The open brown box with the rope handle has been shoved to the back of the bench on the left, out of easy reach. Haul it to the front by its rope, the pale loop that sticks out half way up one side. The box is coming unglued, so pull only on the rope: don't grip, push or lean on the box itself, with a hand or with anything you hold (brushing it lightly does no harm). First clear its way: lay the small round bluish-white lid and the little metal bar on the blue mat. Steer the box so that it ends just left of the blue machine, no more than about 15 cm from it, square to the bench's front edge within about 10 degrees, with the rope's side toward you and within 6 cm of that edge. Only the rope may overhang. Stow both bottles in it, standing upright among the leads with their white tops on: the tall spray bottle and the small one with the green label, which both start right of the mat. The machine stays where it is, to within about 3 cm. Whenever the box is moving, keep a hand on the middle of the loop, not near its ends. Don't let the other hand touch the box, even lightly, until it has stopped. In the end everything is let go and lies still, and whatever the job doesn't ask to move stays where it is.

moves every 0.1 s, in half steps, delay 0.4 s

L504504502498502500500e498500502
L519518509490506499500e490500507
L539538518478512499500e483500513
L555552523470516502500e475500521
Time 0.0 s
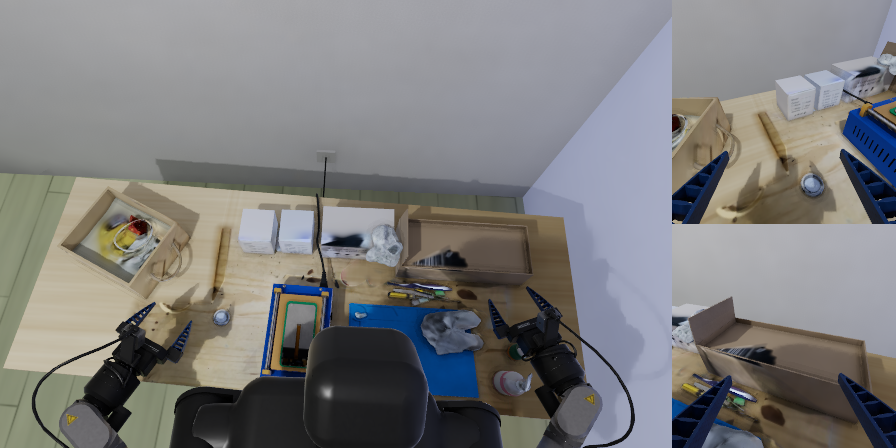C565 R611772325469527591595500532101e588753211 L405771311542525587590499457101e424754209

L561562523464518504500e469500526
L563570519458518506500e464498530
L559574515457516512500e462496534
L549572509459512518500e462494536
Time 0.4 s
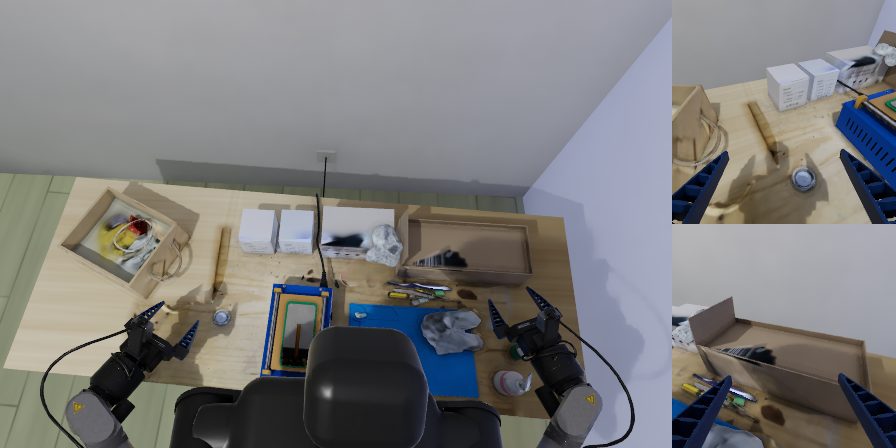C565 R611772325469527591595500532101e588753211 L411779314547538580588492452101e421754212

L536566506461508524500e462492536
L524558505465504528500e464492538
L514546505474502529500e466490536
L504536506480500529500e470488534
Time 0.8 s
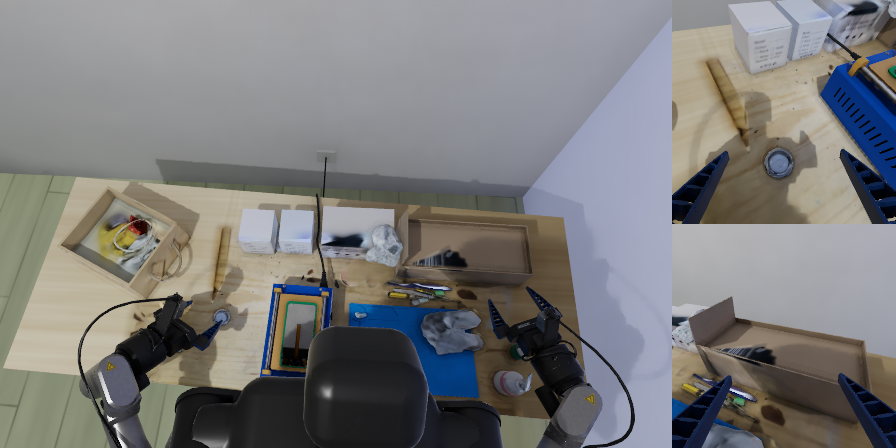C565 R611772325469527591595500532101e588753211 L422795316549564559584482449101e414753218

L496526508485498527500e474488531
L494518508491498523500e477490525
L496510506495498518500e483492519
L498504504497500510500e491496513
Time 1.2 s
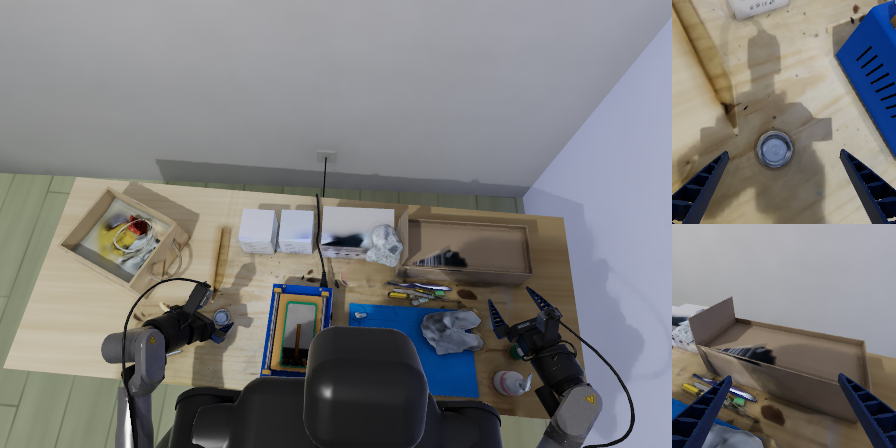C565 R611772325469527591595500532101e588753211 L424805317535582544587488453101e407752224

Le496498506
hold
hold
hold
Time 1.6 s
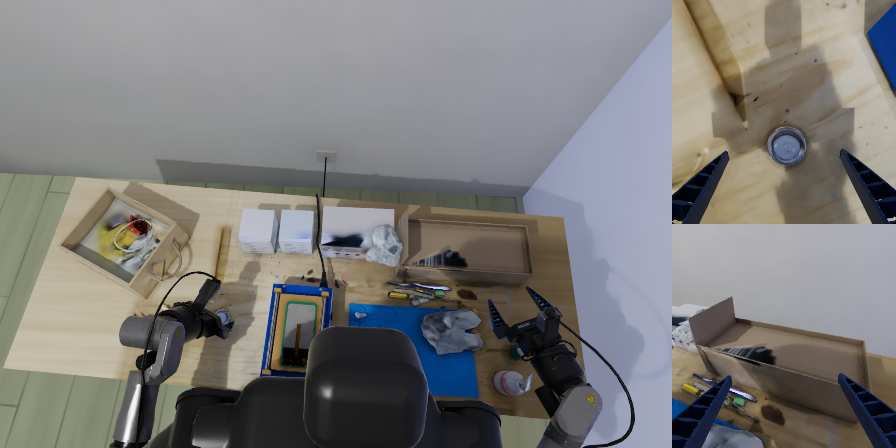C565 R611772325469527591595500532101e588753211 L422808318521590539589499455101e403750228

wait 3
L502508502500500500474
L502516502500500500474
L504518502500500500486e484484499
L504516502e478480499
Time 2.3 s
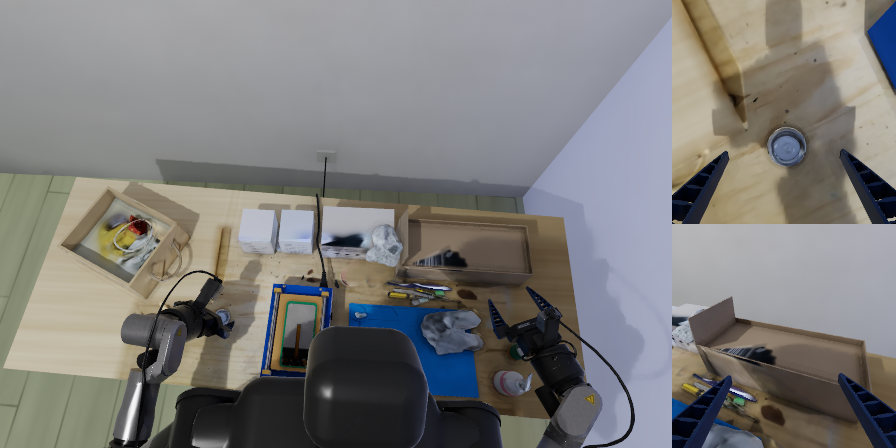C565 R611772325469527591595500532101e588753211 L422808319521590539589499455101e403749229

L502514496
L504514498
L502512500
L504506500e490490499
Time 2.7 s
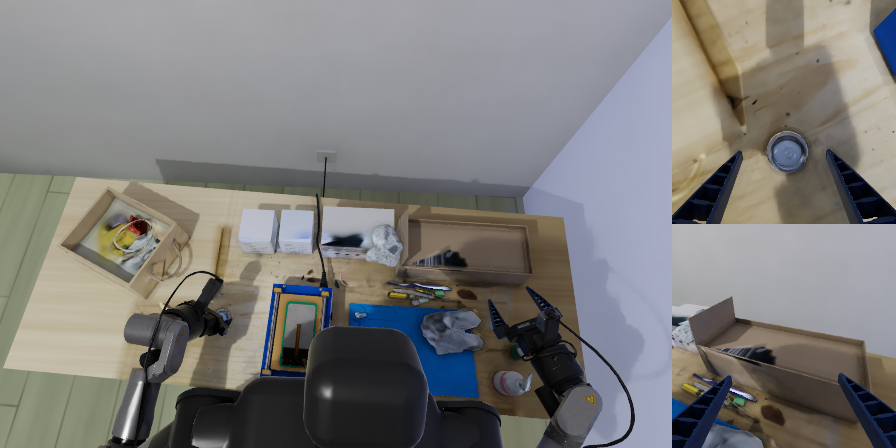C565 R611772325469527591595500532101e588753211 L422811319520590539589499455076e402749230

L502506500502500500490e488486499
L502508498500500500490
L502510498498500500495
L500508500
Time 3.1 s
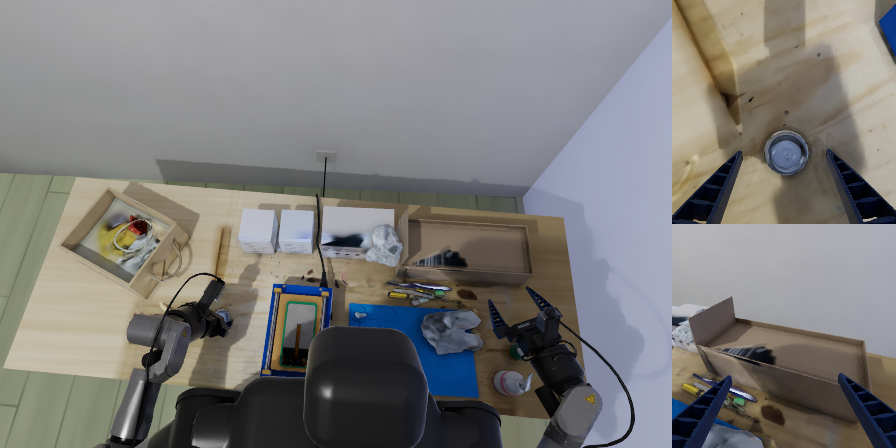C565 R611772325469527591595500532101e588753211 L423813319520590539590499455076e401747230

L500508500
L502508500
L504508500
L504510500
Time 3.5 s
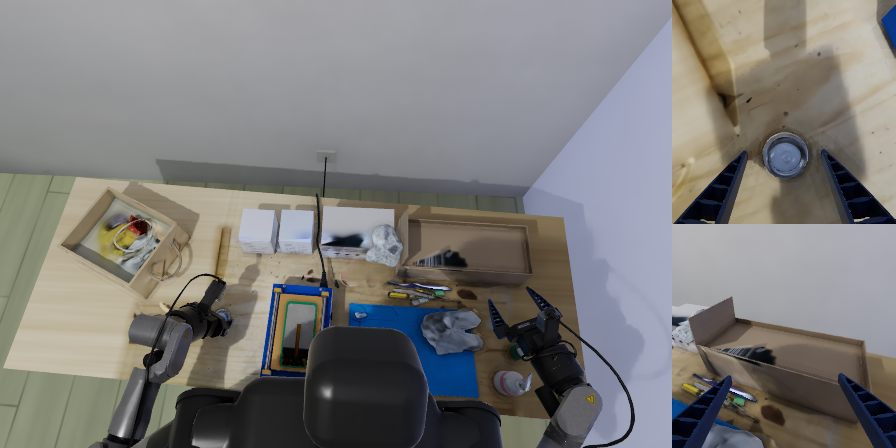C565 R611772325469527591595500532101e588753211 L423815319520590539590499455067e400746230

L502510502
L502508502
L502508502
L502506500
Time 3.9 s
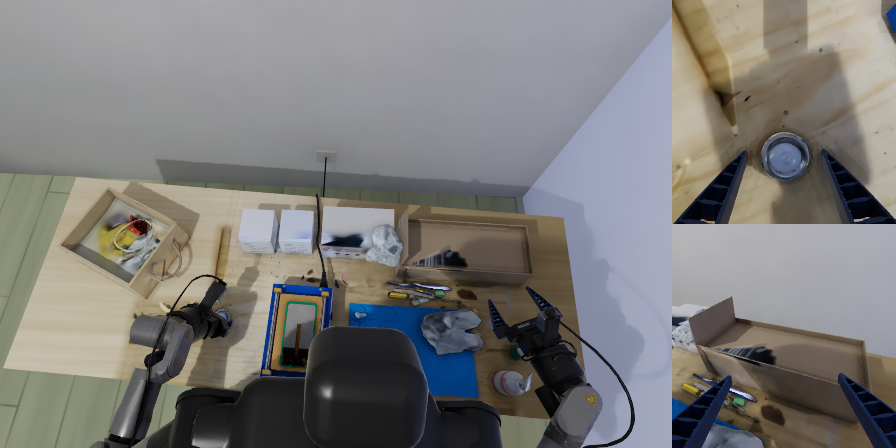C565 R611772325469527591595500532101e588753211 L423817319520590539590499455067e400747230

hold
hold
hold
hold
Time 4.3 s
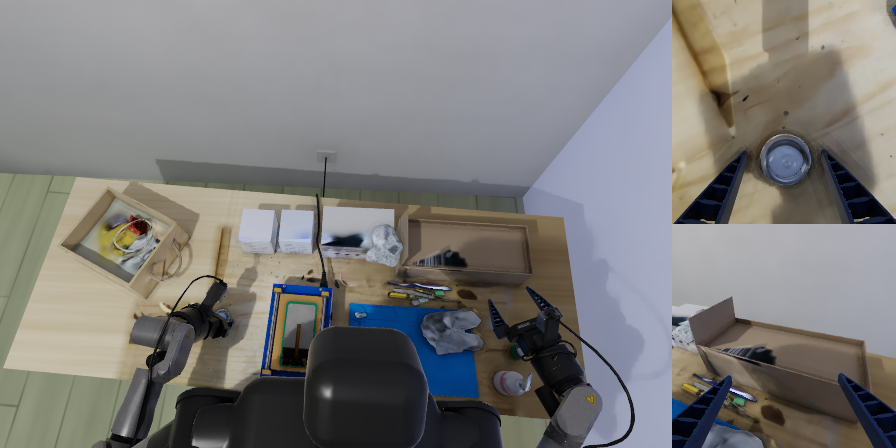C565 R611772325469527591595500532101e588753211 L423818319520590539590499455067e400747230

L502500500502500500460
L500500500500500500460
L502500500500500500460
L500498502500500500460
L500500500500500500460
L500500500500500500460
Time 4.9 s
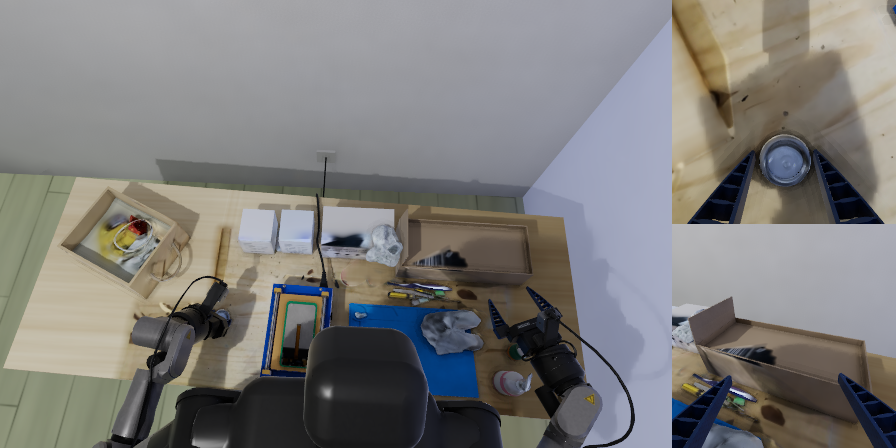C565 R611772325469527591595500532101e588753211 L423818319520590539590499455045e401748230

hold
hold
hold
hold
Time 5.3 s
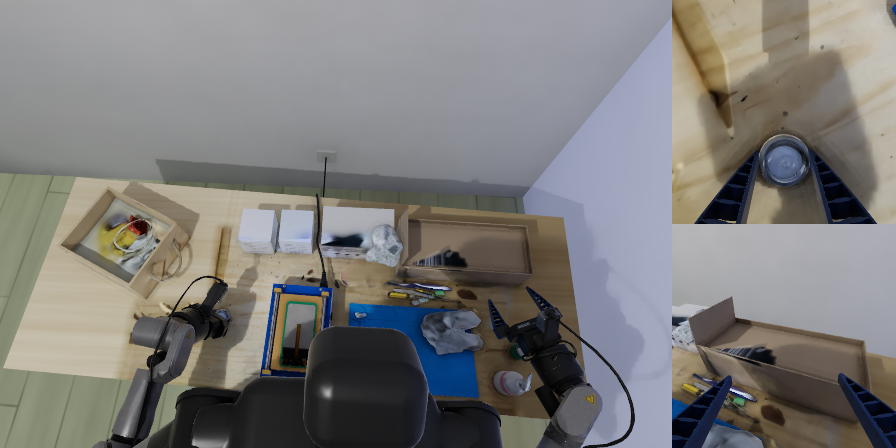C565 R611772325469527591595500532101e588753211 L423818319520590539589499455045e401748232

L527470523506506494490e503504510
L592394571521520485490e508518540
L656304606541536476490e516528573
L681256590551548475490e521528593
L655276546547548485490e523522591
L597350513534532494490e517512563
L538436502516512497490e509504526
L506486502
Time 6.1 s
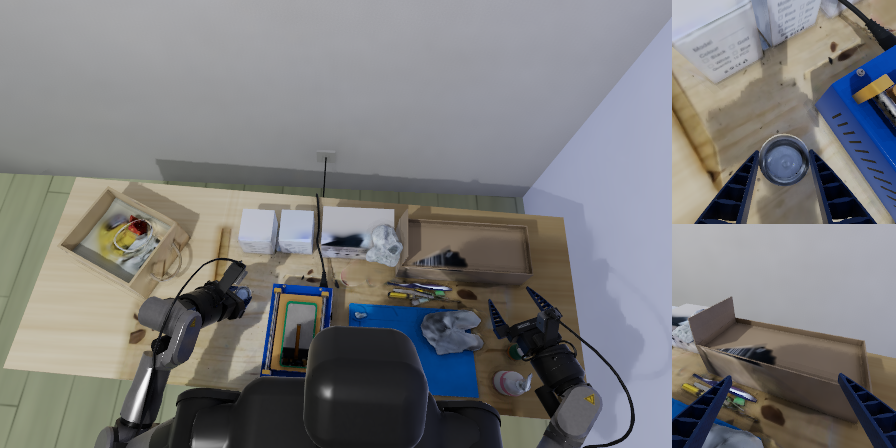C565 R611772325469527591595500532101e588753211 L451785334543575550576499435045e403751241

hold
hold
hold
L504500502498502500490e500500506
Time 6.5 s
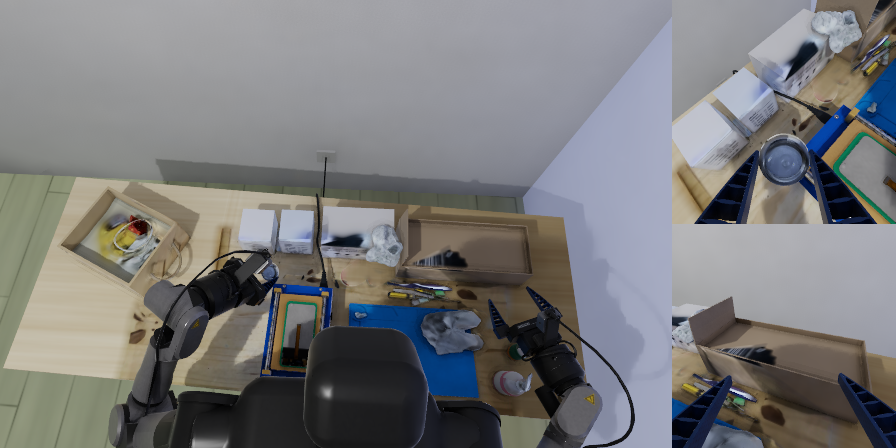C565 R611772325469527591595500532101e588753211 L463766336552566554567507426045e406754250

L520506503498504496490e505502514
L544514506496508494490e511506521
L566524504492512492490e520508533
L586526505489514491490e524510543
L602532501487518491490e531508550
L618538494488522493490e535508556
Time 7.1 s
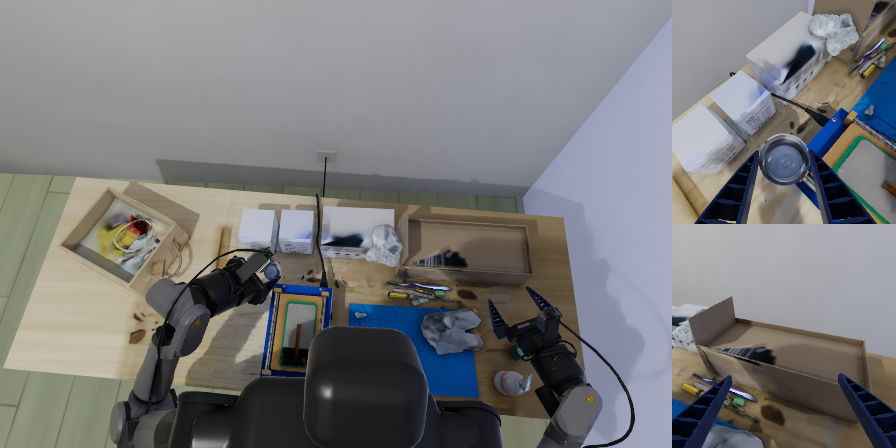C565 R611772325469527591595500532101e588753211 L467768336555566551565505424045e407754253

L627546483488524497490e539504560
L631552471488526501490e543500564
L630556461488530505490e548496566
L622562451489530511490e552492565
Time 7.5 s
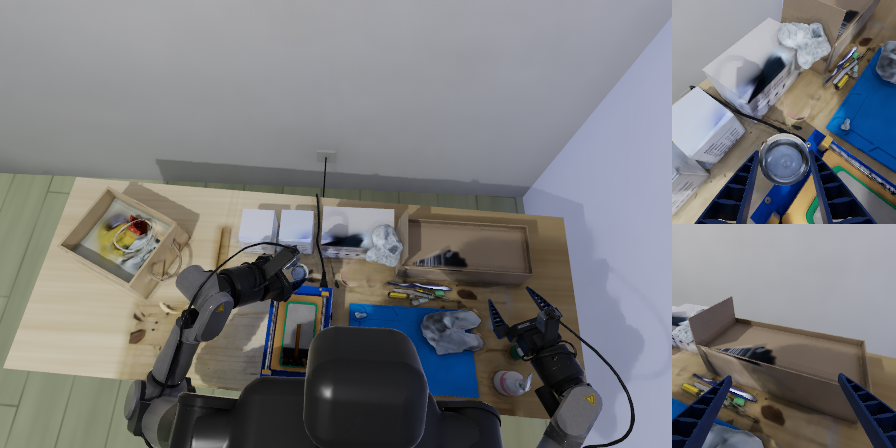C565 R611772325469527591595500532101e588753211 L487774337565566538555494417045e413756263

L609568446491530515490e551488563
L595574441495530518490e551484559
L575578444499528522490e549482553
L555578447503528524490e547480548
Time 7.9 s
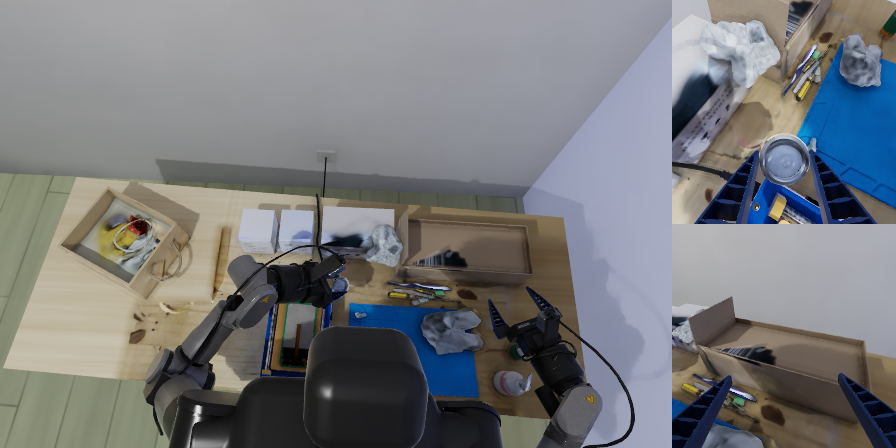C565 R611772325469527591595500532101e588753211 L513786329568571519538487408045e422755275

L536574454505524526490e542480542
L520570465507522524490e538480536
L509560475509520522490e532480530
L499552484507514518490e525484523
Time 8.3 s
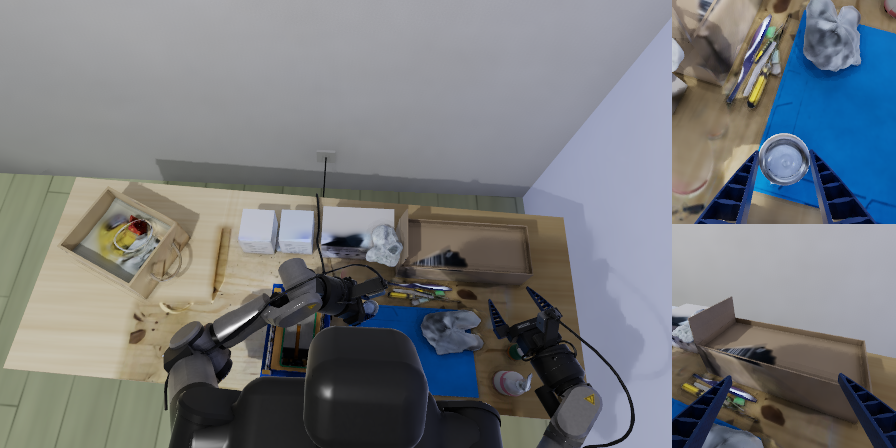C565 R611772325469527591595500532101e588753211 L530802318560580504520490403045e432752286

L499536490507510514490e519488517
L496522496505506510490e513492509
L498508498e504496504
L498504500
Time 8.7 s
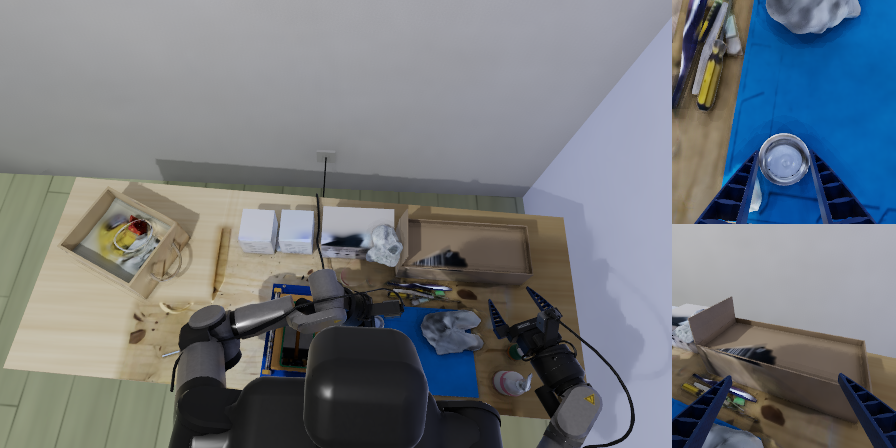C565 R611772325469527591595500532101e588753211 L532814312548588501508497400045e438749292

hold
hold
hold
L500502500500500500516
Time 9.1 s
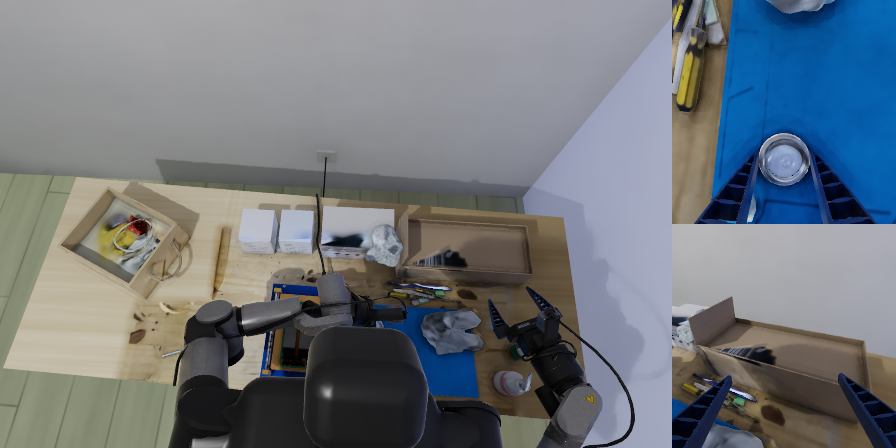C565 R611772325469527591595500532101e588753211 L532817311544590502506499400045e440747294

L500500500500500500516
L500500500500500500513
hold
hold
hold
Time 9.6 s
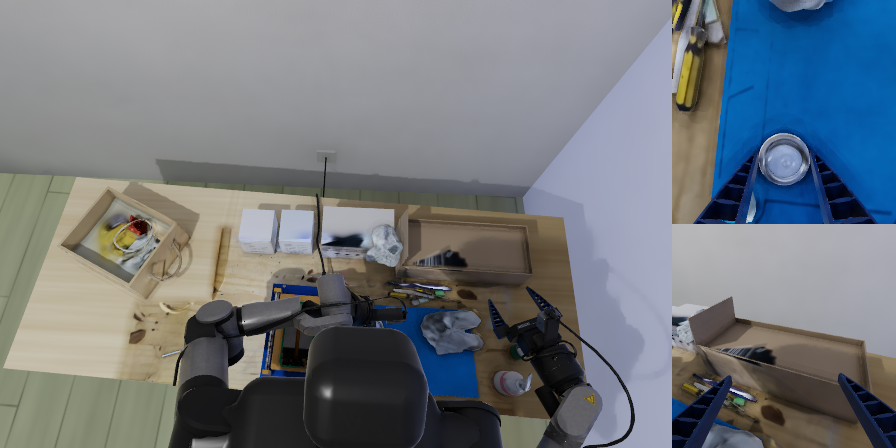C565 R611772325469527591595500532101e588753211 L532817312544590502506499400058e440747294

L496492500498500498500e492500498
L486468503496500492500e474498495
L472436507493500484500e447496491
L455406512493502478500e425492484
L437382513497504476500e411486477
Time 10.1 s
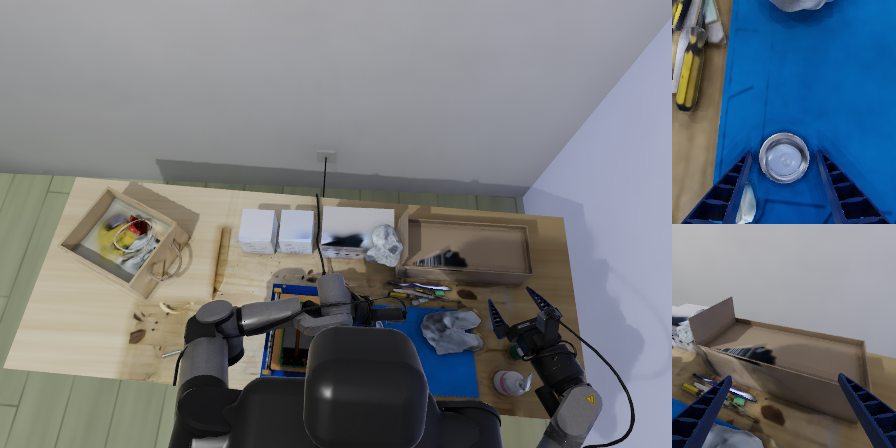C565 R611772325469527591595500532101e588753211 L532817311544590501506499400059e438747293

L420368510505508476500e400478469
L408362497513514477500e396470464
L401370481519520485500e400462457
L402386463524524493500e409456455
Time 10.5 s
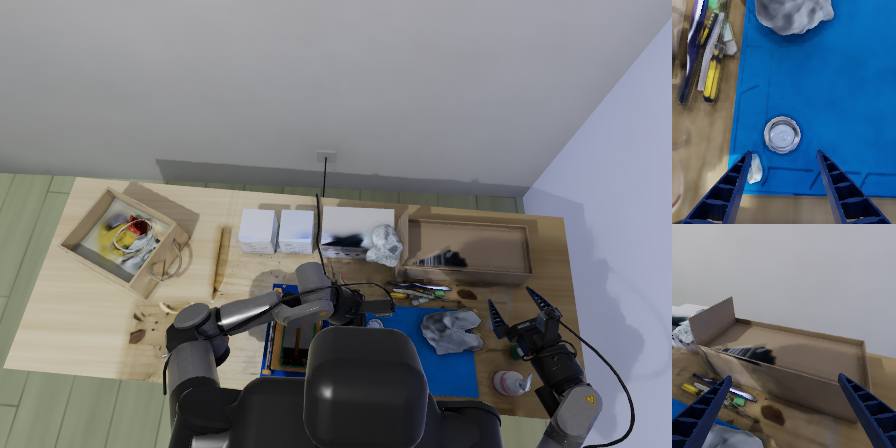C565 R611772325469527591595500532101e588753211 L523799312556583496502493400059e426745290

L409408453526526499500e420454456
L421434448524526503500e434456459
L440458455518520505500e452464467
L464478472510512505500e473478481
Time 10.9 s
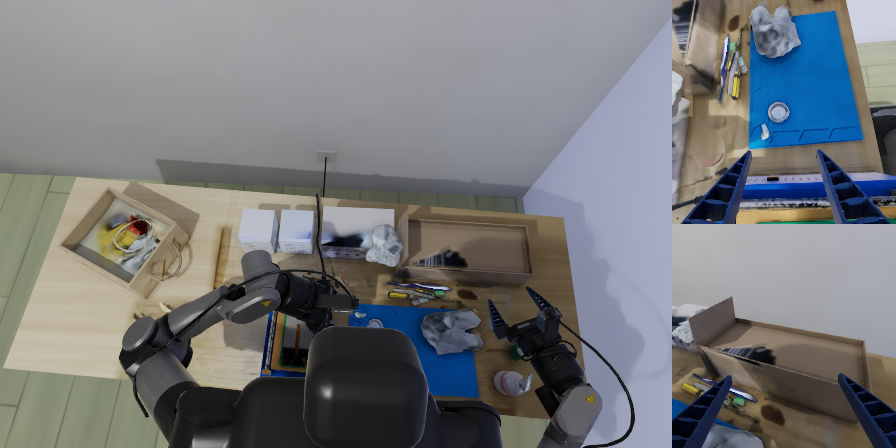C565 R611772325469527591595500532101e588753211 L504772307565576495486506401059e407738283

L485490489504504502500e490490493
L496496498
hold
hold
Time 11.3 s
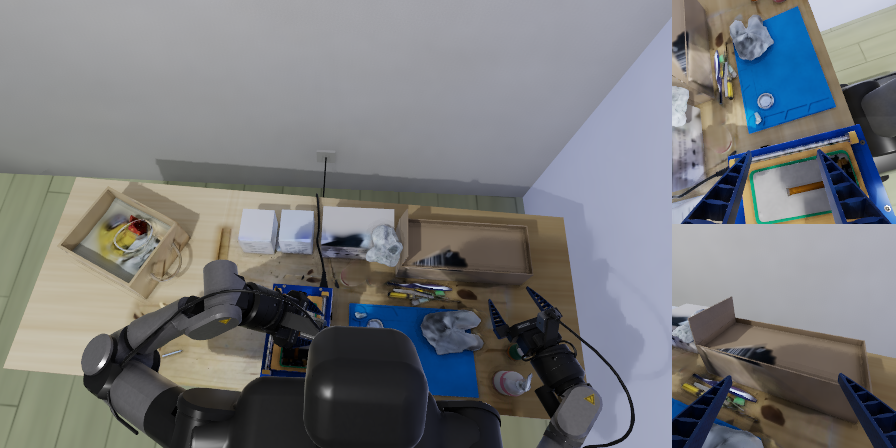C565 R611772325469527591595500532101e588753211 L492762298562578495471517406059e397732277

hold
L494502508e498502496
L483512527500492500500e495508484
L461526554498482498500e490516466
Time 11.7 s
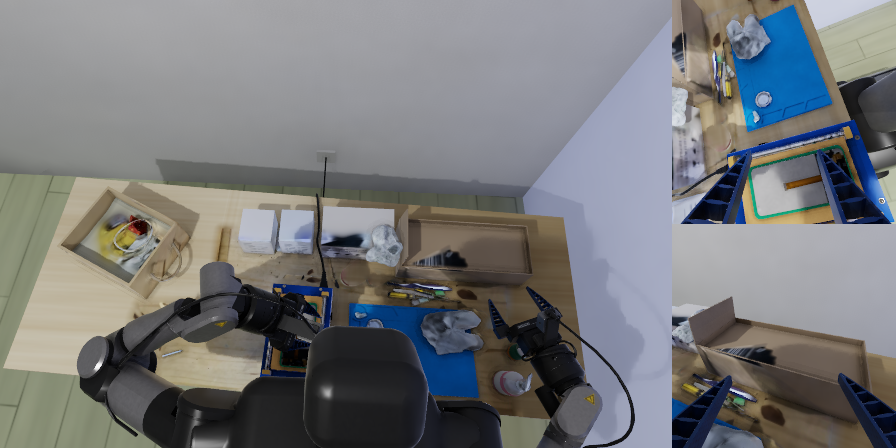C565 R611772325469527591595500532101e588753211 L491762298562578496471518406059e395731275

L434542574498476498500e487522449
L404562583494470502500e487524437
L370582577492466504500e486522425
L335600559490462509500e485518411
L307614528489460513500e487510405
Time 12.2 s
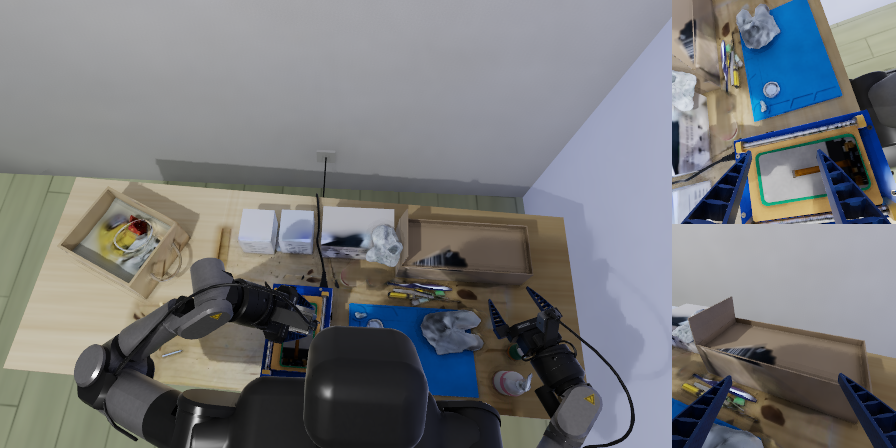C565 R611772325469527591595500532101e588753211 L483767308563578502480518404059e394733269

L289620489485462517500e489502402
L281616452483464519500e493496404
L289602419481466521500e497490410
L310584398481470519500e500484420
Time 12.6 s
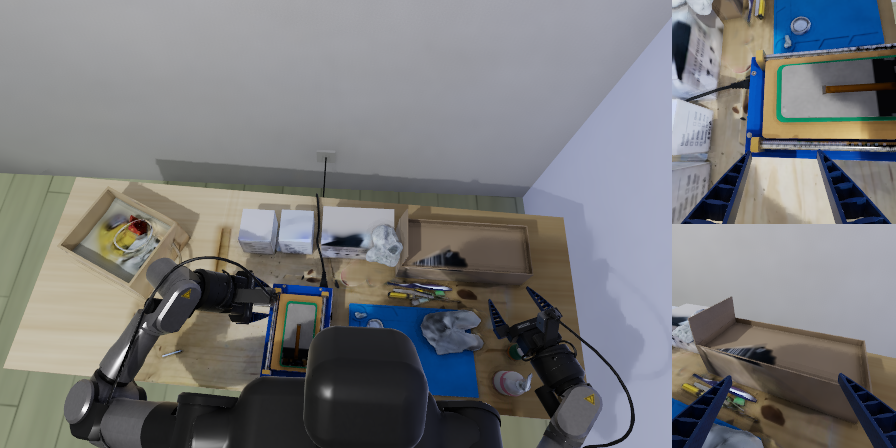C565 R611772325469527591595500532101e588753211 L451786320556582513503514401059e391736253

L342564394483478517500e500482434
L381544408485484513500e501484452
L431524440490490507500e502490472
L475508475496494502500e501496486
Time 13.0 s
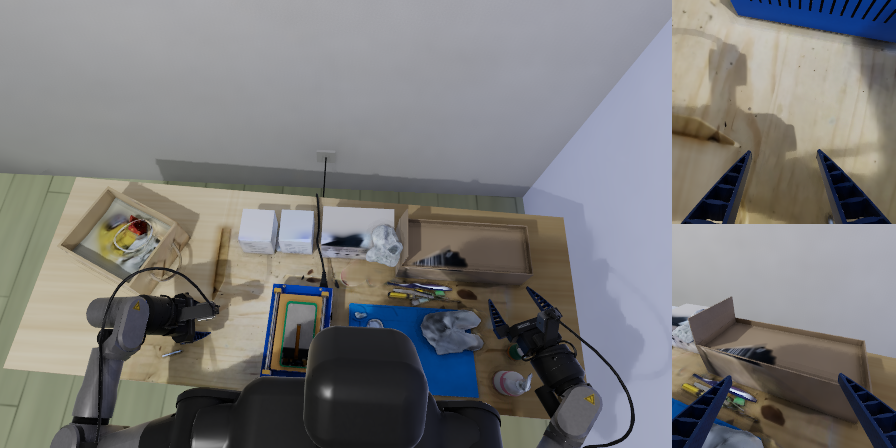C565 R611772325469527591595500532101e588753211 L409807307541590514523504403059e390735236

L496502494
hold
hold
hold
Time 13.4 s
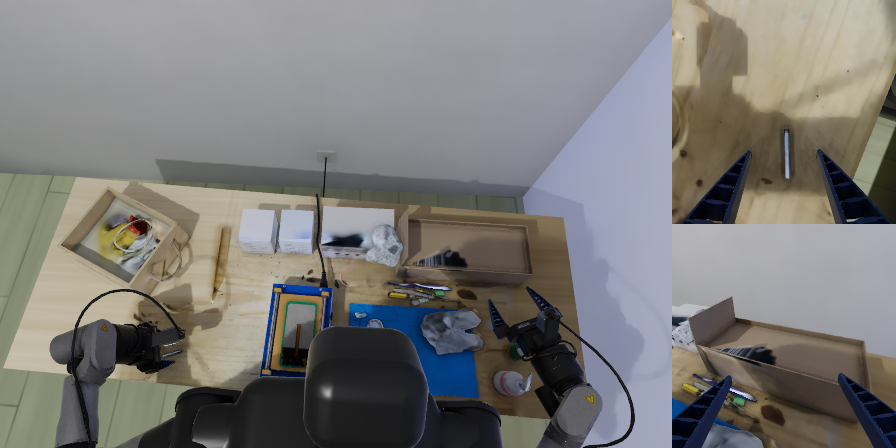C565 R611772325469527591595500532101e588753211 L392812294534593510530499405059e390733228

L498506500500500500487
L498510500500500500487
L500512498500500500493e488478501
L502510498e482468501
L498510492
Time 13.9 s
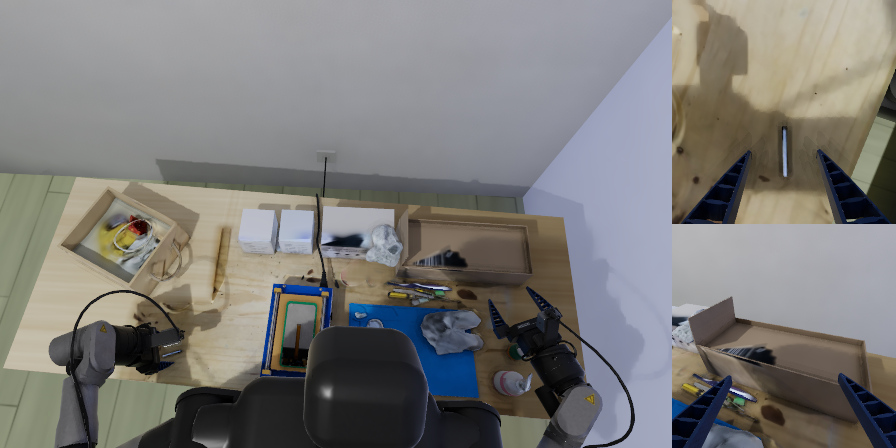C565 R611772325469527591595500532101e588753211 L392813294534593510531499405054e389732228

L500512494
L500510496
L500508498500500500487e488476507
L500510498500500500487e484472507
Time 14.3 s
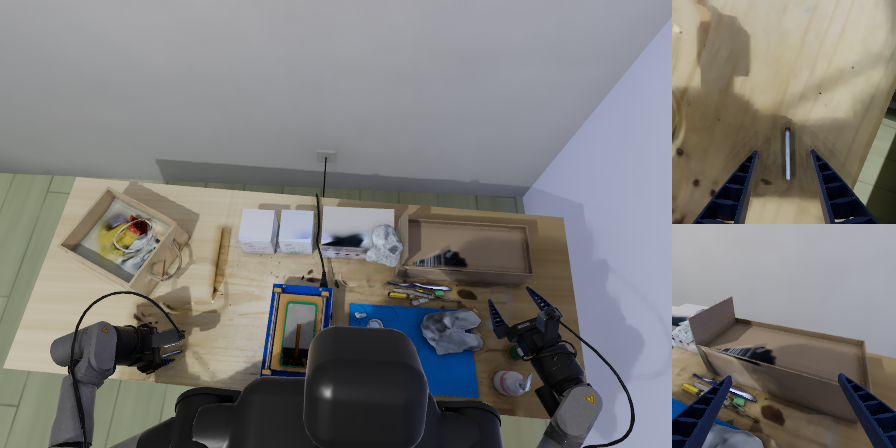C565 R611772325469527591595500532101e588753211 L392815294534593511531500405047e388729229

L498512492496502502493
L500512494
L500508498
L498508498
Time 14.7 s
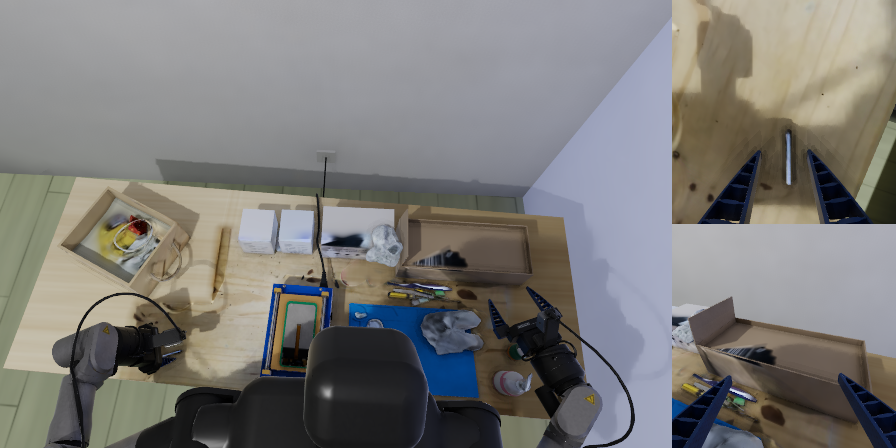C565 R611772325469527591595500532101e588753211 L392816295534593511531500405035e387727229

L500508498
L500506498e496490502
Le494490502
L498502496
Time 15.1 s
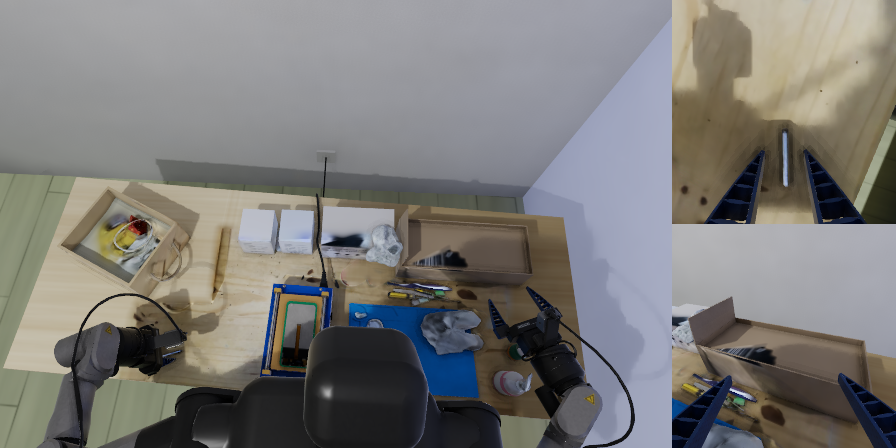C565 R611772325469527591595500532101e588753211 L392818294534594510530499405035e386726230

hold
hold
L500500498500500500466
L500500500500500500466
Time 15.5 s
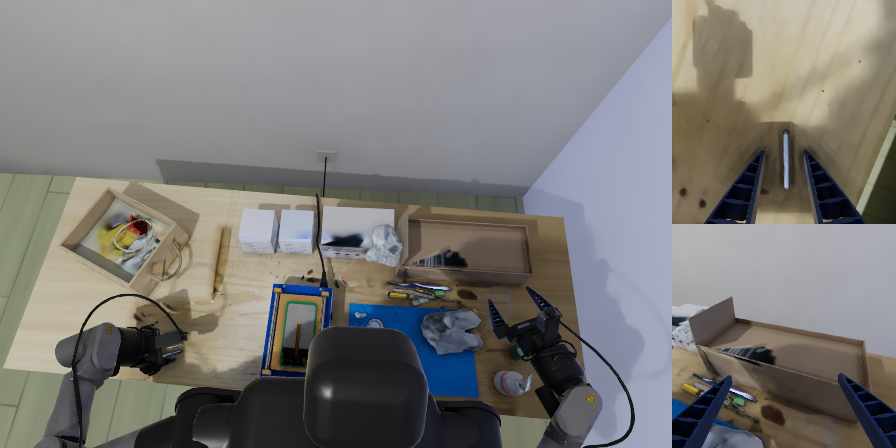C565 R611772325469527591595500532101e588753211 L392818294534594510530500405035e386726231

L500500500500500500481
L500500500500500500495
hold
hold
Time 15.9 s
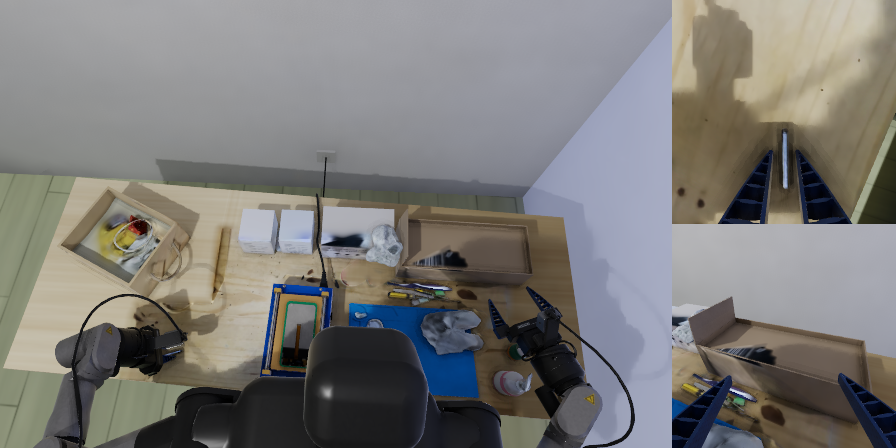C565 R611772325469527591595500532101e588753211 L392818294534594510531499405006e386726231

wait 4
L511492509502500498496e500500500
L542468536506500492496e498500506
L582434568511500483496e497500514
L617400586515504477496e495500522
L643372580515508475496e495498526
L656354562513512475496e494498530
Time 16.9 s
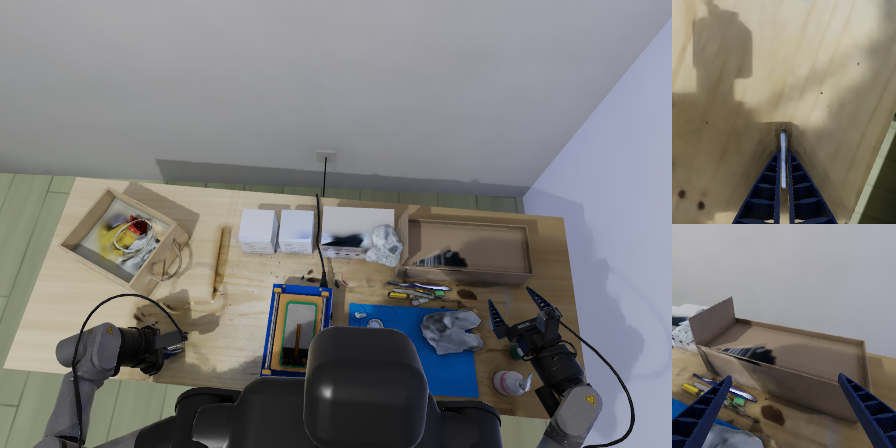C565 R611772325469527591595500532101e588753211 L396816296536593511531499405006e385725232

L658348534511516475496e494496532
L650356500509520479496e496494530
L635372469505522488496e496494528
L609394450502522494496e498494528
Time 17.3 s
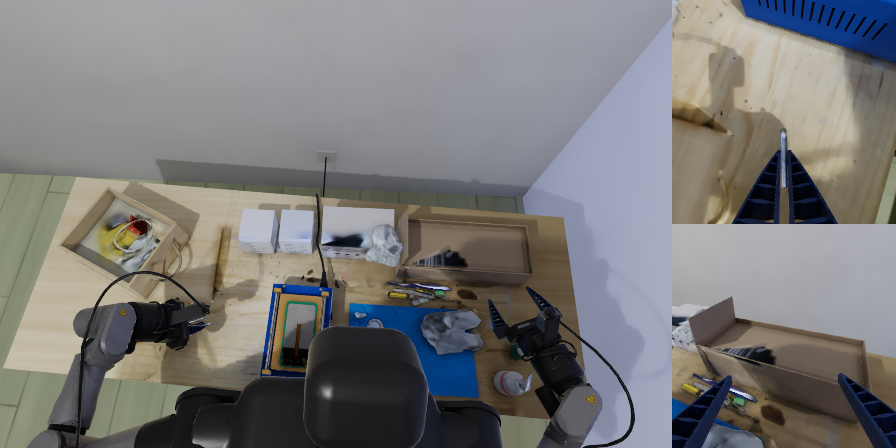C565 R611772325469527591595500532101e588753211 L424792311553583517528502404005e385725236

L583420443502520498496e497496524
L555448451502516500496e499496516
L530472468502510502496e499496510
L511488489e500498504
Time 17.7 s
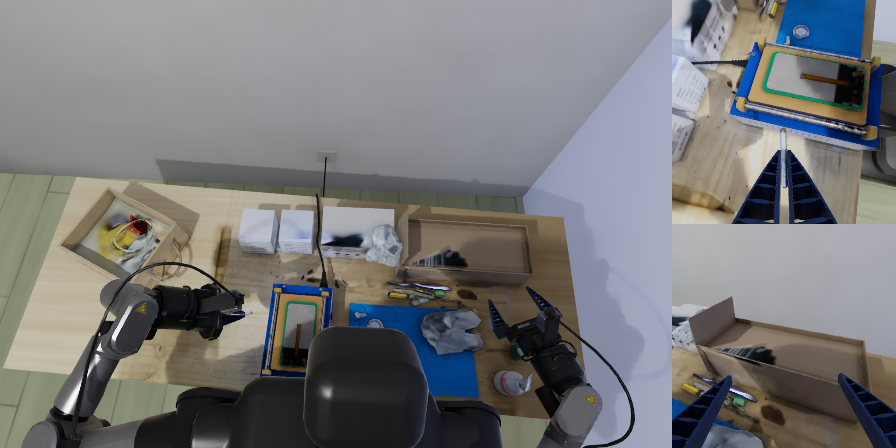C565 R611772325469527591595500532101e588753211 L453765306564576510515501401005e384724242

L502496498
hold
hold
hold
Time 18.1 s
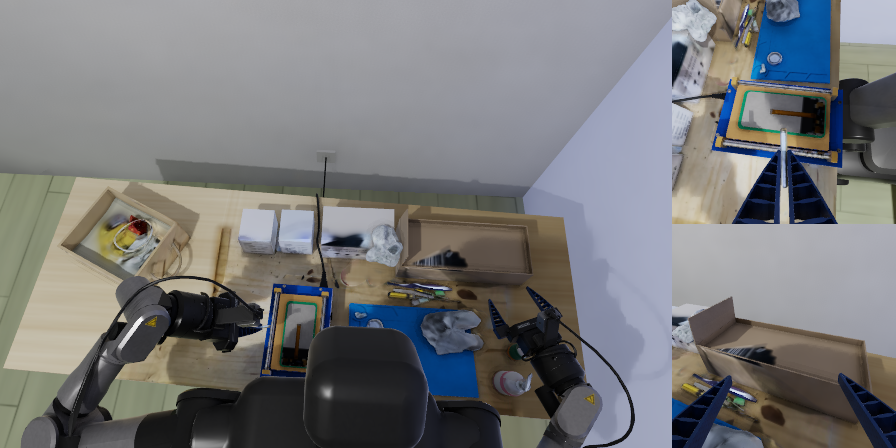C565 R611772325469527591595500532101e588753211 L460758299564576506507501400005e383724244

L502500502500500498496e502504500
L508502508498498496496e504510506
L517508513498496494496e507518512
L525514521498496492496e511526519
L535518524493496488496e515532527
L546520528493498486496e520538535
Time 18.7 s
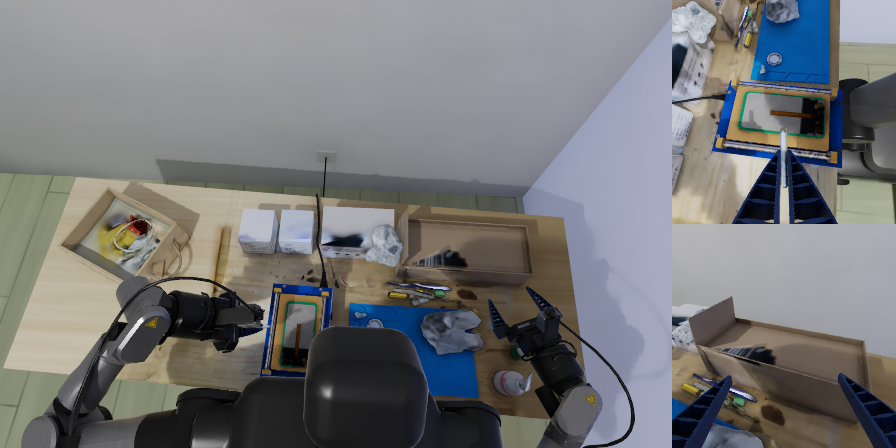C565 R611772325469527591595500532101e588753211 L461758299565576505507501400005e384725245

L556526529491498486496e526542543
L568530528489500487496e531542550
L581536524489504489496e537542558
L591540517490508493496e545542564
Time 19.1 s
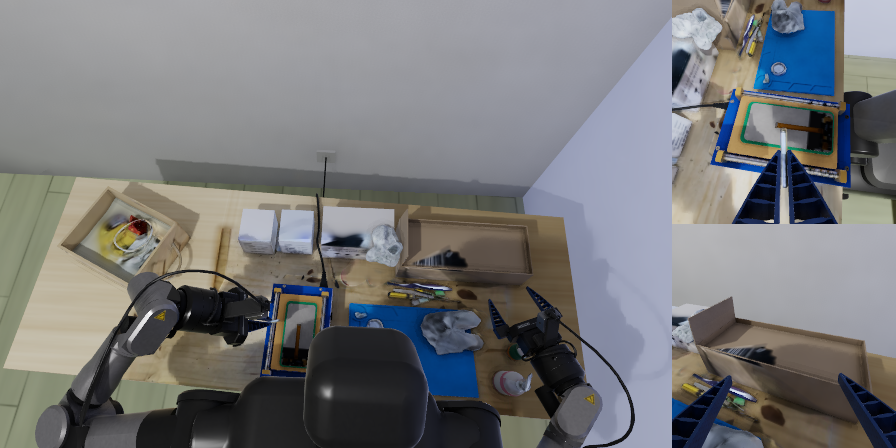C565 R611772325469527591595500532101e588753211 L468762304570571505510497401005e387731251

L600542507490510495496e552538567
L606546498492514496496e556532571
L609552486492518502496e562524575
L609556476494520508496e568518576
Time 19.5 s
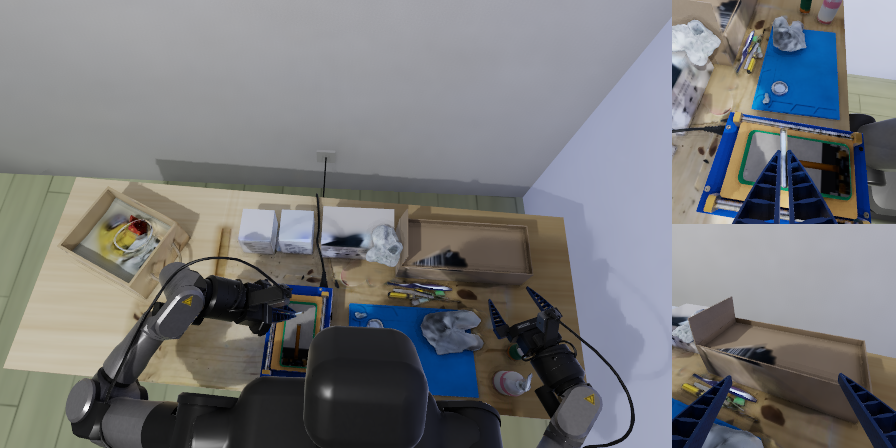C565 R611772325469527591595500532101e588753211 L481768309575566500509490401005e393738260

L604558466499524510496e572510576
L596564459501526514496e574502572
L582568456505528520496e576496568
L568570454509528522496e576490564
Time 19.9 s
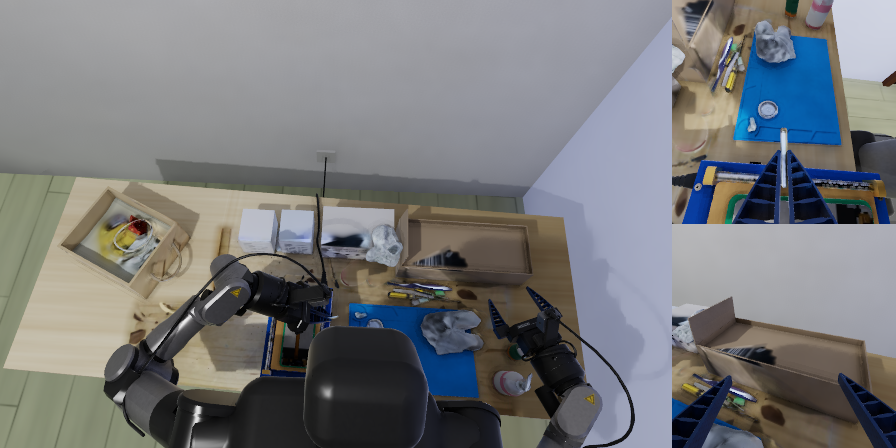C565 R611772325469527591595500532101e588753211 L503779308574566488499484401005e405744274

L554572459513528521496e573484556
L536572464517526523496e569480548
L523568473519524523496e564478543
L511564481519524521496e560476535
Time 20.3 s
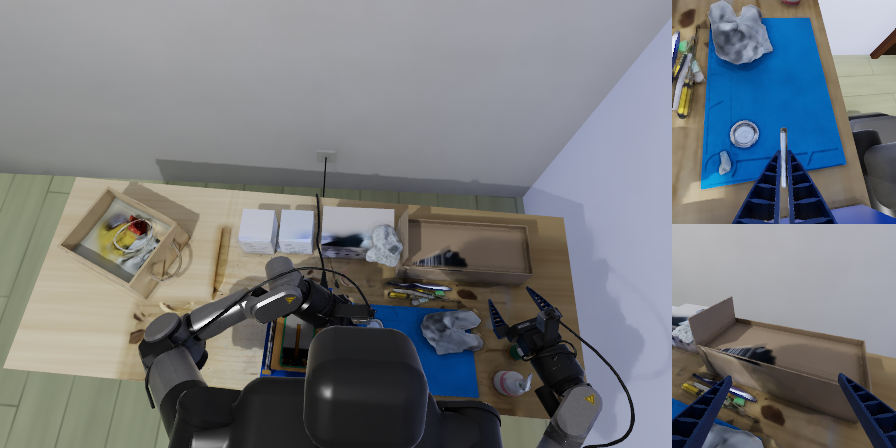C565 R611772325469527591595500532101e588753211 L523794298561575476481485403005e422744290

L501558490519522521496e554478529
L496550498517518519496e545480524
L494538502515514513496e535482516
L494528504513510509496e525486511
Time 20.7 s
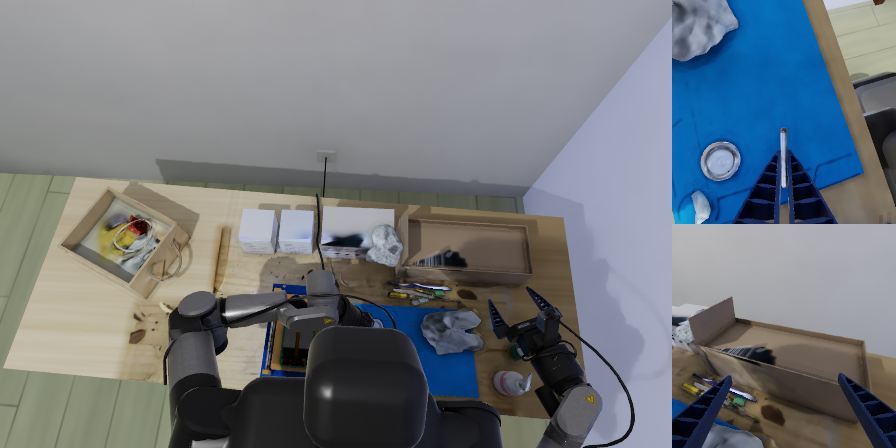C565 R611772325469527591595500532101e588753211 L528808292544587477465493406005e435740299

L496516504508506506496e516492507
L500506502e508496502
hold
hold
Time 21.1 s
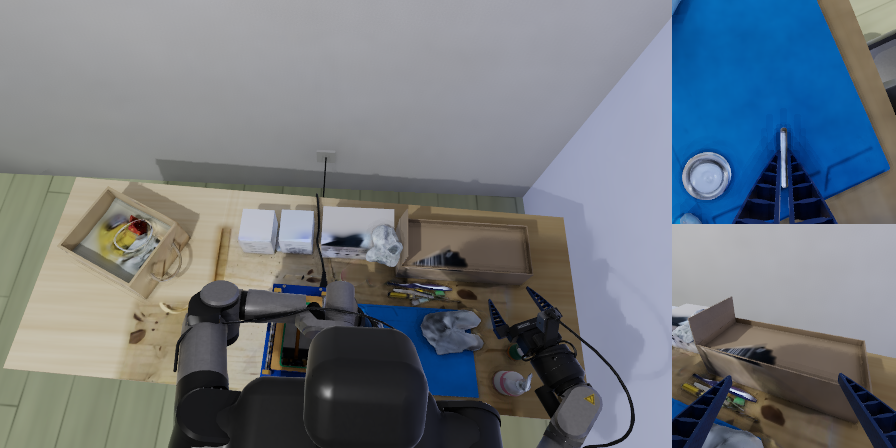C565 R611772325469527591595500532101e588753211 L527816292533593483456499410005e442737302

hold
hold
L500502502500500500530
L500500502500500500530
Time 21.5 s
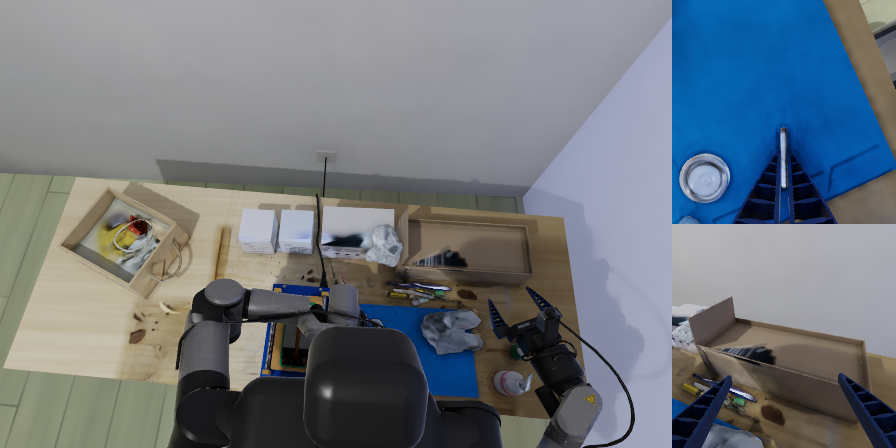C565 R611772325469527591595500532101e588753211 L527817292532593484455500411005e443736303

L500500500500500500521
hold
hold
hold
L500496500498498498500e496502498
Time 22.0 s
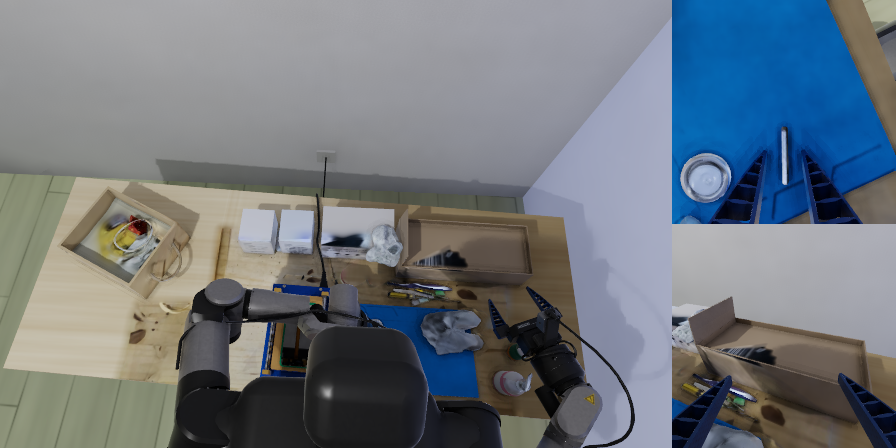C565 R611772325469527591595500532101e588753211 L527817293532593484455500411034e443736303

L504482502496492492500e480508493
L509464512493482484500e459516484
L507448526493472476500e440522473
L496434542495464472500e424526462
L479426559496460470500e413526451
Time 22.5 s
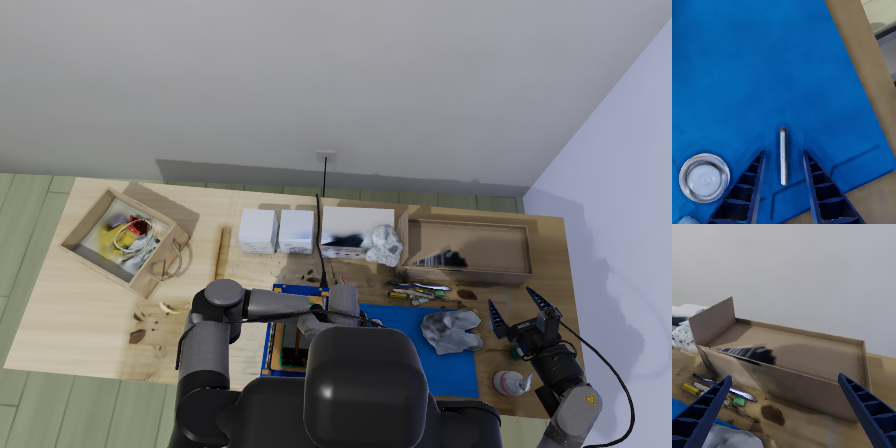C565 R611772325469527591595500532101e588753211 L527816292534592483457499410034e440737302

L456422574499456472500e405522439
L430422584505452476500e402514429
L408424585511454481500e404504423
L392430580513456485500e408494419
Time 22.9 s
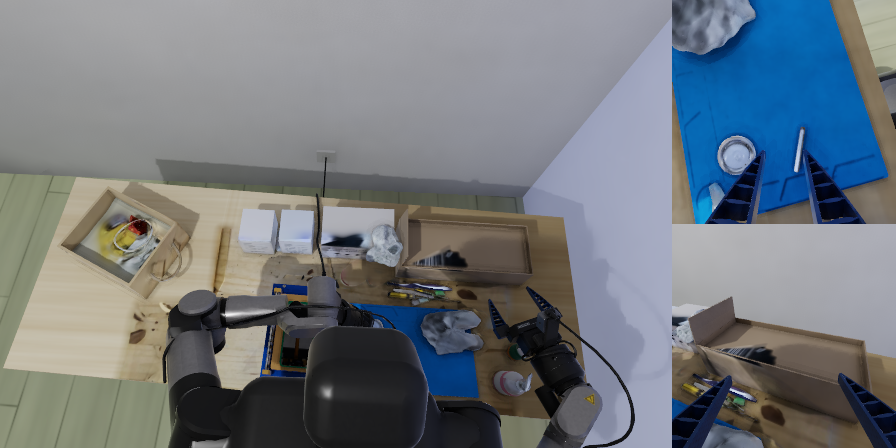C565 R611772325469527591595500532101e588753211 L527803300554583490479501402034e427741294

L383436568516460491500e416484418
L385442552518466499500e428476424
L398448538518472503500e440472433
L415456525516478503500e453472444
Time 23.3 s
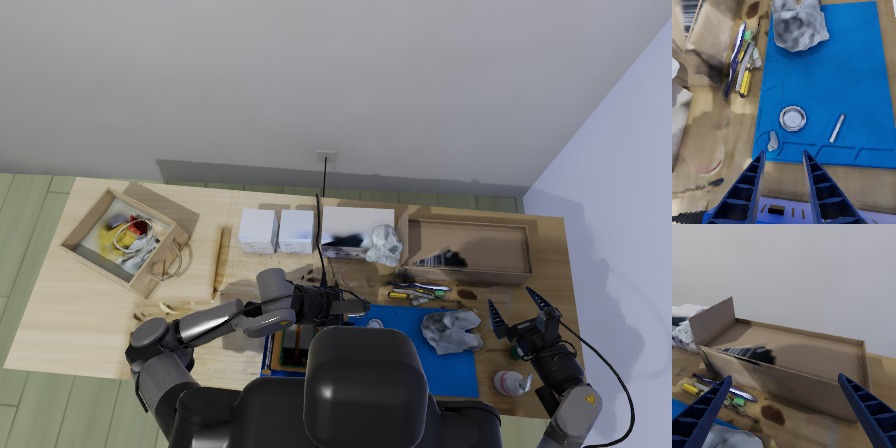C565 R611772325469527591595500532101e588753211 L510787317566574514513508401034e409742280

L437468515512486503500e466476458
L462480508508492504500e481484477
L484492503e491494490
L496498502
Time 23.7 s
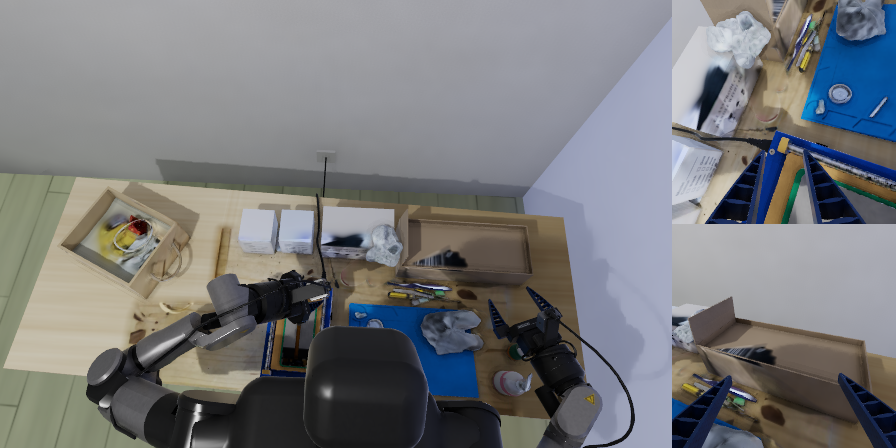C565 R611772325469527591595500532101e588753211 L489776325560571536533520408034e396738267

hold
L498498502
hold
hold
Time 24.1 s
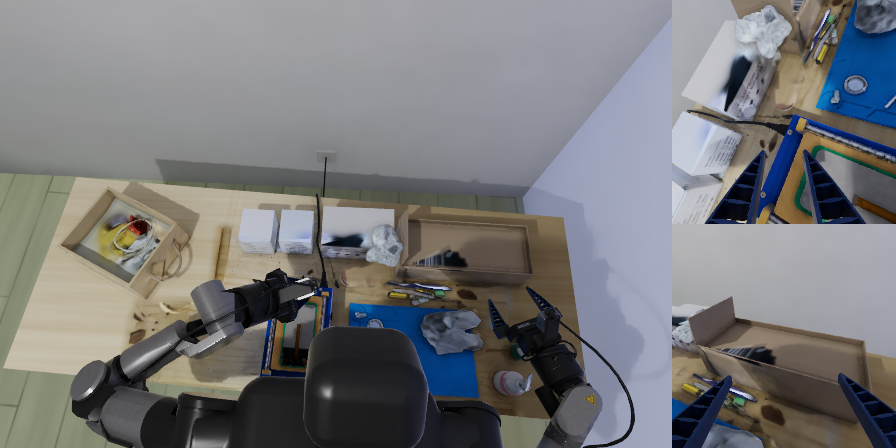C565 R611772325469527591595500532101e588753211 L485774326558571541535523409034e392736263

hold
L481504517500494502500e498500494
L431522554500476504500e495504474
L359548590500454508500e489506449
L287570598499438512500e488506427
L228584577495430518500e490502416
L193586534493430524500e491496414
L201574488493436526500e494490418
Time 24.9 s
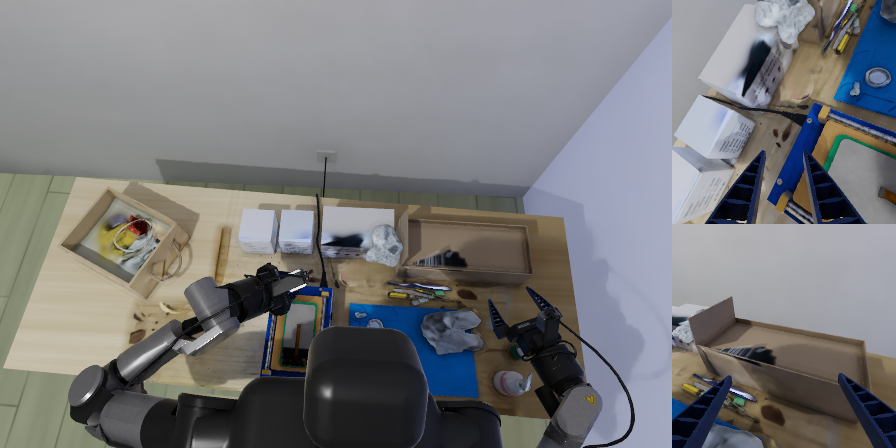C565 R611772325469527591595500532101e588753211 L470778337548572550549525417034e391736257

L249554457491448523500e496488434
L342532458493468514500e498490458
L439512481498488506500e499496484
L490502497
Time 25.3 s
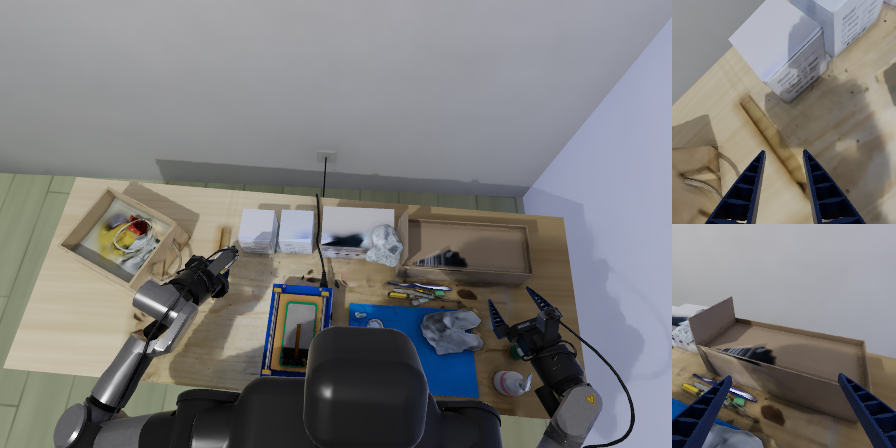C565 R611772325469527591595500532101e588753211 L411794346507578562578534448034e390736243

hold
hold
hold
L499516512e503506514
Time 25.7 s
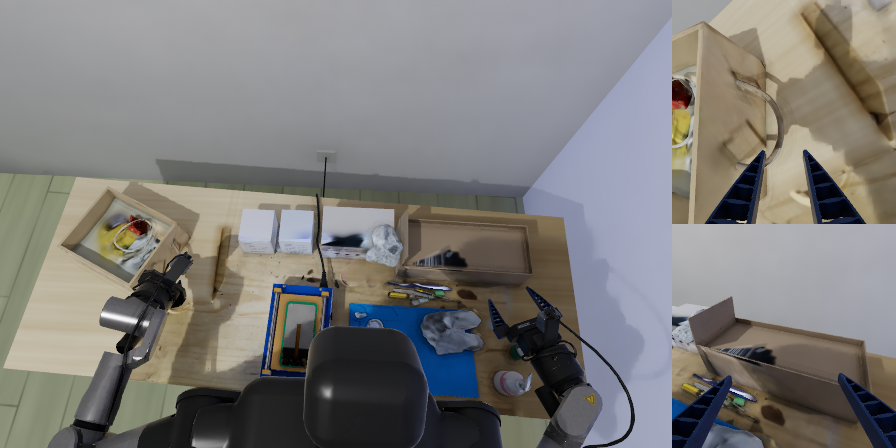C565 R611772325469527591595500532101e588753211 L392798341494579560582538458034e389735237

L494548538500498498500e506518542
L491574557e511524563
L495562548498502500500e511518555
L499528522e505508526
L502508504
L504504500
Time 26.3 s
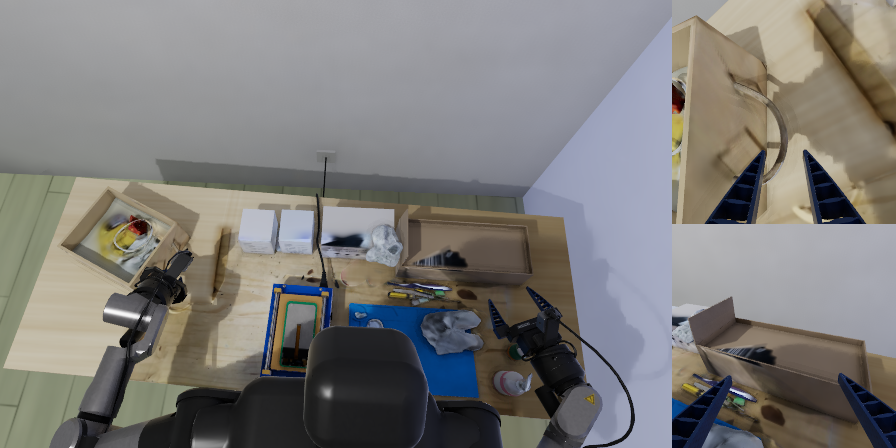C565 R611772325469527591595500532101e588753211 L390806348494579561583538459034e390736241

L502504498
hold
hold
hold
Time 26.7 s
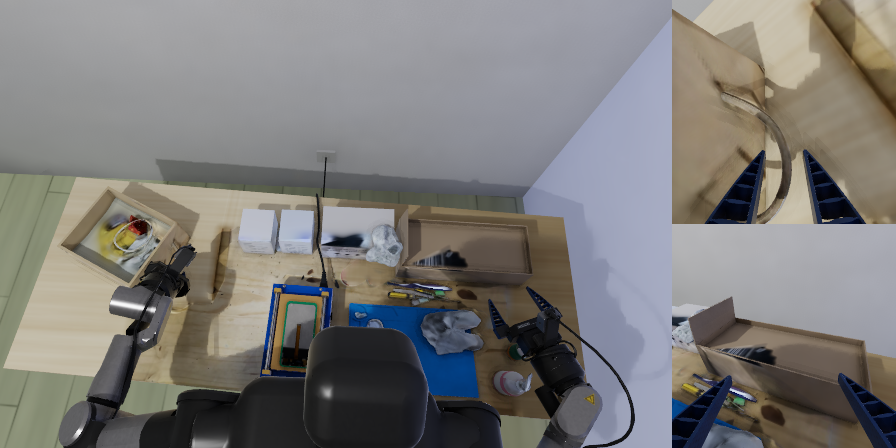C565 R611772325469527591595500532101e588753211 L390810351494580560582538458034e391738246

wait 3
L500500500500500500466
L500500500500500500466
L500500500500500500481
L500500500500500500494
L500500500500500500494
L500500500500500500494
hold
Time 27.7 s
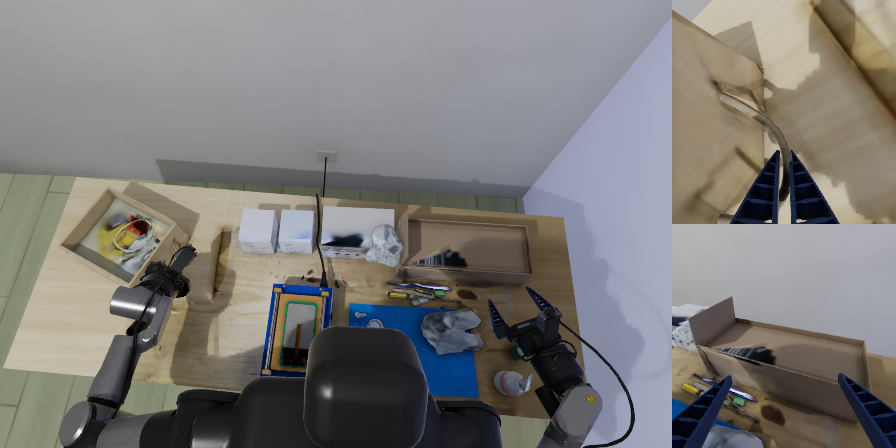C565 R611772325469527591595500532101e588753211 L390810351494580560582538458007e391738246

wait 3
L507500510500496500494
L511500521502494500494
L518498529502494500494
L518496529502492498494
L518496533504492498494
L516496533504492500494
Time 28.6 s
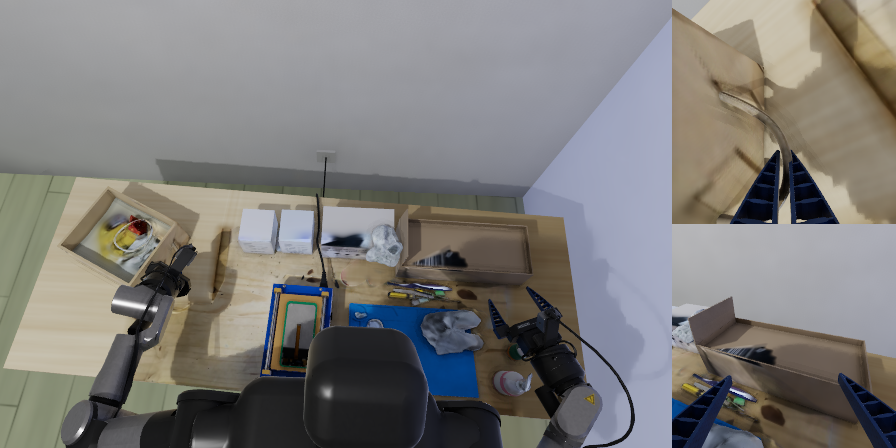C565 R611772325469527591595500532101e588753211 L390810352492580560583538460007e392740248

L516494531504492500494
L516494533504492498494
L511496521
L511494523502496500494
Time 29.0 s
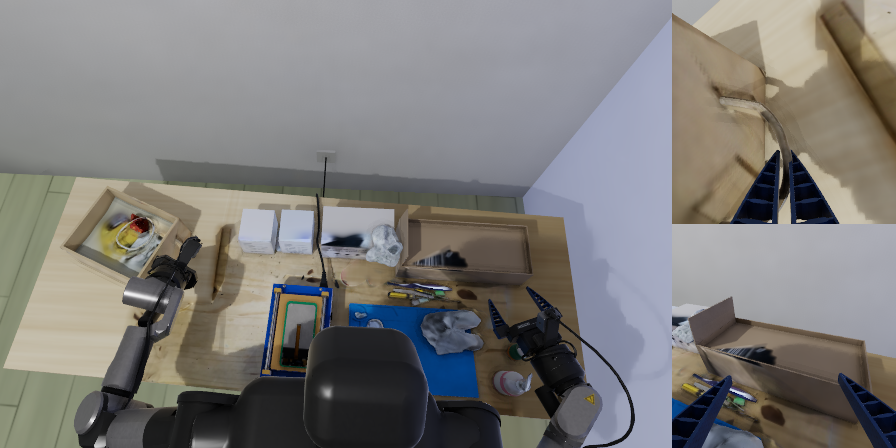C565 R611772325469527591595500532101e588753211 L393810357489579560586538465007e395743253

L511496527502492500494
L518494533504492498494
L518494531504492498494
L511494521
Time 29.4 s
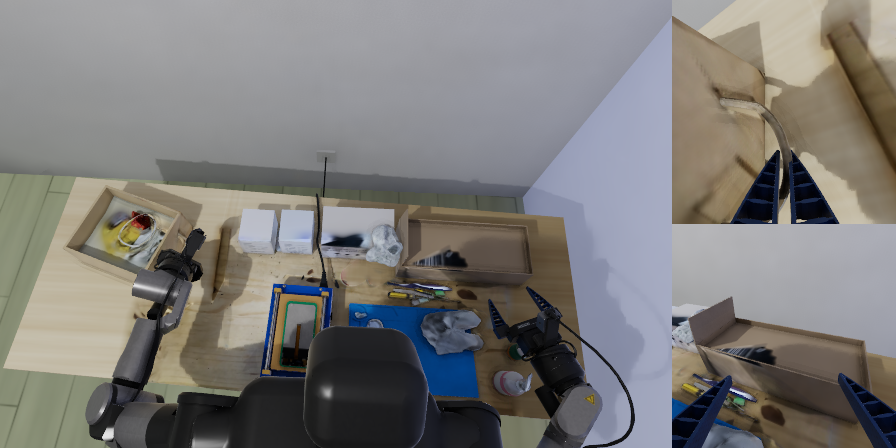C565 R611772325469527591595500532101e588753211 L395811361486579560587538470007e398746257

L513494521502494500494
L513496525502492500494
L522494531504492500494
L522496529502492500494
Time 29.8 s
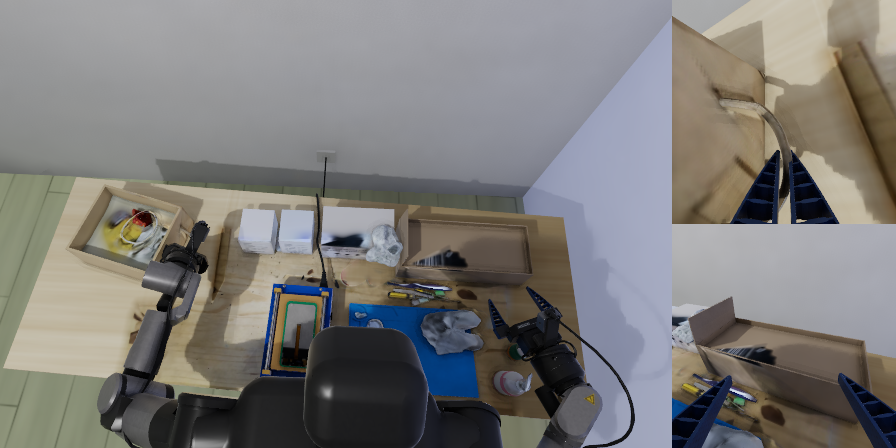C565 R611772325469527591595500532101e588753211 L397810366484578560589538475007e402748262

L515496521
L519494517502496498494
L525496515502494500494
L533496518502494500494
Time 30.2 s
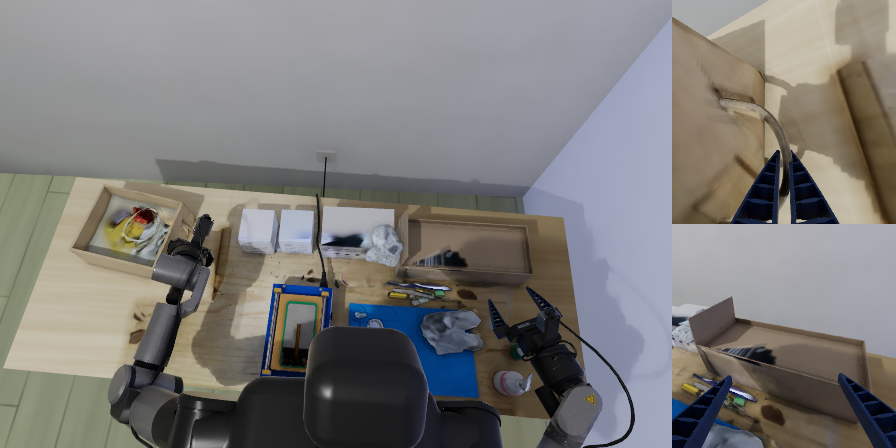C565 R611772325469527591595500532101e588753211 L400810371479578559590539481007e405749266

L535498516502494498494
L536498508e503496510
L538500498e492494502
L536498494500506500494
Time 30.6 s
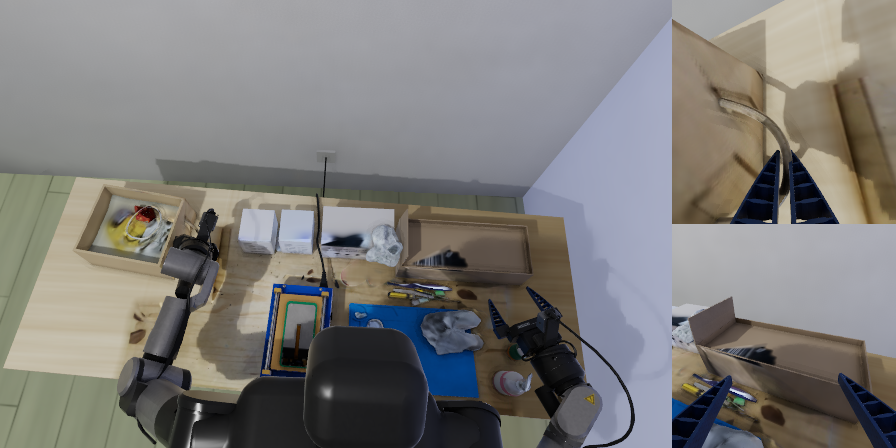C565 R611772325469527591595500532101e588753211 L403810373476578558591539485007e408750270

L536498494
L522498497
L524500491502504498494
L527500485502506498494e483492489
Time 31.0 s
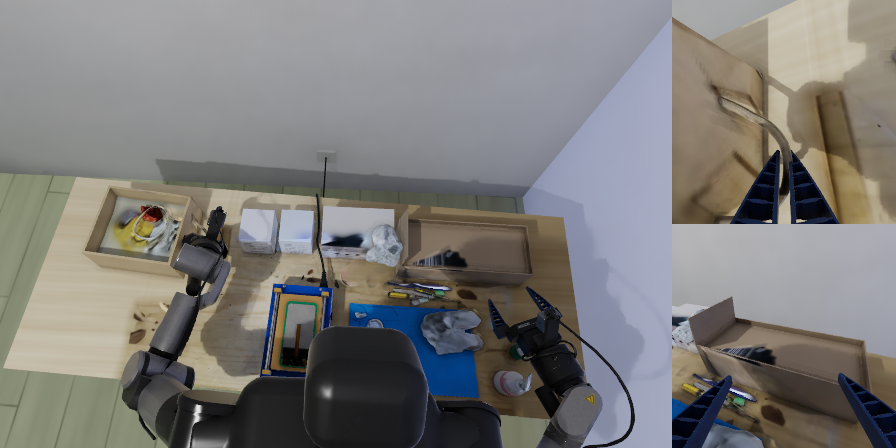C565 R611772325469527591595500532101e588753211 L409810373476578558591539487007e410750271

L529502480500508498494e479490489
L527500481500510500494
L519502487
L517502483500506500494
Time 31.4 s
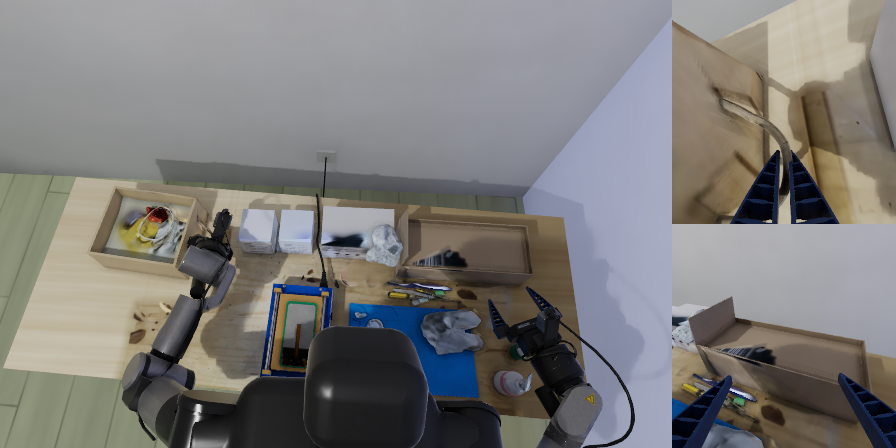C565 R611772325469527591595500532101e588753211 L413809371477577559591538485007e409750270

L519500479500508500494
L521502475498508498494e479488485
L521502475498508498494e477484487
L515500483500508500494
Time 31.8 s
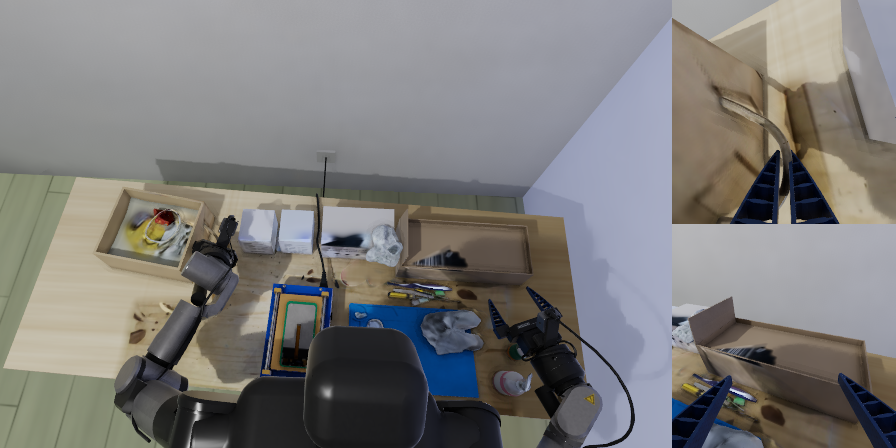C565 R611772325469527591595500532101e588753211 L416809368480577560590539481007e406749267

L513502483500506500494
L513500481500508500494
L513500479500508500494
L511502481500506498494
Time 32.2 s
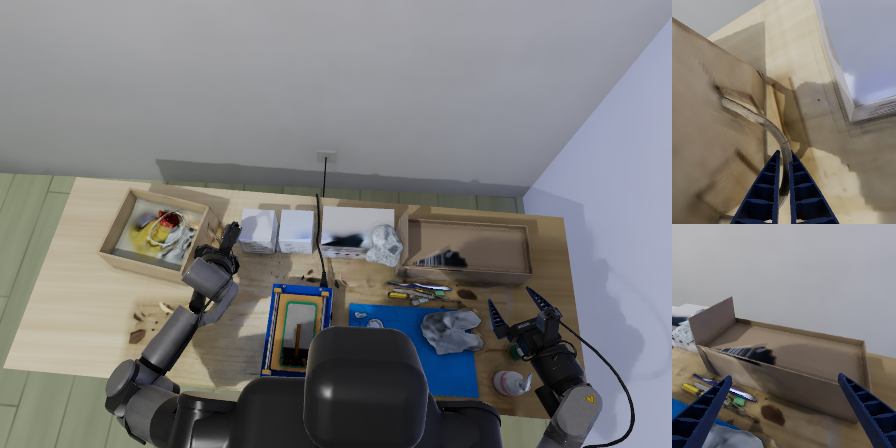C565 R611772325469527591595500532101e588753211 L419809364483577561589539476007e403748264

L511502483500506498494
L511500485500506500494e484486493
L509500487500506500494e486486495
L510500491
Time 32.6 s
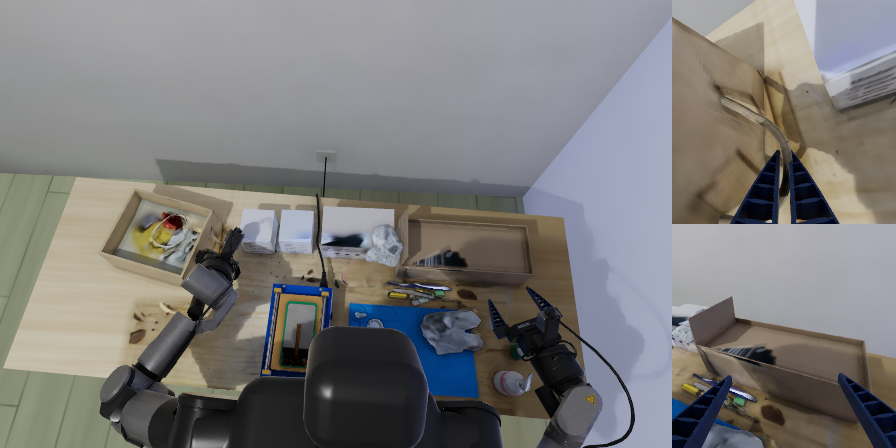C565 R611772325469527591595500532101e588753211 L420809361485577562588539473007e401747262

L508502492
L507500490500504498494
L507500488
L507500490500504500494
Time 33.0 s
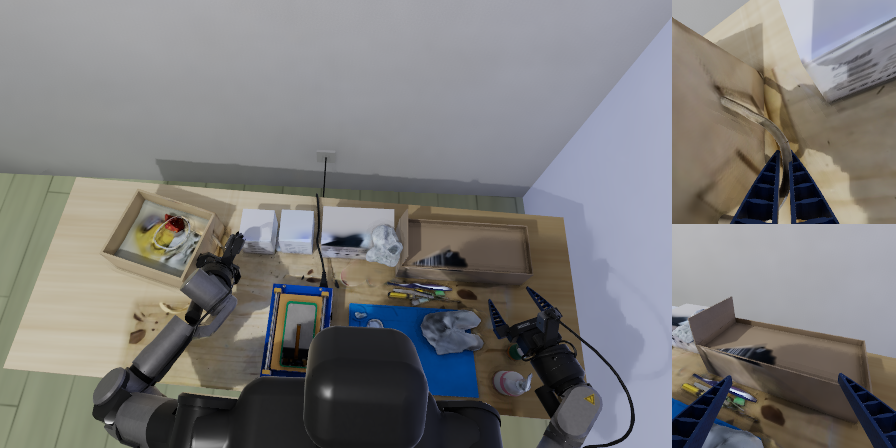C565 R611772325469527591595500532101e588753211 L421809358487577562587539470007e399746260

L508500492500504500494
L508500492500504500494
L507500490500504498494
L507500490500506498494e488488497
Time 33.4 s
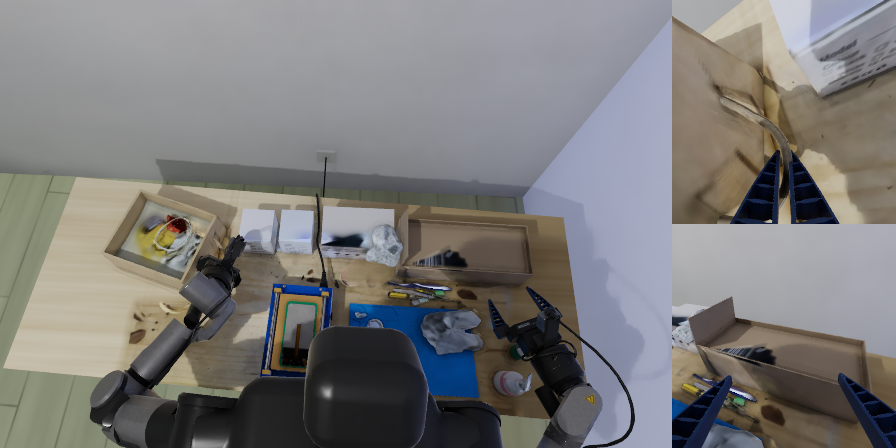C565 R611772325469527591595500532101e588753211 L422809357488577562587539468007e398745259

L506500492e490488499
L507500490
L509502489498504500494
L507502490
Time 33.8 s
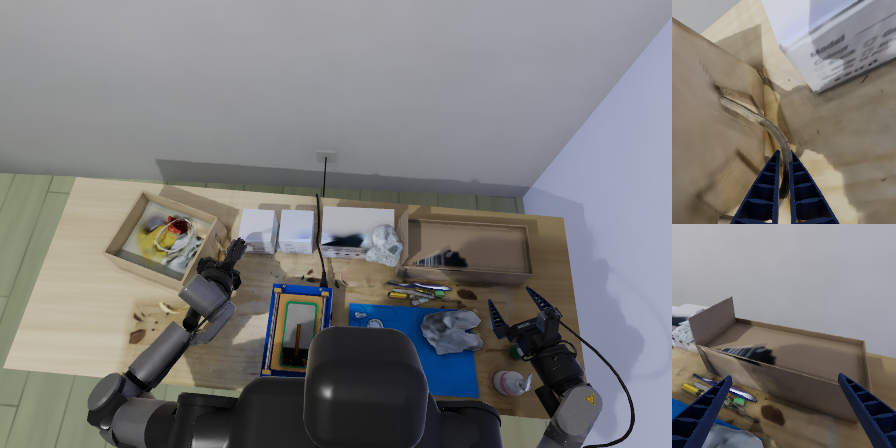C565 R611772325469527591595500532101e588753211 L423809355490577563586539466007e397744257

L506500492
L506502494
L504502498
L504500498
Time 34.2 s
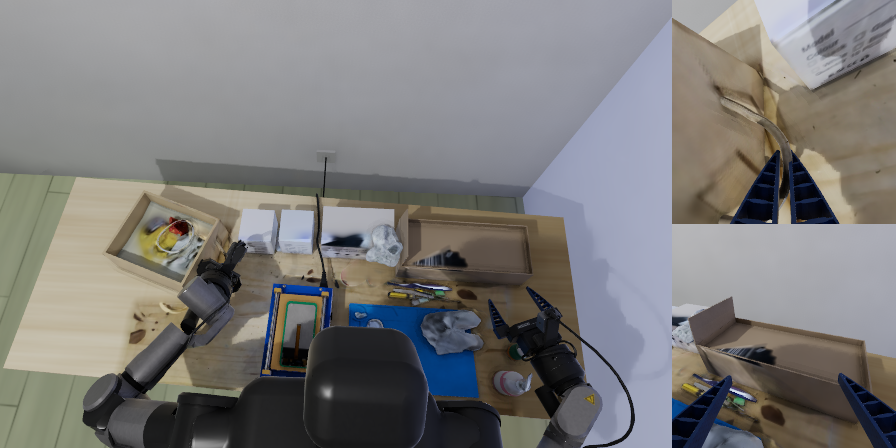C565 R611772325469527591595500532101e588753211 L423809354491577563585539464007e396743257

L504500498
L504500498
L504502498
L504502498
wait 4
L503500488502508498494
L507498478502514498494
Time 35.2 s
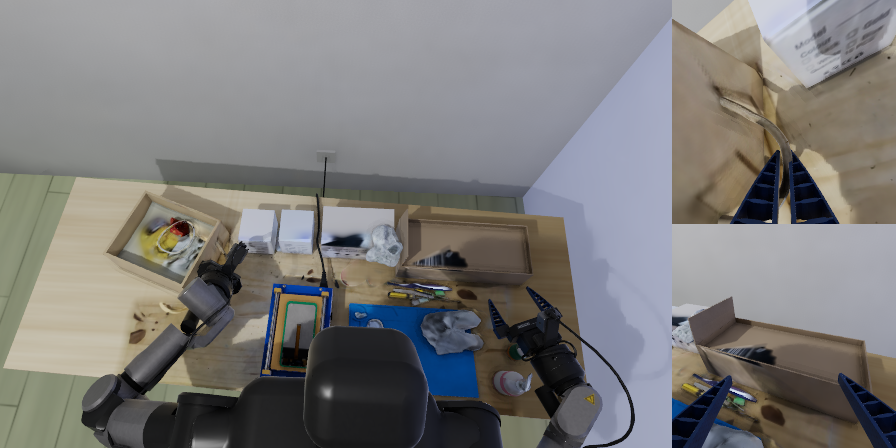C565 R611772325469527591595500532101e588753211 L424809353491578562585539464007e395742256

L502498470500514500494
L499496482502510502494
L499498480502508502494
L501496478502512500494
L503498474500514500494
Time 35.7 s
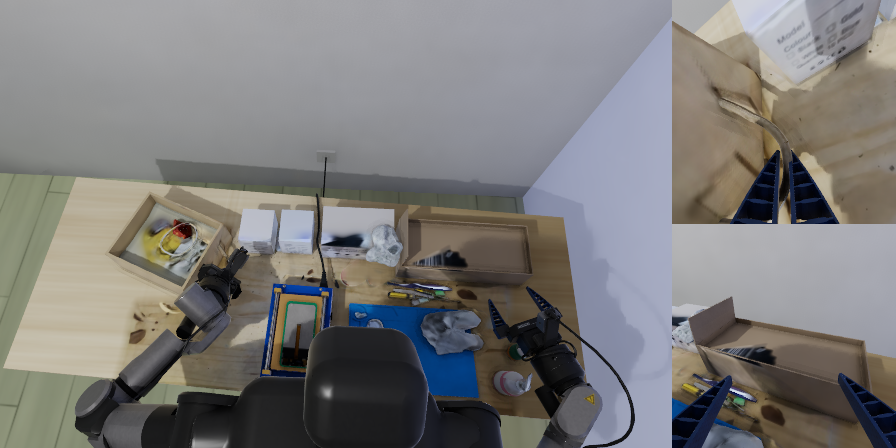C565 R611772325469527591595500532101e588753211 L425809350496577563583538459007e393741253

L501498474500512500494
L505496476502510500494
L507496476502510500494
L511496477502512500494
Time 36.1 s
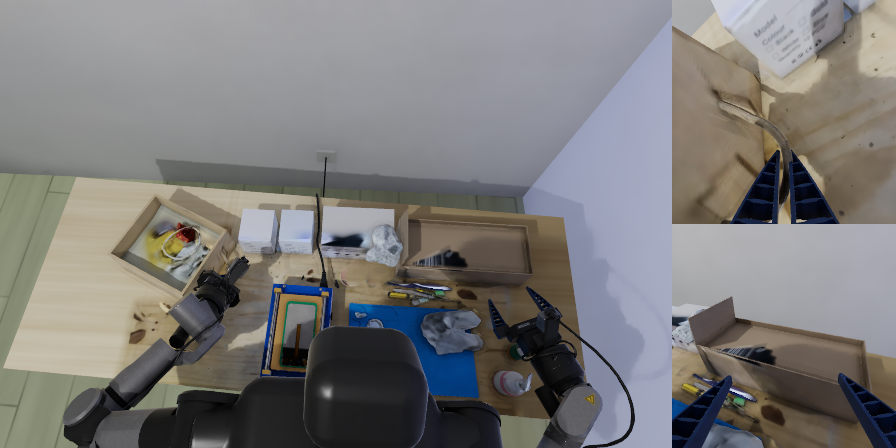C565 R611772325469527591595500532101e588753211 L426809345502577564579538452007e391737249

L509496479502510502494e499498478
L513496483502506502494e505508478
L519498485502504498494
L521496487
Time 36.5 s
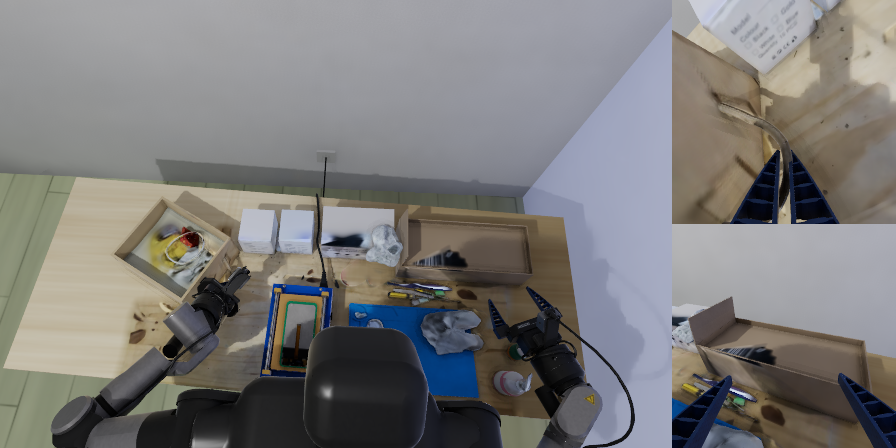C565 R611772325469527591595500532101e588753211 L429809339509576564575538445007e388734244

L521496487502504500494
L525498487502506500494
L525500485502506498494
L525498485e517522473
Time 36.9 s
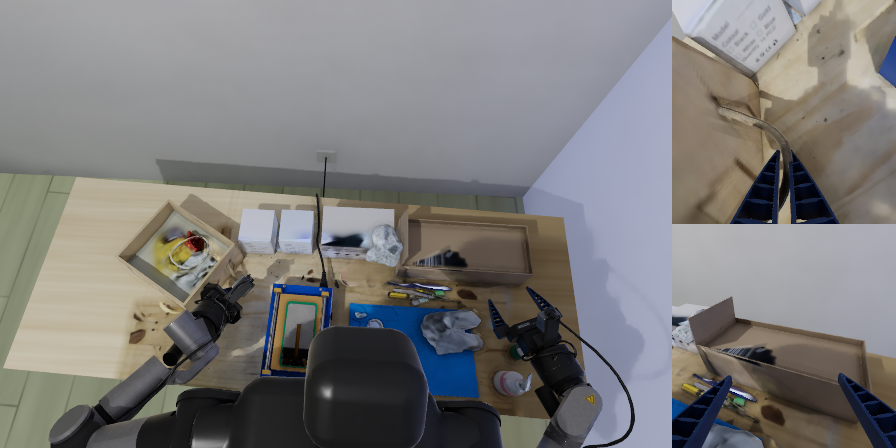C565 R611772325469527591595500532101e588753211 L432808335511576565573538443007e389734240

L525498485502504500494e520526471
L523496485504504498494
L517496483504506498494
L517496481504506498494
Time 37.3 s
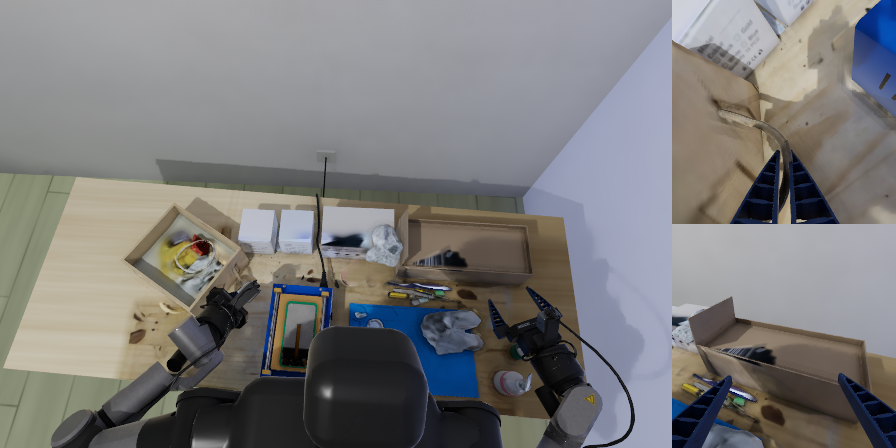C565 R611772325469527591595500532101e588753211 L437808332514575565571539441007e390736237

L517496481502508500494e514510469
L515498477502508500494e514508465
L511498475504506498494
L507498476504510500494
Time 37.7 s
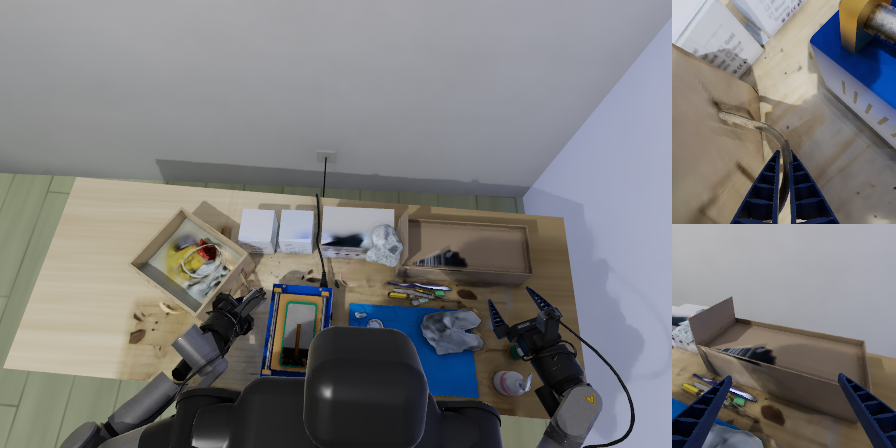C565 R611772325469527591595500532101e588753211 L442808328517573566569539439007e392738232

L505498476502510500494
L501498474500510500494e504488470
L499500472502510500494e506488466
L495498474502508500494
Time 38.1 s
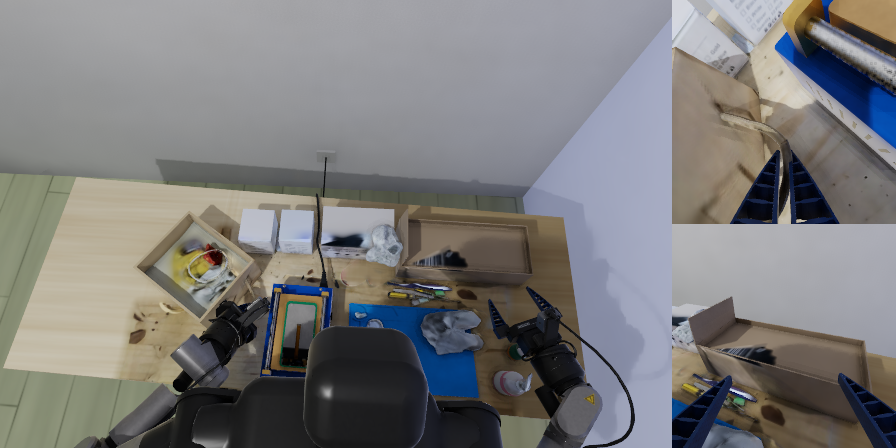C565 R611772325469527591595500532101e588753211 L445807323522572566566539435007e394738226

L493500472500510502494
L493500474500508502494e499480476
L493502472500506504494e506486472
L493500472502504502494
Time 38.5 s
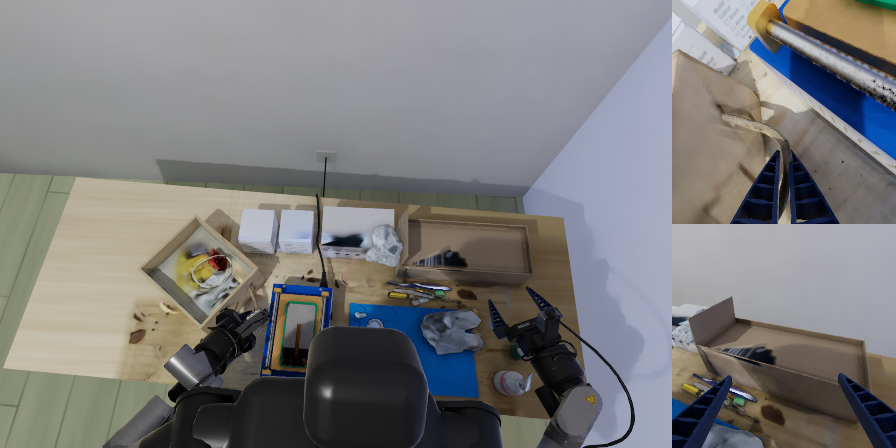C565 R611772325469527591595500532101e588753211 L446807317528571565561539431007e394734221

L493500474502506502494
L491502474498506504494
L491502474498504506494
L493502474e514494469
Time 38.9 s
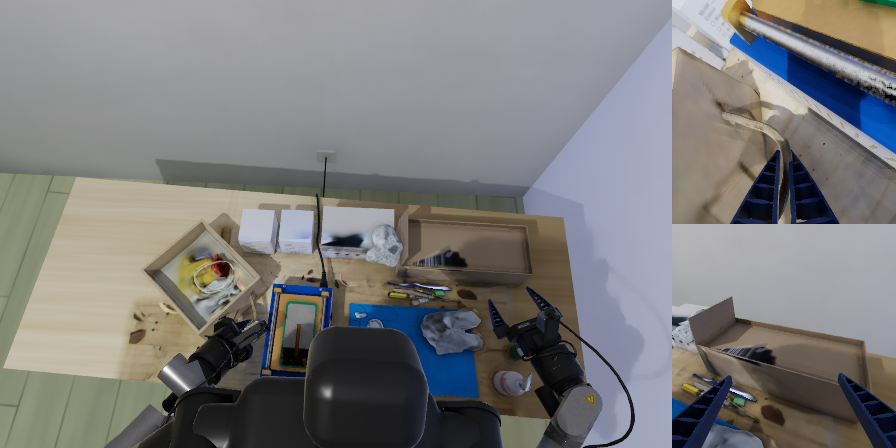C565 R611772325469527591595500532101e588753211 L446807311531570564557540428007e393730217

L493502474500502504494e518496467
L493502484
L491502486
L491502486498500504494
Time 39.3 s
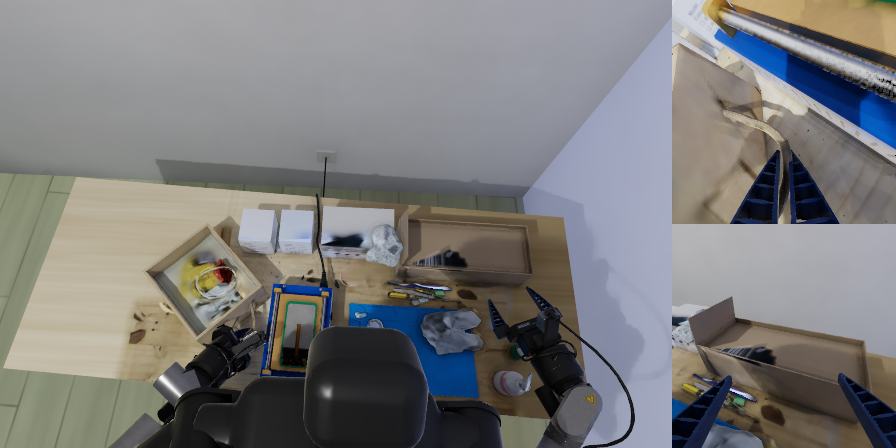C565 R611772325469527591595500532101e588753211 L445807306532572562554540426007e392727214

L489504483498502506494
L491502486
L489502485e513496479
L491502486498500504494e515498479
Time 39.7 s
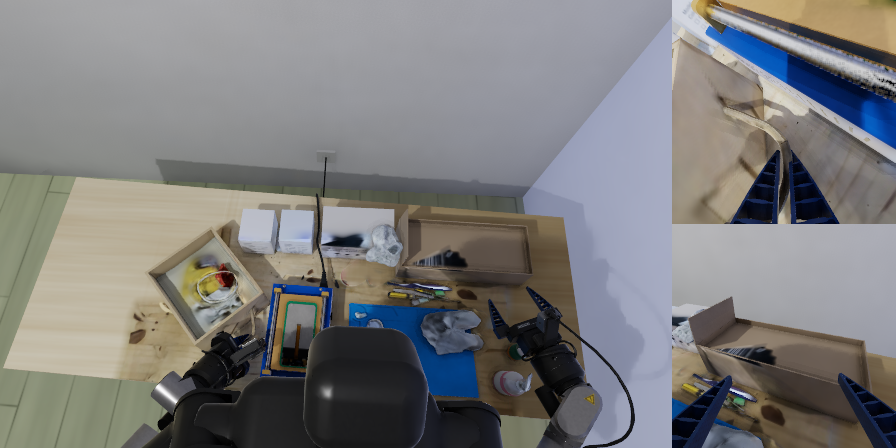C565 R611772325469527591595500532101e588753211 L445808302531572561554540426007e395725208

L491502488
L492502494
L492502494
L490502495500502504494
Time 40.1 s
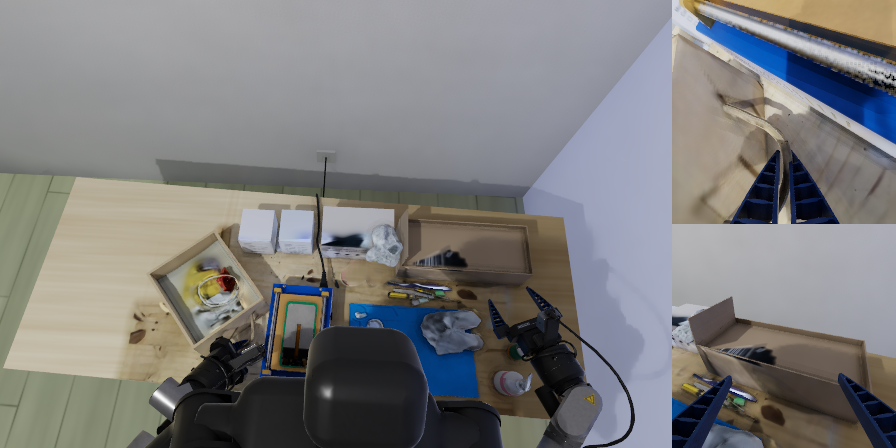C565 R611772325469527591595500532101e588753211 L444808299531573561553540425007e396724206

L490502493
L490502493e507498490
L492502492500502504494e509500487
L490504493
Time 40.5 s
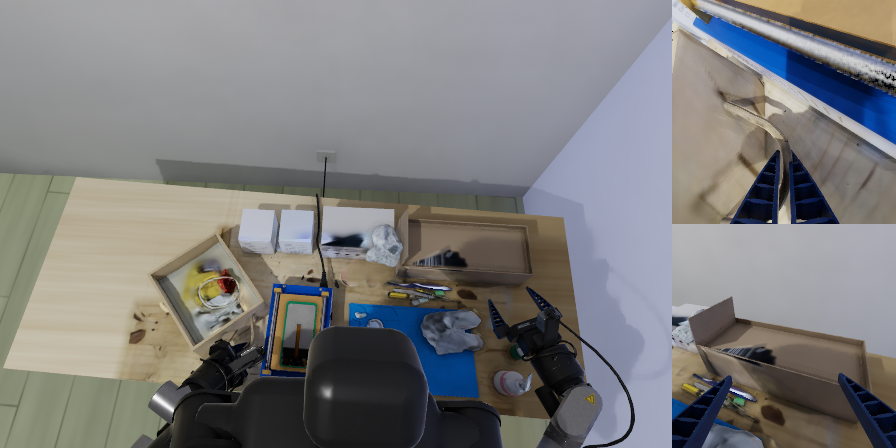C565 R611772325469527591595500532101e588753211 L444808297530573561553540425007e397723204

L490504493
L490504493498500504494
L489504491498502506494
L492502492
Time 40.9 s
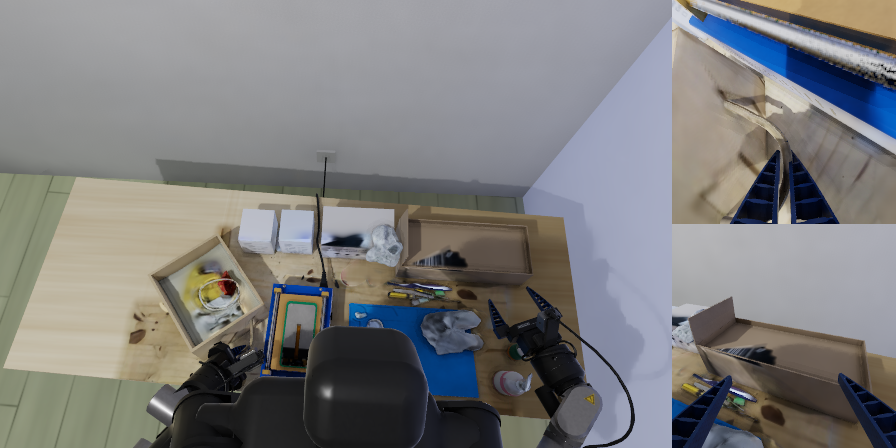C565 R611772325469527591595500532101e588753211 L443808296530573561551541425007e398722202

L490502493
L490504493
L492504494
L492504496
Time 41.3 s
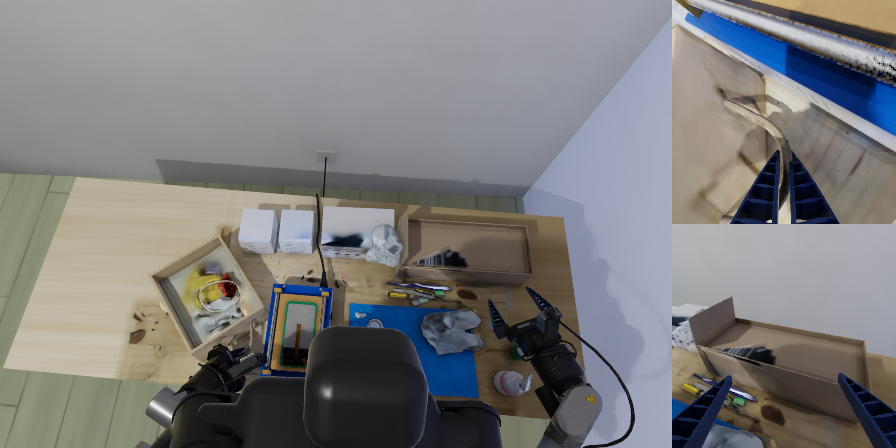C565 R611772325469527591595500532101e588753211 L443808294530574560551541424007e399721201

L492504498
L492504500
L492504500
L492504500
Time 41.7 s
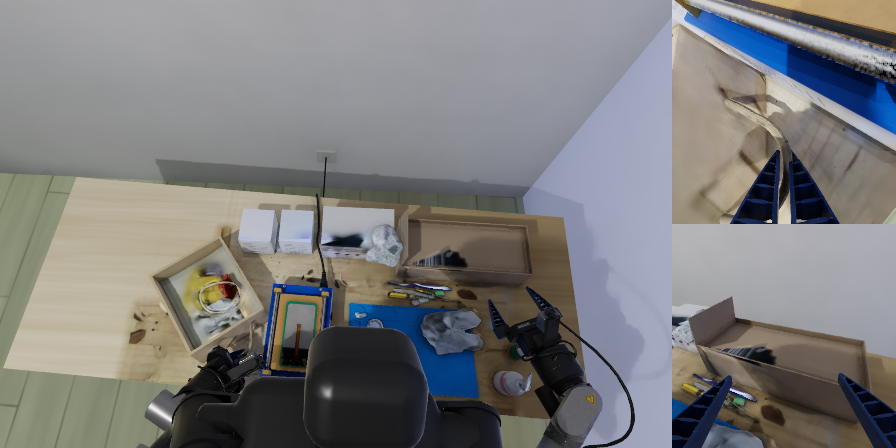C565 R611772325469527591595500532101e588753211 L443808293530574560551541424007e399720201

L494502500
L494502500
hold
hold
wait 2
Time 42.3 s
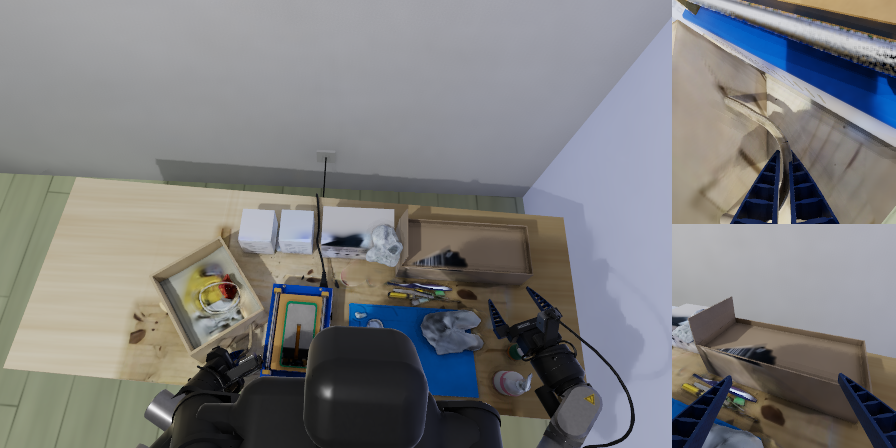C565 R611772325469527591595500532101e588753211 L442809293529574560550541424007e398720201

L493500490498504502494
L485500481498506502494
L481502475496508502494
L483504477496506502494
L483504479498506502494
L481504477498508500494
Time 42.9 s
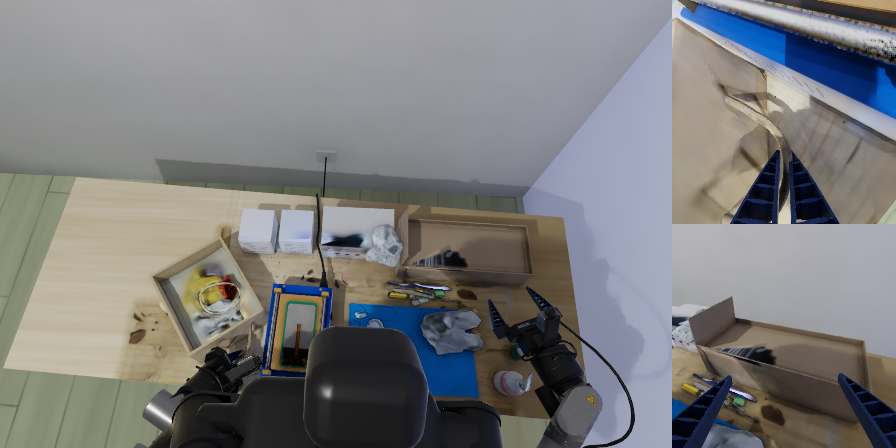C565 R611772325469527591595500532101e588753211 L440808291530575559548542423007e397718202

L479504473496508502494
L481504475496508504494
L483502477496506502494
L481502477496506502494
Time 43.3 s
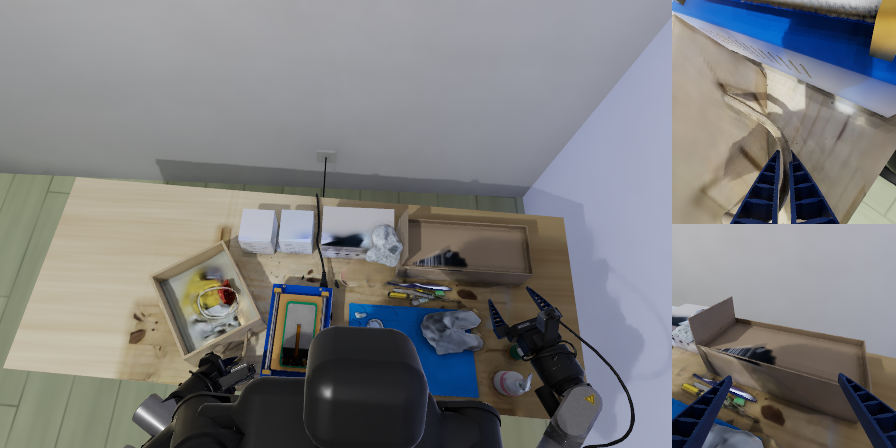C565 R611772325469527591595500532101e588753211 L437809287533576556543541420007e393711204

L479504475498508504494
L479504475498508504494
L479504477496506504494
L477502479496508504494
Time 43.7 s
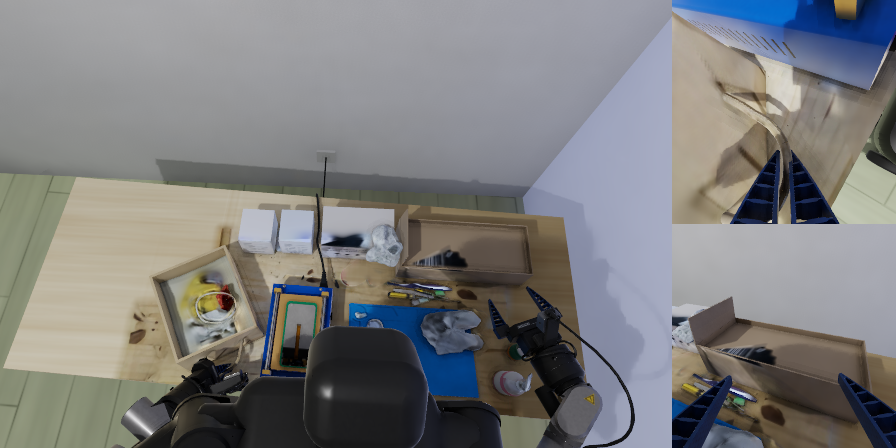C565 R611772325469527591595500532101e588753211 L433809283534578553538540417007e390704207

L477502477496508504494
L477504477496506504494
L477502481496506504494
L473502483498508506494
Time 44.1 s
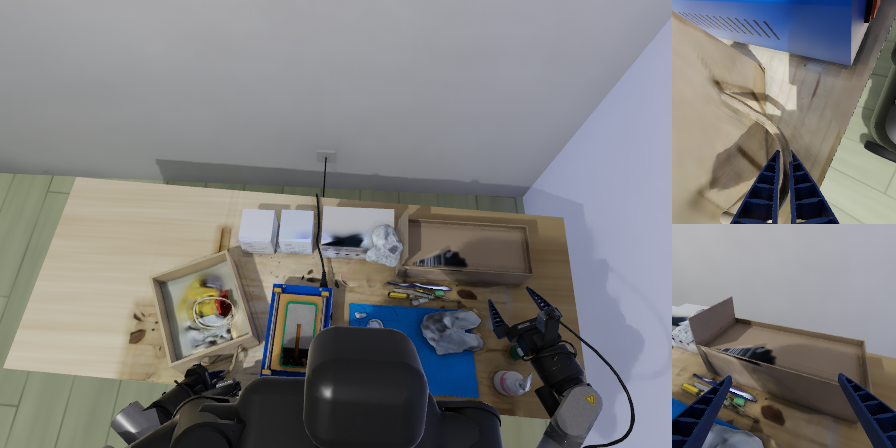C565 R611772325469527591595500532101e588753211 L429809279535579550531541414007e388698211

L473502483498508506494
L475502483496508504494
L473502485498508504494
L471502488498508504494
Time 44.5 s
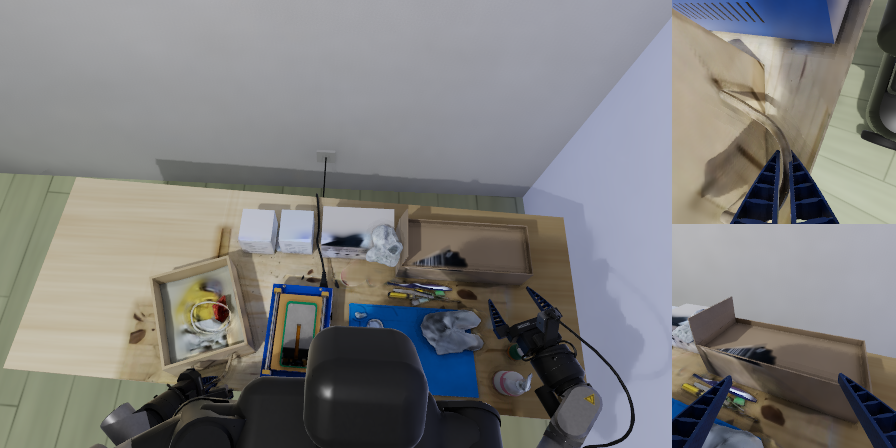C565 R611772325469527591595500532101e588753211 L424809276535581547525540412007e386693215

L471502488498508504494
L475502489498508504494
L483502491
L484500493500504502494
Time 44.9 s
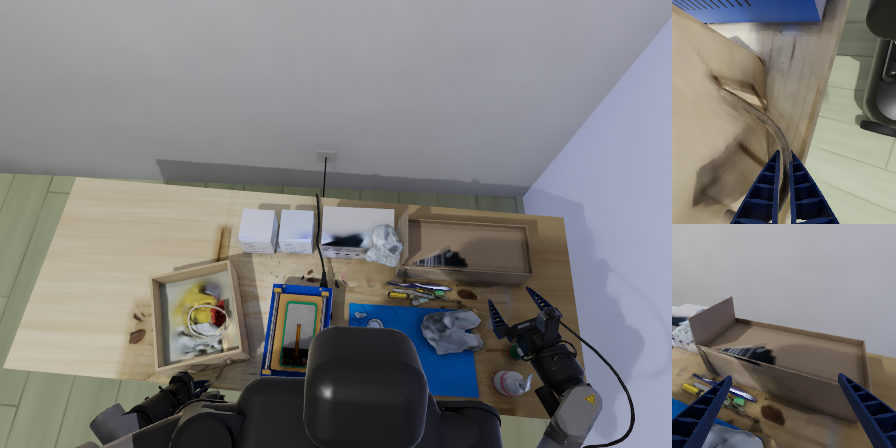C565 R611772325469527591595500532101e588753211 L419810273536582544519540410007e385690219

L482500493500506502494
L480502493498506502494
L484500495498506502494
L484500495500506502494
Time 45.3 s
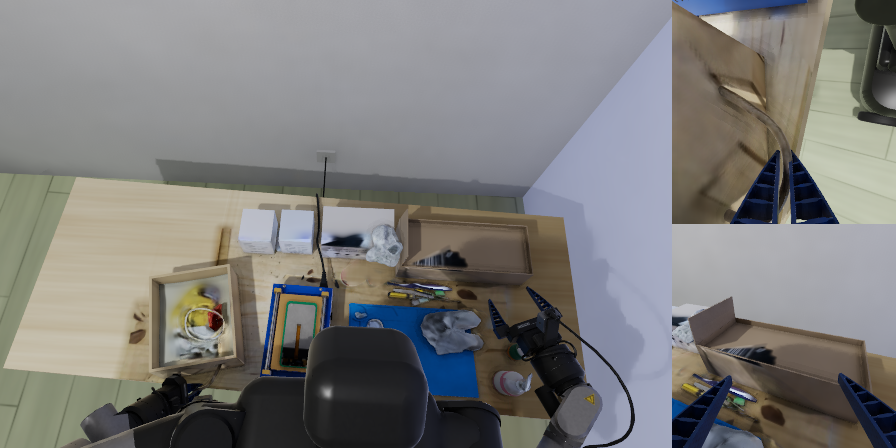C565 R611772325469527591595500532101e588753211 L416810271536583542514540409007e384687222

L486502495
L486502495498504502494
L492502494
L492500496
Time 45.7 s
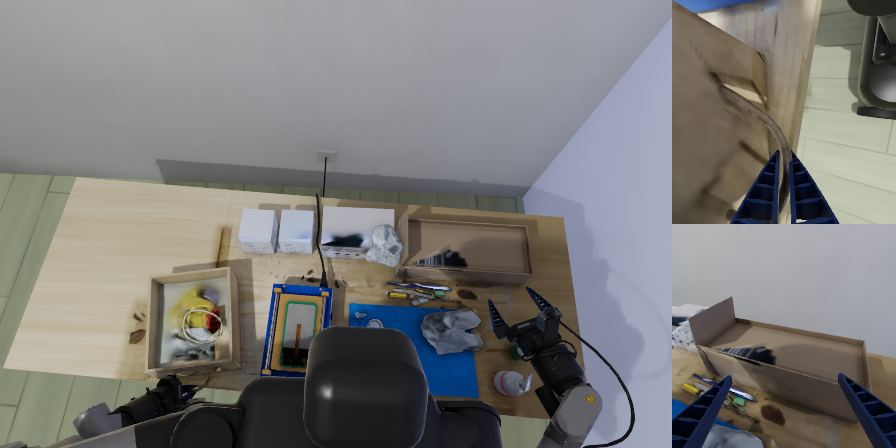C565 R611772325469527591595500532101e588753211 L412810270537584540509540409007e383686225

L490500497500502500494
L490500497
L490502497500502502494
L490502497
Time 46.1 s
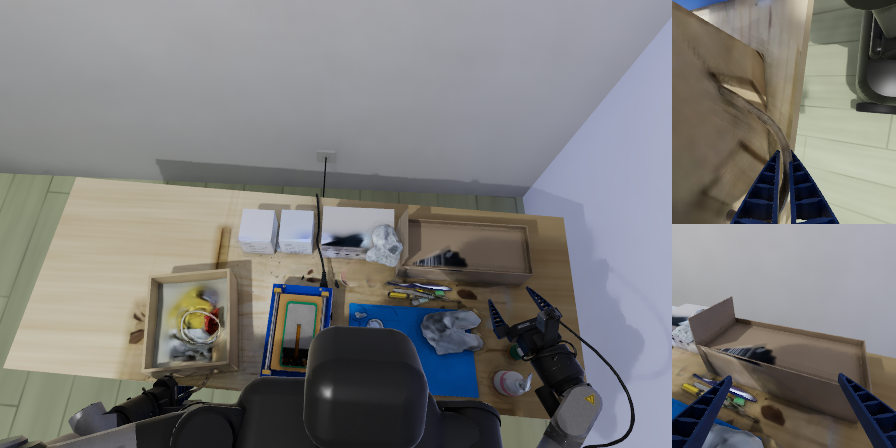C565 R611772325469527591595500532101e588753211 L410810270537584539507539408007e383685227

L490500497500504500494
L492500496
L490502495498502502494
L492502494
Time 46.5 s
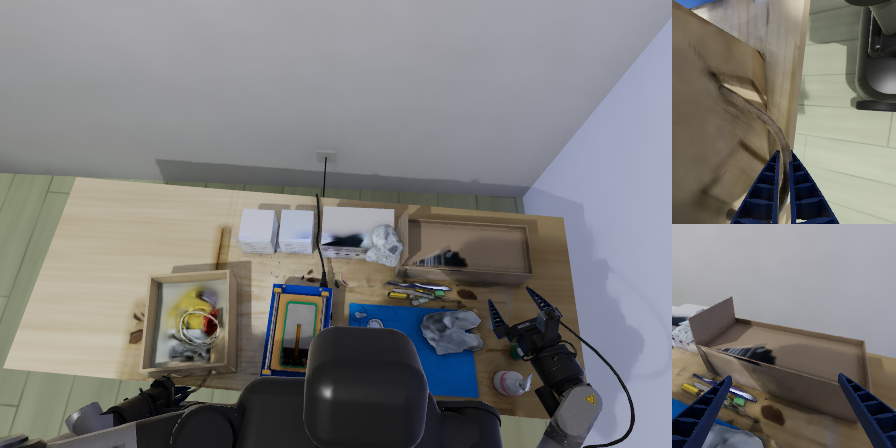C565 R611772325469527591595500532101e588753211 L408810270537584539506540408007e383685228

L490500497500502500494
L490500497500504500494
L492502494
L496502496
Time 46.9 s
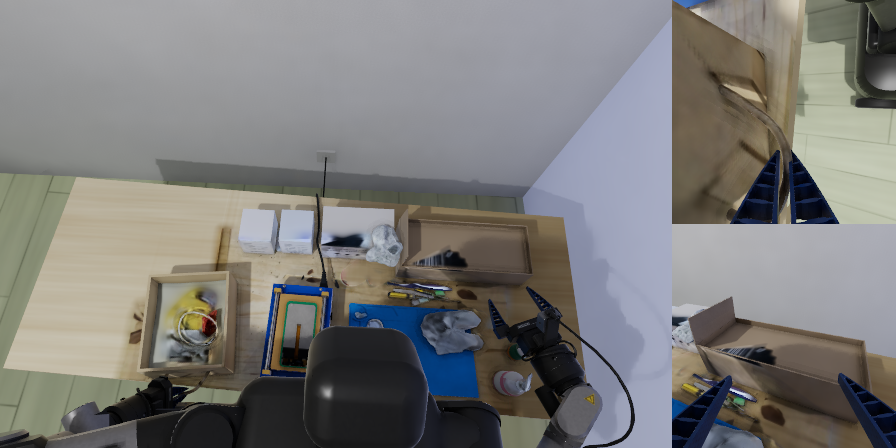C565 R611772325469527591595500532101e588753211 L407810269538585538503540408007e382684229

L498502496
hold
hold
hold
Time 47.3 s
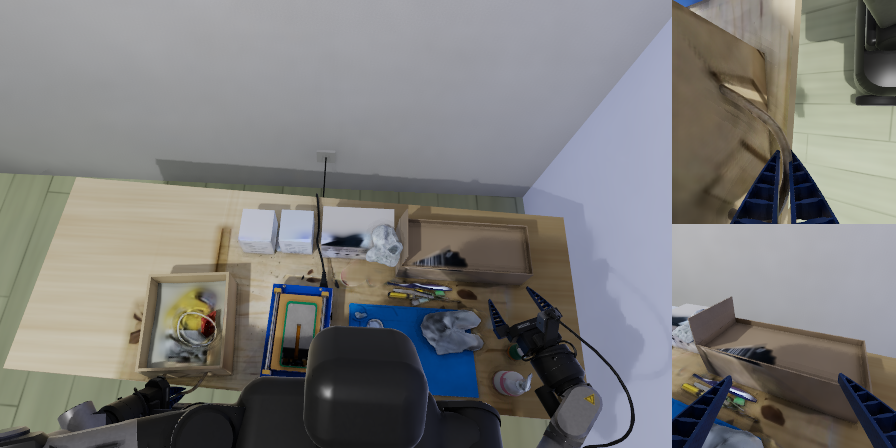C565 R611772325469527591595500532101e588753211 L406810269539584537501540408007e382684230

L500500498498500500528
L500500500500500500528
L500498502500500500519
hold
hold
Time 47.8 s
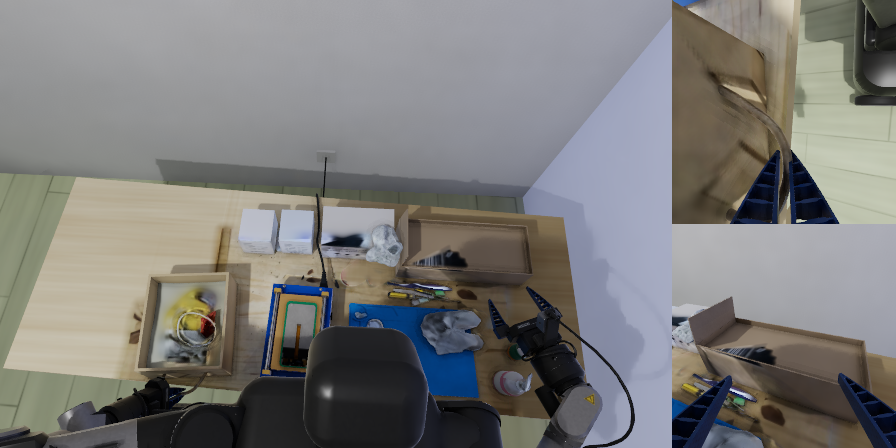C565 R611772325469527591595500532101e588753211 L405810268538585537501539408014e382684230

L504498502
hold
hold
hold
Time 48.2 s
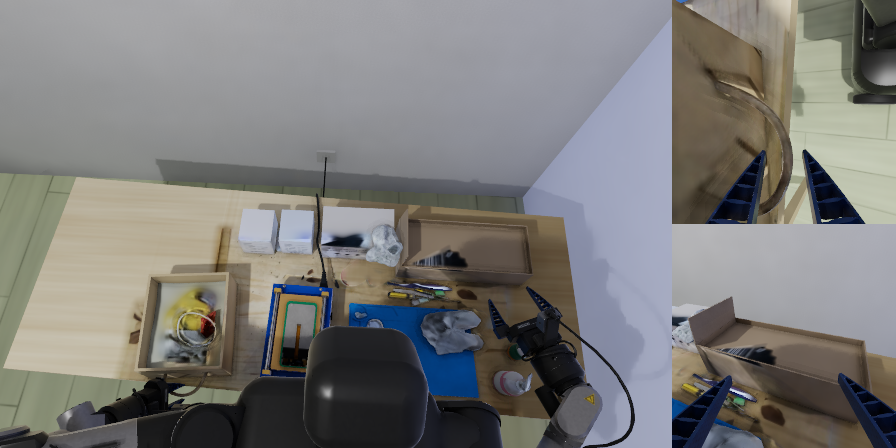C565 R611772325469527591595500532101e588753211 L405810268538585537501539408033e382684231

L500498500e502498496
L496488496502498500500e505492490
L490474493504498498500e509480481
L483462485e515470477
L475456481e519460479
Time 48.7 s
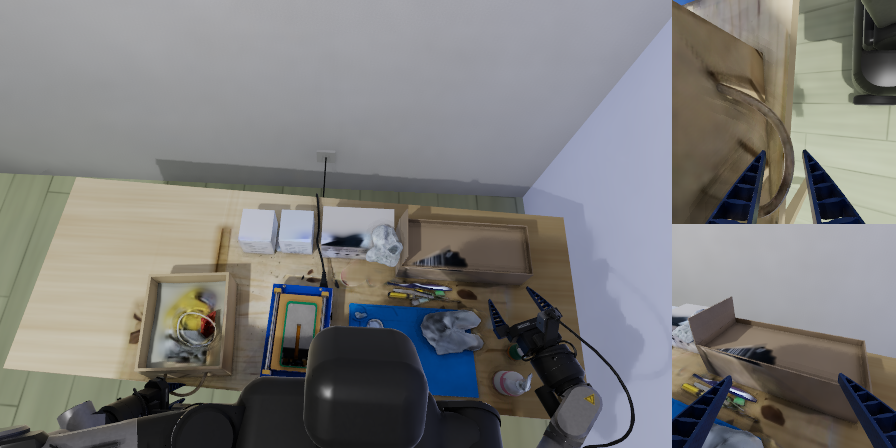C565 R611772325469527591595500532101e588753211 L405810268538585536502539408033e383683230

L473454475e519456483
L477456475e519458487
L481464477496502504500e518464491
L487478485e512474495
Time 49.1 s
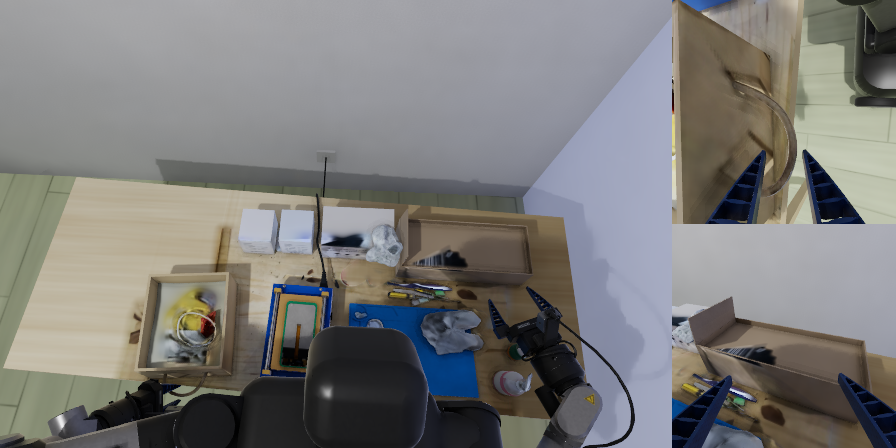C565 R611772325469527591595500532101e588753211 L402803266539584538503541409033e385678227

L494490492e506490500
L498498496
hold
hold
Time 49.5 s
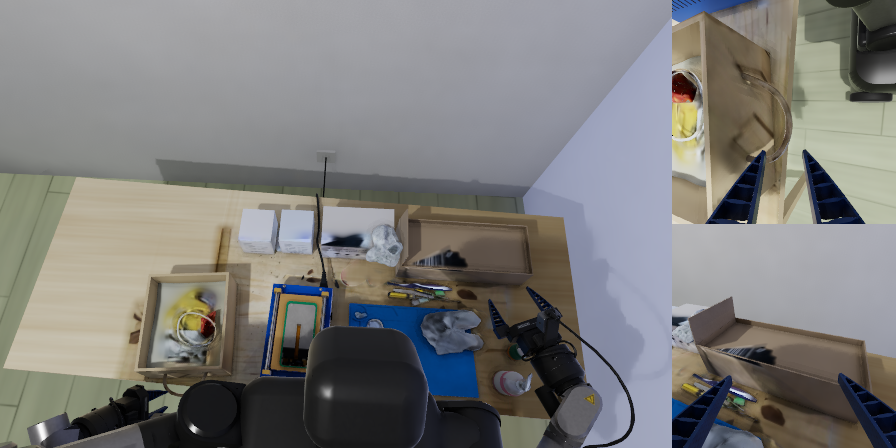C565 R611772325469527591595500532101e588753211 L399795263538585537502539408033e388672225

hold
L484496501e500500502
L446484503e498498508
L408470505e497498516
L392460504e495500520
L402456503e495500518
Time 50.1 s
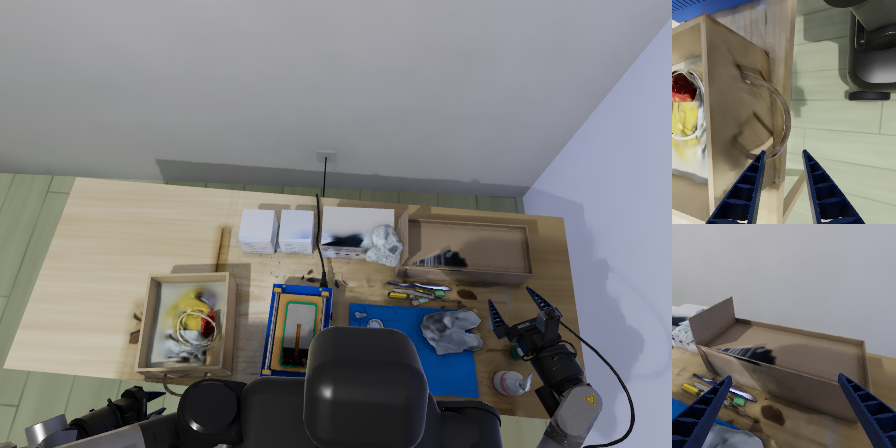C565 R611772325469527591595500532101e588753211 L398795262538585537502539408033e388671226

L436468501e497500512
L472486499e498500506
L494498498
hold
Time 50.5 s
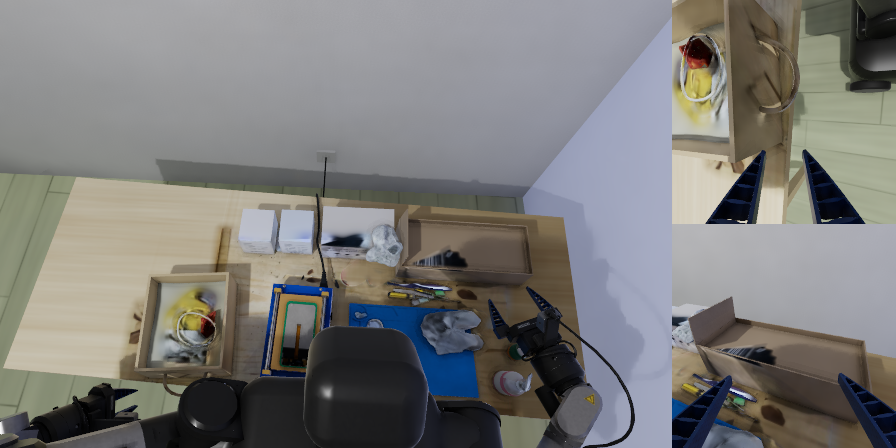C565 R611772325469527591595500532101e588753211 L379787263539584537502540408033e388670228

hold
hold
R504504460496496498500e499488476
R507504369490486495500e494458428
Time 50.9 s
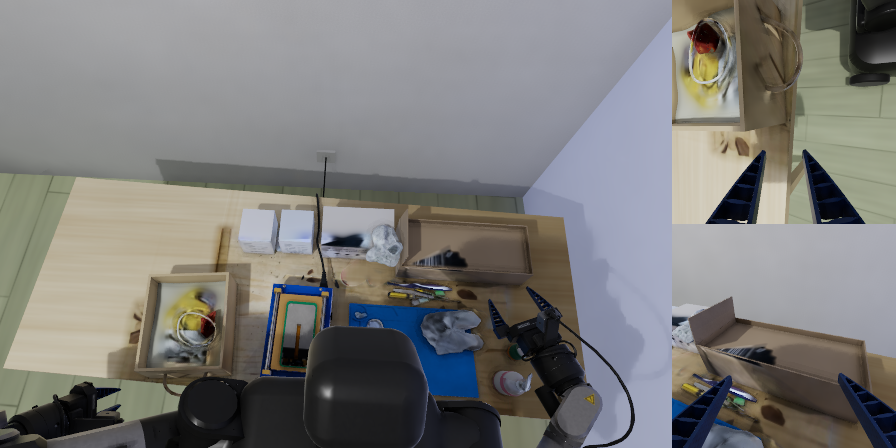C565 R611772325469527591595500532101e588751208 L375785264538585537501540408033e387670229

R509490303487480489500e488428392
R509482331489486489500e487432411
R508490419494496494500e492464456
R503498482
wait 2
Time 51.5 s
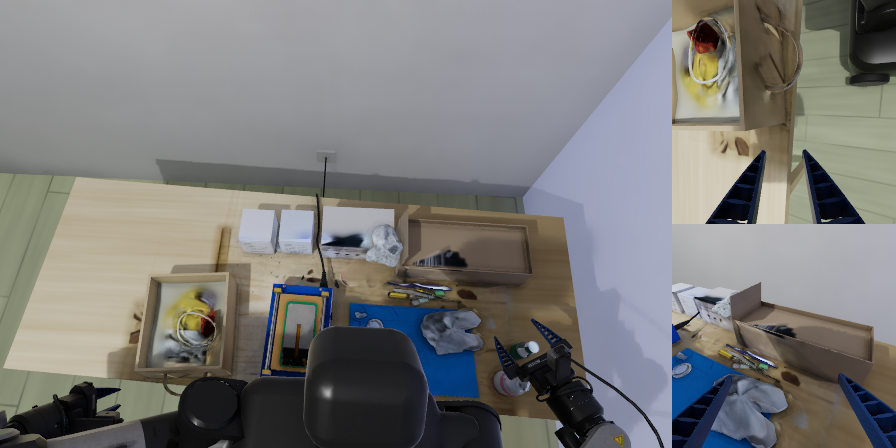C565 R611770295460534585590497544101e587745198 L375785264538585537501539408033e387670229

hold
R505512488498500500500e502494496
R522540455494504500500e499484484
R537574414488510503500e497470472
R548592379484516503500e494460464
R547592361482518501500e492456464
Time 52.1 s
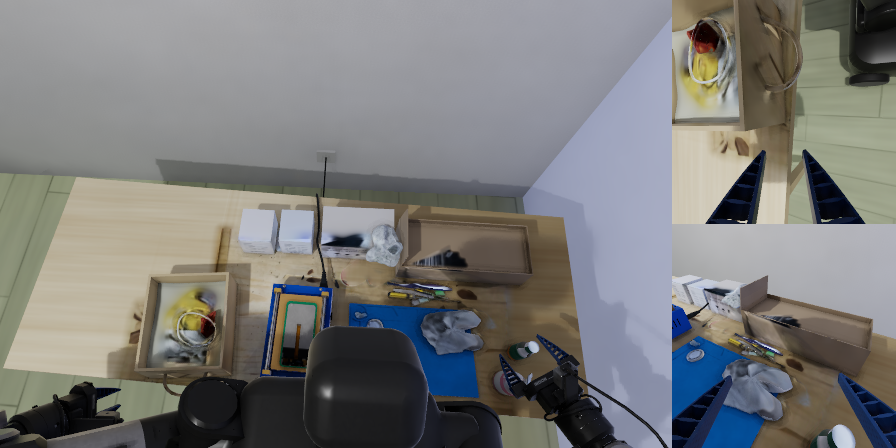C565 R612770292460535585590496544101e586740192 L375785264538585537501539408033e387670229

R539576370482516499500e494460470
R523548409486512499500e495472480
R508520460494506500500e497488490
R502506492
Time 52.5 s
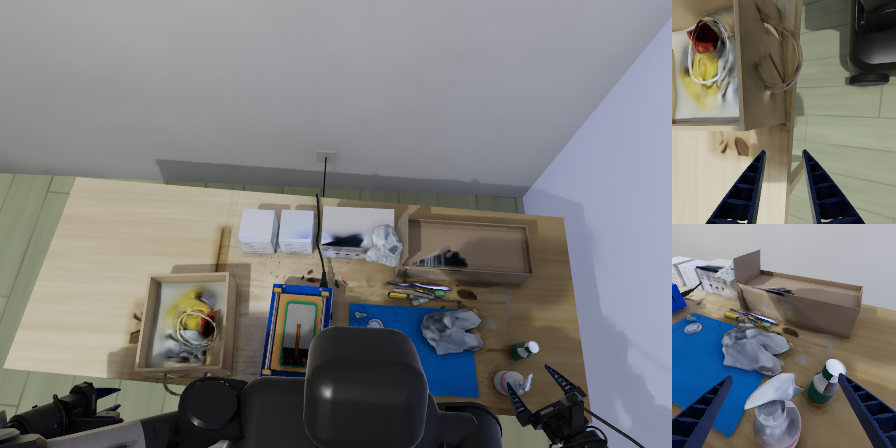C565 R620786271468542585593499536101e585735188 L375785264538585537501539408033e387670229

hold
hold
hold
R493516522e502506506
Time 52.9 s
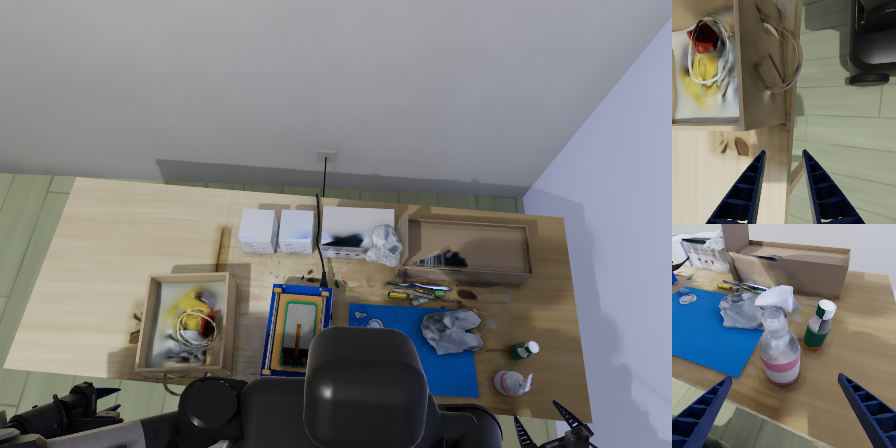C565 R623792259473546584595500531101e584730184 L375785264538585537501539408033e387670229

R476546573e505522518
R456562613e507536528
R453546599e507532526
R473518550e503514512
R493502512
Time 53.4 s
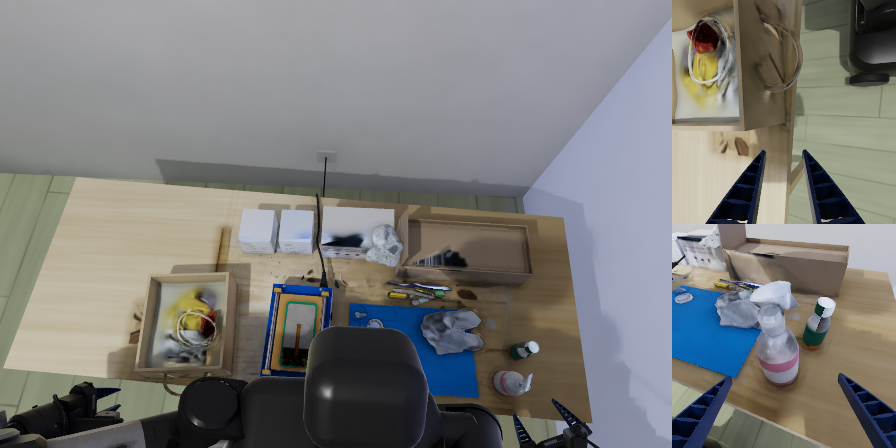C565 R623797265474547584596500529101e585732186 L375785264538585537501539408033e387670229

hold
hold
hold
R500500500500500500460
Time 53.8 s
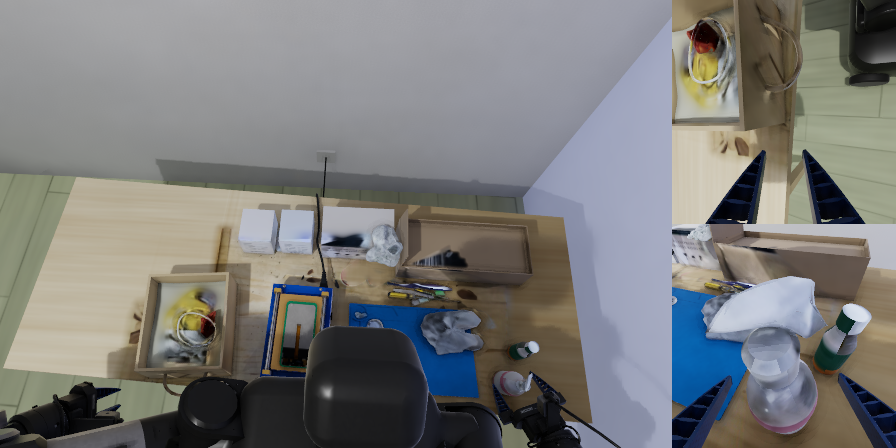C565 R617802277473547584595500530101e586736189 L375785264538585537501539408033e387670229

R500500500500500500460
R500500500500500500460
R500500500500500500460
R500500500500500500460
R500500500500500500460
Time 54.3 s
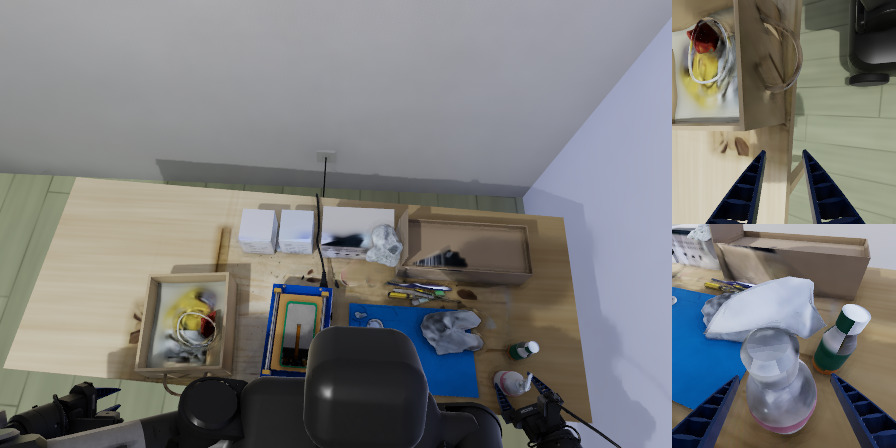C565 R617802277473547584595500530067e586736189 L375785264538585537501539408033e387670229

R500500502500500500460
hold
hold
hold
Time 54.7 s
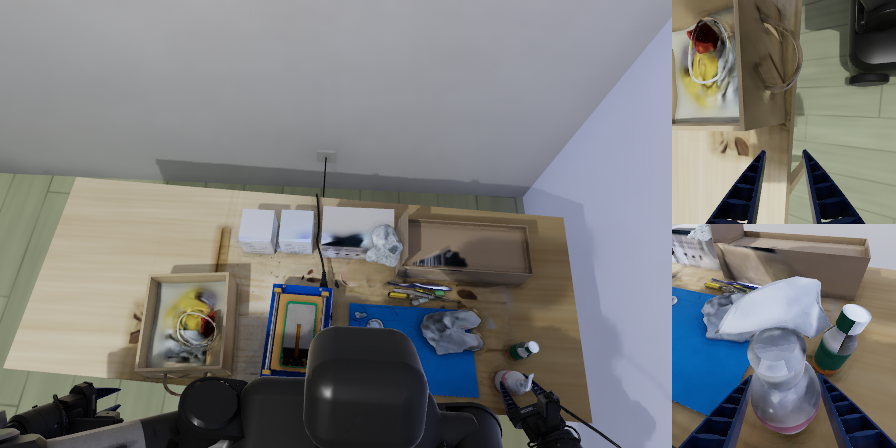C565 R617802277473547584595500531060e586736189 L375785263538585537501539408033e387670229

hold
R467476524502484502490e508502506
R411440553502454504490e521508519
R403430553500448502490e523512525
R456460530502474498490e513508513
R492488508502494498490
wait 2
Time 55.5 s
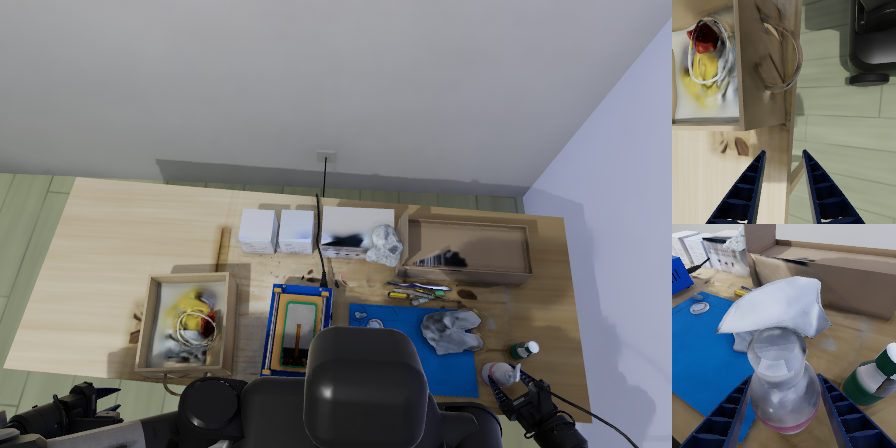C565 R603794285452546575585503553060e588737191 L375785263538585537501539408033e387670229

hold
R484500509500498502490e500504504
R444500537500486508490e505520522
R386500572499472516490e513540547
R333486599501458518490e518554573
R299470603501448516490e519560593
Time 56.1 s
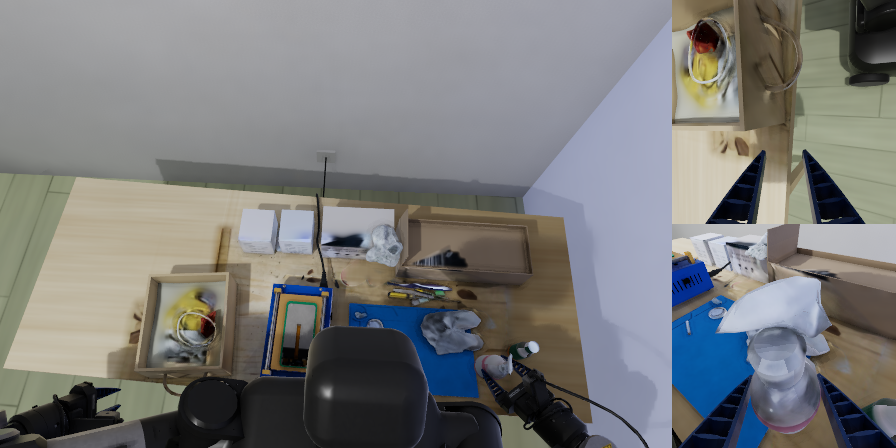C565 R601793286450546573583502555060e590739194 L375785263538585537501539408033e387670229

R281452594503442510490e518560611
R280434576506440502490e515552621
R290424551510444493490e511540628
R315424528513450487490e507528624
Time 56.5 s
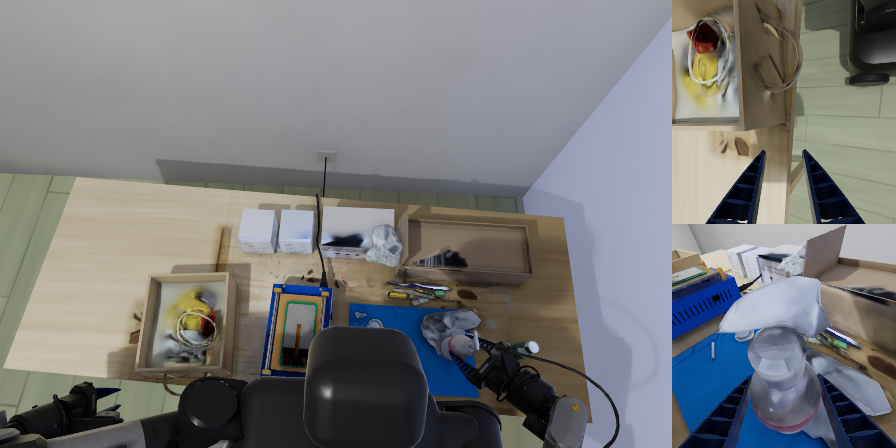C565 R571792303428541556566514574060e592747206 L375785263538585537501539408033e387670229

R344430508513456485490e502516616
R378440497513466485490e499506600
R411452493513476489490e498500576
R450472493510484493490e498498546
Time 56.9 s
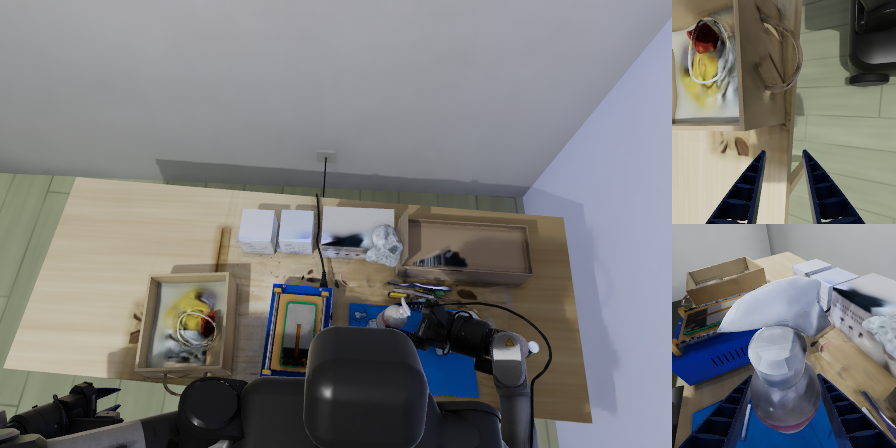C565 R529779314414543527534510594060e594755229 L375785263538585537501539408033e387670229

R480488497506494496490e499498520
R496498500
hold
hold
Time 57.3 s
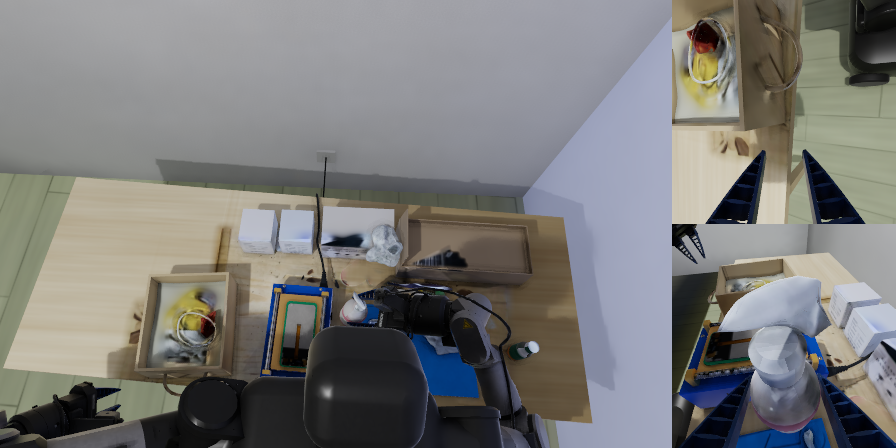C565 R510769313414548514516500599060e594756244 L375785263538585537501539408033e387670229

hold
R492498504498500502490e498500506
R477496515496502504490e491502521
R452490531492504508490e482504539
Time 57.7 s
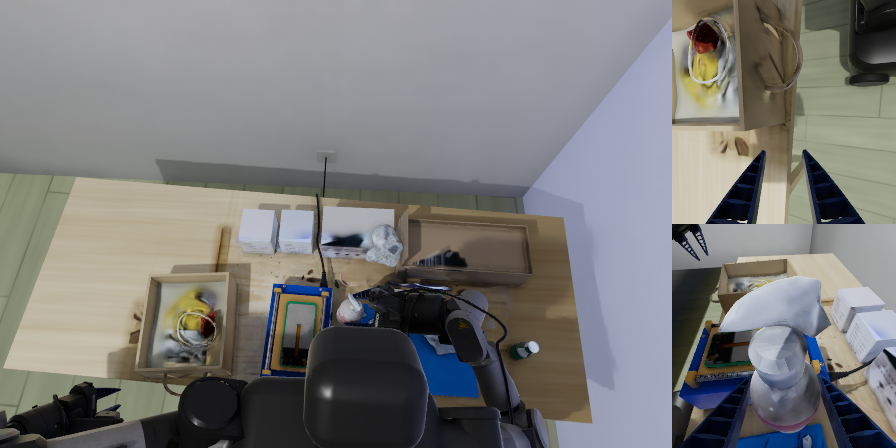C565 R509769313414549515516499599060e594756247 L375785263538585537501539408033e387670229

R426484542489506513490e473504558
R402478547487506513490e464502574
R382476546487506513490e455496587
R364472541487504513490e447488597
R351476530486500509490e439476603
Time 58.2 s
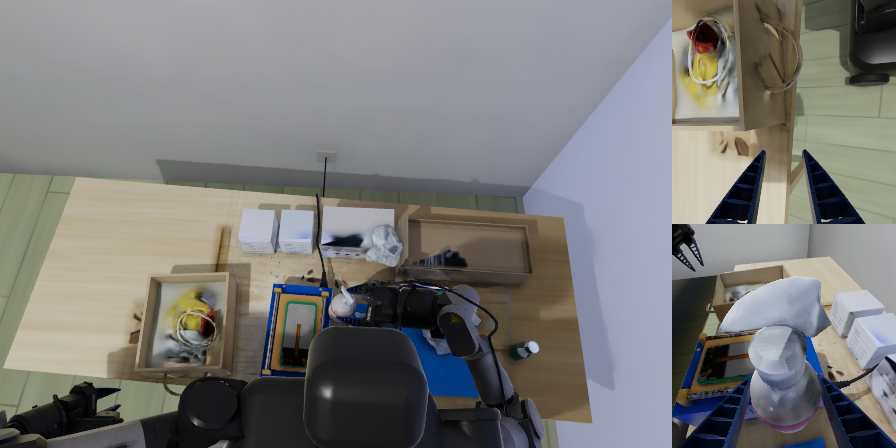C565 R501768318412545515520506598060e591757254 L375785263538585537501539408033e387670229

R343478518488498505490e432464606
R342484506492498500490e425452604
R345492494e423442596
R357502486504494494490e421432588
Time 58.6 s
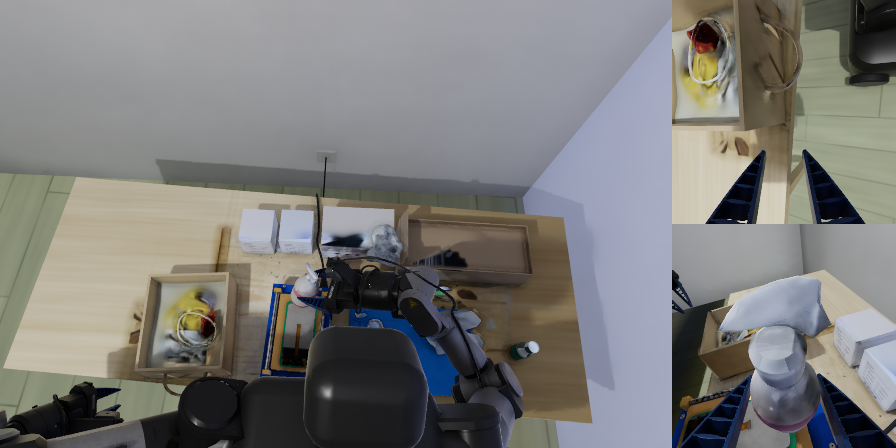C565 R474763328409539515524520595060e581754271 L375785263538585537501539408033e387670229

R373510481507494490490e418424576
R391514484513494489490e421420564
R409518485520492491490e427420550
R430522494522492491490e434422538
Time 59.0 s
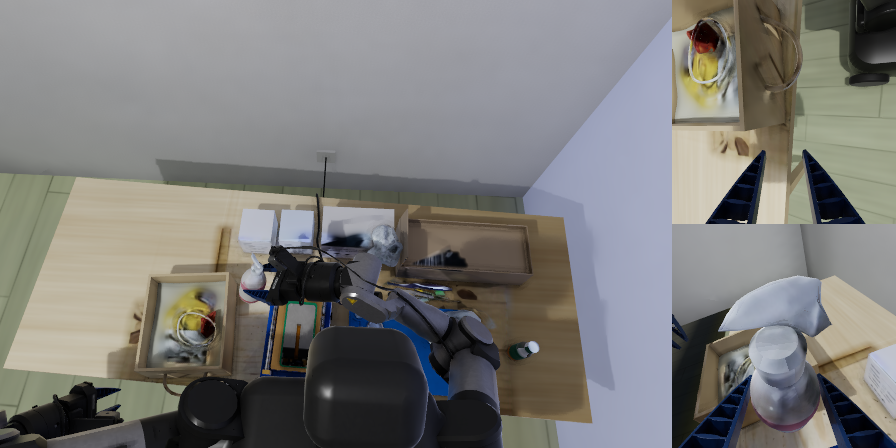C565 R443762328409540512524525594060e566743290 L375785263538585537501539408033e387670229

R446520499522492491490e439428527
R460516506520492491490e447438519
R472512507518494491490e456448510
R482506509514496493490e468460506
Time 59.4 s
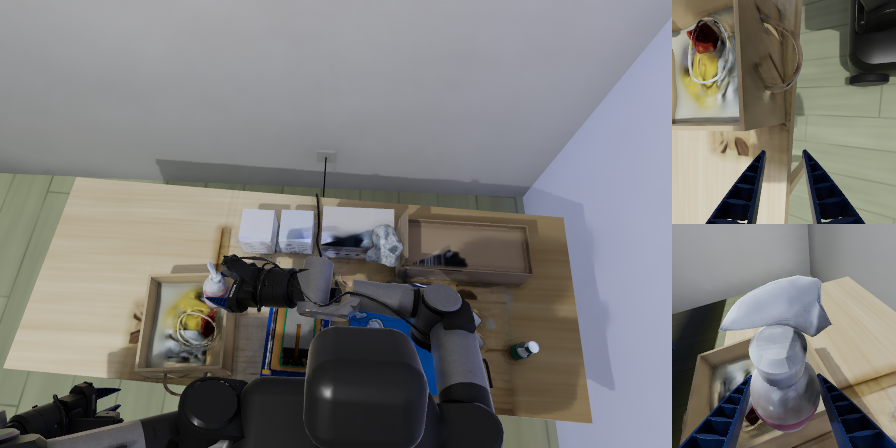C565 R424766325411544513522514597060e552729301 L375785263538585537501539408033e387670229

R488502505510496497490e482476503
R494498504e492490500
hold
hold
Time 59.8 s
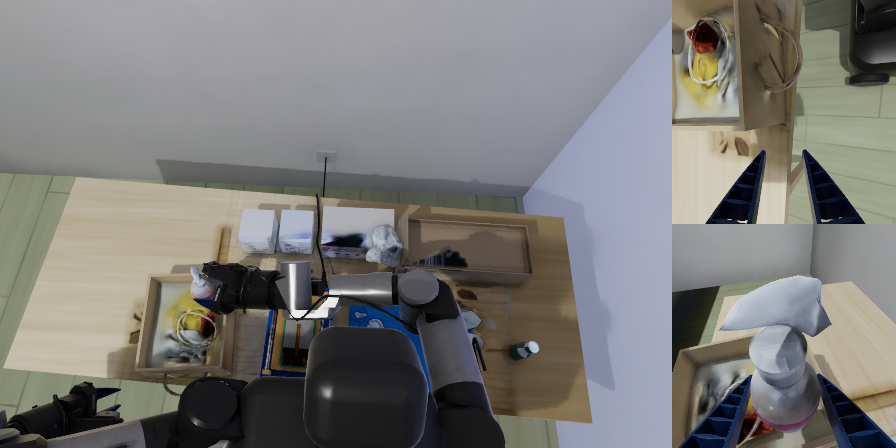C565 R418768326413547515518502598060e543719304 L375785263538585537501539408033e387670229

hold
hold
R500520500
R500542500
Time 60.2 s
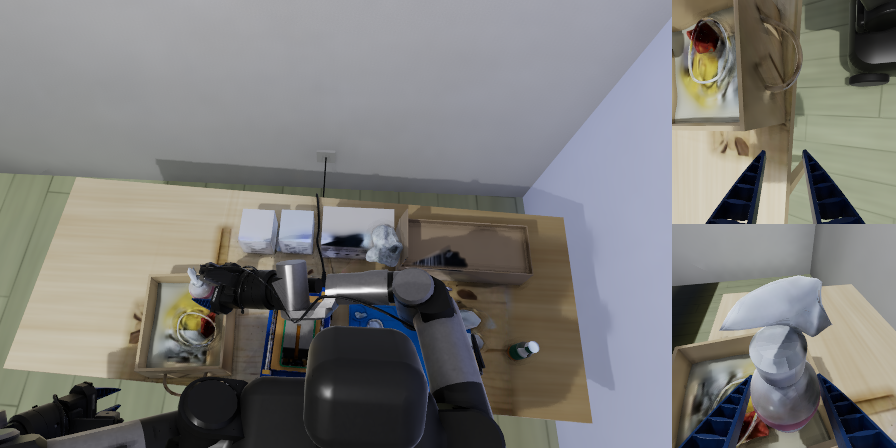C565 R417768326413547515518501598060e541718304 L375785263538585537501539408033e387670229

R502558498
R502556498
R502536500
R502532500
R500532498
R502536496
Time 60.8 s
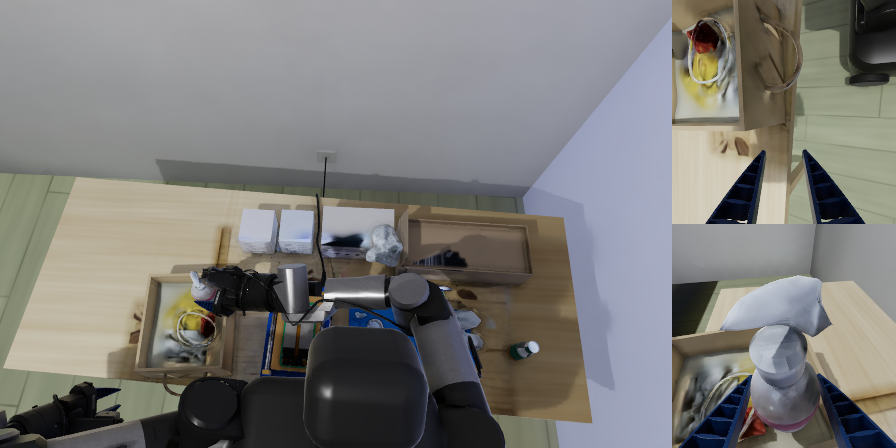C565 R417777327413546515517500598060e540721303 L375785263538585537501539408033e387670229

R500522498
R500518500
R500518498
R502518498
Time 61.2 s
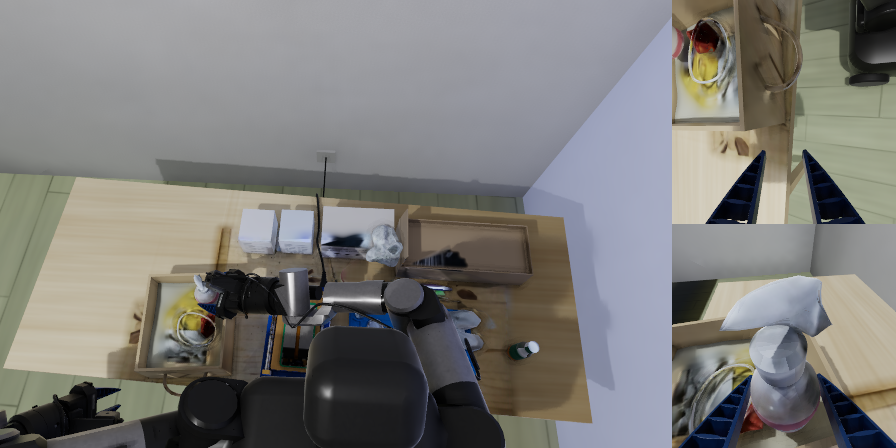C565 R417783327413547515518500598060e539725301 L375785263538585537501539408033e387670229

R500516498
R500514498
R502514498
R502514498
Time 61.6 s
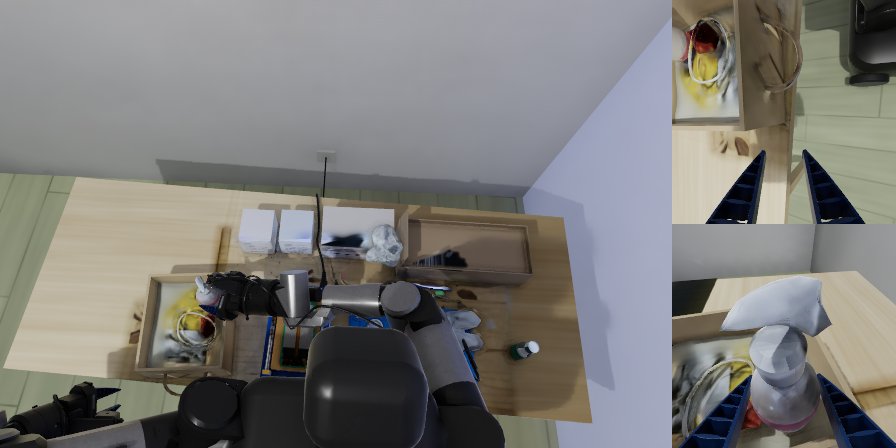C565 R417786327413547515518500598060e538726300 L375785263538585537501539408033e387670229

R500510498
R500506498500500500516
R500502498500500500516
R500502500500500500513
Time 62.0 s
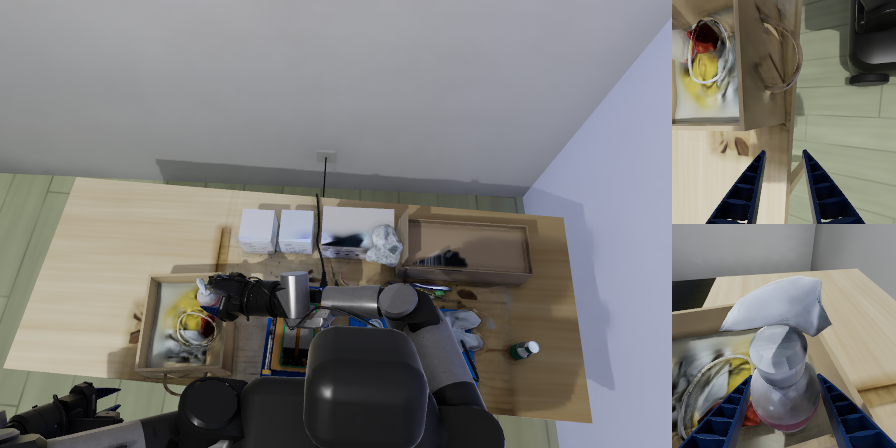C565 R417789327413547516518500598060e537727299 L375785263538585537501539408033e387670229

hold
hold
hold
hold
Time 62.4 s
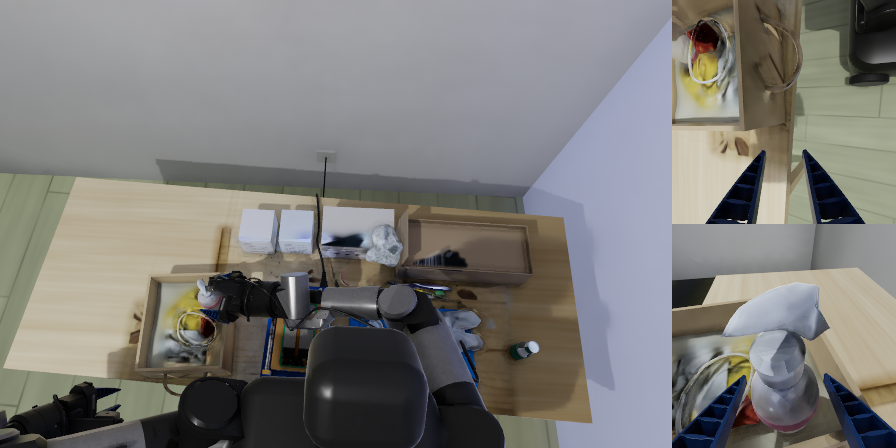C565 R417789327413546516517500598075e537728299 L375785263538585537501539408033e387670229

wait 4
R502500498498500500500e502500500
R504498496494504502500e508506500
R508494496486506505500e520516497
R514490493480508507500e530526494
R520486495474514509500e540536490
R528480495473514511500e549544485
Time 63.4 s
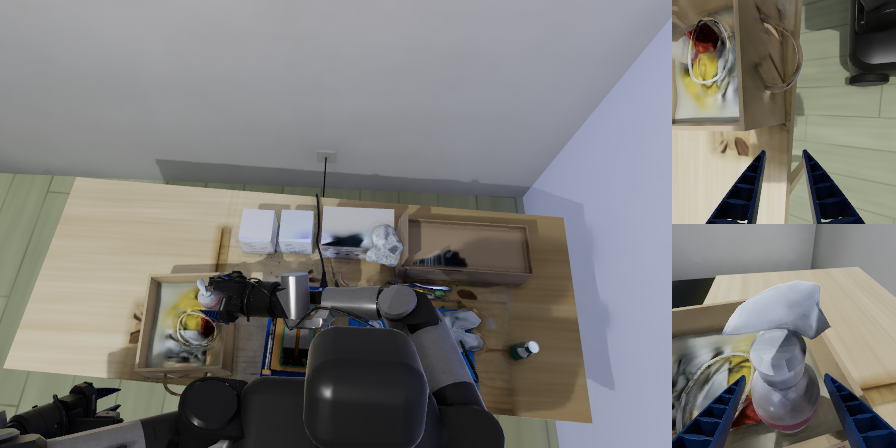C565 R417789326413547515518501598075e537728299 L375785263538585537501539408033e387670229

R536472498469514516500e557550479
R548466503467514518500e565554471
R561460509469512520500e572556462
R577452514471512522500e576556452
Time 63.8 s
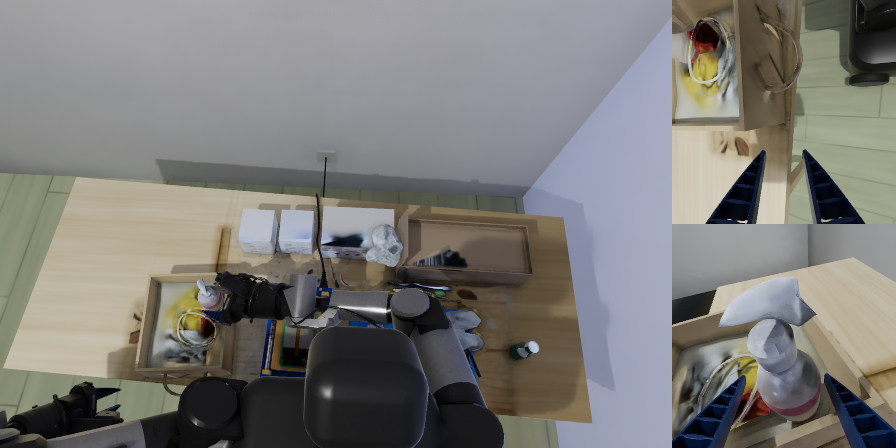C565 R421787325412544515525518595075e545735297 L375785263538585537501539408033e387670229

R593448519475512523500e581556440
R609444520483510525500e582552429
R625440519491508525500e584546419
R641438514497508522500e583538411
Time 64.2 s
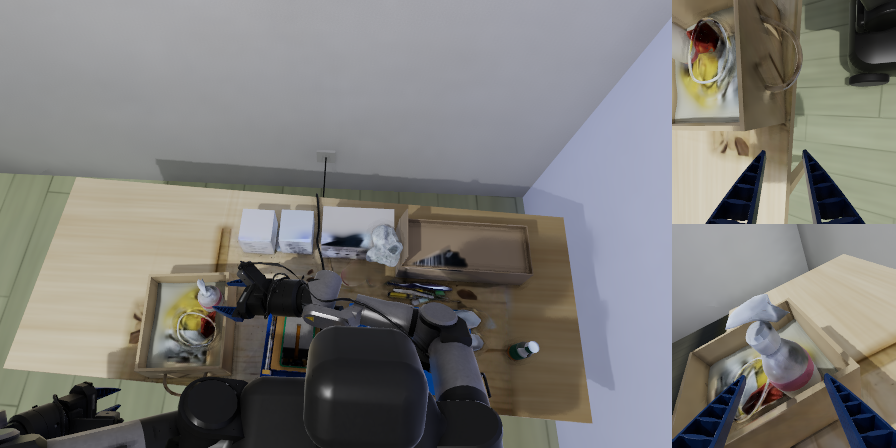C565 R433779325408536513528541587075e559746289 L375785263538585537501539408033e387670229

R650438504505508522500e581528404
R654440490515506517500e579518398
R651444476521504513500e575506398
R642444460526502509500e569496398
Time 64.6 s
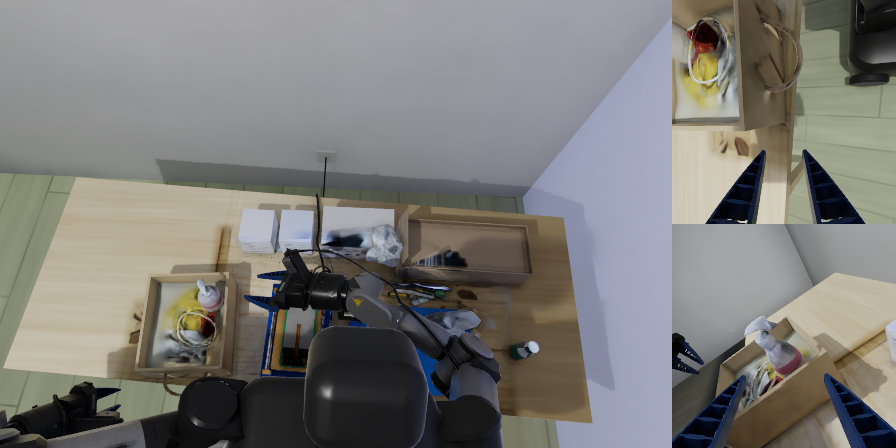C565 R457767328403521515524551583075e575755274 L375785263538585537501539408033e387670229

R631448445530500504500e563486401
R615450434532496500500e555478405
R596454427532494496500e547472413
R576458424532492494500e542468422
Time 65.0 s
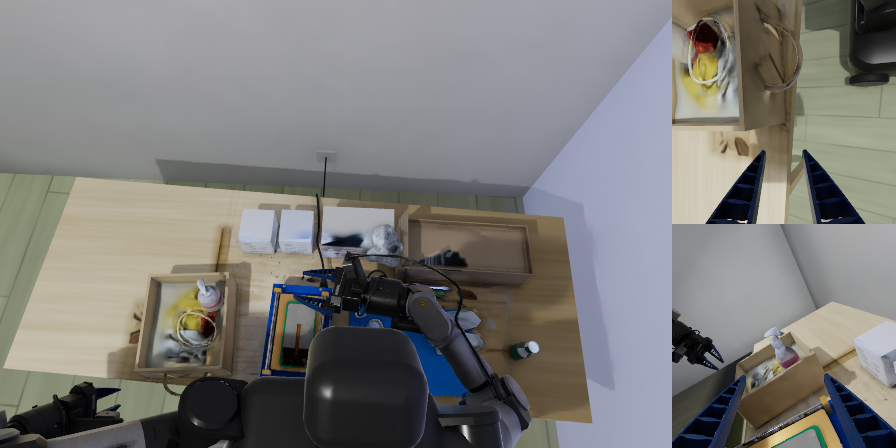C565 R484756324402510518520542588075e589757257 L375785263538585537501539408033e387670229

R558466423528492495500e534466432
R544472430524490493500e529468442
R533478440520490493500e522472457
R522482457514494495500e514478469
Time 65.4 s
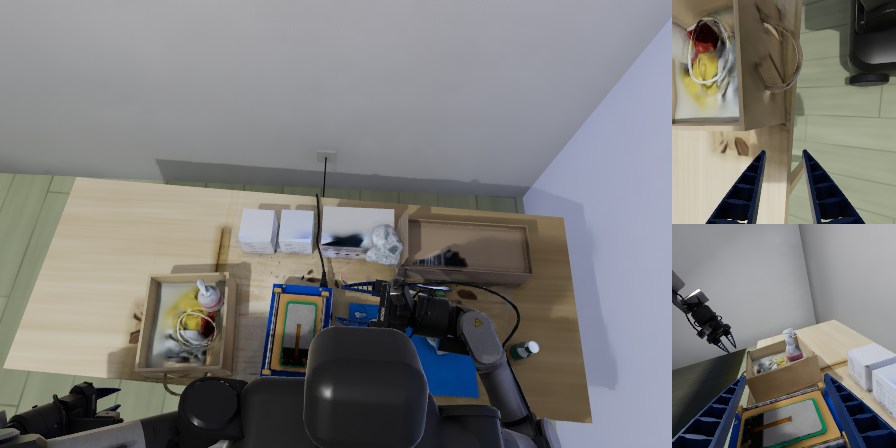C565 R507744307401506514515517597075e600752237 L375785263538585537501539408033e387670229

R511490475508496498500e509486481
R503494490e504494494
R502496496
R502496498
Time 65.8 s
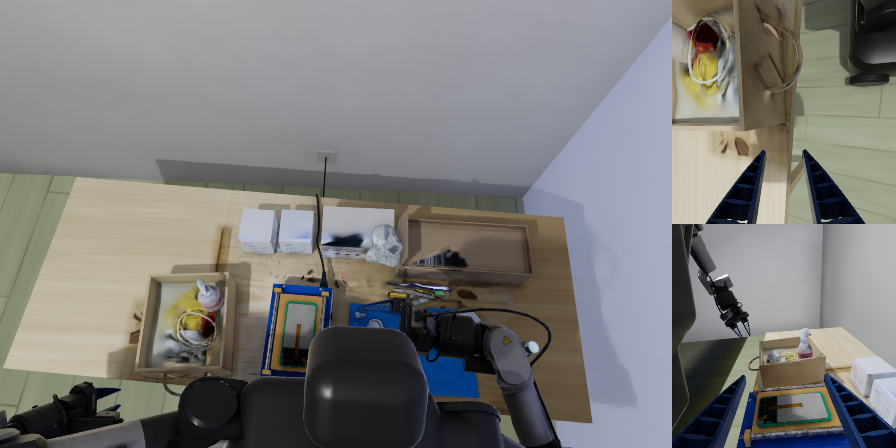C565 R514740295401508509510503599075e605747228 L375785263538585537501539408033e387670229

hold
hold
hold
R508504508502504500500e500500496
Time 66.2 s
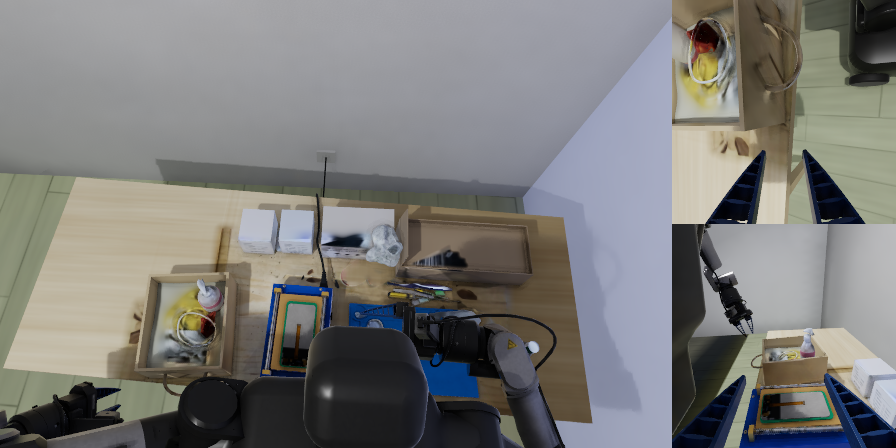C565 R515739294401509509509502600075e606746226 L375785263538585537501539408033e387670229

R534520534502514496500e495502490
R574542568500528492500e491504482
R617562590497540488500e487504473
R659580594495550484500e484502463
R699594581493558482500e480500457
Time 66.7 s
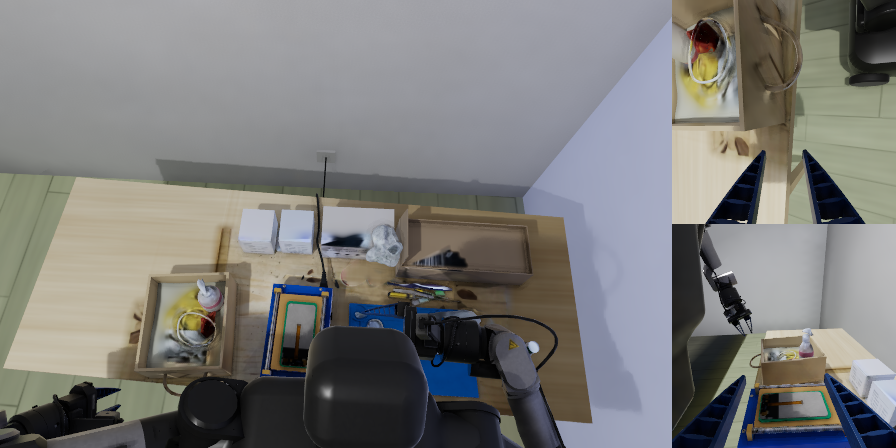C565 R517741297401509512512500599075e605746225 L375785263538585537501539408033e387670229

R731602552489562481500e477500451
R751606511485566481500e473498447
R755602468483566483500e471494445
R744596425479564487500e471492447
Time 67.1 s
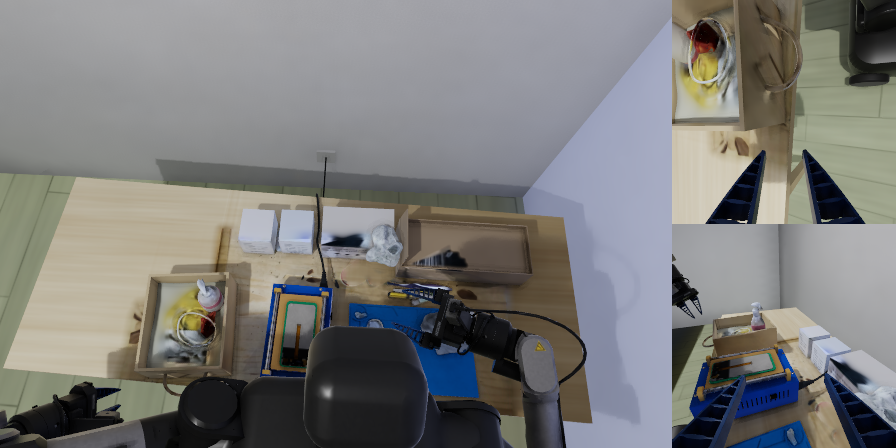C565 R548756315412521544544499590075e602746218 L375785263538585537501539408033e387670229

R719584392479558489500e473490451
R682570374481552491500e474488455
R642554376484544493500e476490461
R599538397488532497500e481492473
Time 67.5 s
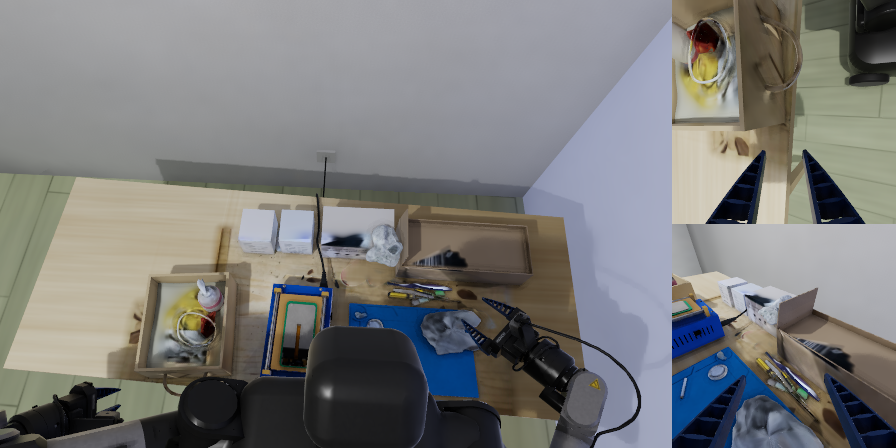C565 R600777311444537574579500561075e597745208 L375785263538585537501539408033e387670229

R555522437494520498500e489494485
R521510475498508500500e496498492
R504502494
hold
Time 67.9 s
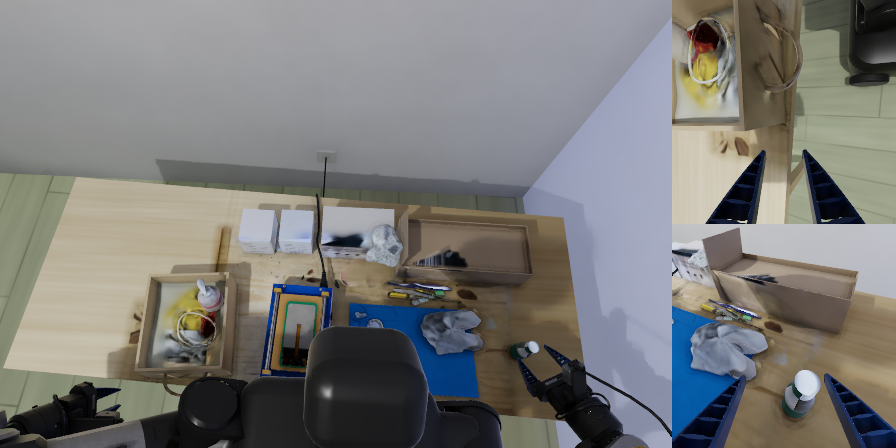C565 R630789287470549582594500534075e593744201 L375785263538585537501539408033e387670229

hold
hold
R498518532e505508514
R487554589e516522541
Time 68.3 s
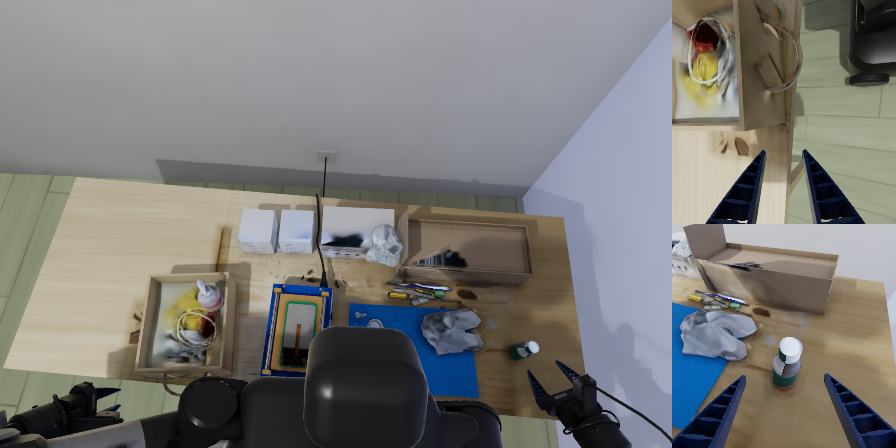C565 R633790284473550582595500531075e592744201 L375785263538585537501539408033e387670229

R475564603e517526549
R479534559e508514530
R495508514
hold
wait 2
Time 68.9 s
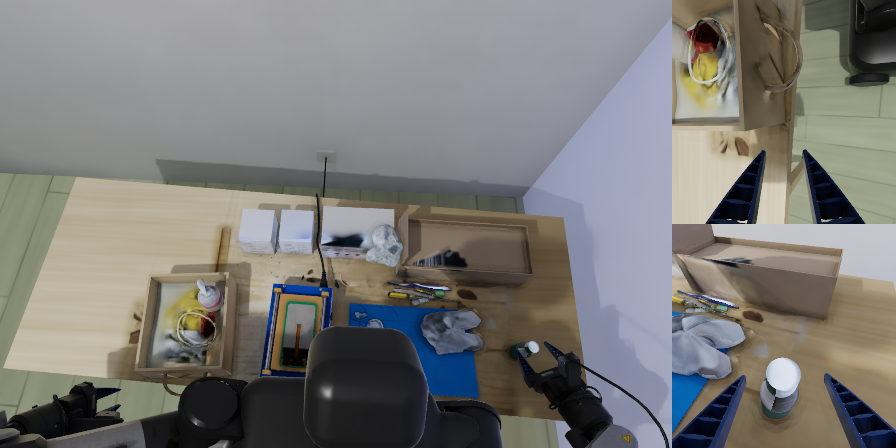C565 R630799298473549583595500531075e594746206 L375785263538585537501539408033e387670229

R500502500500500500460
R500502500500500500460
R498502502500500500460
R498500502500500500460
R498500500500500500470
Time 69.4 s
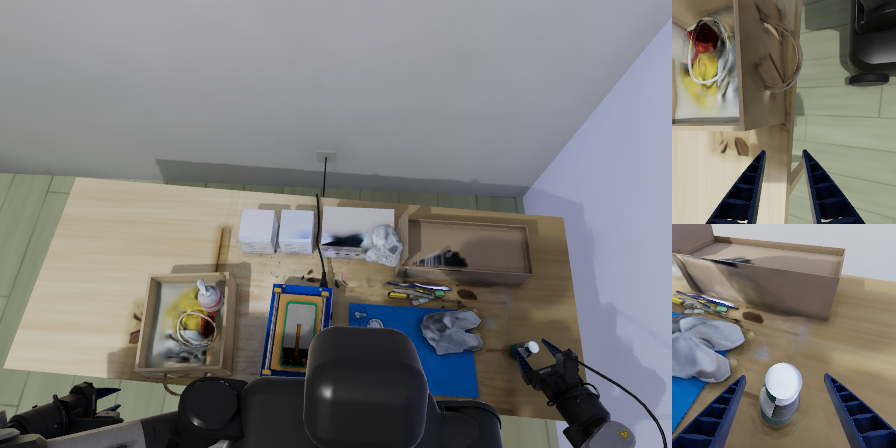C565 R630799298473549583595500531061e594747207 L375785263538585537501539408033e387670229

R498500500500500500470
R500500500500500500470
hold
hold
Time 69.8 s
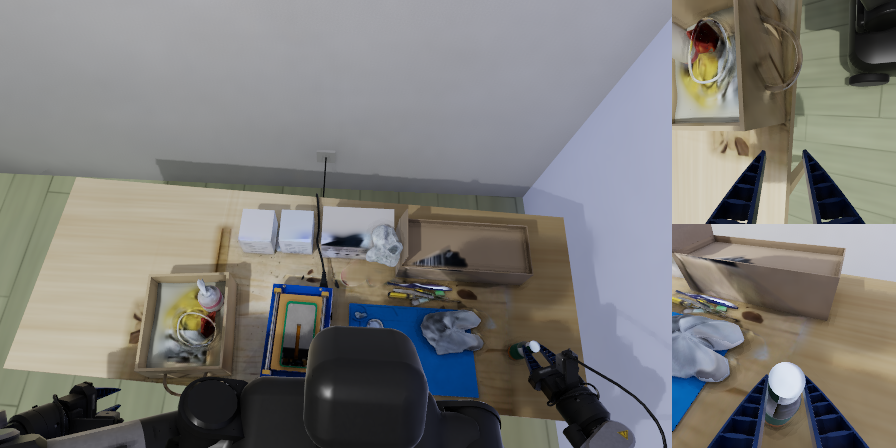C565 R630799298473550583595500531030e595746207 L375785263538585537501539408033e387670229

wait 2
R485486521502492500490e508498506
R440444571508470498490e529492526
R376392623516444495490e555486551
R321360632518422493490e570474574
R283356596513410489490e577462586
R280372542507410486490e573452586
R305406490501418484490e560446579
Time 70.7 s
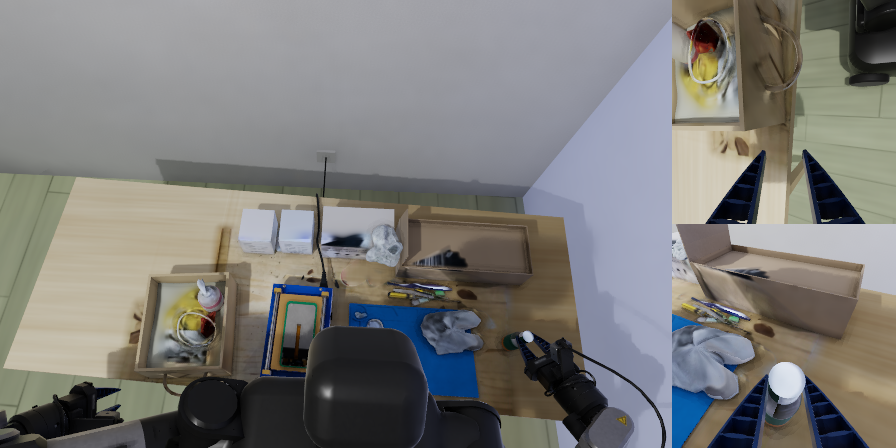C565 R618788311458546578587497549030e600744212 L375785263538585537501539408033e387670229

R354440464497436484490e543452562
R414468467497460488490e526468539
R467488486500484494490e511486517
R494496496
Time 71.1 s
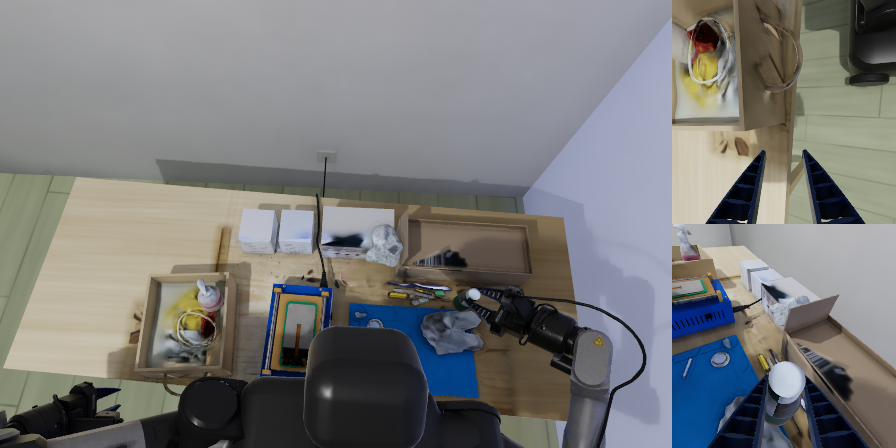C565 R575763322423548542542489590030e613737226 L375785263538585537501539408033e387670229

R498498500
hold
hold
R498502504e500502504
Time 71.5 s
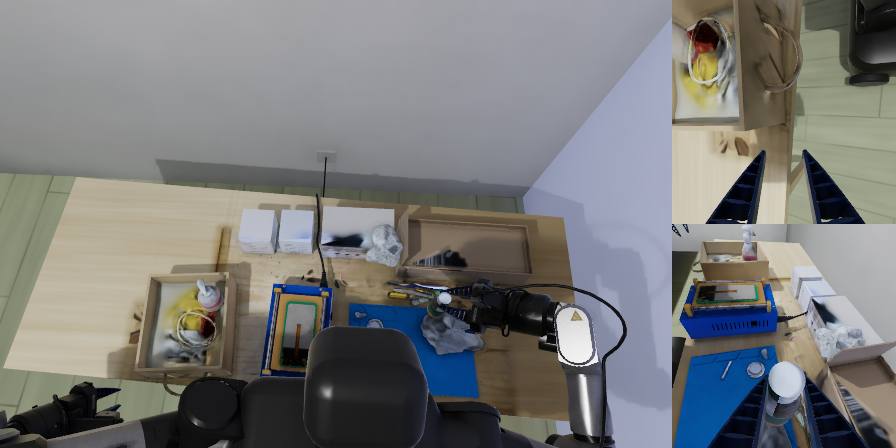C565 R564759317419552527525489596030e617732233 L375785263538585537501539408033e387670229

R489506511498502502490e497508510
R477512523494506506490e491518519
R462518534490508509490e486528529
R446522543489510511490e480534539
R427522552487510513490e475536549
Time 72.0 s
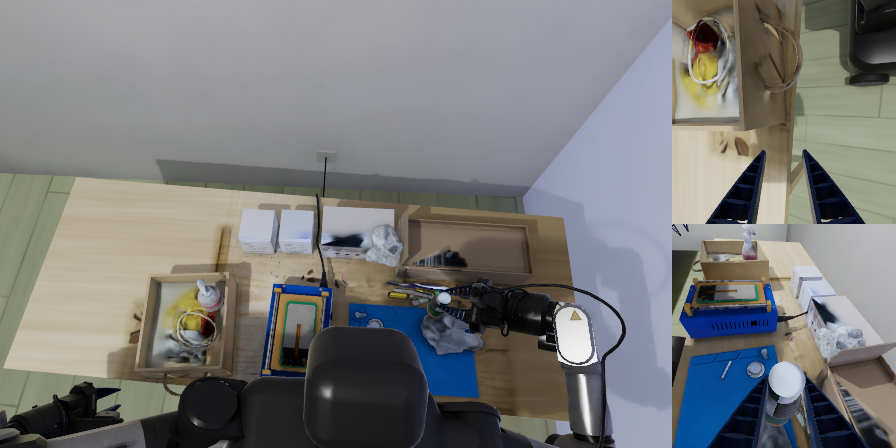C565 R563760318420553528526489596030e617733234 L375785263538585537501539408033e387670229

R409522557485508515490e469538562
R389518560485506515490e462538572
R369512559485504513490e454536581
R349502552487502513490e447530587
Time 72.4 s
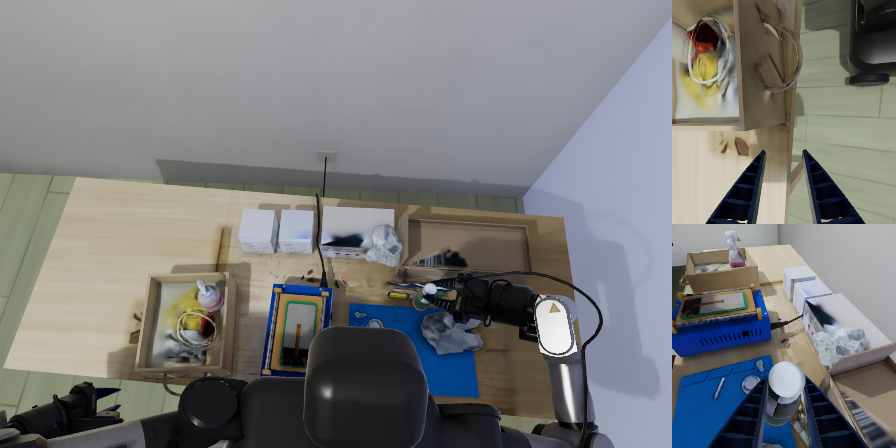C565 R553765327418550530534501594030e613739241 L375785263538585537501539408033e387670229

R332494545487498511490e439524593
R317486532488494509490e431514600
R305474516494492506490e425502602
R297468495496488504490e421492600
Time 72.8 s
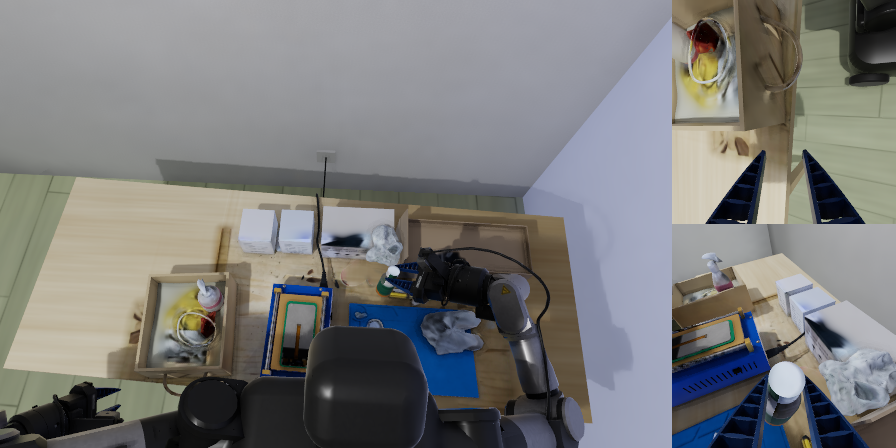C565 R532768338416546529539514591030e606745254 L375785263538585537501539408033e387670229

R298464475500484502490e415480597
R303464456504482500490e411470591
R312466436508480498490e410460583
R327472417512478497490e410454573
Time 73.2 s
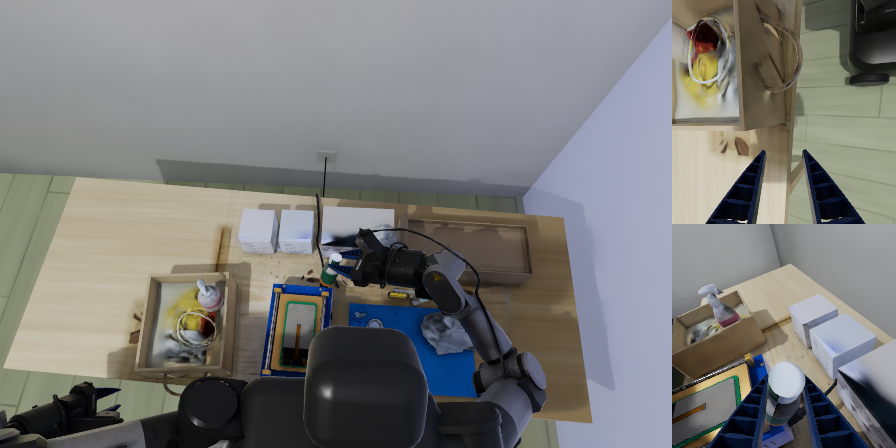C565 R490765343413543522535525590030e589746276 L375785263538585537501539408033e387670229

R345480402514476495490e413448561
R366492395514476495490e415446551
R386500394516476495490e420444540
R410512397518476493490e426446532
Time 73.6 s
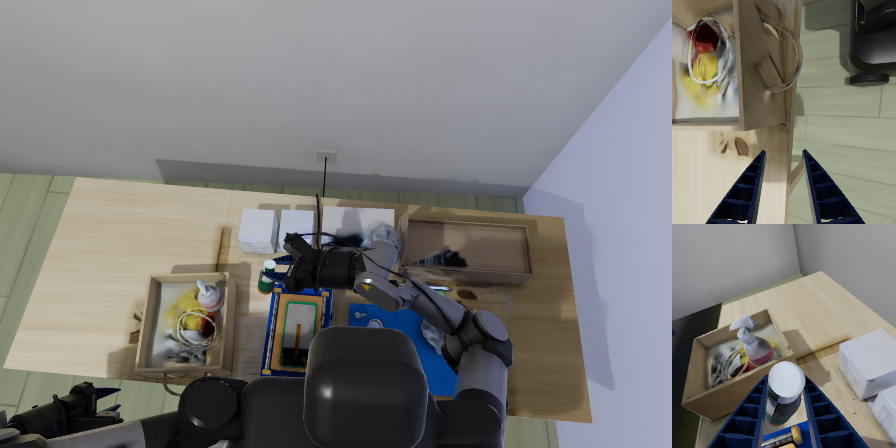C565 R451759332411543514525521595030e572740292 L375785263538585537501539408033e387670229

R429520402518478493490e433448524
R447524413516480493490e441454515
R464528426514480491490e450460511
R475526443512484493490e460468506
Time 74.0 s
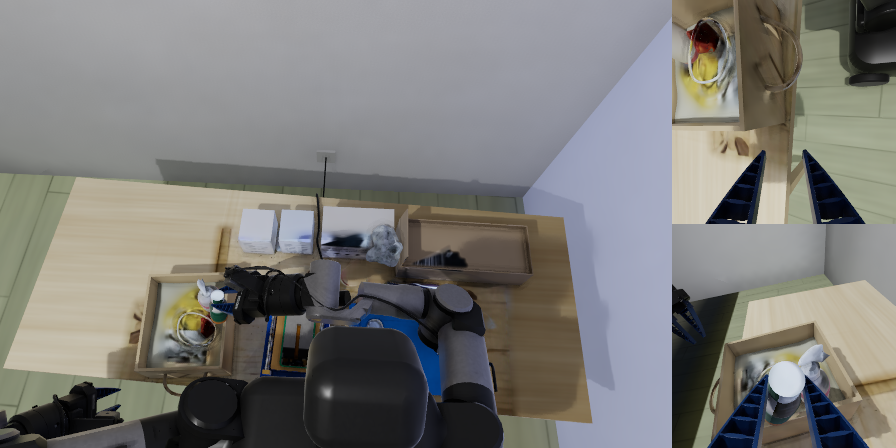C565 R427759311411545504510511599030e556730301 L375785263538585537501539408033e387670229

R484520461510490495490e472476503
R493512476506494498490e484486501
R497504490e494494500
hold
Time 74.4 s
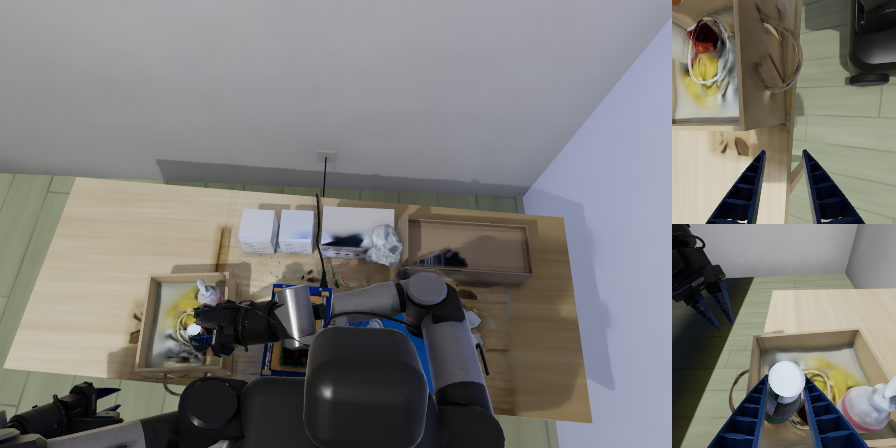C565 R419764295413549497498503600030e546722304 L375785263538585537501539408033e387670229

hold
hold
hold
R498520498
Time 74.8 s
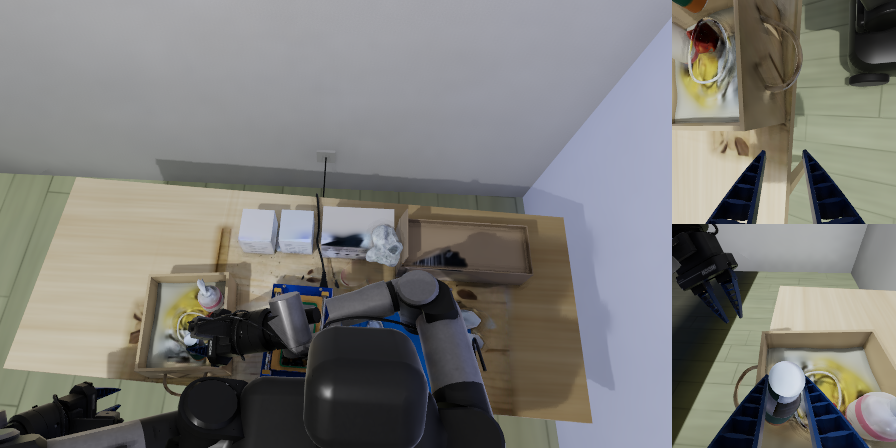C565 R418765293413550496495500600030e544720304 L375785263538585537501539408033e387670229

R500542498
R502558500
R502556502
R502534502
R502530502
R498532500
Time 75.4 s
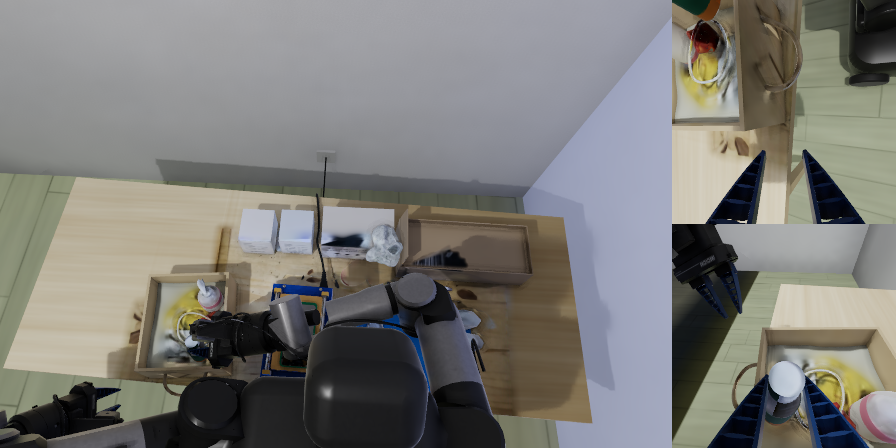C565 R418772292413549496495499600030e543723303 L375785263538585537501539408033e387670229

R502536500
R502522500
R500518502
R500518500
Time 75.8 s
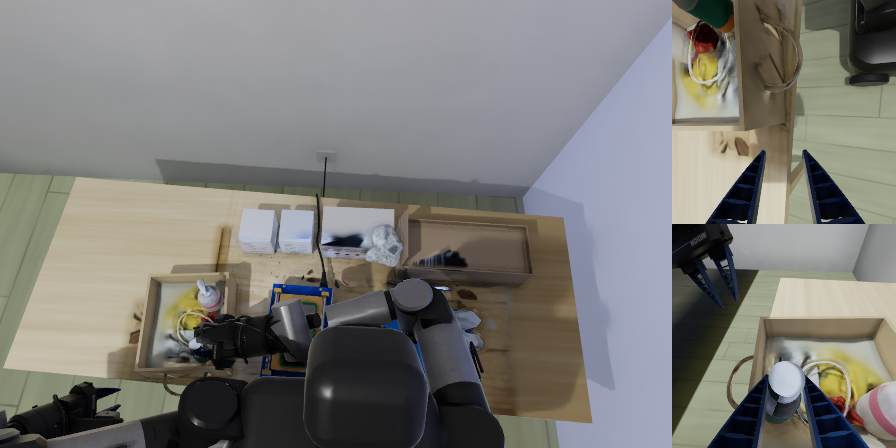C565 R418778292413549496495500600030e543727301 L375785263538585537501539408033e387670229

R500518500
R500516500
R500514502
R502514502
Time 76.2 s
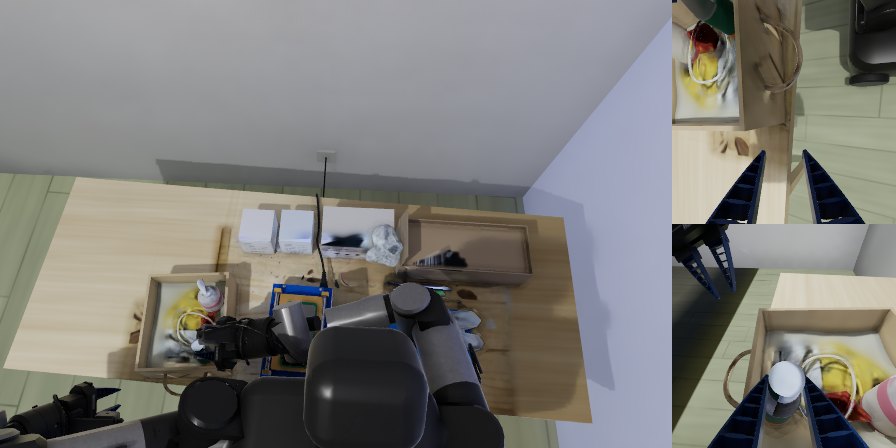C565 R418782292413550496495500600030e543729300 L375785263538585537501539408033e387670229

R502514502
R500510500
R500506500500500498516
R500504500500500500516
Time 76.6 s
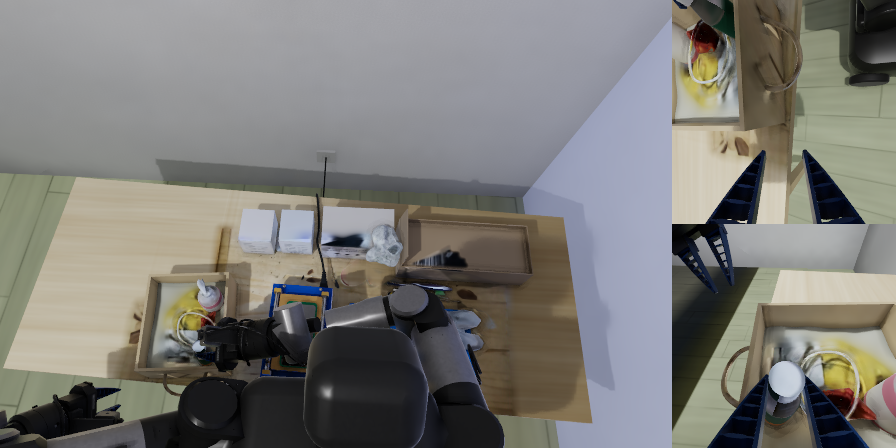C565 R418785292413550496495500600030e542731299 L375785263538585537501539408033e387670229

R500502502500500500513
R502502502
R502502502
hold
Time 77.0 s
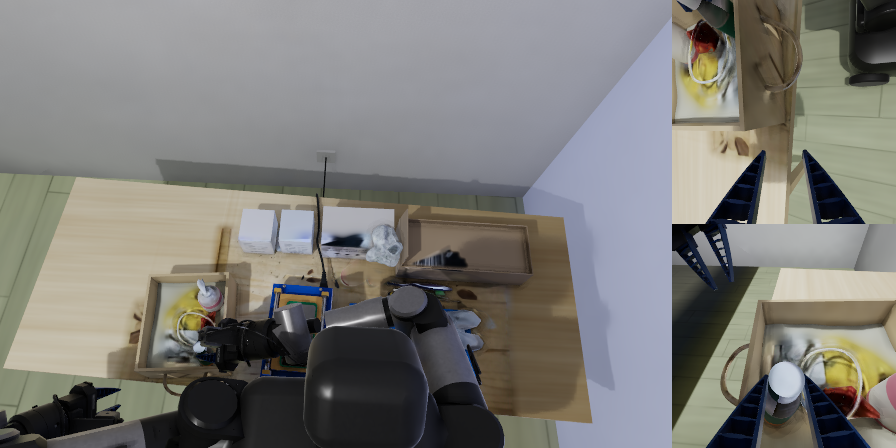C565 R418786292413550495494500600043e542731299 L375785263538585537501539408033e387670229

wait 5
R510494503e510500503
R534476508498502500500e541496510
R563452511e573492516
R585436509e597486515
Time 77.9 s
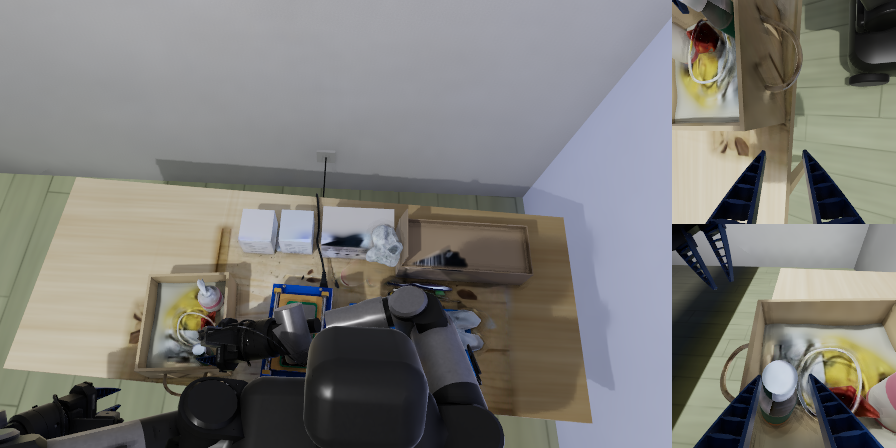C565 R418786292413550495495500600045e544731299 L375785263538585537501539408033e387670229

R592430503e603482511
R582438498e590482503
R554458495502498502500e558488499
R522482497e524496499
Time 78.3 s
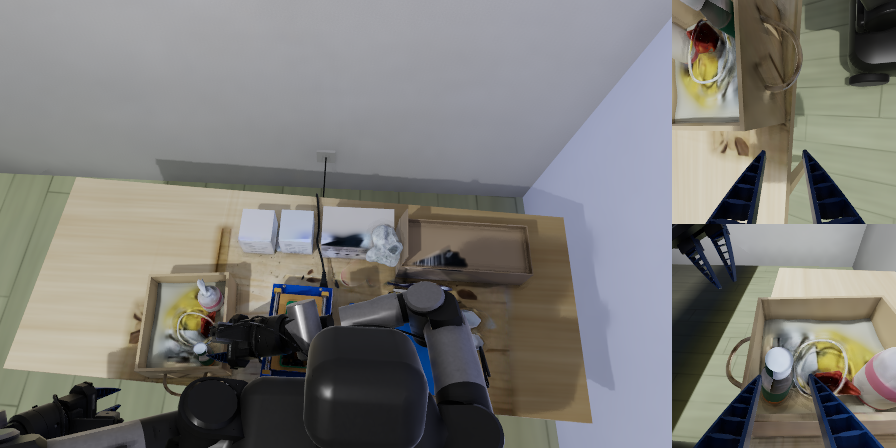C565 R430779294414551496495501600045e554729301 L375785263538585537501539408033e387670229

R504494498
hold
hold
hold
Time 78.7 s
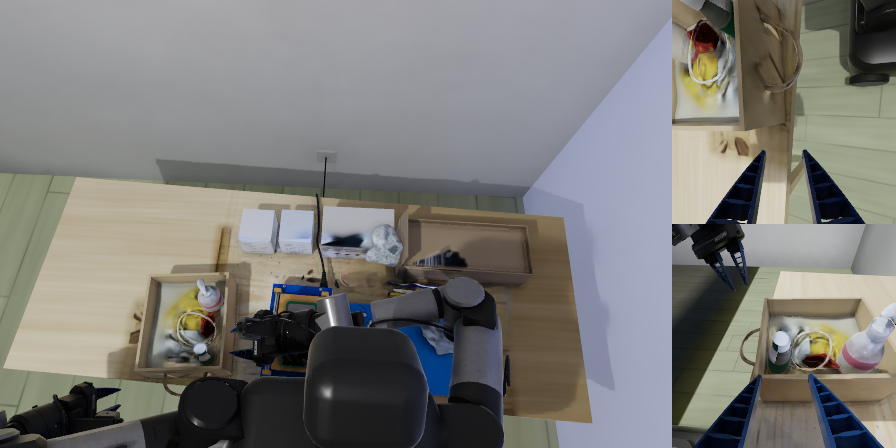C565 R442771293414550495494500600045e567726302 L375785263538585537501539408033e387670229

hold
hold
hold
hold
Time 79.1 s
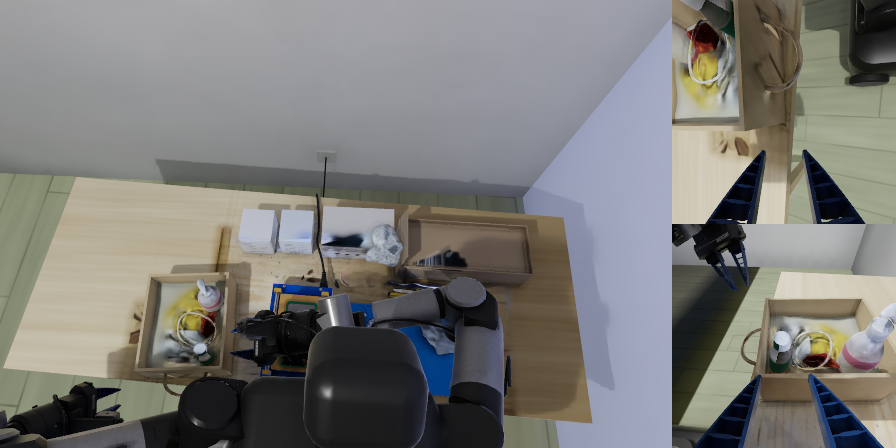C565 R442770293414550495494500600045e568726302 L375785263538585537501539408033e387670229

hold
hold
hold
hold
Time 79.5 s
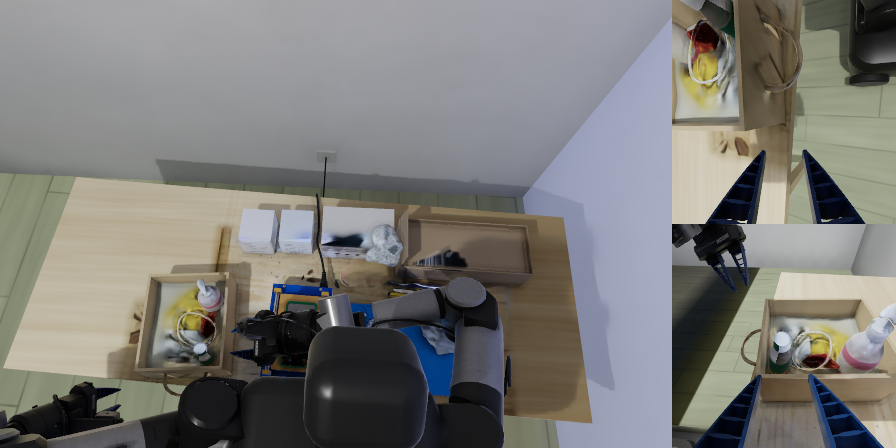C565 R442770293413550495494500600045e568727302 L375785263538585537501539408033e387670229

hold
hold
hold
hold
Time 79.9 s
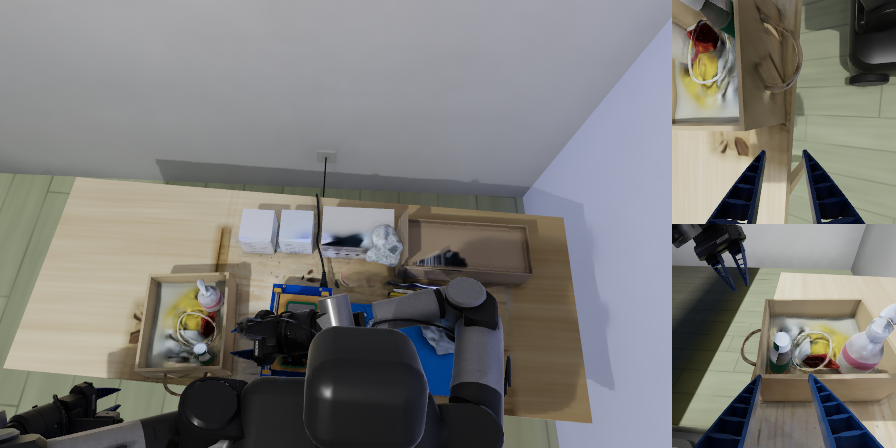C565 R442770293413550495494500600045e568727302 L375785263538585537501539408033e387670229

done
